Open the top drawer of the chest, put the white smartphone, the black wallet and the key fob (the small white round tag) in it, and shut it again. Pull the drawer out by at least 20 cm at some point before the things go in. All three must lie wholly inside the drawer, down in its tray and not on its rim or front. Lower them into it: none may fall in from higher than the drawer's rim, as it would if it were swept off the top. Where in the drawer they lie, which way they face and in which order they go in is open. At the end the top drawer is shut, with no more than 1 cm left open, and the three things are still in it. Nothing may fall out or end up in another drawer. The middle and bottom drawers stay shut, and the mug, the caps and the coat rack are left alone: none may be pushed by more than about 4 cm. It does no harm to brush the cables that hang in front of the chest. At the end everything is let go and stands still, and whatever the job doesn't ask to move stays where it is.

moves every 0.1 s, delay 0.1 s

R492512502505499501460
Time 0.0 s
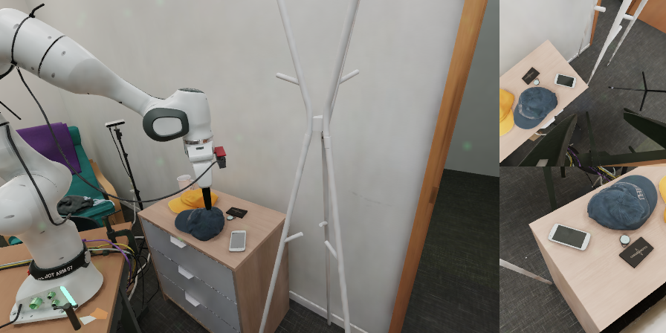C524 R460606423498600500522501402087e360489389

R483525505509499503460
R479533506512499503460
R488521505508499502474
R488518505508499502486
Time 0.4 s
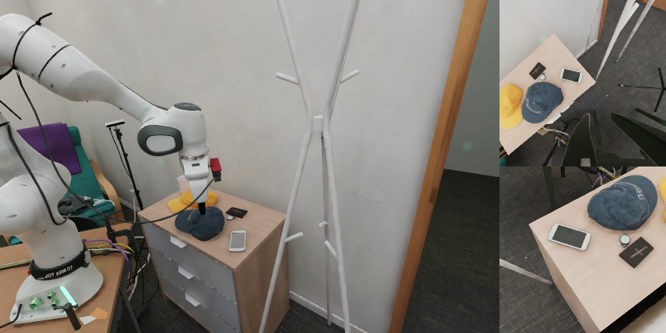C524 R454616425494599511523513403035e361489388

R484522506510499502500
R479531506512499503500
R488522504508499501500
R489519505508499502500
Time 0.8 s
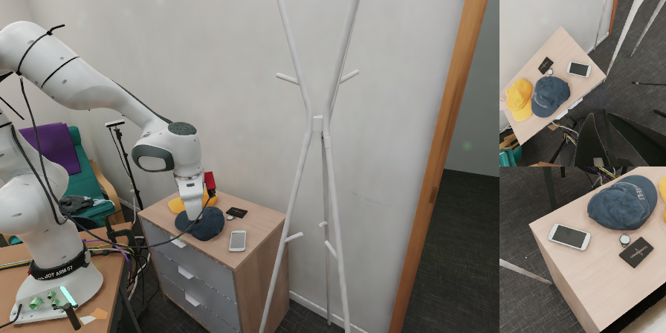C524 R447625426490596524523526406027e365489388

R485522507510499502500
R479531505511499503500
R489522503507499501500
R489519506508499502500
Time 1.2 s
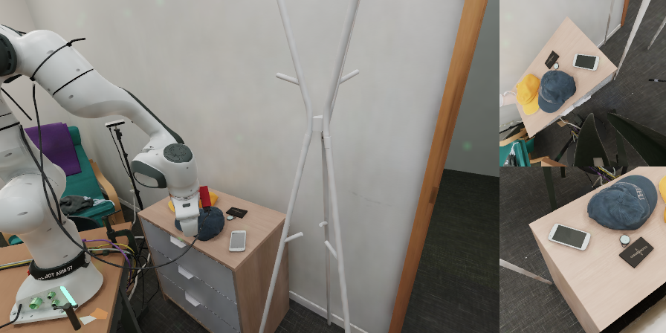C524 R440635428485592536524538411027e372490390

R486522507510499502500
R480531506512499503500
R488522503507499502500
R490518506508499502500
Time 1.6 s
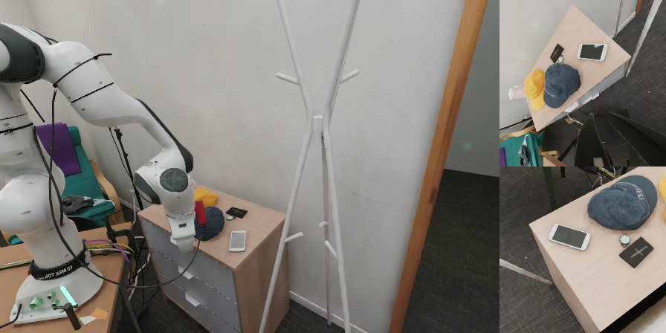C524 R433645430481586547523550417027e383493394

R487521508510499502500
R480532506512499503500
R490523503508499502500
R493518508508500502500
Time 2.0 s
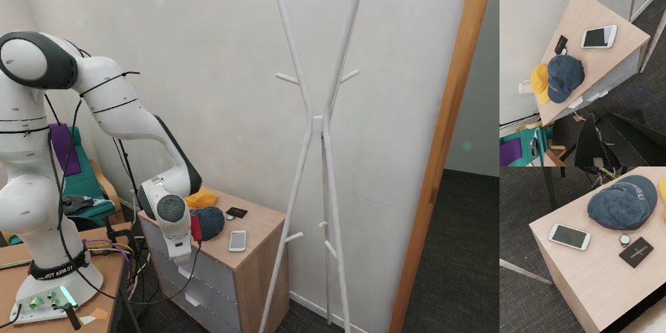C524 R426655433477578557522562425027e395498399

R489520511510499502500
R482532512512499503500
R493522506508500502500
R496517511508499501500
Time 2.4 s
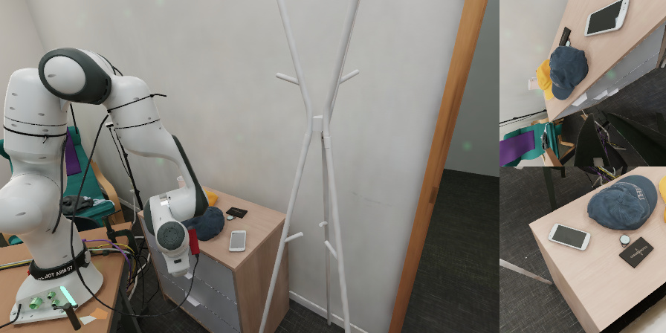C524 R421664436473569567520572434027e408507403

R492518516509499502500
R486531518512499504500
R493523509507499502500
R499516512507500501500
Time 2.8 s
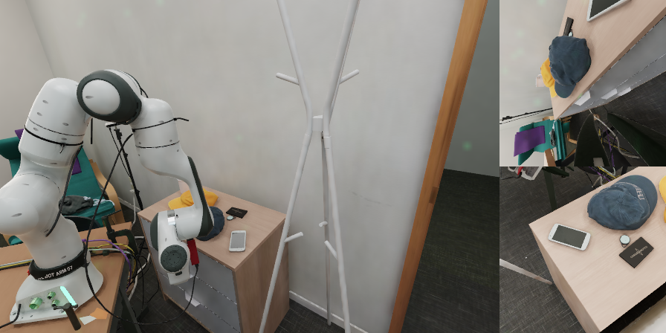C524 R416673442469558575518581444027e421519405

R496515520509499502500
R490526523512499503500
R495524513508499502500
R501513511506500501500
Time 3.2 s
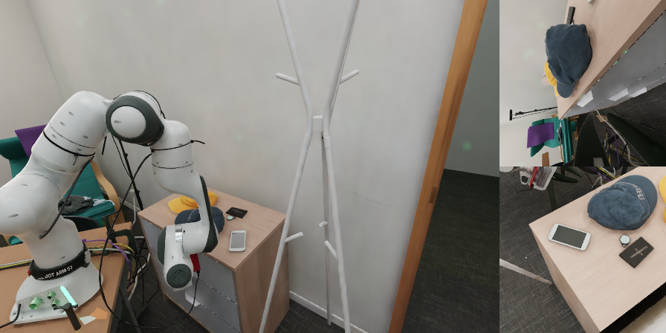C524 R413682449466547581516588455027e430532406

R500507513505499501500
R496512514505499502500
R497513509505500502500
R501508507504500501500
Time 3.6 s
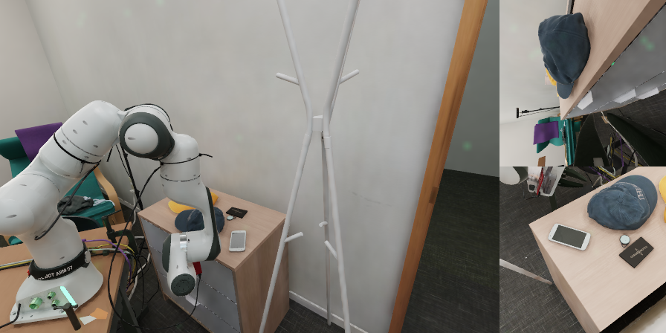C524 R412686453465541584514591462027e434540406

R501505506503500500500
R499505506503499500500
R499505506
R500506504502500501500
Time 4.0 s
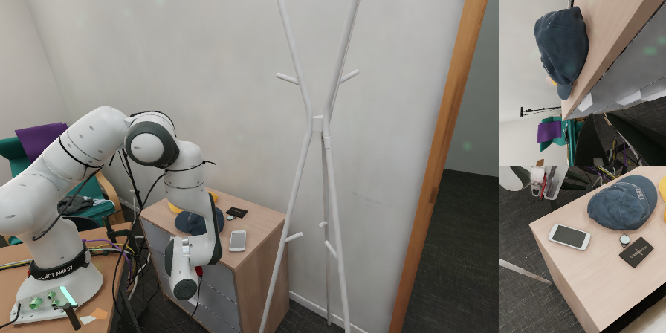C524 R412688456464537586513593466027e436545406

R500505505503500501500
R500503504
R500502501
hold
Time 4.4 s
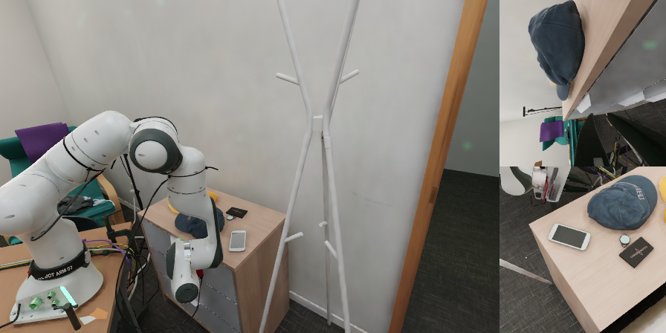C524 R411690457464534587512594468027e437549406

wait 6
R499500510
R498500518
R498500518
R498501513499501500500
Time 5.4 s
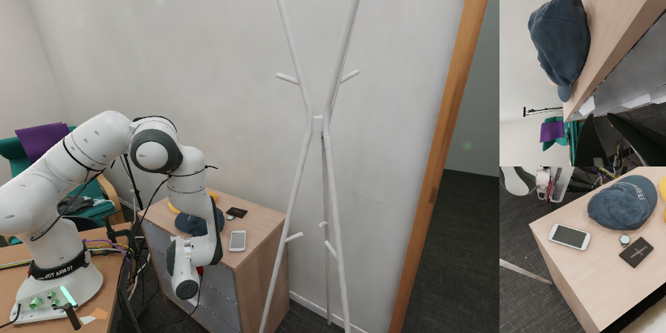C524 R411690462463534587513594469027e437549407

R499501510
R497501510
R498501508
R498502507
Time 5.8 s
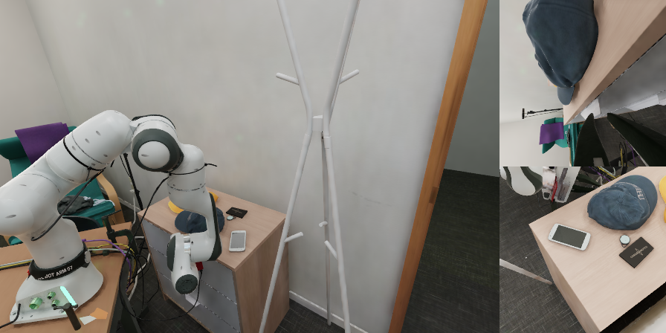C524 R410690466464534587512594468027e436549409

R498502507
R497502508
R497502508
R498502505
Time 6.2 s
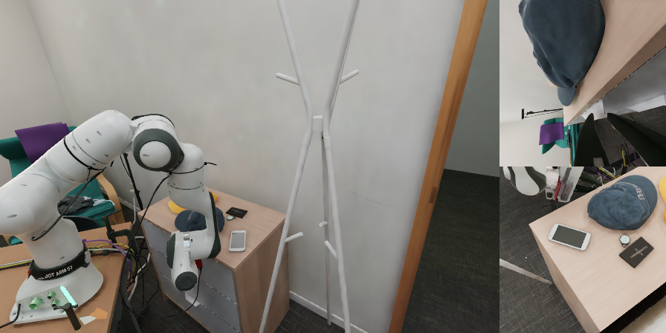C524 R409689469464534587512594468027e436549410

R500502502
R500502501
R500502501
hold
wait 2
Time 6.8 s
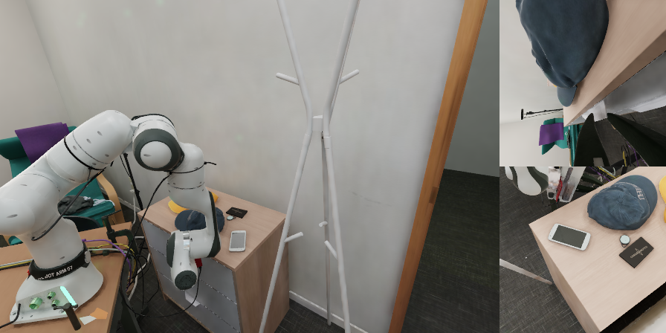C524 R408690470464534587512594468027e436549410

hold
hold
R501500499500500500474
R501500499500500500474
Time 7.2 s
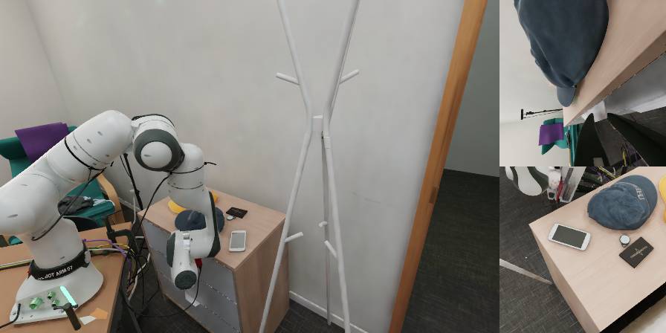C524 R408690470464534587512594468020e436549411

R500500500500500500488
hold
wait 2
R500500500500500500514
R497500496
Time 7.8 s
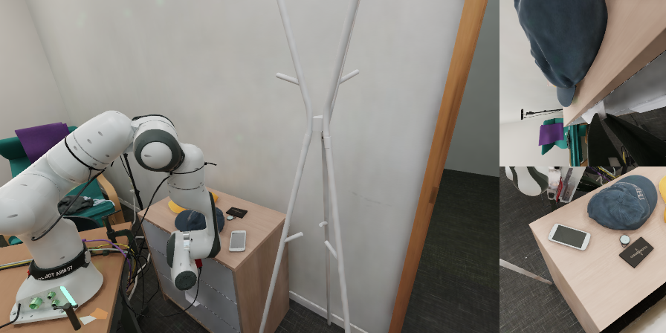C524 R409690470465534587512594468011e436549411

R493500491500500500496
R487499483500500500488
R484499478501500500495
R484499477
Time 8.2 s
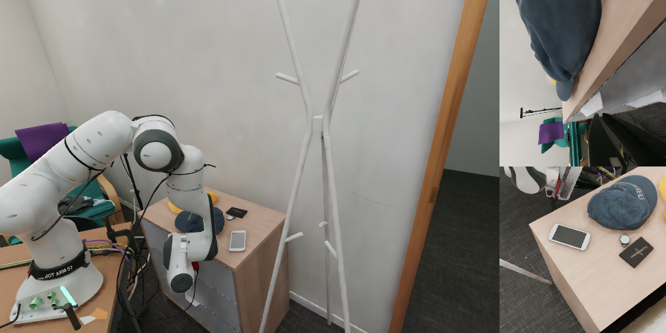C524 R405690465464535587513594467009e436549410

R487498482
R490499485
R494498492
R495499493
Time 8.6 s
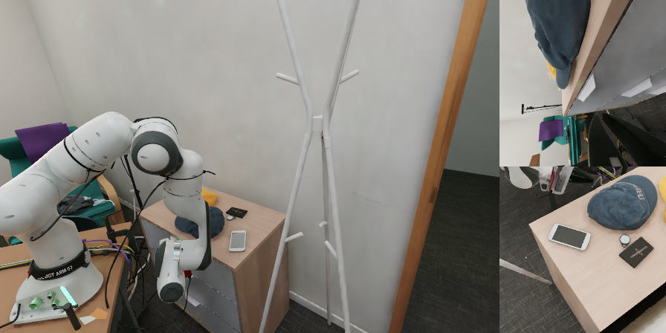C524 R400690458464535587513594468009e437550406

R494499493
R493499492
R495498493
R496498494
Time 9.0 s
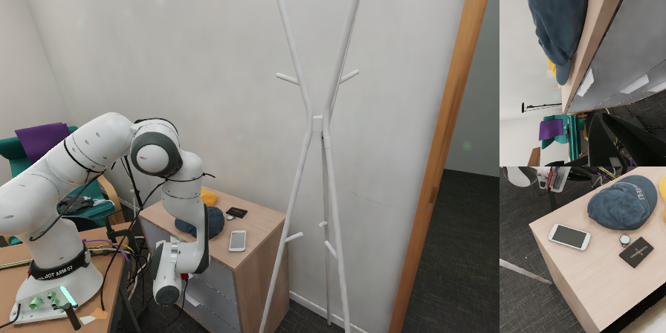C524 R398690456464535587513594468009e437550406

R496499494
R496499493
R497499495
R498498498
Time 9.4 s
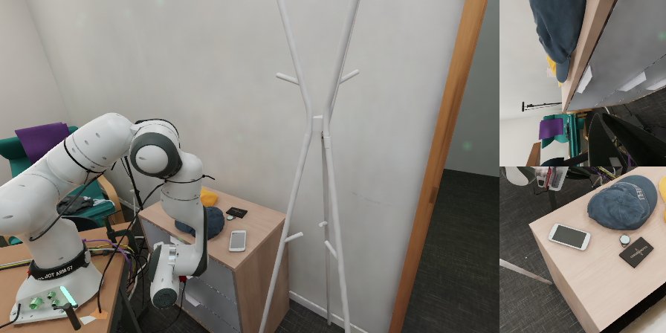C524 R396690454464535587513594468009e438551405

hold
hold
hold
hold
R501500501500500500518
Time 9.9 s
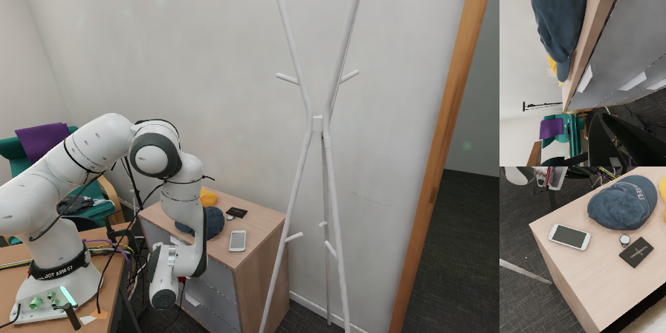C524 R396690454464534587513594468009e438551404

R502500502500501500518
R508496489500500500509
R513492476
R520488473493497496500
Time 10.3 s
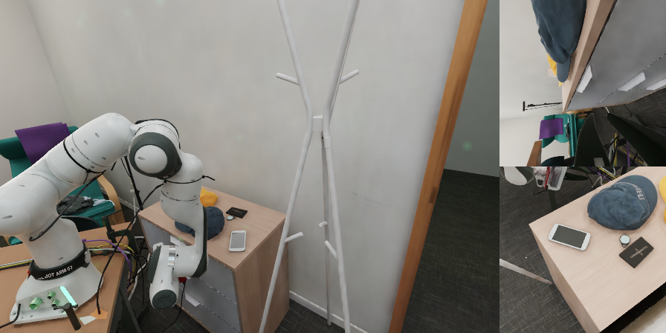C524 R397690451464534587513594468026e437548404

R520486480487493493500
R516485492483489491500
R515486497484489492500
R516490493484492492500
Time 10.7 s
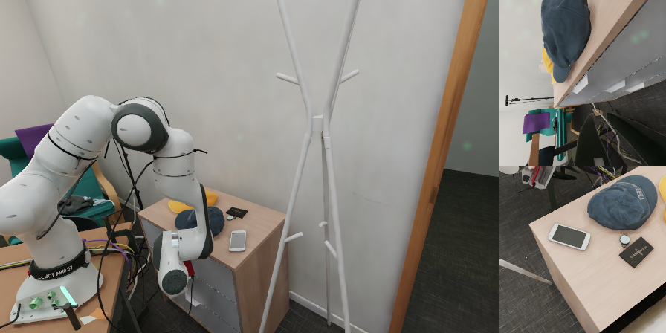C524 R406684444460553575527585455026e430533406

R518489490485493492500
R518488492485491492500
R517489494484491492500
R518492495483491491500
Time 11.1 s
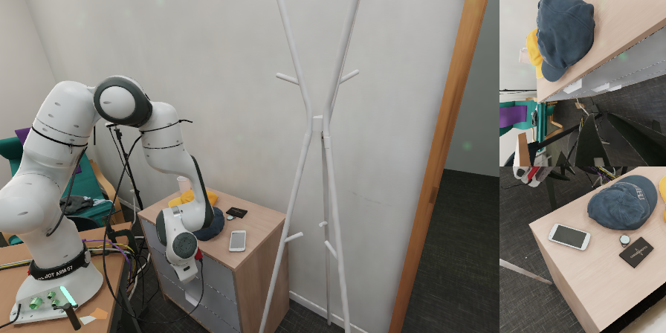C524 R413680440460572556543569442026e419520412

R519493496484491491500
R519496498484491492500
R520498499484492492500
R521500500484492491500
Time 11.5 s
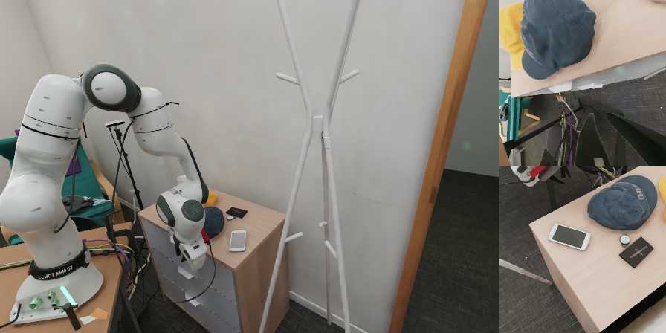C524 R421678439464588532559548435026e409513419

R521501502485491491500
R522503502484491492500
R523506503484492492500
R519512502485493492500
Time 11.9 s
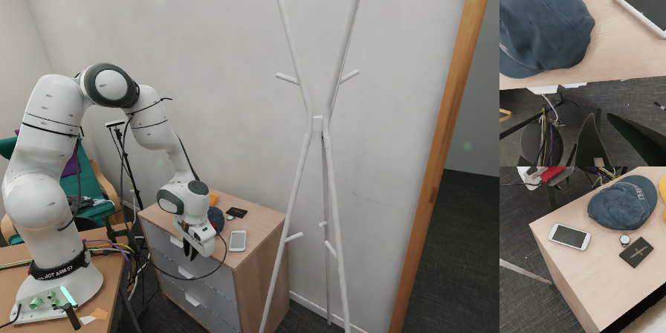C524 R430679440473596508573525436026e403514427

R514517501487495492500
R508526499490498492500
R505532500493499492500
R500528498495499494500
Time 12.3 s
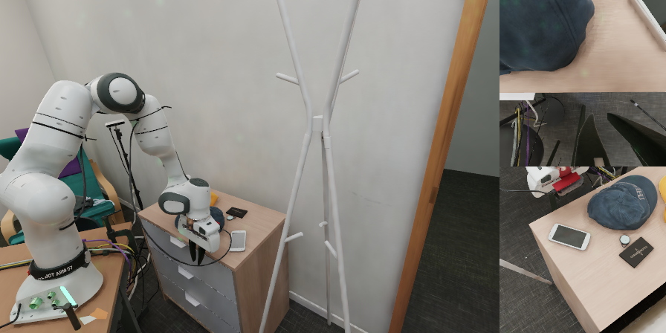C524 R435687440484598490578506438026e400521439

R499520498496500496500
R497507497
R495502494499500500500
R493500489
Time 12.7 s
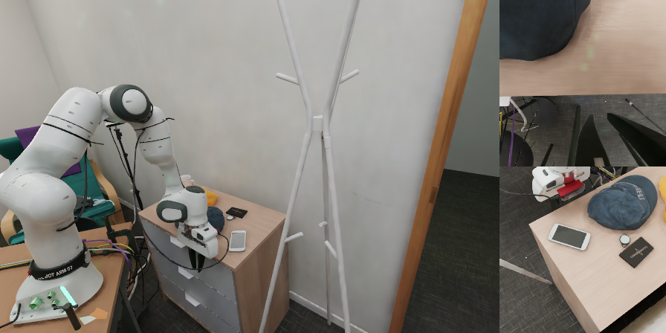C524 R434694438489598485579500439026e401529444

R492499490499500501500
R490499488
R489499487499500501500
R487499484498501501500
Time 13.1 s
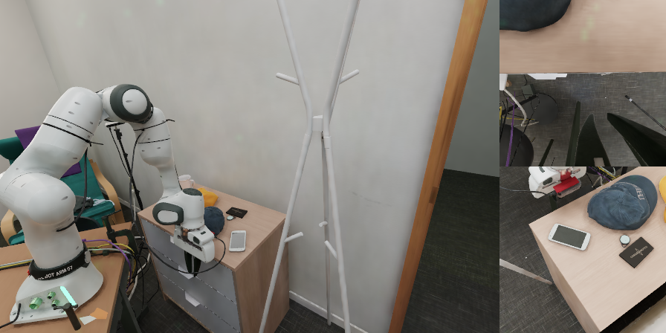C524 R430694433487598483579500439026e402528443

R486498482498501502500
R484498480498500501500
R482499478498500501500
R481499475497500502500
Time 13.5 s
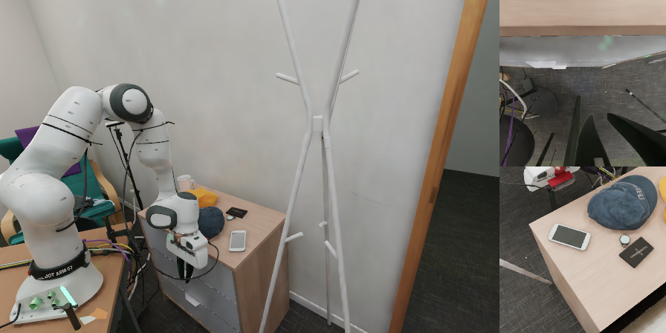C524 R423694425484597480579500439026e403527442

R480499475497500502500
R482499476498500502500
R484500480498500501500
R488500484
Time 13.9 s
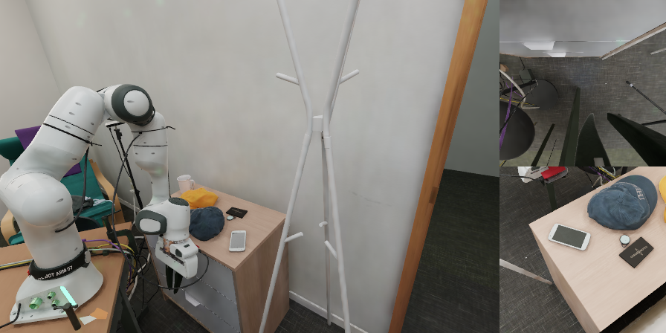C524 R415694414481595476579500439026e405528440

R494500492
R494500493499500501500
R495500493
R494500492
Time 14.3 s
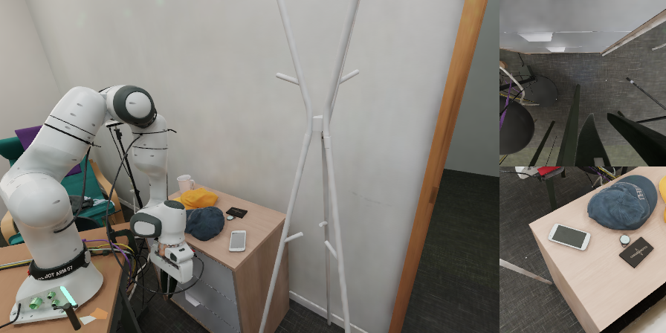C524 R412694410480595475579500438026e408528439

R495500493
R496500494499500500500
R496500494e500502501
R496500495
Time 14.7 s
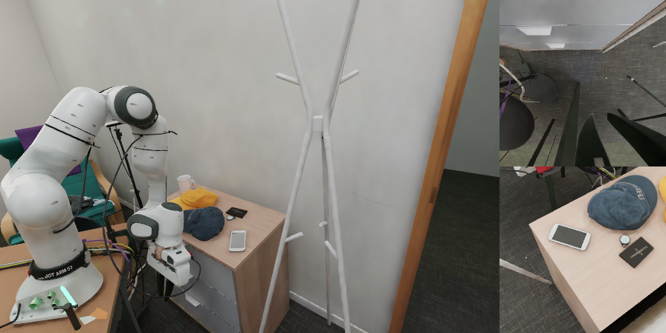C524 R410693407479594474579500439026e409528438

R496500495
R498501497
hold
hold
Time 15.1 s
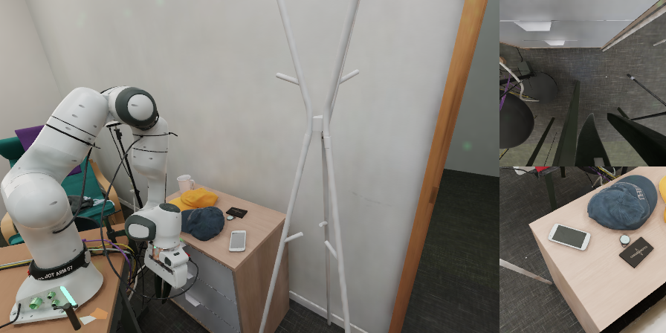C524 R408693405479594473579500439026e410529437

hold
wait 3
R501499510506504503500
R503498521513508506500
R506496526518510508500
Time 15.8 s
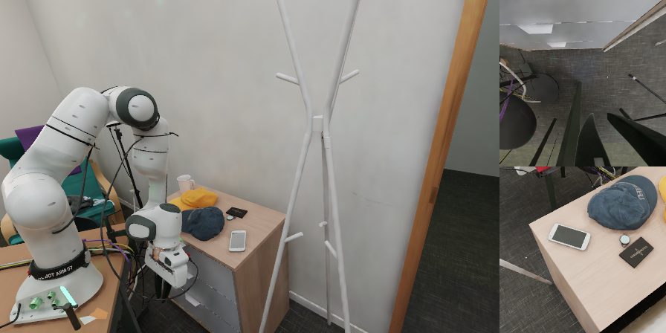C524 R408694409476595478577504436026e412528434

R506496523518509508500
R501498525516508508500
R501498529516509507500
R503497526516509506500
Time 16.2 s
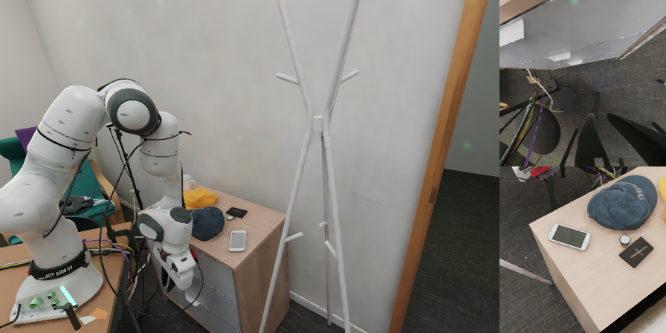C524 R410692419465593505566529430026e423525411

R504497524517509506500
R503498524517509507500
R503498527517509507500
R502498526516509507500
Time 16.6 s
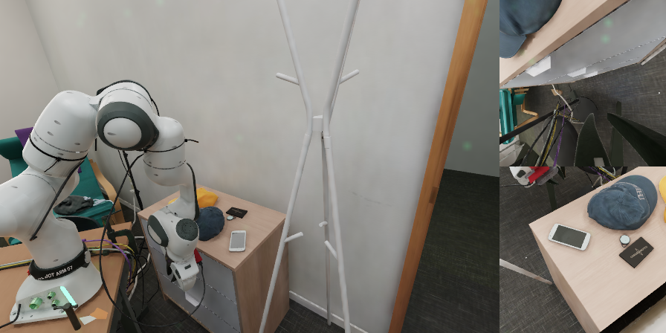C524 R411691430458585532552551432026e429528394

R502498525516509507500
R502498525516509507500
R502498525516509506500
R501499525516509506500
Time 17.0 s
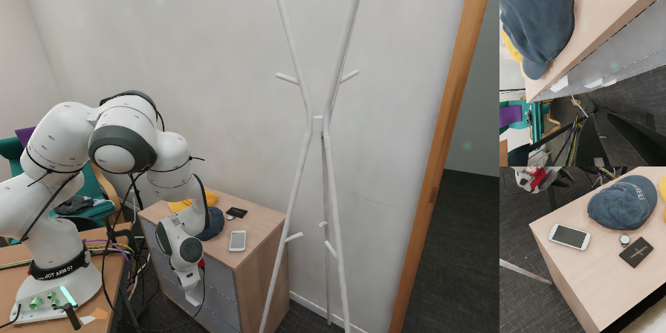C524 R412690440456570556537571440026e434535381

R500499525516509506500
R501499522515508506500
R500499518512507505500
R500499515510505504500e502522480
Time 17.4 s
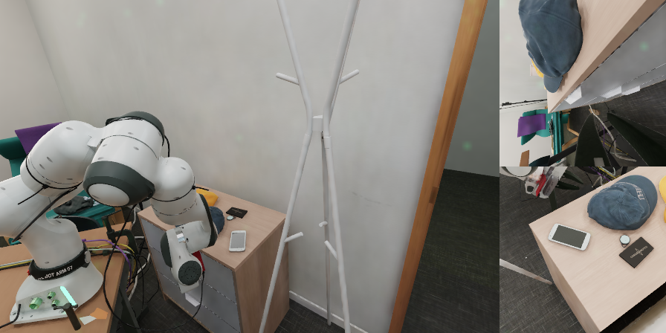C524 R412690450459552575523585453026e436546370

R500499509505503502500e501514487
R500500506505502502500
R500499505505502502500
R499499508506502502500
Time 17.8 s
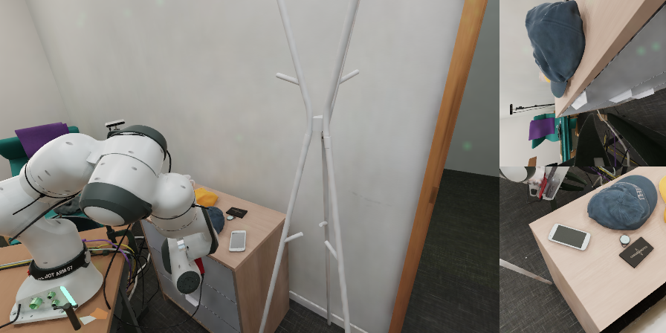C524 R412689454461544581518590460026e437552365

R499501506505503502500
R499499506505503502500
R500500507505503502500
R500500505503502501500
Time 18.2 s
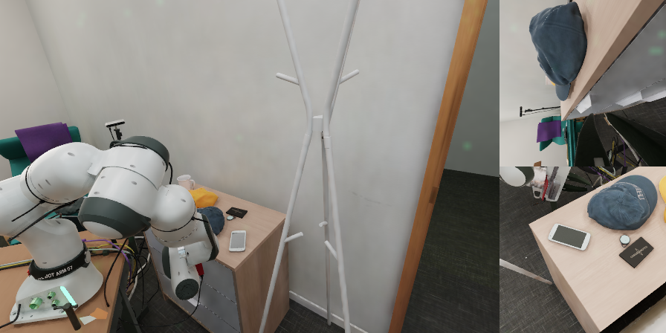C524 R412689457464536586513593466026e437557362

hold
hold
hold
hold
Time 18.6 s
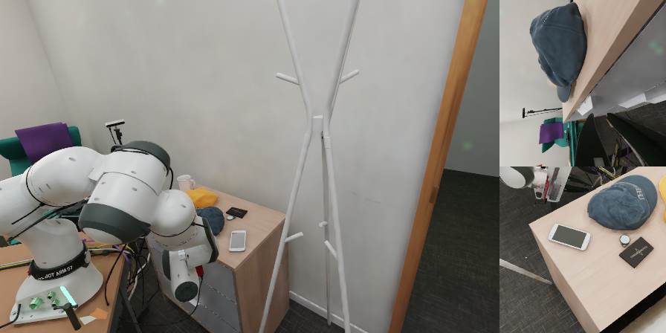C524 R412690458465534587512594468026e437559362

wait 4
R498500509
R496501516
R496502517
R496504513
R499502511501500500500
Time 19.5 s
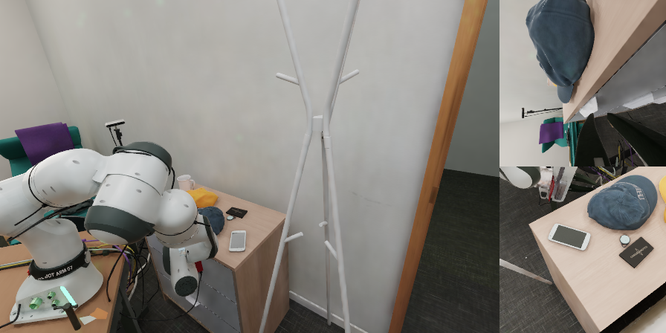C524 R410689463464535587512594468026e438561363

R498502511
R498503509
R498502507
R498501507
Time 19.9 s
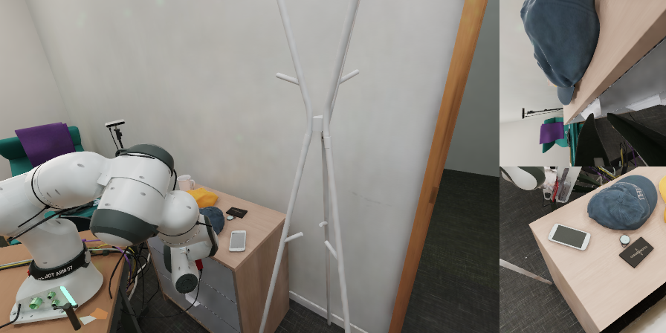C524 R409690467464534587512594468026e438563364

R498501508
R497502508
R498502506
R500502503
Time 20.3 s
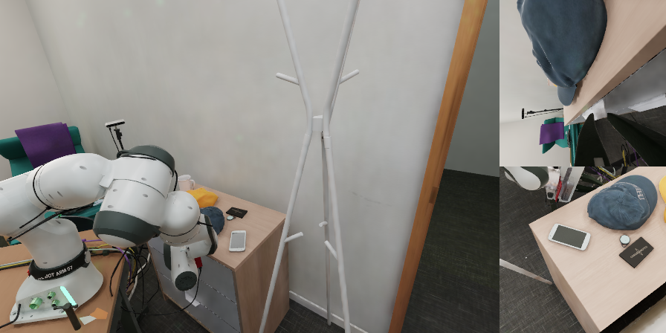C524 R408690469464534587512594468026e439564365

R501501502
hold
hold
R500501501500500500481
R500501501500500500481
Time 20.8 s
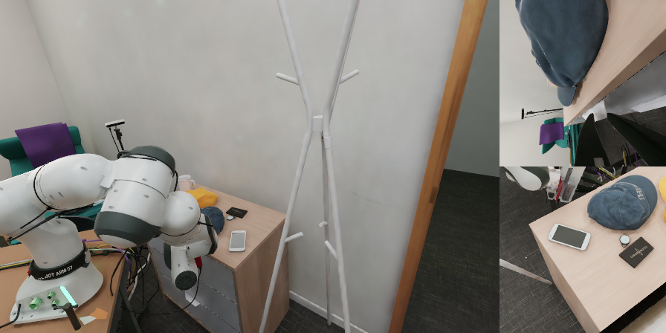C524 R408690469464534587512594469021e439564365

R500501500500500500492
hold
hold
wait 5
R500500500500500500491
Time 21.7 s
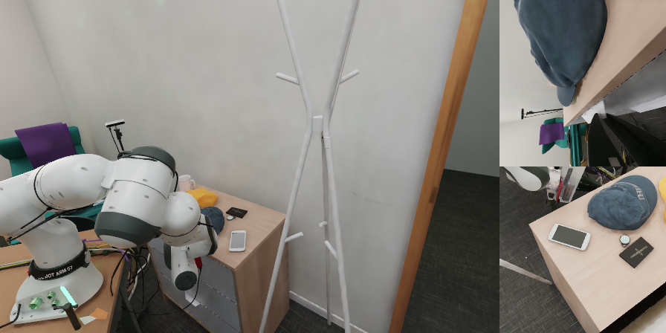C524 R408690469464534587512594469010e439564365

R499500500500500500491
R497500497500500500492
R495500494
R489499485
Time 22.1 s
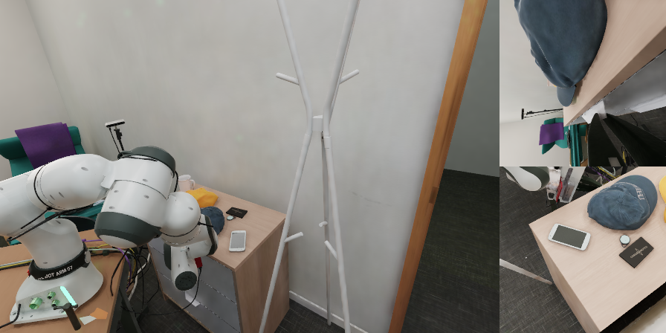C524 R408690469464534587512594469010e439564365

R482499477
R478499472
R481499475
R485499481
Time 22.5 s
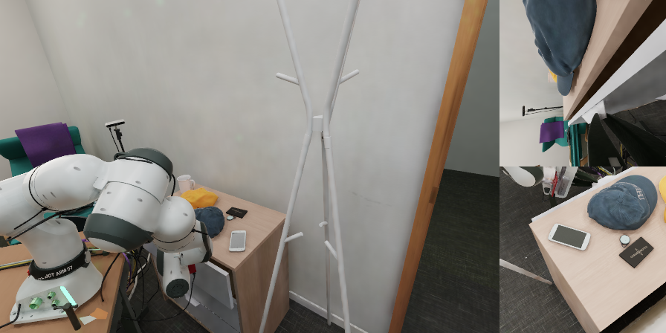C524 R403690462465533587512594469010e437564361

R492499490
R492499490
R492499490
R490499487
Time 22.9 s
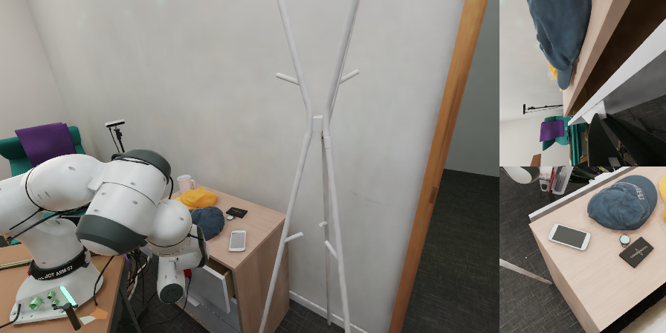C524 R400690459465533587512594469010e436563359

R490499488
R492499490
R493499491
R493499491
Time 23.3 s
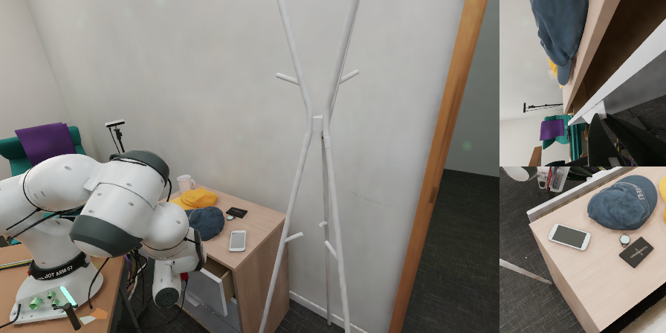C524 R398690456465533587512594469010e436563357

R493499491
R494499493
R496499495
R497499497
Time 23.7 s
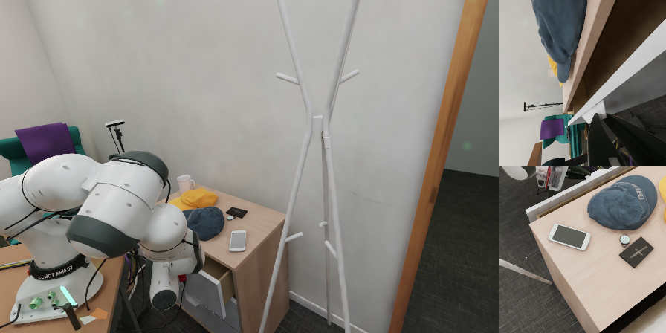C524 R396690454465533587512594469010e435562356

R497499497
R497499497
R497499497
R498499498
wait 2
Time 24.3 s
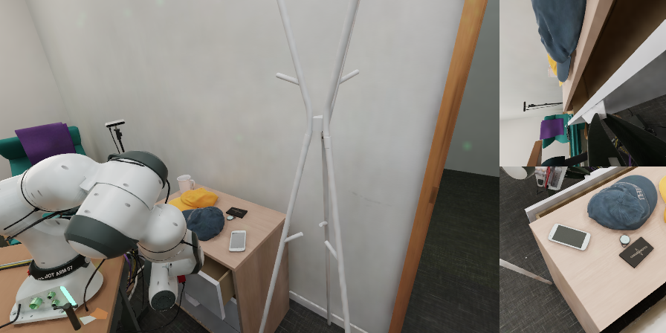C524 R396690453464534587512594469010e435562356

hold
R501499502500500500518
R502499503500500500518
R508496490500500500513
R516495476
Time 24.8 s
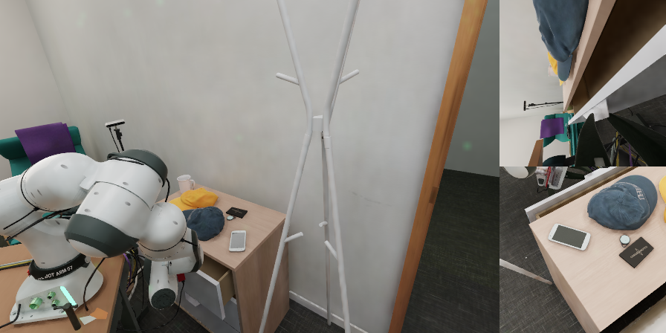C524 R395689453463534587513594468026e435560356

R522490474494497496500
R522488481488494493500
R520487493484491491500
R519487497485491492500
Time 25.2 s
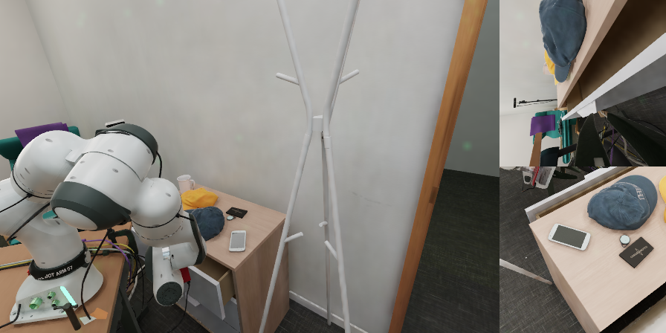C524 R403686443461547579522588458026e433546360

R521490495485492492500
R521490493485492492500
R521490495485492491500
R520490497486492491500
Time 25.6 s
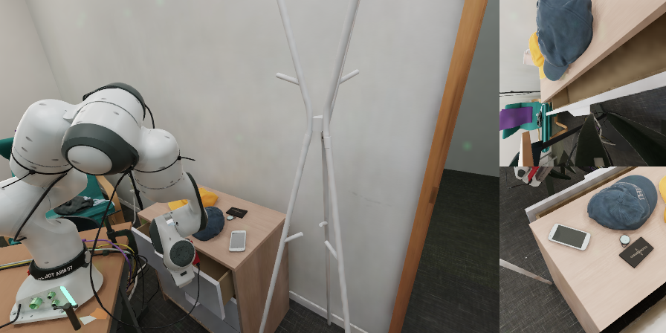C524 R411681440459568560539573444026e429528376

R521493498486492492500
R522494498485492492500
R522498500485491492500
R521499501485491492500
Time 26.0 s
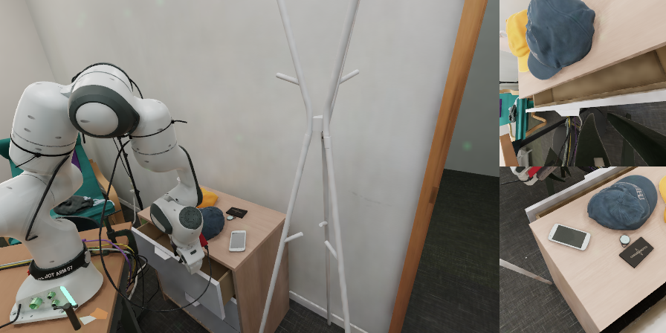C524 R419678439463585538555553436026e421517392

R522502501485492492500
R525503502484492492500
R524506504484492492500
R525508504484491492500
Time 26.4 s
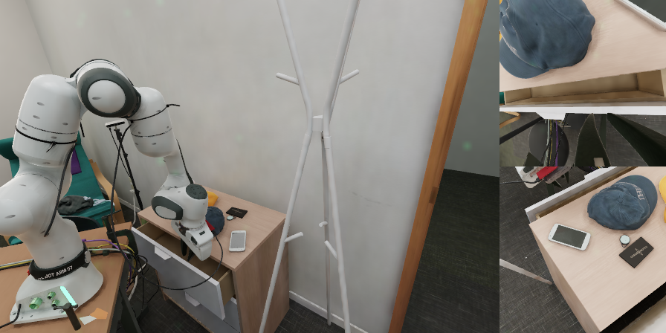C524 R427678439471595514569531435026e414513409

R521514501486493492500
R516519499487495493500
R510529499490498493500
R507534500492499493500
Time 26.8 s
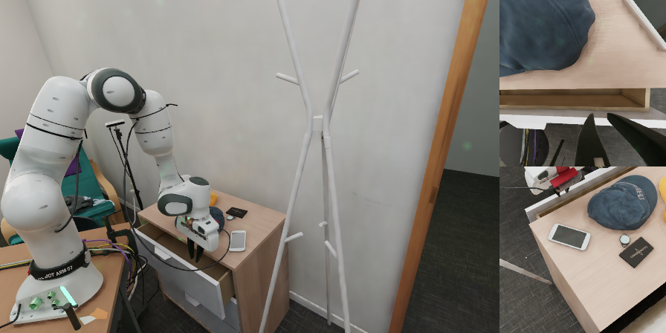C524 R434683440481598493578510438026e408517426

R503530497495499495500
R502522495496500496500
R500508494
R497504492498500500500
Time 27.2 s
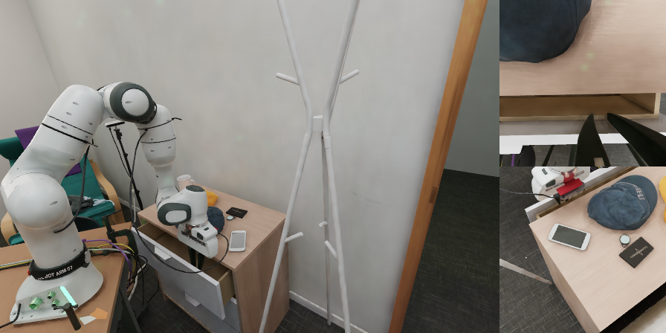C524 R434693439488598486579501438026e409526436

R494502489
R492502486498500502500
R490501483498500502500
R489501482498500502500
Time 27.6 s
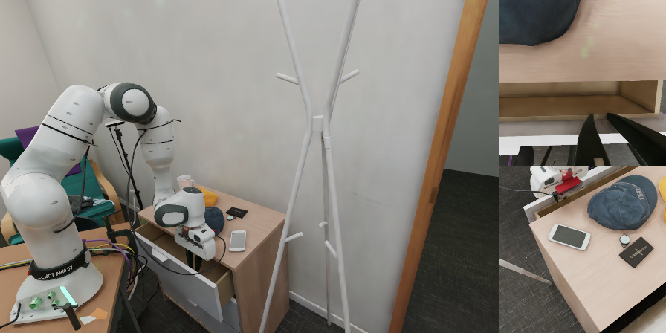C524 R431693435488598484579500439026e408526436

R487501480498500502500
R486501478497500502500
R483501475497500503500
R482501474497500503500
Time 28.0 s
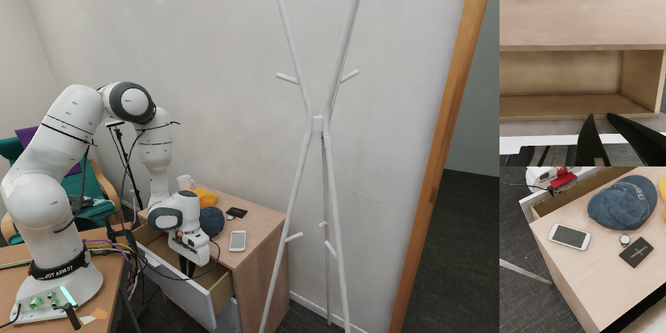C524 R425693428486597481579500439026e409525435

R481501472497501503500
R480501470497501503500
R481501472497500503500
R483501476497500502500
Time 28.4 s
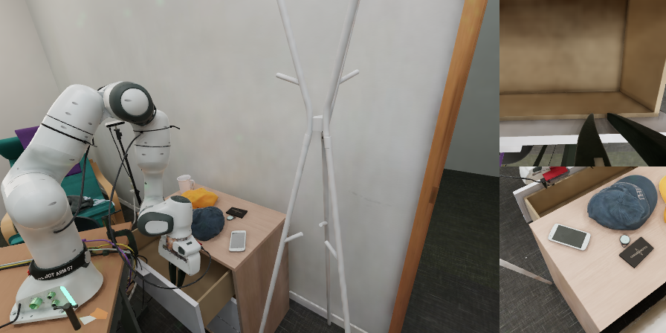C524 R417693417482596477579500438026e410525434

R487502482
R494502490
R495502491499500502500
R495503491
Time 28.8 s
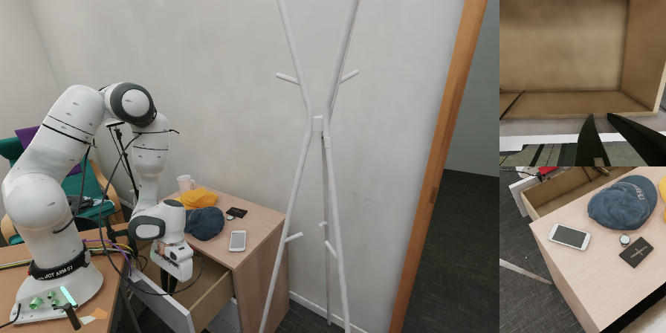C524 R412693411481595475579500438026e411526434

R493502489498500502500
R494502489
R495502491
R496502492
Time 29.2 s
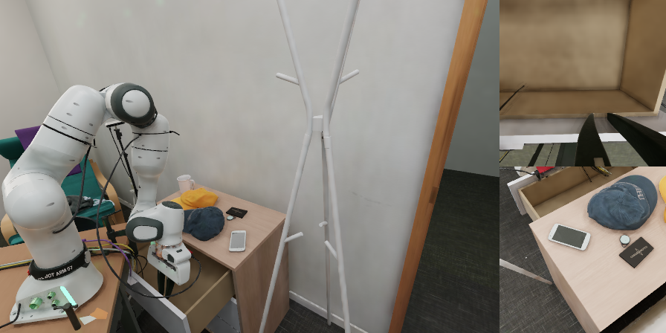C524 R410693408480594474579500439026e411526433

R496503492499501501500
R495503491
R497503494
R499502497
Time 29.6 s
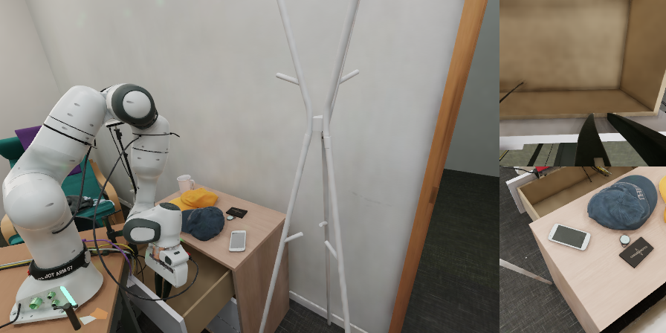C524 R408693406479594473579500438026e412527433

R501502498
R501502498
R501502498
R501502498
R501502499
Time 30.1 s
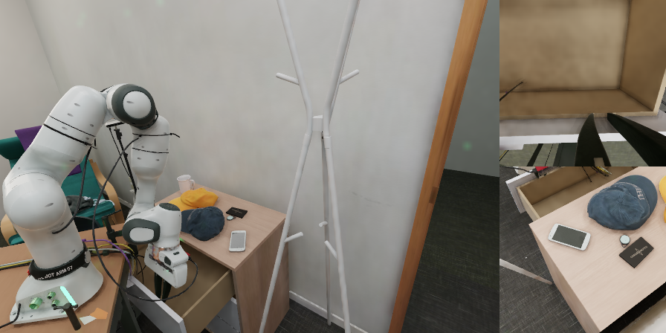C524 R408693406479594473579500438026e412527433

R500502499
hold
hold
hold
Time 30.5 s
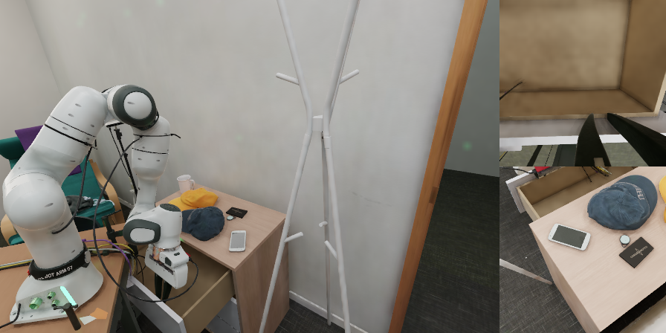C524 R408693405479594473578500438026e412527433

R505486507500498500540
R510472513501497500540
R513457517503494499540
R509453514505491498522
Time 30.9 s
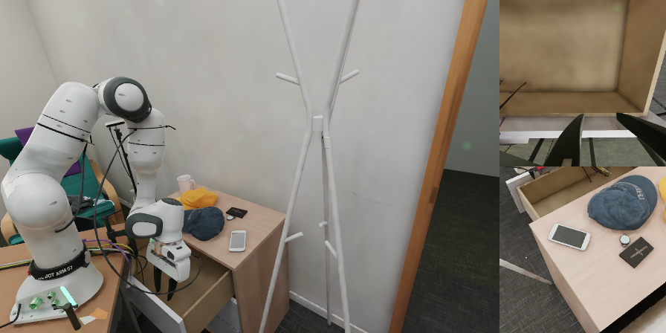C524 R411687409480594474581501441066e406521432

R515466513504490498509
R522477519504491498500
R522489519503494499500
R522494517503495499500
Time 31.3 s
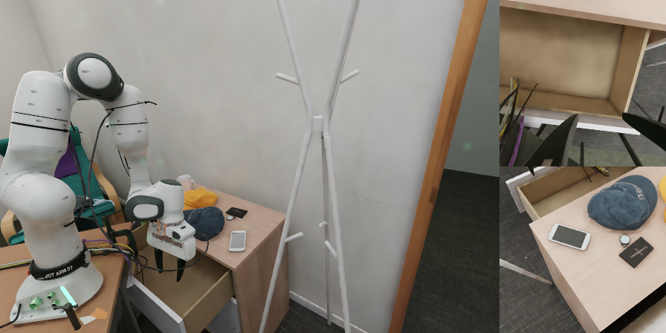C524 R418674415485596478587502452082e394508427

R525497520503494499500
R530498526504493499500
R522500518502495499500
R521501516502496499500
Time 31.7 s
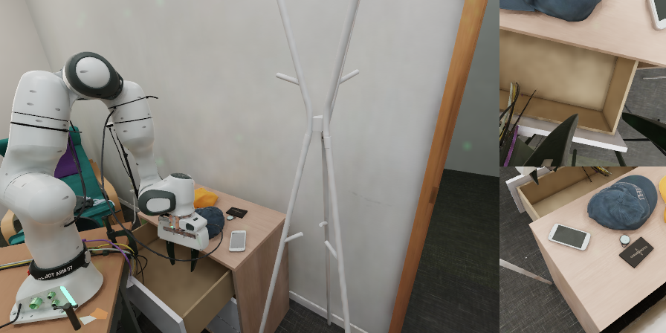C524 R428673423488597481591503459082e395508426

R524501521503494499500
R531500527504493499500
R519500516503496499500
R517501515503496499500
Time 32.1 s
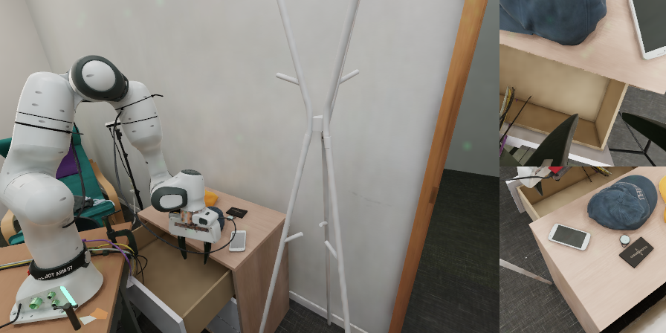C524 R438673431491598484594503466082e397510427

R521501520503494499500
R532501527504493498500
R520501517502496499500
R517500516503496499500
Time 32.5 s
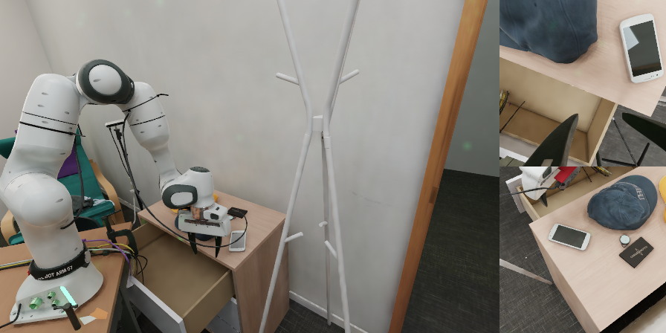C524 R447674438494599487597503474082e401512428

R522500520503494499500e511505496
R532500528504493498500
R520501516502496499500
R518500517503496499500
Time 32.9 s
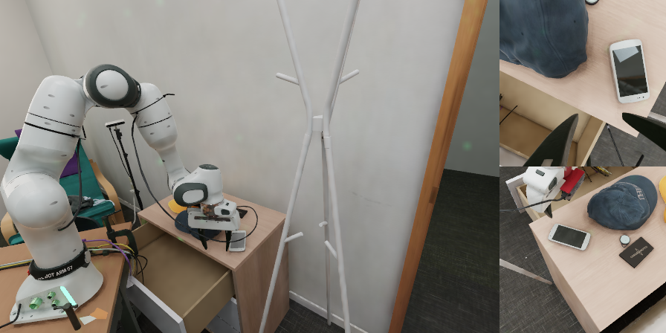C524 R456674445496600491598502482082e405515427

R521499522503494499500
R530500525504494499500
R520502517502496500500
R515500514502497499500
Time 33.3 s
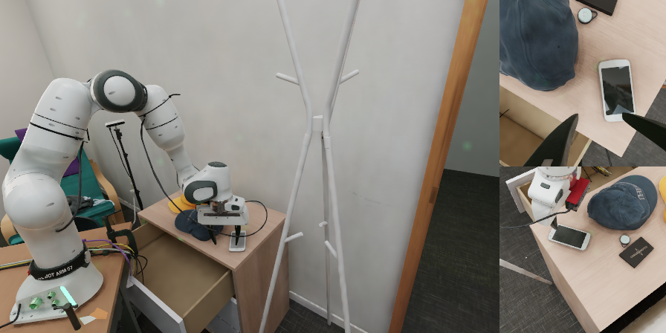C524 R465675452497600495599502489082e408518427

R513499514502496499500
R515499514502496499500
R512500510502497500500
R510499509
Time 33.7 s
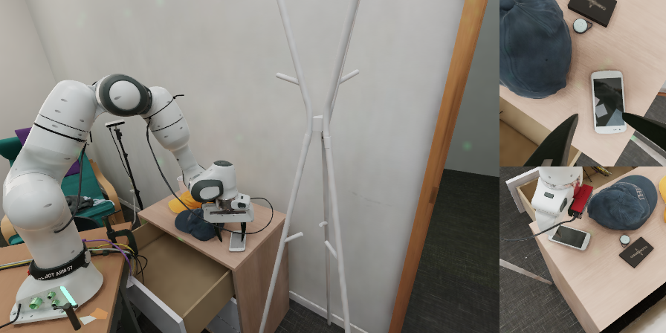C524 R470675457498600497600501494082e411520428

R507498509501498499500
R507499508
R506499508501499499500
R507499508501499499500
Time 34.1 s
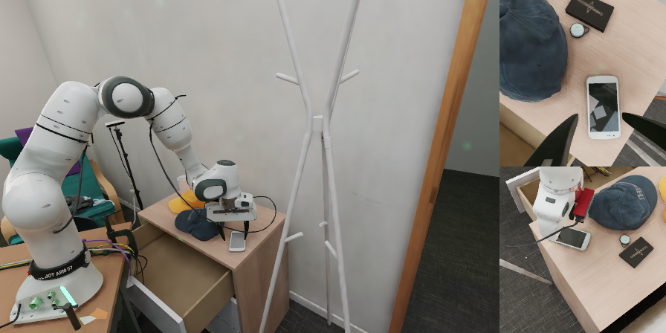C524 R473675459499600498600501496082e412522428

R507498508501498500500
R504499505
R503498504
R501498502
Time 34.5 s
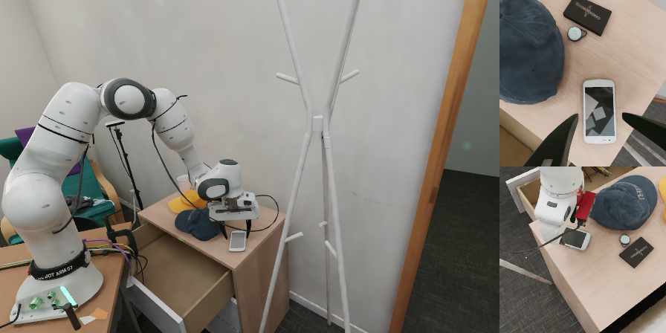C524 R475675460499600499600501498082e413523428

R500498503
R500498503
R500498503
R501498502
hold
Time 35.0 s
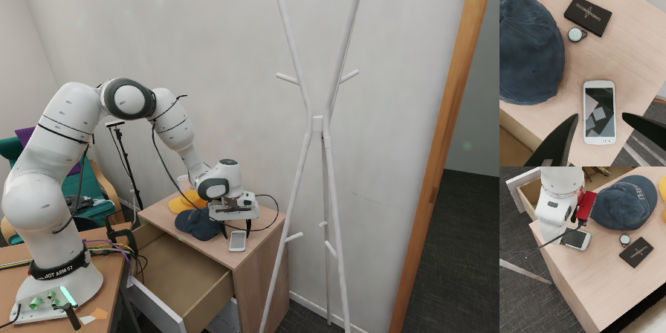C524 R475675461499600499600501498082e413523428

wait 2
R501503500
R501506501501501499500
R501507501
R501507501
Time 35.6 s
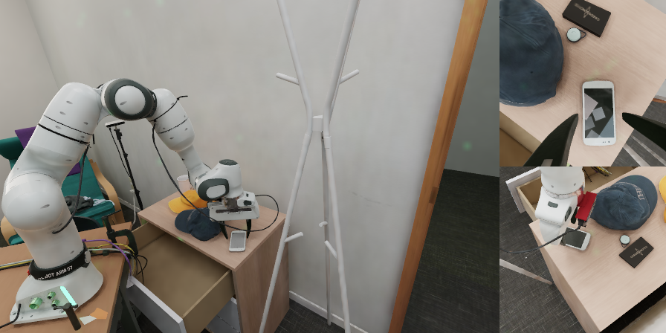C524 R475676461500600499600500497082e413523428

R502506501
R502506502
R501507501
R501507501
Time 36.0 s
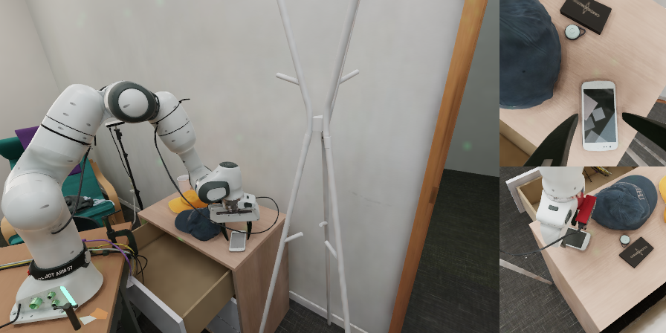C524 R476678461500600499600500497082e414525429

R501506500
R501507500
R501507501
R501506501
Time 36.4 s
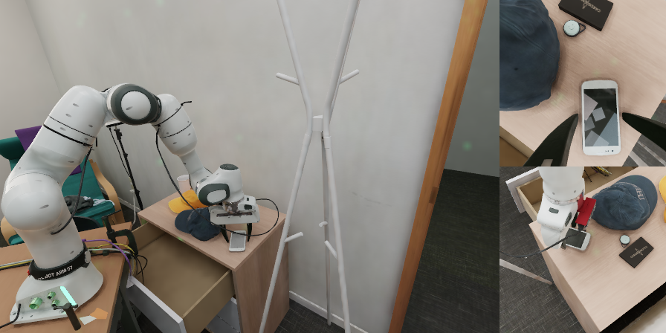C524 R476680461500600499600500497082e415527429

R501505501
R501504500
R501504500
R500505500
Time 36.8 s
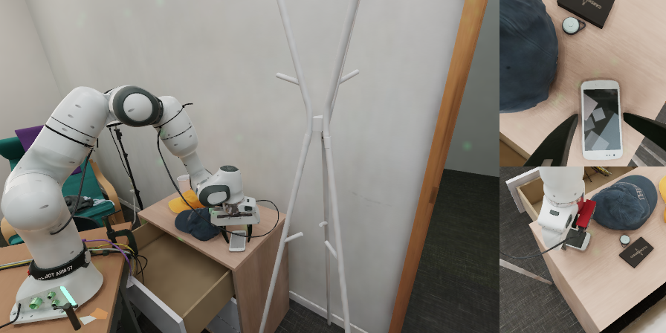C524 R476682461500600499600500497082e416528430

R500505501
R500505501
R500500500
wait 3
R500500500500500500460
R500500500500500500460
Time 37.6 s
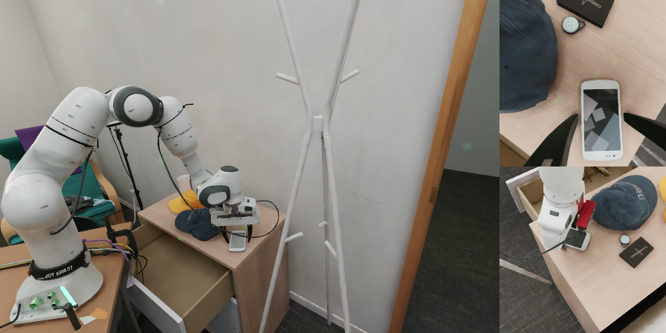C524 R476682461500600500600500497075e416528430

R500500500500500500460
R500500500500500500460
R500500500500500500460
R500500500500500500460
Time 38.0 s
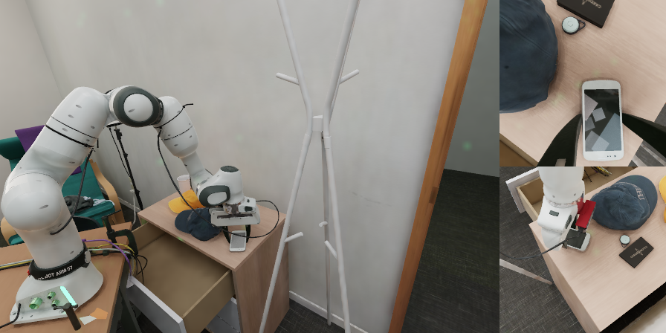C524 R476682461500600500600500497067e416528429

R500491500
R500482500
R492475488500502501490
R484475475499505501490
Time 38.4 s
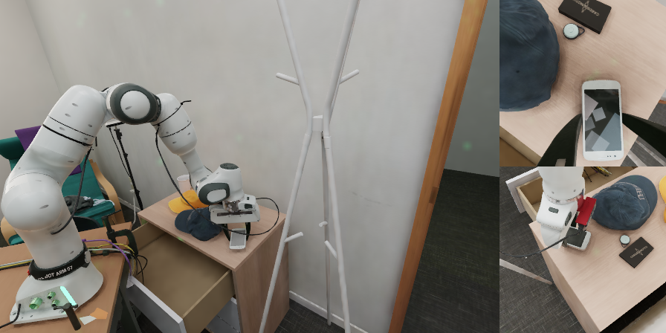C524 R476678461500600500600500496067e414525428

R476487469499508501490
R474495474500509501490
R481501485500506500490
R480500488501505500490
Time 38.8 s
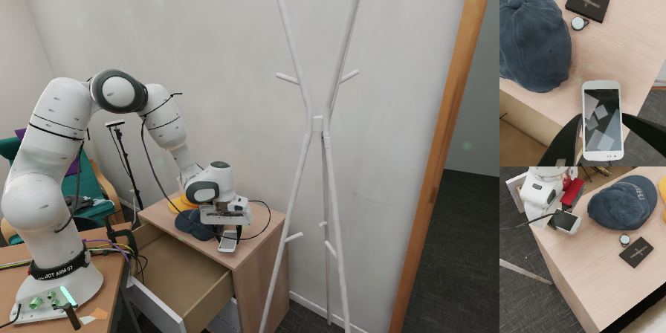C524 R467673450498600499599502486067e410517424

R474498488501506501490
R466499484500506501490
R477498489500504500490
R476499493500504500490
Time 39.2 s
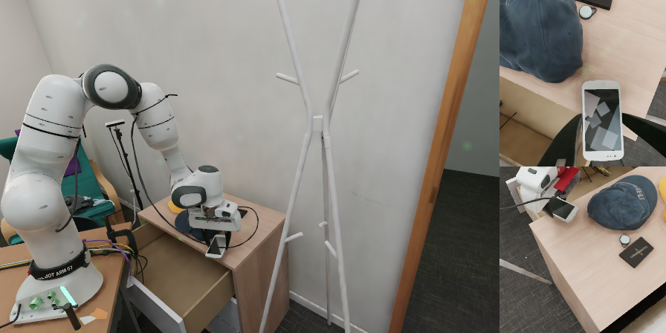C524 R456673445497600500598503479067e407513422

R472499493500506500490
R464499489500507500490
R474498493501505500490
R476498493501504501490
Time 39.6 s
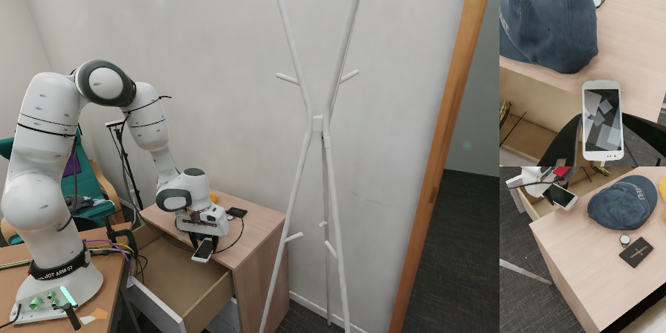C524 R444673441497600500596503471067e405511421

R474499491500506501490
R465499488500507501490
R478498495500504500490
R480501495501504500490
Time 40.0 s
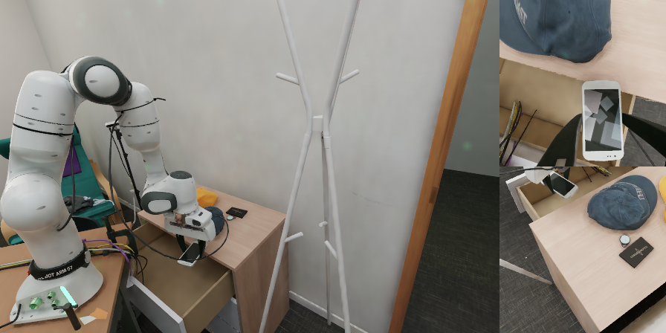C524 R432673437495600500593505464067e403509419

R476504493501507501490
R469505490500507501490
R477515492500508500490
R484525497501509501490
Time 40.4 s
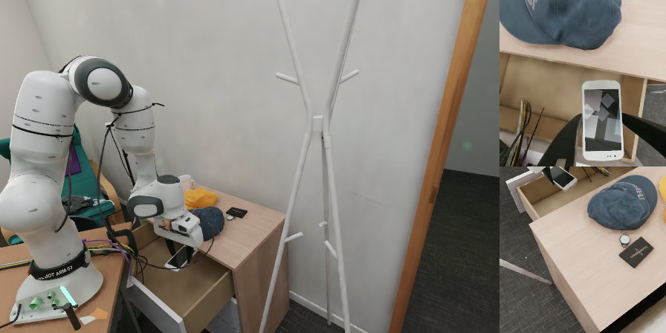C524 R422675434494600501589506455067e406510417

R490522497501506501490
R500523499501505500490
R504526504501506500490
R502537503500507501490
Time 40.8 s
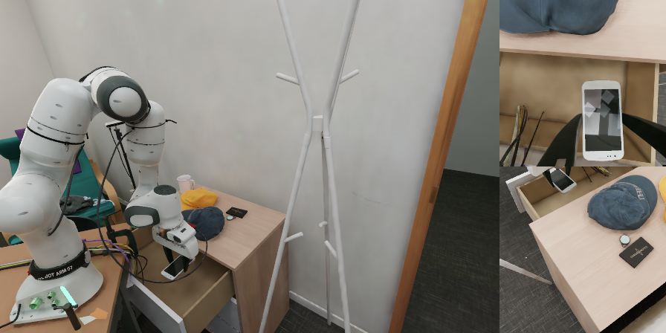C524 R419684432493600502585507447067e416519417

R505540501500506501490
R507535502501505501490
R506535502501505501490
R504523500501503500490
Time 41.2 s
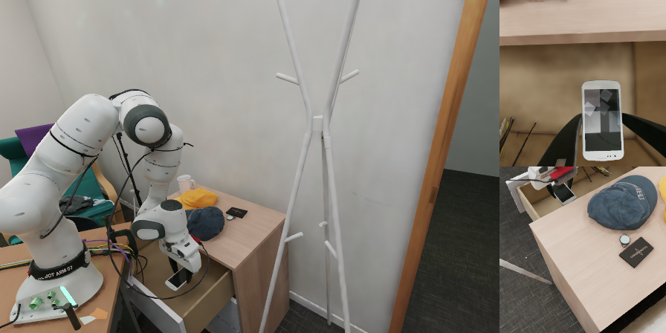C524 R420699432492600502580508440067e427535418

R505523501
R504526502e507526508
R505536501e509536509
R504526500
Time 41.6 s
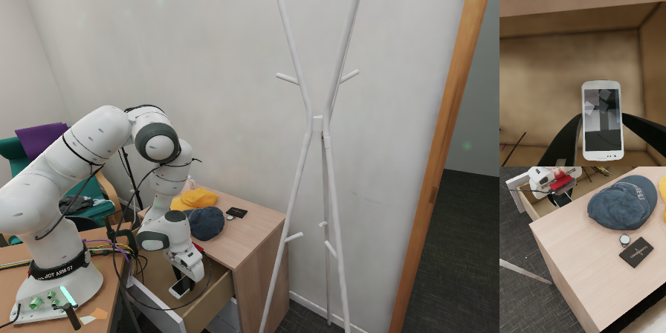C524 R421710432491600503579509439067e432546418

R503517503
R503514502
R502519501
R503517500
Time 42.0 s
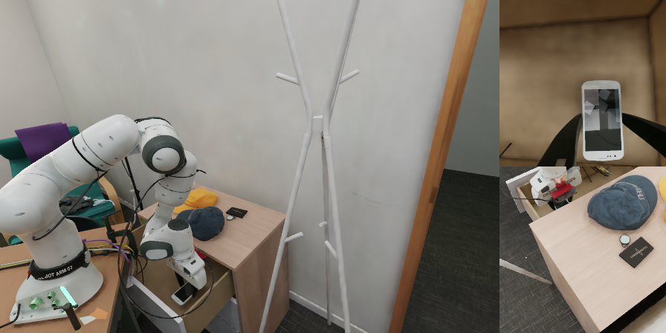C524 R422718432492600503579508439067e434555420

R503511501
R502508501
R502508501
R502508501
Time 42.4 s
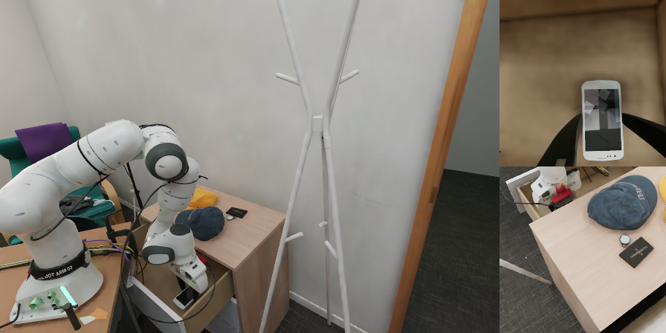C524 R423722432492600503579508439067e435560420

R502509500
R501509500
R502505501
R501502501
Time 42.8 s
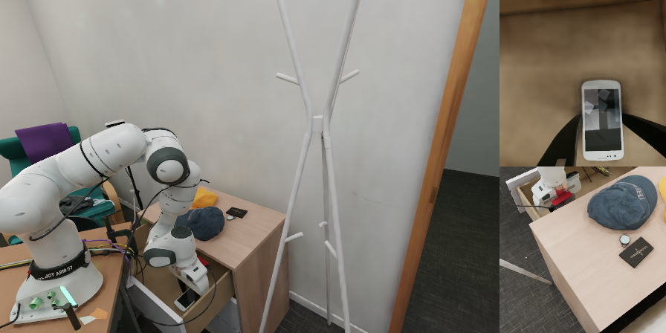C524 R423725432492600503579508439067e435562420

hold
hold
hold
R501499501500500500514
R501499500500500500510
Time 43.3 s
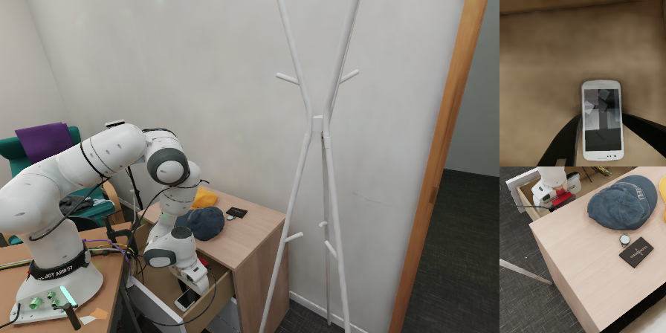C524 R423726432492600503579508439067e435562420

R499486500499500500508
R496475499
R493455500
R491445500
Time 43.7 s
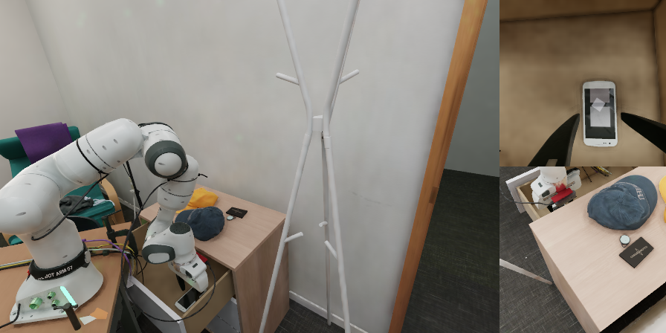C524 R423719432492600502579508439077e433555421

R492440500
R494441500500501500500
R498443502500503500500
R499443503500503500500
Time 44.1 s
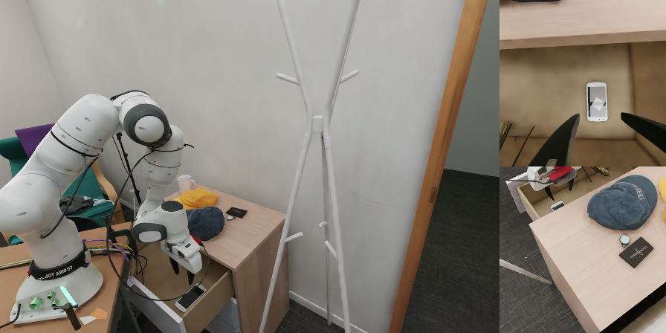C524 R421695433493600503578507438077e424531418

R501442504500503500500
R501442503499503500500
R501446505499503500500
R503449509499504499500
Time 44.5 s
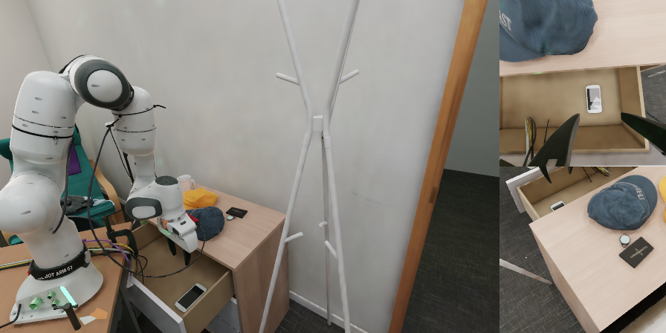C524 R422672434494600503575506435077e404507413

R509461517499504499500
R513470522499503500500
R518485526499502500500
R520494528499502500500
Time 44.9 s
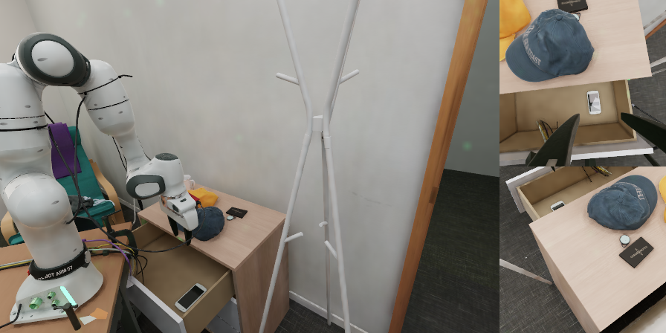C524 R426656442495600502572505431077e385496410

R518499528499502500500
R518501530499502500500
R519500529499502499500
R519501530499502499500
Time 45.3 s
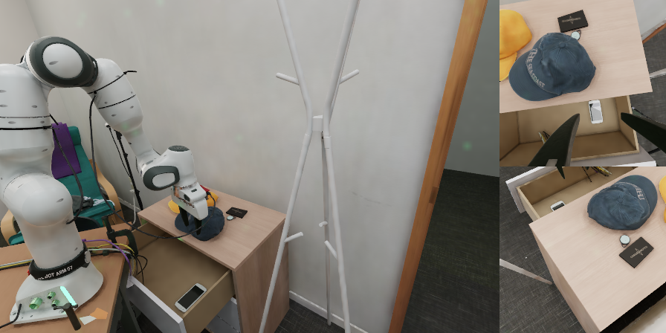C524 R434655454496600502570504429077e387498414

R512501520
R513501520499502500500
R516500523
R520501533499502500500
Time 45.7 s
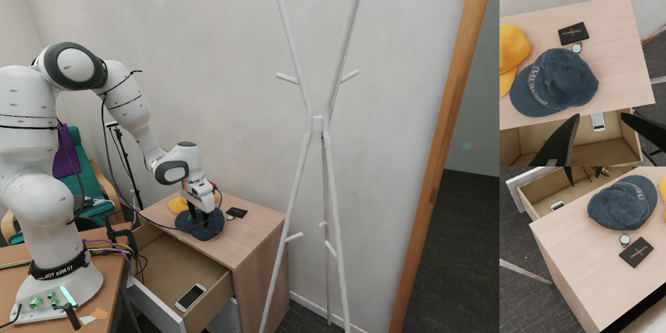C524 R440655464498600501568503427077e389501419

R513502521
R513501519
R515500523500502500500
R521501533
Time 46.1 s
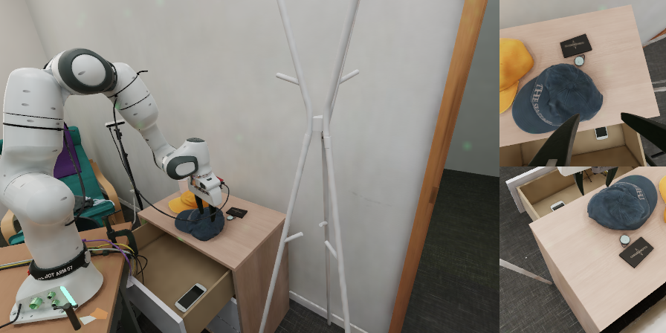C524 R446655474498600501567502426077e391504424

R513503522
R512502520499502499500
R514500524
R520500534499502499500e510516514
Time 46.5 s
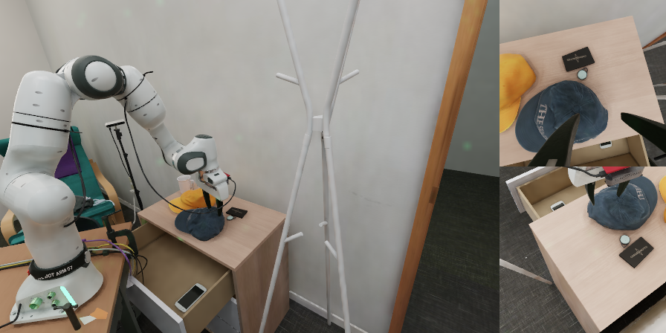C524 R452655484499600501565501424077e393509429

R514502521e510512509
R514503519
R514504524500502500500
R517506532
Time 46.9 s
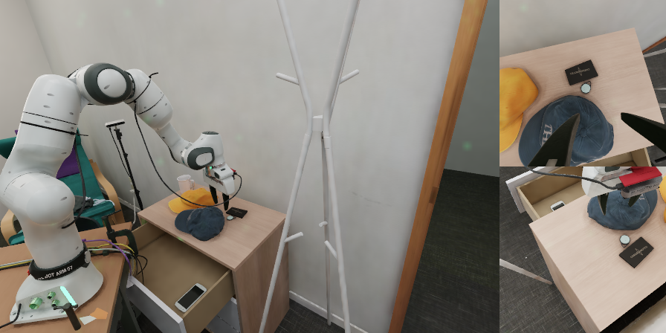C524 R459655494500600500563500422077e396514434

R515518525
R512525517500501500500
R508524512
R504520507
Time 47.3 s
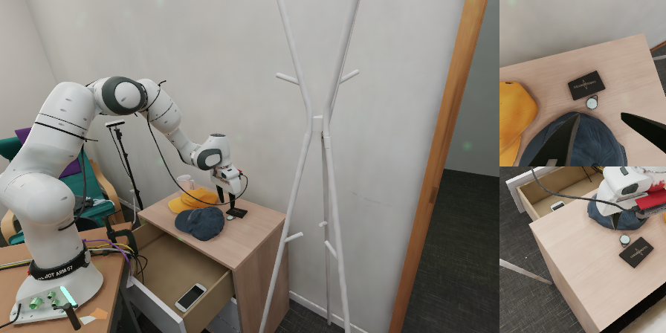C524 R464662503500600499562499421077e400523440

R501516502
R500517500
R501516502
R501511503
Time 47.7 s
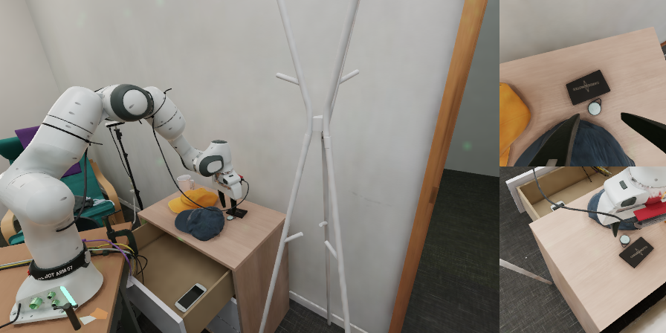C524 R464669504500600499562499421077e402528443

R501508502
R501508501
R500509501
R501509501
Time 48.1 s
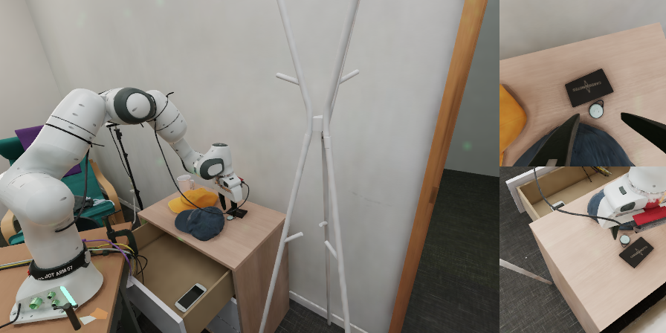C524 R464673504500600499562499421077e403530444

R501509501
R501505501
R500502501
hold
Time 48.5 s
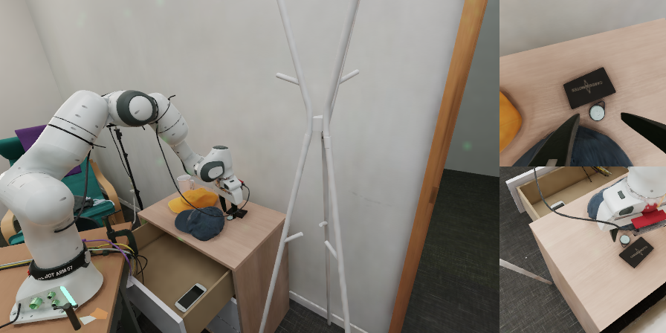C524 R465675504500600499562499421077e404532445

hold
hold
R500503501501501501472
R500506501501501501472
R500507501500500500485
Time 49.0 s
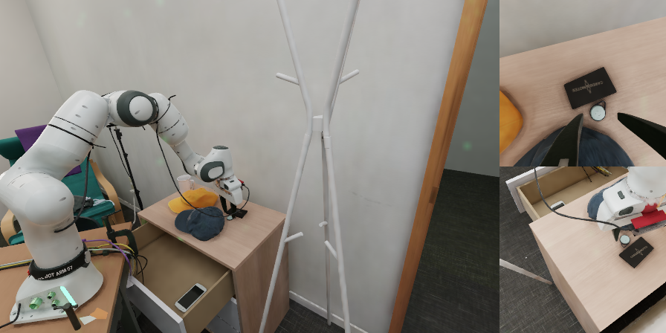C524 R464676504500600500561500421057e404533445

R500507501
R499507501
R500506500
R501507500
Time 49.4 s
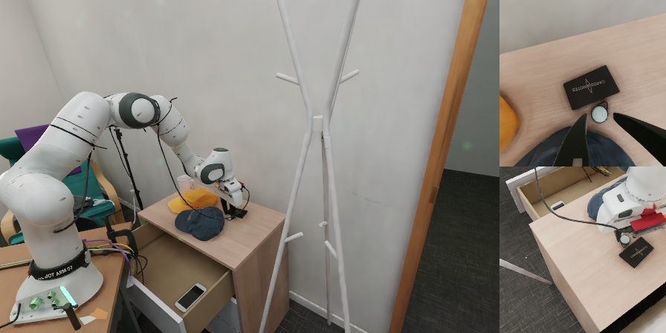C524 R464678504500600500561500421049e404534446

R501507501
R500506501
R500507501
R500506501
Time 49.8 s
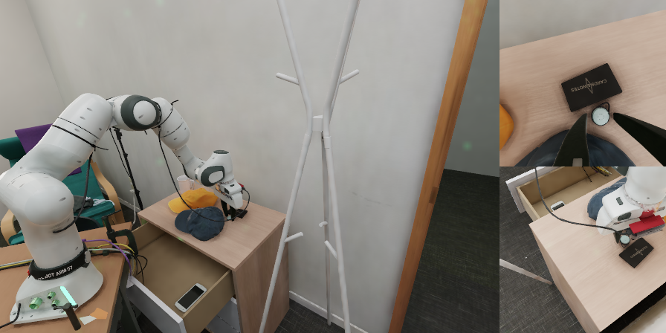C524 R464681504500600499561500421049e405536446

R501506501
R501505501
R501504501
R500504501
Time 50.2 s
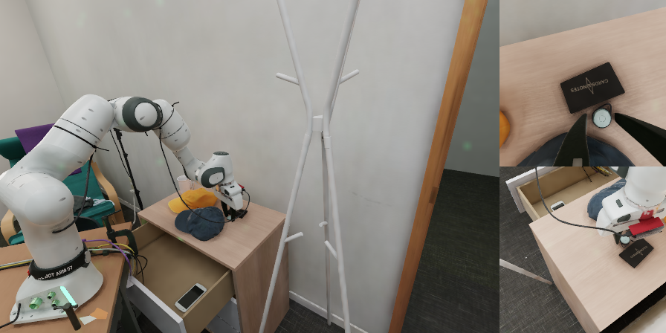C524 R464682504500600499561500421049e405537447

R500506500
R500507500
R500500500
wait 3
R500500500500500500460
R500500500500500500460
R500500500500500500467
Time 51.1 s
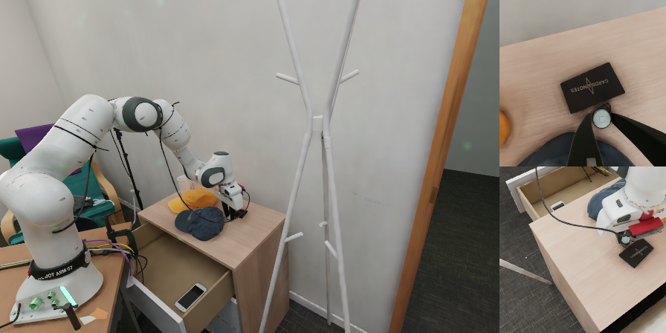C524 R464682504500600500561500421034e405537447

R500500500500500500468
R500500500500500500468
R500500500500500500468
R500490500
R500481500
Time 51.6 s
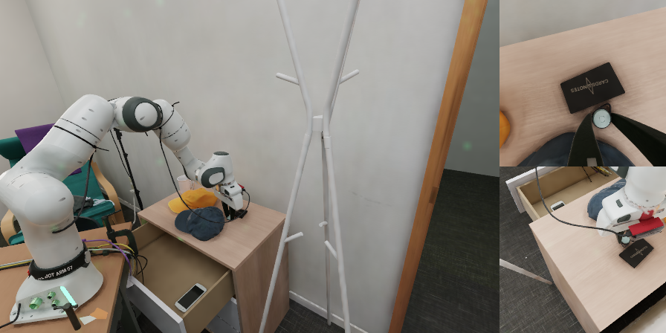C524 R464682504500600500561500421034e405536446

R499460499
R499448498
R495448492
R491457486
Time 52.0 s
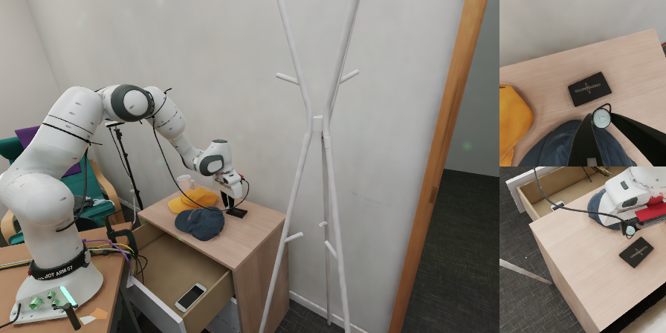C524 R464665505500600500561500421034e402526442

R485478476498499502490
R481488471498498503490
R484494475499498503490
R484496475499498502490
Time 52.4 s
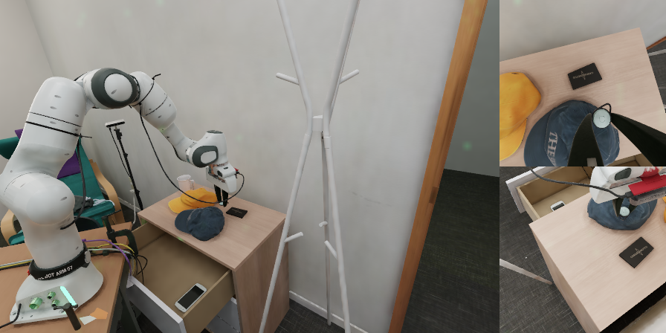C524 R458656496497600498562501422033e397515435

R482498473499498503490
R478501469499498503490
R488499481
R487499482500499502490
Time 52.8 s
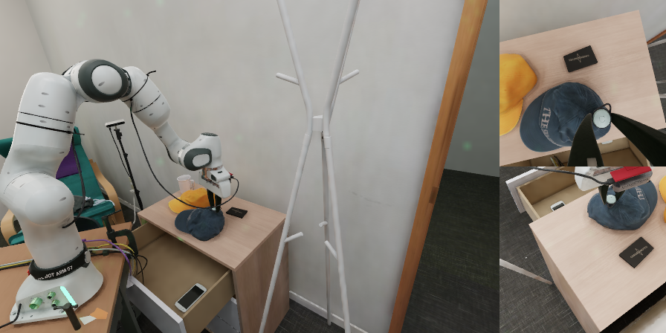C524 R451655485493600496564502423033e395510430

R484500477499498503490
R478500467499498504490
R487498480
R487499482500499501490
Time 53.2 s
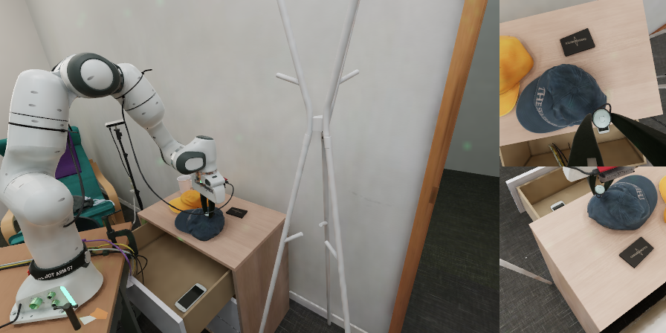C524 R445655475490599495566503425033e393506425

R484500478499498502490
R478500468499498503490
R488497479
R489499481499499502490
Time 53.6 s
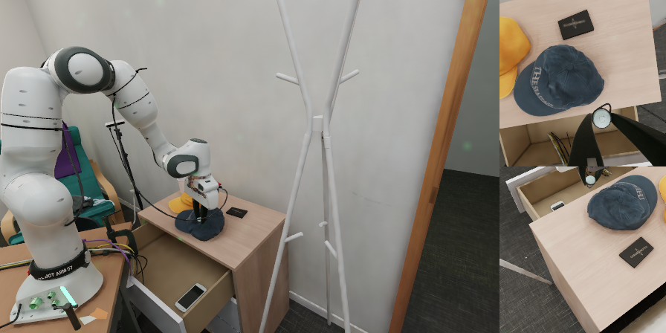C524 R438655465487599494567504426033e391503420

R485500477499498503490
R479500468499498503490
R487498479
R487499481499499502490
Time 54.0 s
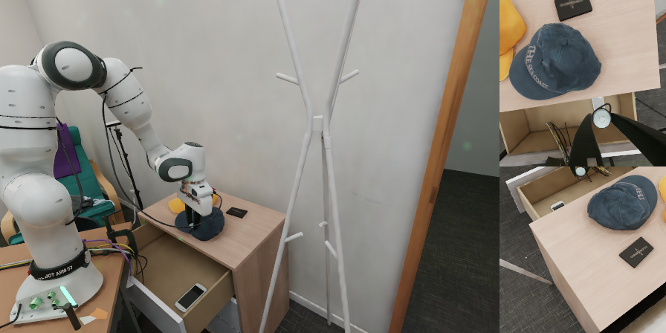C524 R432655456483598492568506427033e389500416

R485500477499498503490
R480499467499498503490
R488498479
R488499481499498501490
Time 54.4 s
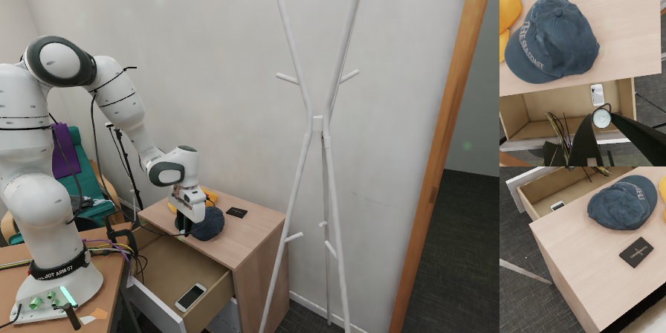C524 R425655446480598491570507428033e386497411

R485501477499498503490
R479500467499498504490
R488498479
R489505483499498501490
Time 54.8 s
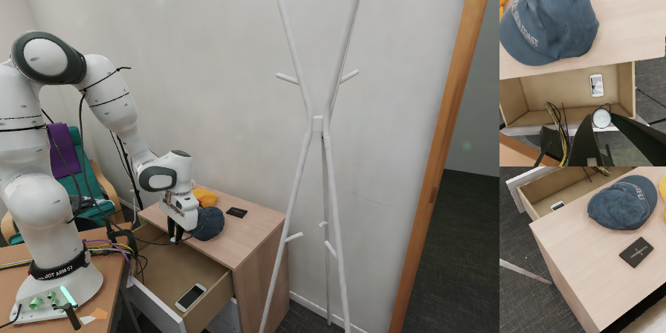C524 R419655436477597489571509430033e385495407

R486512479498498503490
R486513477498498503490
R494519484500498502490
R495528490499498503490
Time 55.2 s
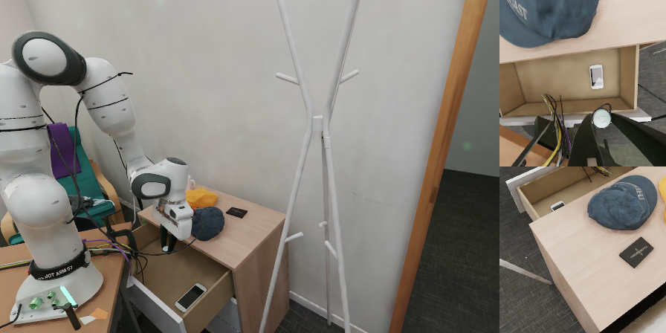C524 R413659428474595486572510432033e386496408

R495532490499498503490
R499532495499498503490
R501530498500499503490
R500536497499499503490e537531519
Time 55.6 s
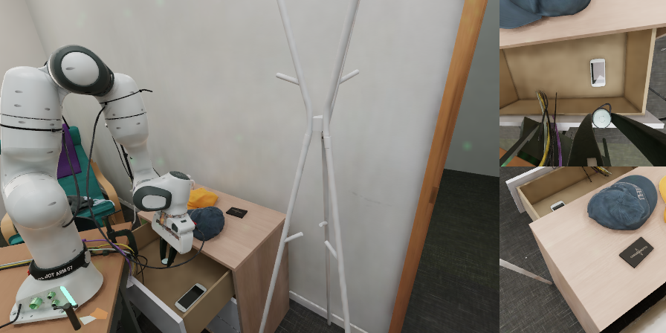C524 R411671425470594484574512434033e396504417

R501525498e526522511
R501523498499499502490
R500526498499498503490
R499539497499498504490
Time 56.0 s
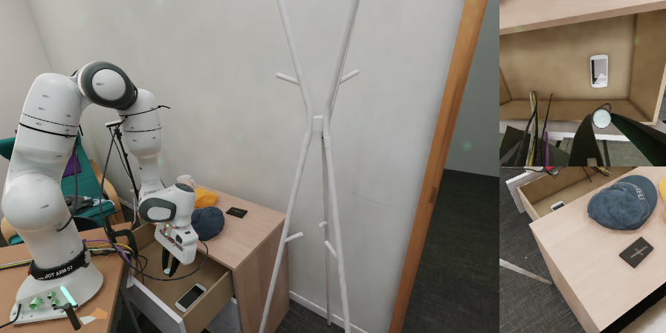C524 R411682423467593482575514435033e406513422

R502528497
R501522497500499501490
R498525497499498502490
R496538494499498503490
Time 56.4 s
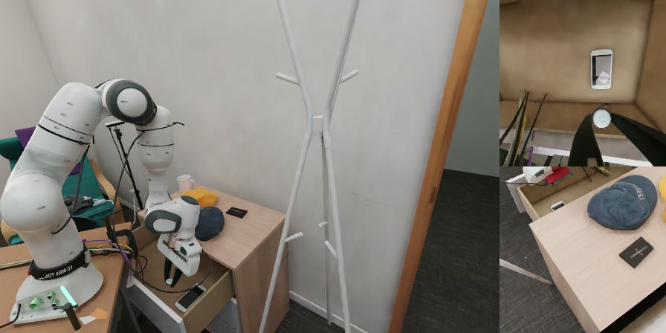C524 R411693422464591481575516436033e415524427

R500528496
R500522496
R497524494
R494535491
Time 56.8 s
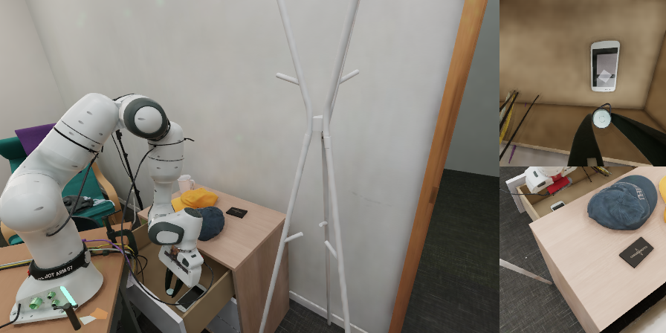C524 R410704420463591480576517437033e421536429

R497527494
R500517497
R499513497
R497518495
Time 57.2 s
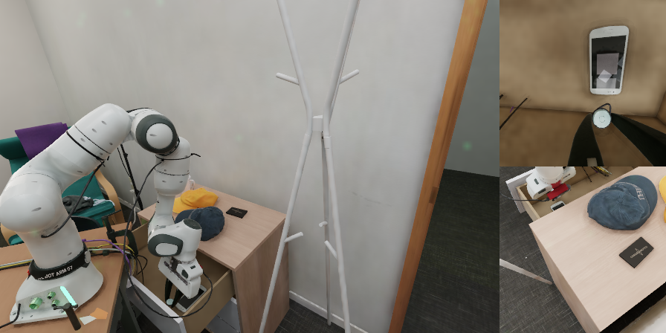C524 R408714417463591480576517437033e426547430

R498517496
R500511498
R500508498
R499508498
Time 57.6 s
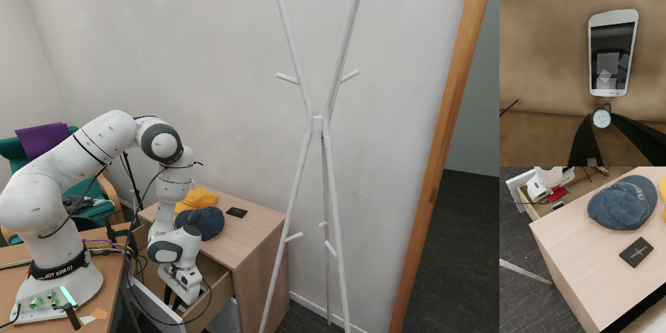C524 R407720416463591480576517437033e428553430

R499509498
R499508498
R500508498
R500505498
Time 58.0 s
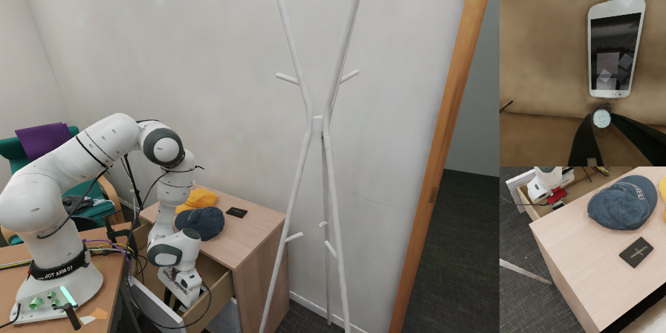C524 R406723415463591480576517437033e428556430

R500503499
hold
hold
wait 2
R501500499500500500540
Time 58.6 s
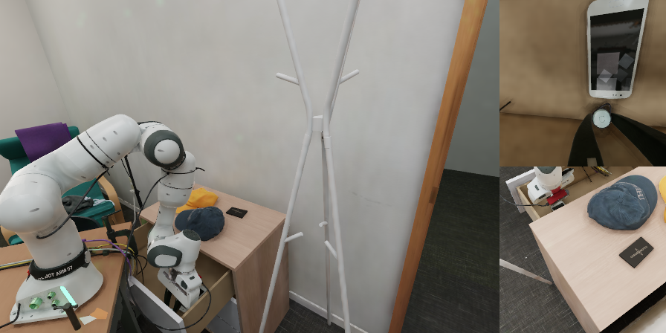C524 R406723415463591480576517437033e429557430

R501499500500500500540
R503486504500500500533
R506472508500500500512
R509453514
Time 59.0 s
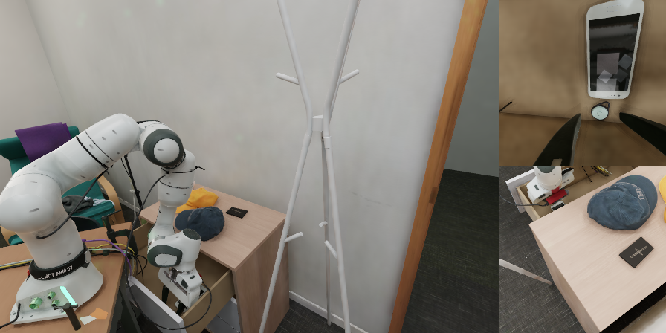C524 R407721416463591480576517437072e428553430

R510444516
R509441514498503499500
R507441511498507498500
R505443508498511497500
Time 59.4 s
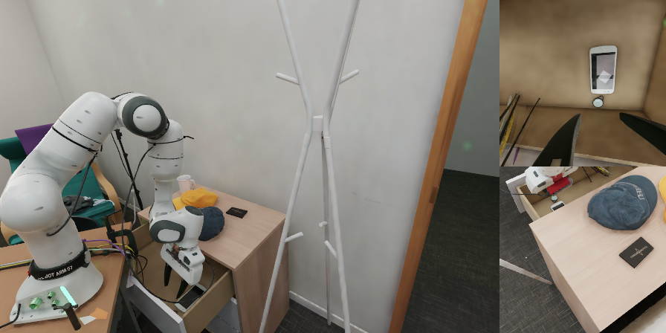C524 R412699422464591481574516434072e418531428

R505443507499514496500
R511452510499515495500
R517461514499515495500
R524478517498513497500
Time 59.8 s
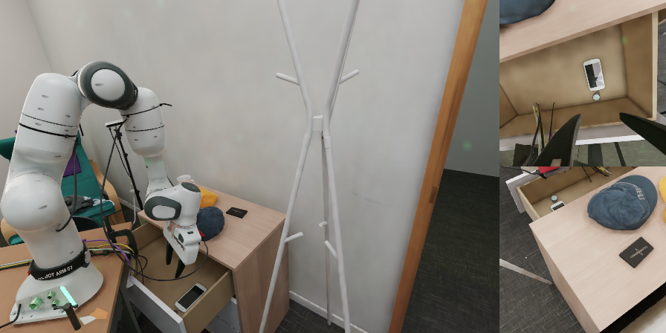C524 R417678426467593487560510421072e406511421

R528489517498511498500
R528494517499510498500
R528497517499509497500
R528499518499509497500
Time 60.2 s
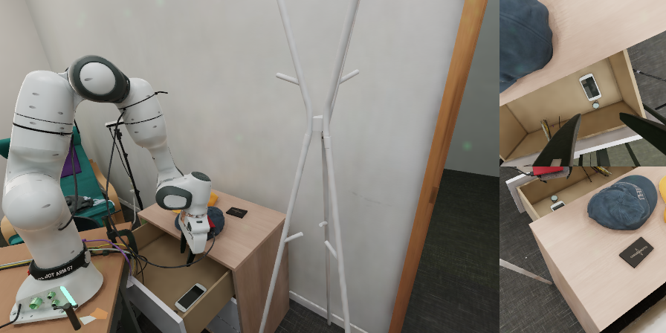C524 R429673433469595491546507412072e403509420

R530501519499509497500
R521501513499507499500
R520500513499507499500
R525500516499508498500
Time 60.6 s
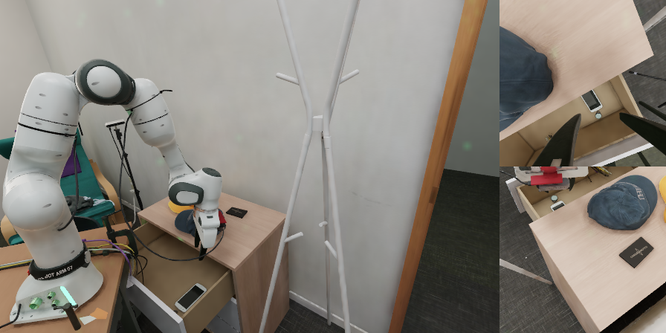C524 R440673439472596493536504407072e405511422

R532500521499509497500
R521501514499507499500
R520500513500507499500e507507502
R524500515500508498500e507508502
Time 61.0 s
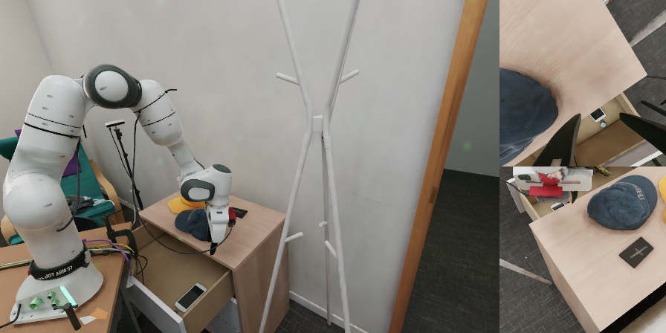C524 R450673446475597495525502403072e407515424

R532500520499509497500
R521501514499506499500
R519500516499507498500
R523499519499509497500
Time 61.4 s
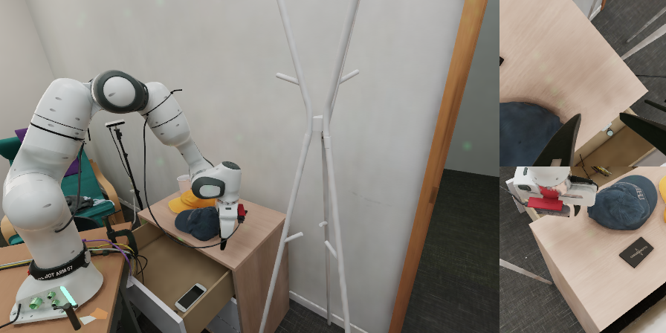C524 R461673452478598498514501401072e410518426

R529500525499510497500
R515502516499506499500
R511501518499506499500
R511499525499510497500
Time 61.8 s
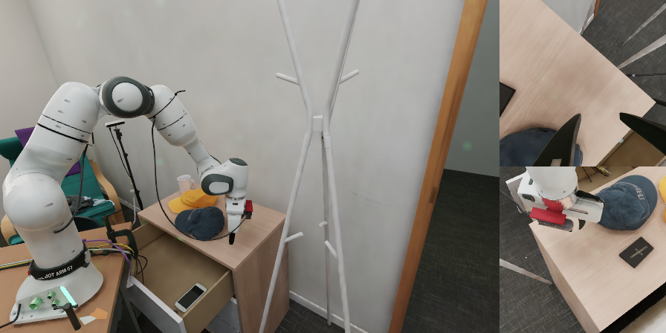C524 R470673459482598499503499400072e411523430

R515500533499510497500
R507502533499509498500
R504501533499510497500
R502500537499510497500
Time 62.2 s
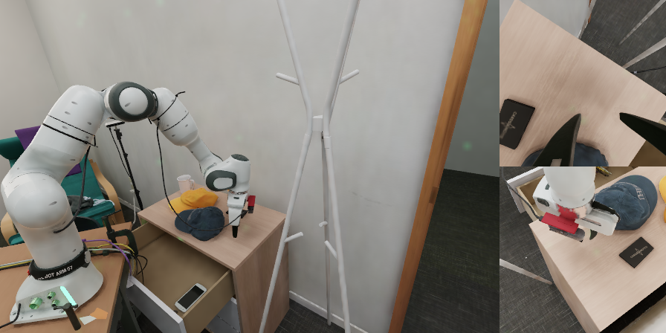C524 R474674471486599500488499401072e411526434

R500501523499506498500
R499502521500506498500
R498500526500508498500
R496500540499509497500
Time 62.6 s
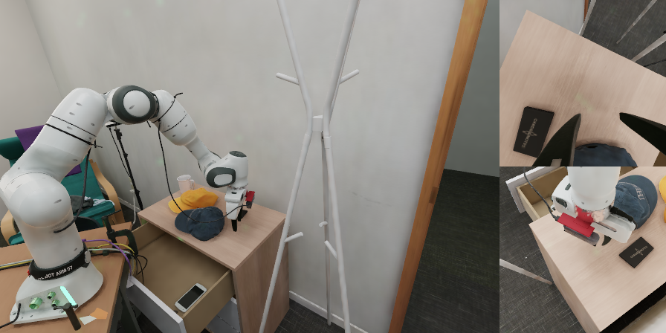C524 R475674481490599501478499403072e408530439

R495502530499507498500
R498501525499507498500
R499499528500509498500
R497500538499508497500
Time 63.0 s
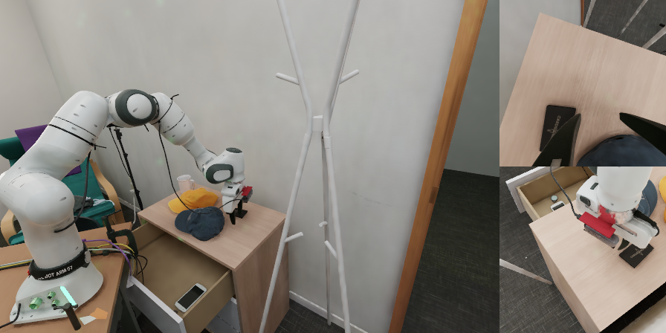C524 R474674494493600501466499406072e405533445

R495502528499506498500
R499501520499506498500
R500499517499506499500
R497499520499504499500
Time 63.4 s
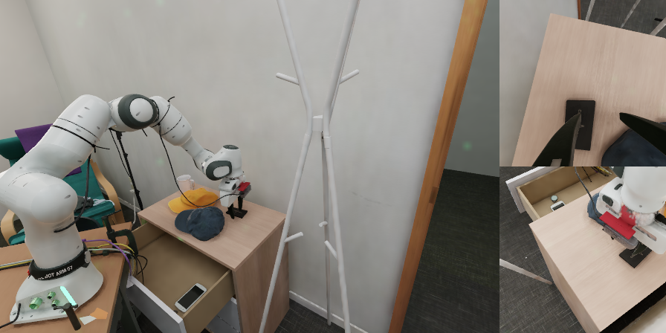C524 R473675505497600501457500410072e402537449

R496501517499503499500e497507505
R499500511499503499500
R500499509500503499500
R498500510
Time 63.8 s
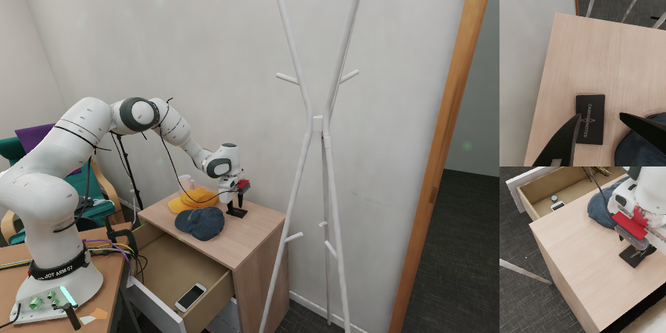C524 R473675511499600500453500412072e401540451

R497500509500502500500
R498500509500503500500
R498499509
R498499507
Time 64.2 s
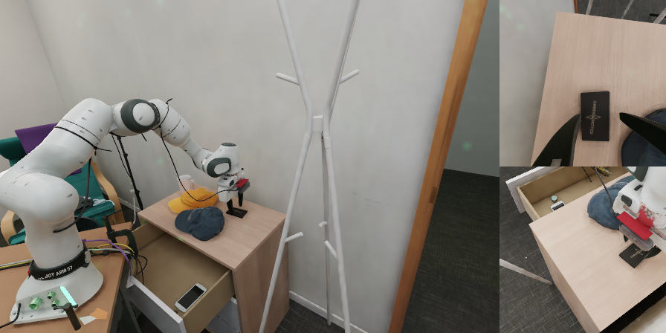C524 R472675514499600501451500413072e401541452

R498500504
hold
hold
R499499501
hold
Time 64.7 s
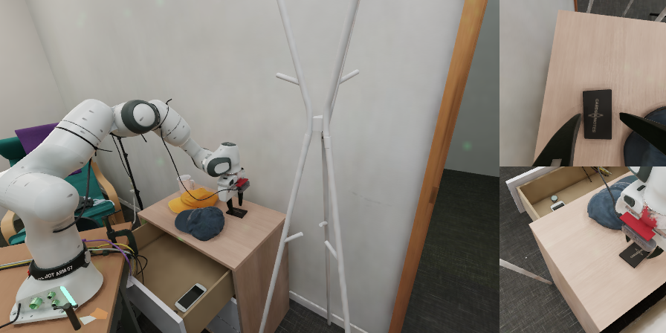C524 R472675515499600501450500413072e400542453

hold
hold
R499503501499501499500
R499506501
R499506501
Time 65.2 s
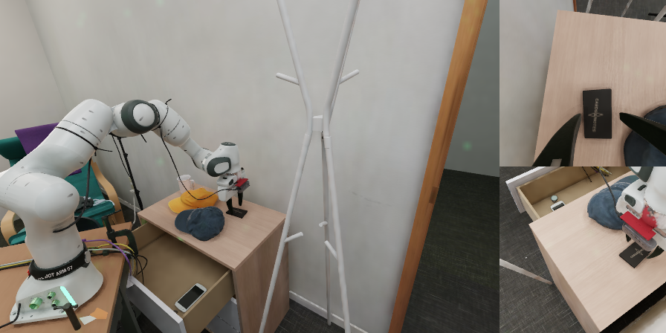C524 R472676515500600500450500414072e400542453

R500505501
R500505501
R499506501
R500507501
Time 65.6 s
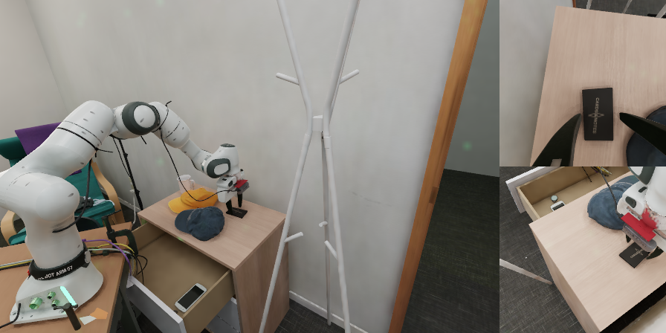C524 R471678515500600499450499414072e400544454

R500507501
R500506501
R501506501
R501506501
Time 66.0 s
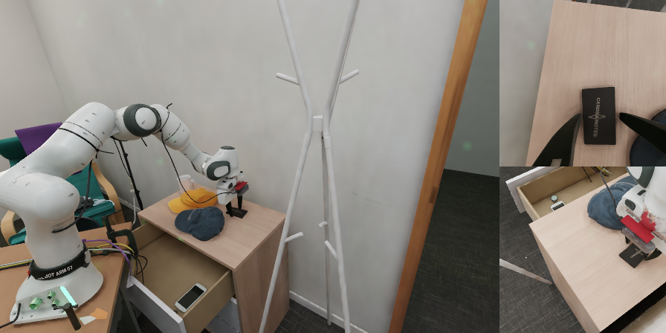C524 R471680515500600499449499414072e400546455

R501506501
R500505501
R500504502
R500500500
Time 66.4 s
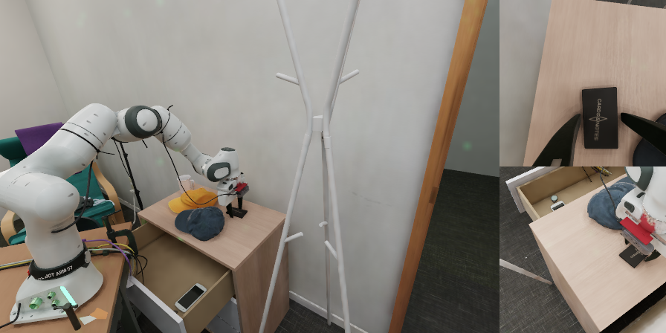C524 R471682515500600499449499414072e400547455

hold
hold
hold
R500500499500500500460
R499499500500500500460
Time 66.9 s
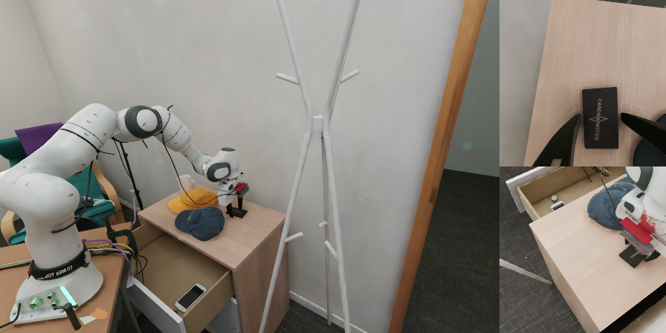C524 R471682515500600499449500414065e400547455

R499500500500500500460
R499500500500500500460
R500500500500500500460
R500500500499500500460
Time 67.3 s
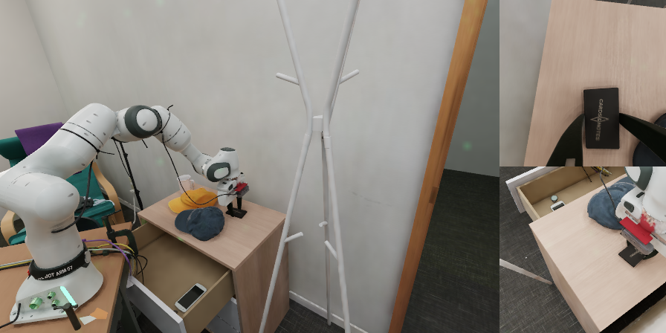C524 R471682515500600499449500414057e400547455

R500490500
R500480500
R500458500
R500446498
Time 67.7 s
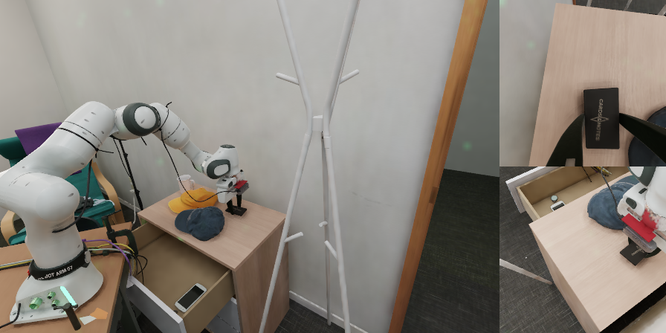C524 R471676516500600499450499414057e399543454

R495447492500499500490
R491457485500498500490
R485478475502494500490
R483489471503490500490
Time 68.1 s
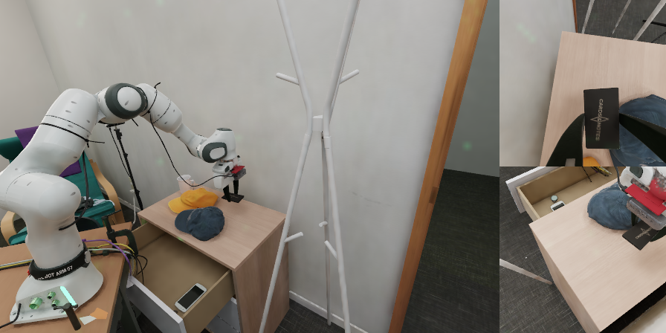C524 R469657512499600500452499412057e395528448

R483496472504490501490
R483498474504491501490
R483498473504490501490
R481500469503490500490
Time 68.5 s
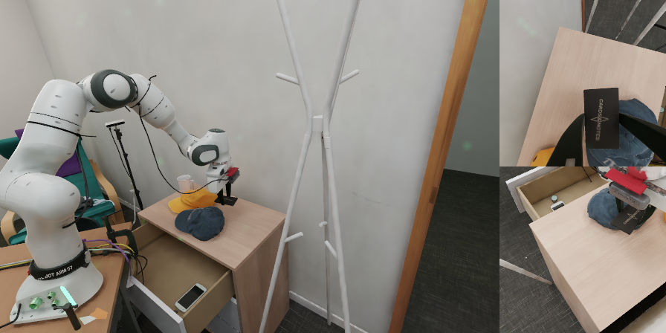C524 R461655500498600504466503406057e393518440

R488499480503494500490
R488498482503494500490
R485499477503492501490
R480500468504491501490
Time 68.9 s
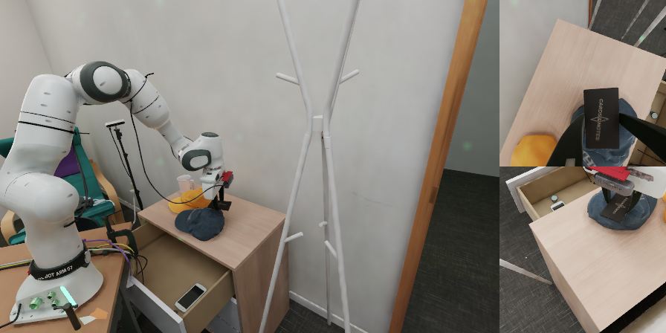C524 R455655491497600507477506403057e392512434

R488498479503494500490
R488499482503494500490
R485500478503491501490
R480500468504490501490
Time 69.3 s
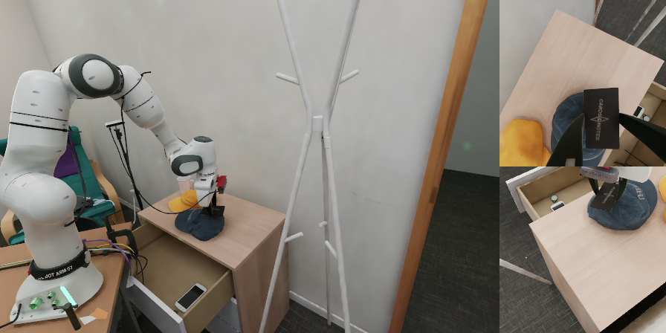C524 R448655481494599510489509401057e392507427

R489498478503494500490
R488499482502494500490
R485500478503492501490
R481499468504491501490
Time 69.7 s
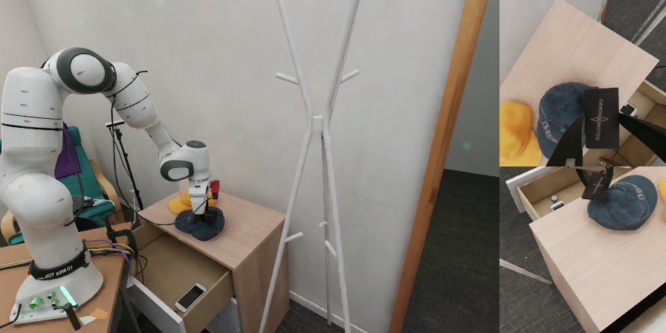C524 R442655471492599513500513401057e391503421

R489497478503494500490
R488499482502494500490
R484501479503492501490
R481500467504491501490
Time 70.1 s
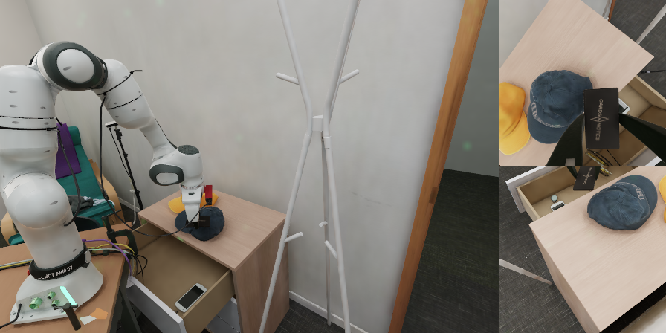C524 R435655461489598515512517402057e389500415

R489497479503494500490
R488498482502494500490
R484500479503491501490
R480500468504491501490
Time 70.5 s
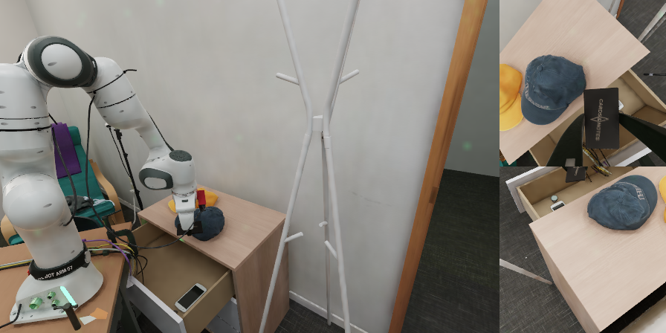C524 R428655451486598517523520405057e387497410

R489498479503495501490
R488502483503493501490
R484507480503489501490
R484508475504491501490
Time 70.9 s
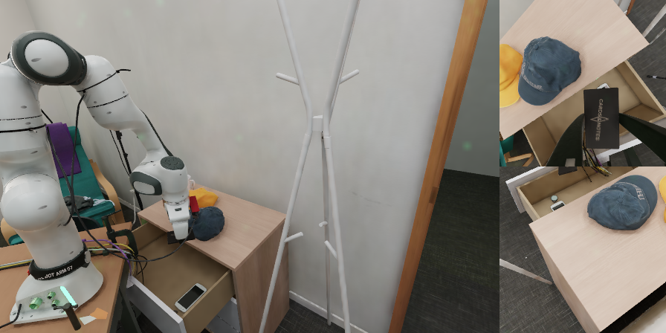C524 R422656441483597519534524409057e386495406

R488517484504490501490
R490526493505488501490
R493528495503491501490
R500528500503493500490
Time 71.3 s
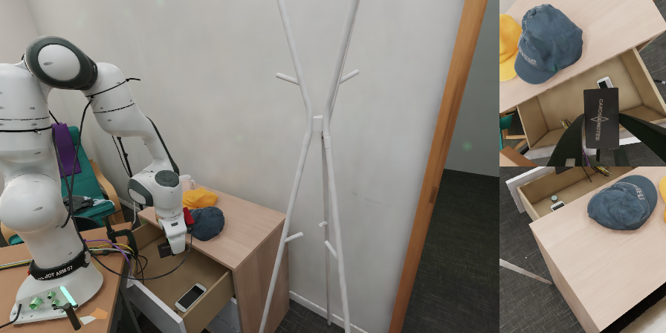C524 R415663434477595521548530417057e392499409

R500529506504491500490
R497538505503491501490e544533513
R501528502502495500490e534525506
R503524503503495500490
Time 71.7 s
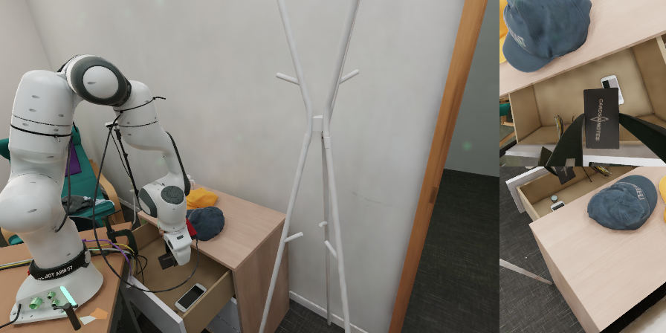C524 R414676435473594522557533425057e406509416

R500526505503491500490
R495538506503490501490
R500529503502494500490
R501524503502495500490
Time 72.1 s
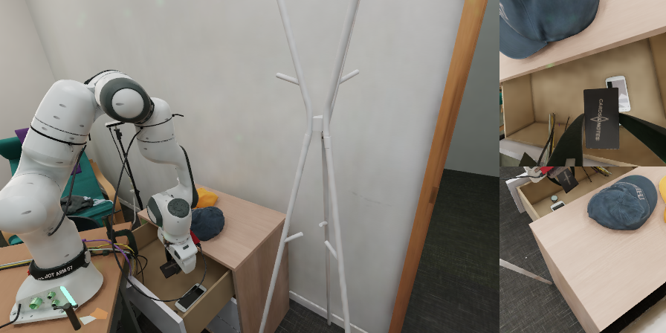C524 R412688436470593522566537434057e417520419

R499526505503493500490
R495538507503491501490
R499529502501495500490
R499524504
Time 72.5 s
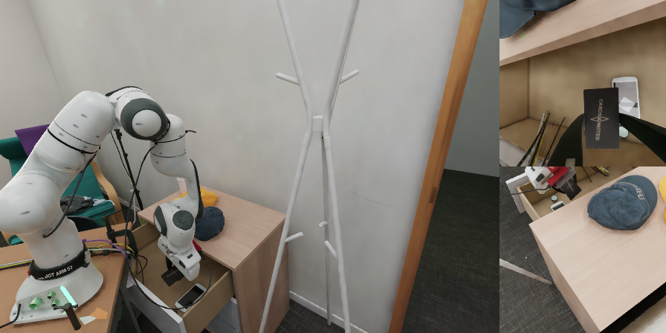C524 R411699438467592522572540443057e424532421

R495525507
R491536508
R496529504
R499519505
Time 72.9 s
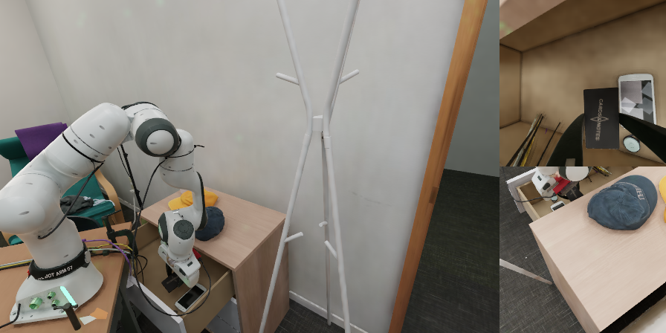C524 R407710440466592522572540443057e429544424

R498514505
R495518504
R497518503
R500512503
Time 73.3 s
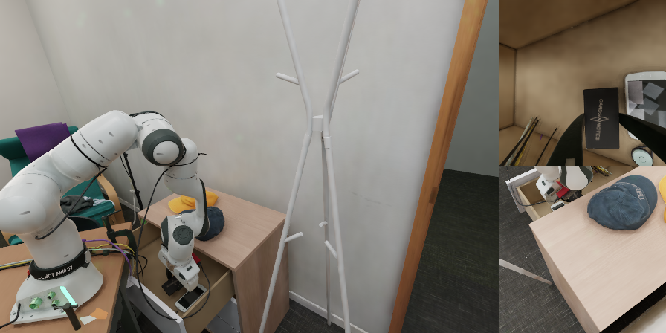C524 R406716442467592522572540443057e430551426

R501509502
R499509501
R500509501
R499509501
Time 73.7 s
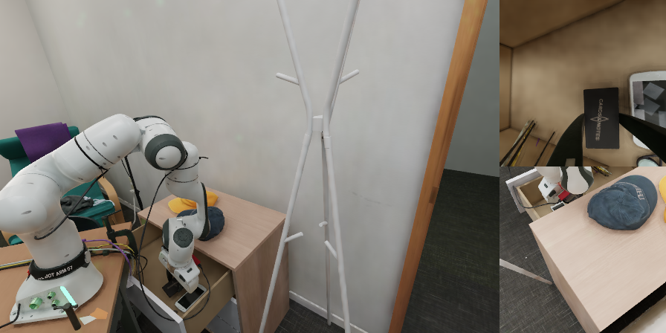C524 R405720443467592522572540443057e430555427

R500509501
R501507500
R502504500
R502501499
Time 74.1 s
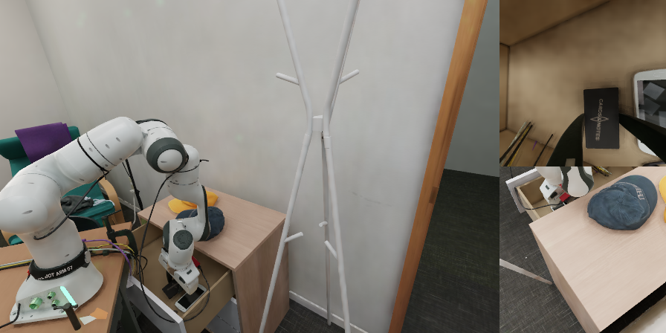C524 R404722443467592522572540443057e430557428

hold
hold
hold
hold
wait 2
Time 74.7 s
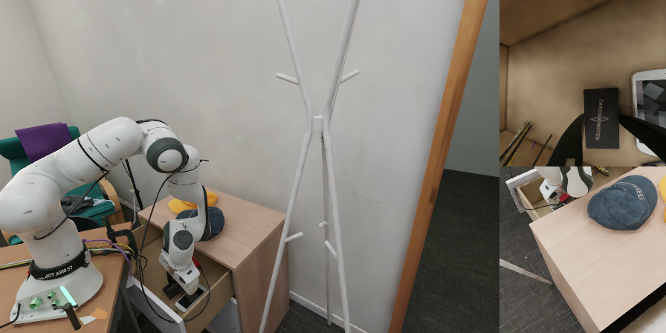C524 R405722443467592522572539443057e430557428

hold
hold
hold
R500500500500500500514
R500499500500500500512
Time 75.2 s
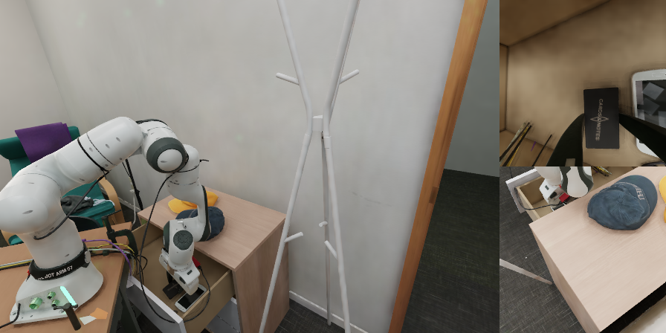C524 R405722443467592522572539443057e430557428

R504487498500500500510
R507476494
R512458488
R514449485
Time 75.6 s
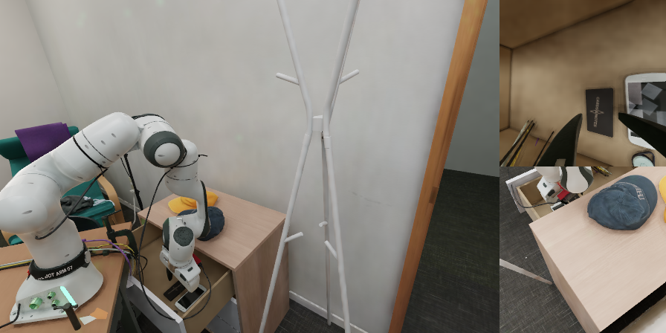C524 R407716441468592521573539443067e429550426

R514448480499500500500
R512451475496499499500
R509458467492499498500
R508459463489498497500
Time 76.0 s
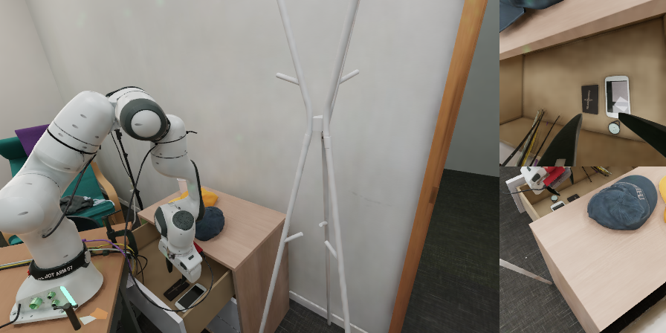C524 R414696432470594518573535442067e422529420

R506463459488498496500
R505467456487498496500
R500480458489499496500
R497489462491499497500
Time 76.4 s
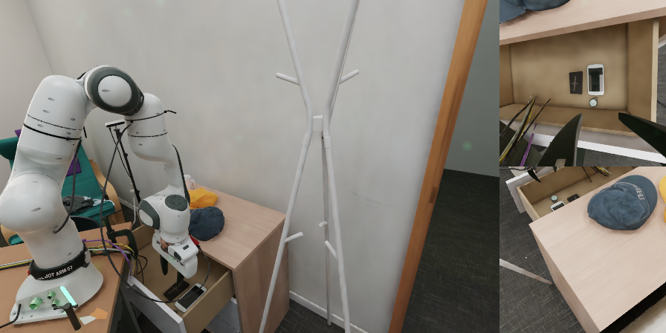C524 R416681415475597502576521439067e410514419

R495495465492499497500
R495497465493498497500
R493498465493499497500
R492500463492499497500
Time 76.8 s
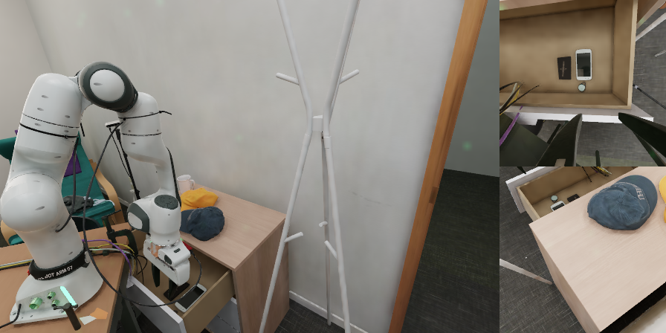C524 R414679401479597491578511438067e408512419

R495501476495499498500
R495506479495499497500
R495510474494499497500
R495510476495499498500
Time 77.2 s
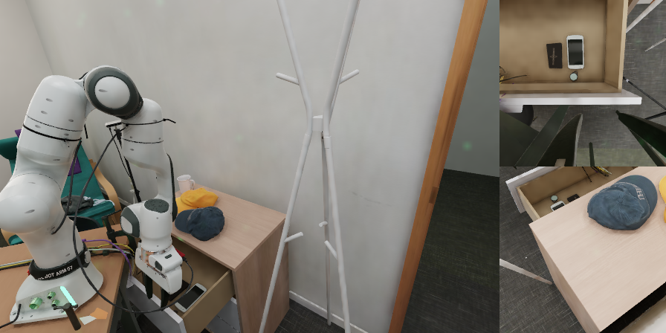C524 R411680390483597482579502439067e414516414

R500521492
R504529505
R499525501
R502522499
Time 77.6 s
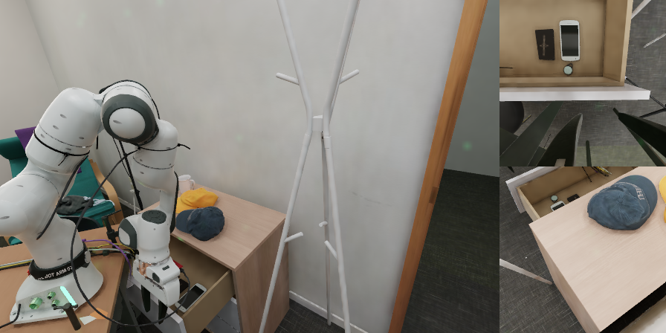C524 R410688385484596479579500439067e428527403

R506518505
R505517509
R506511508
R510501511e493495520
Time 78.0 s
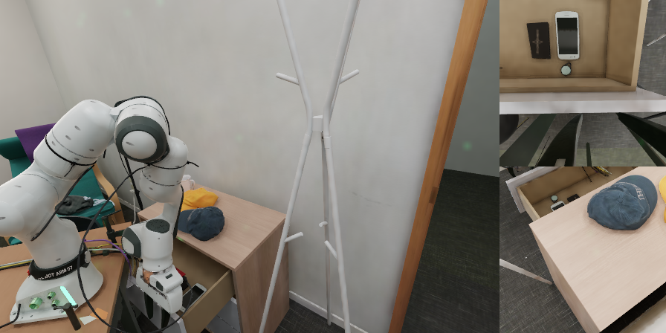C524 R411695386484596479579500439067e433536402

R509499512e491492522
R509500513501500499500
R512501516503500498500
R514501518504500498500
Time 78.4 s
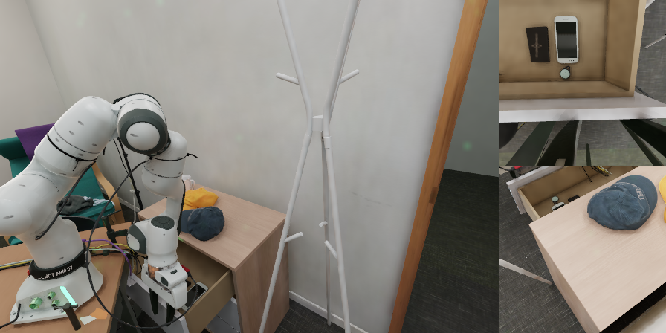C524 R415695390485597479579499439067e431535408

R514501519504500498500
R517501522504500497500
R519501525505500496500
R521501528505500496500
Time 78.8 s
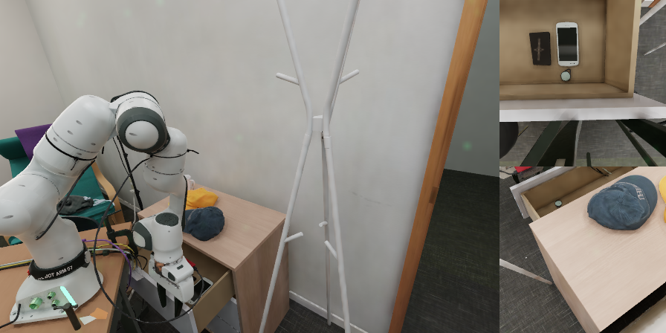C524 R420695397488598484579500439067e430533408

R521500528505500496500e496495504
R522500530505500496500
R523500531506500495500
R523501531506500496500
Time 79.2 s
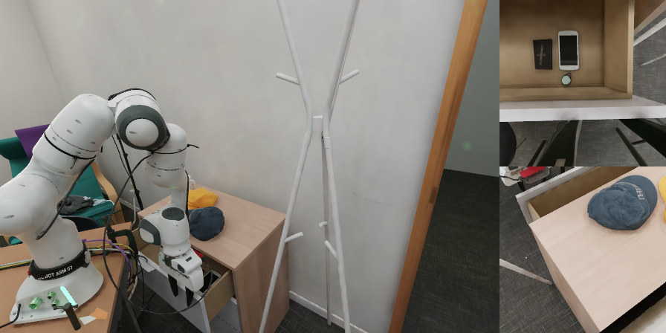C524 R428695408493599490579500439067e429532409

R524501530506500496500e501501499
R524501530505500496500
R523501531505500495500
R523501530506500495500
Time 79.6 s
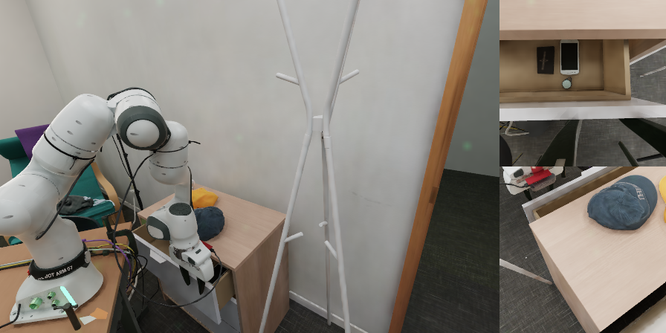C524 R437695419498600498579500439067e429532409

R523501530506500496500
R521501528506500496500e503504499
R519500525504500497500
R515500520503500497500
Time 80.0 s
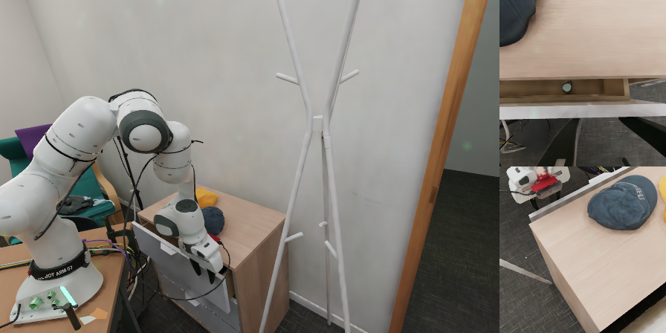C524 R445695429503600505579500439067e430534408

R508501511e502504499
R508501510502500498500
R508501510502500498500
R510500511503500498500
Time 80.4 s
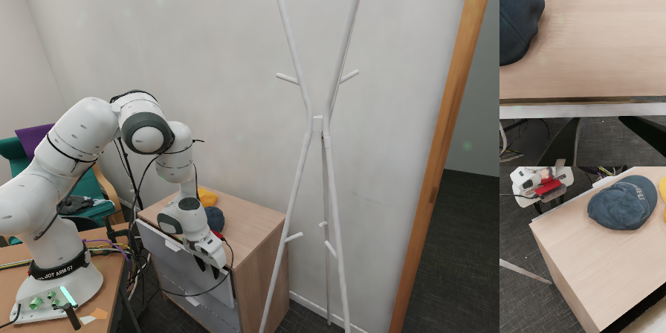C524 R448695434505600507579500439067e431535409

R509500511
R508500509e500501501
R507500509502500498500
R507500509
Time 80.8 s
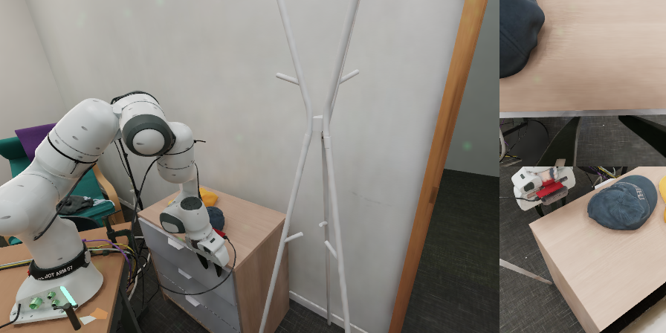C524 R450695436507599509579500439067e431536409

R507500509e500501502
R505500506e498499504
R504500505
R502499503
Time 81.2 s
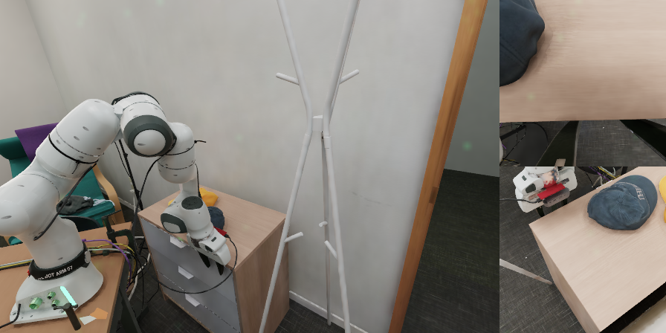C524 R452696438508599510579500439067e431536409

R502499502
R502499502
R502499502
R502499502
R501499502
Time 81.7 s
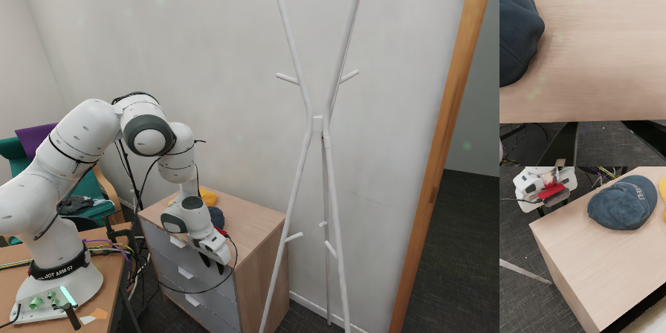C524 R452695439508599510579500439067e431536409

R501500501
R492494489499500501500
R483489478497500502500
R482489477497500502500
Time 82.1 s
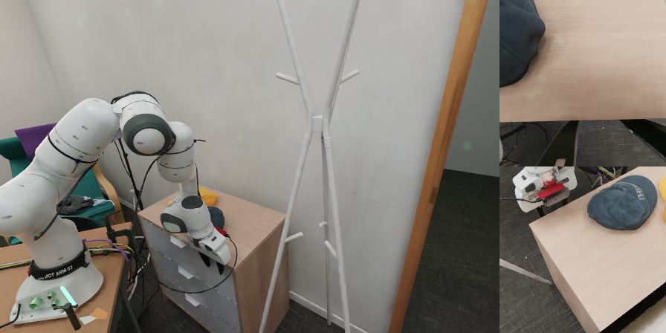C524 R451694437508599509579500439067e430534409

R485480482496500503500
R488470485496500504500
R485455483494500505500
R485453486494500505500
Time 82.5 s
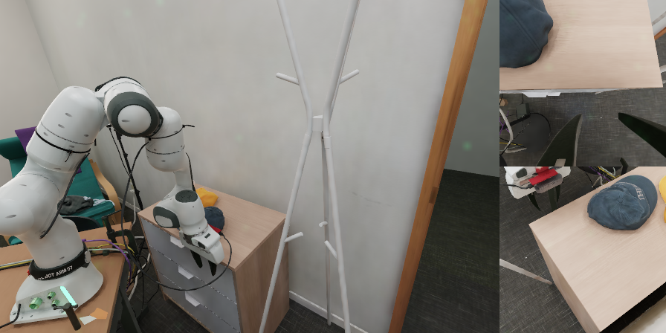C524 R446684429503600504579500439067e421523412

R490473491495500503500
R494492494497500502500
R499504491e505502497
R501504493e507502494
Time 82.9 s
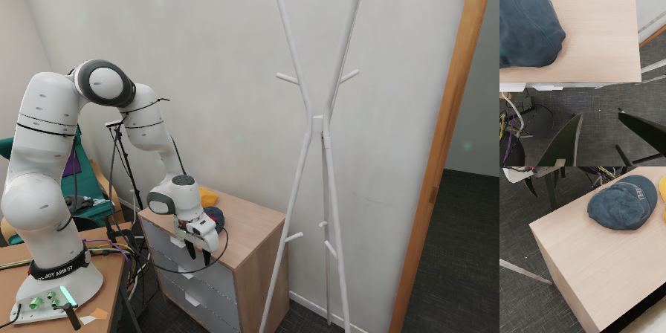C524 R443674428500600500580500439067e404511421

R499501498
R496501498
R497500498
R499500498
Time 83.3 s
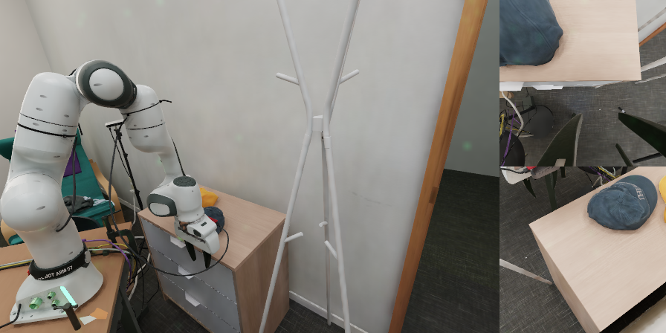C524 R443675427500600500579500439067e406511420

hold
hold
hold
hold
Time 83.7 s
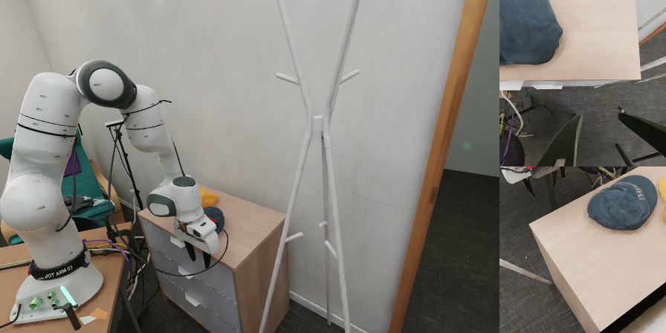C524 R443675426500600499579500439067e406511420

hold
hold
hold
hold
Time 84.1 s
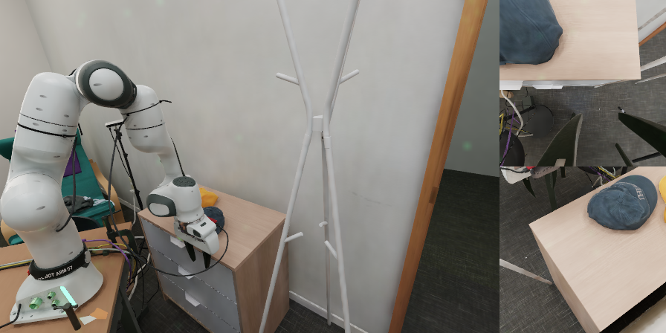C524 R443675426500600499579500439067e406511420

hold
hold
hold
hold
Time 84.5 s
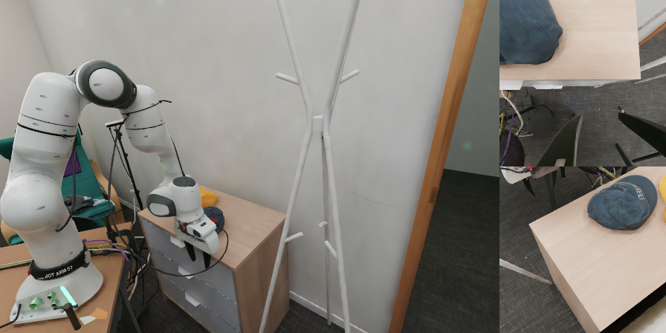C524 R443675426500600499579500439067e406511419

done
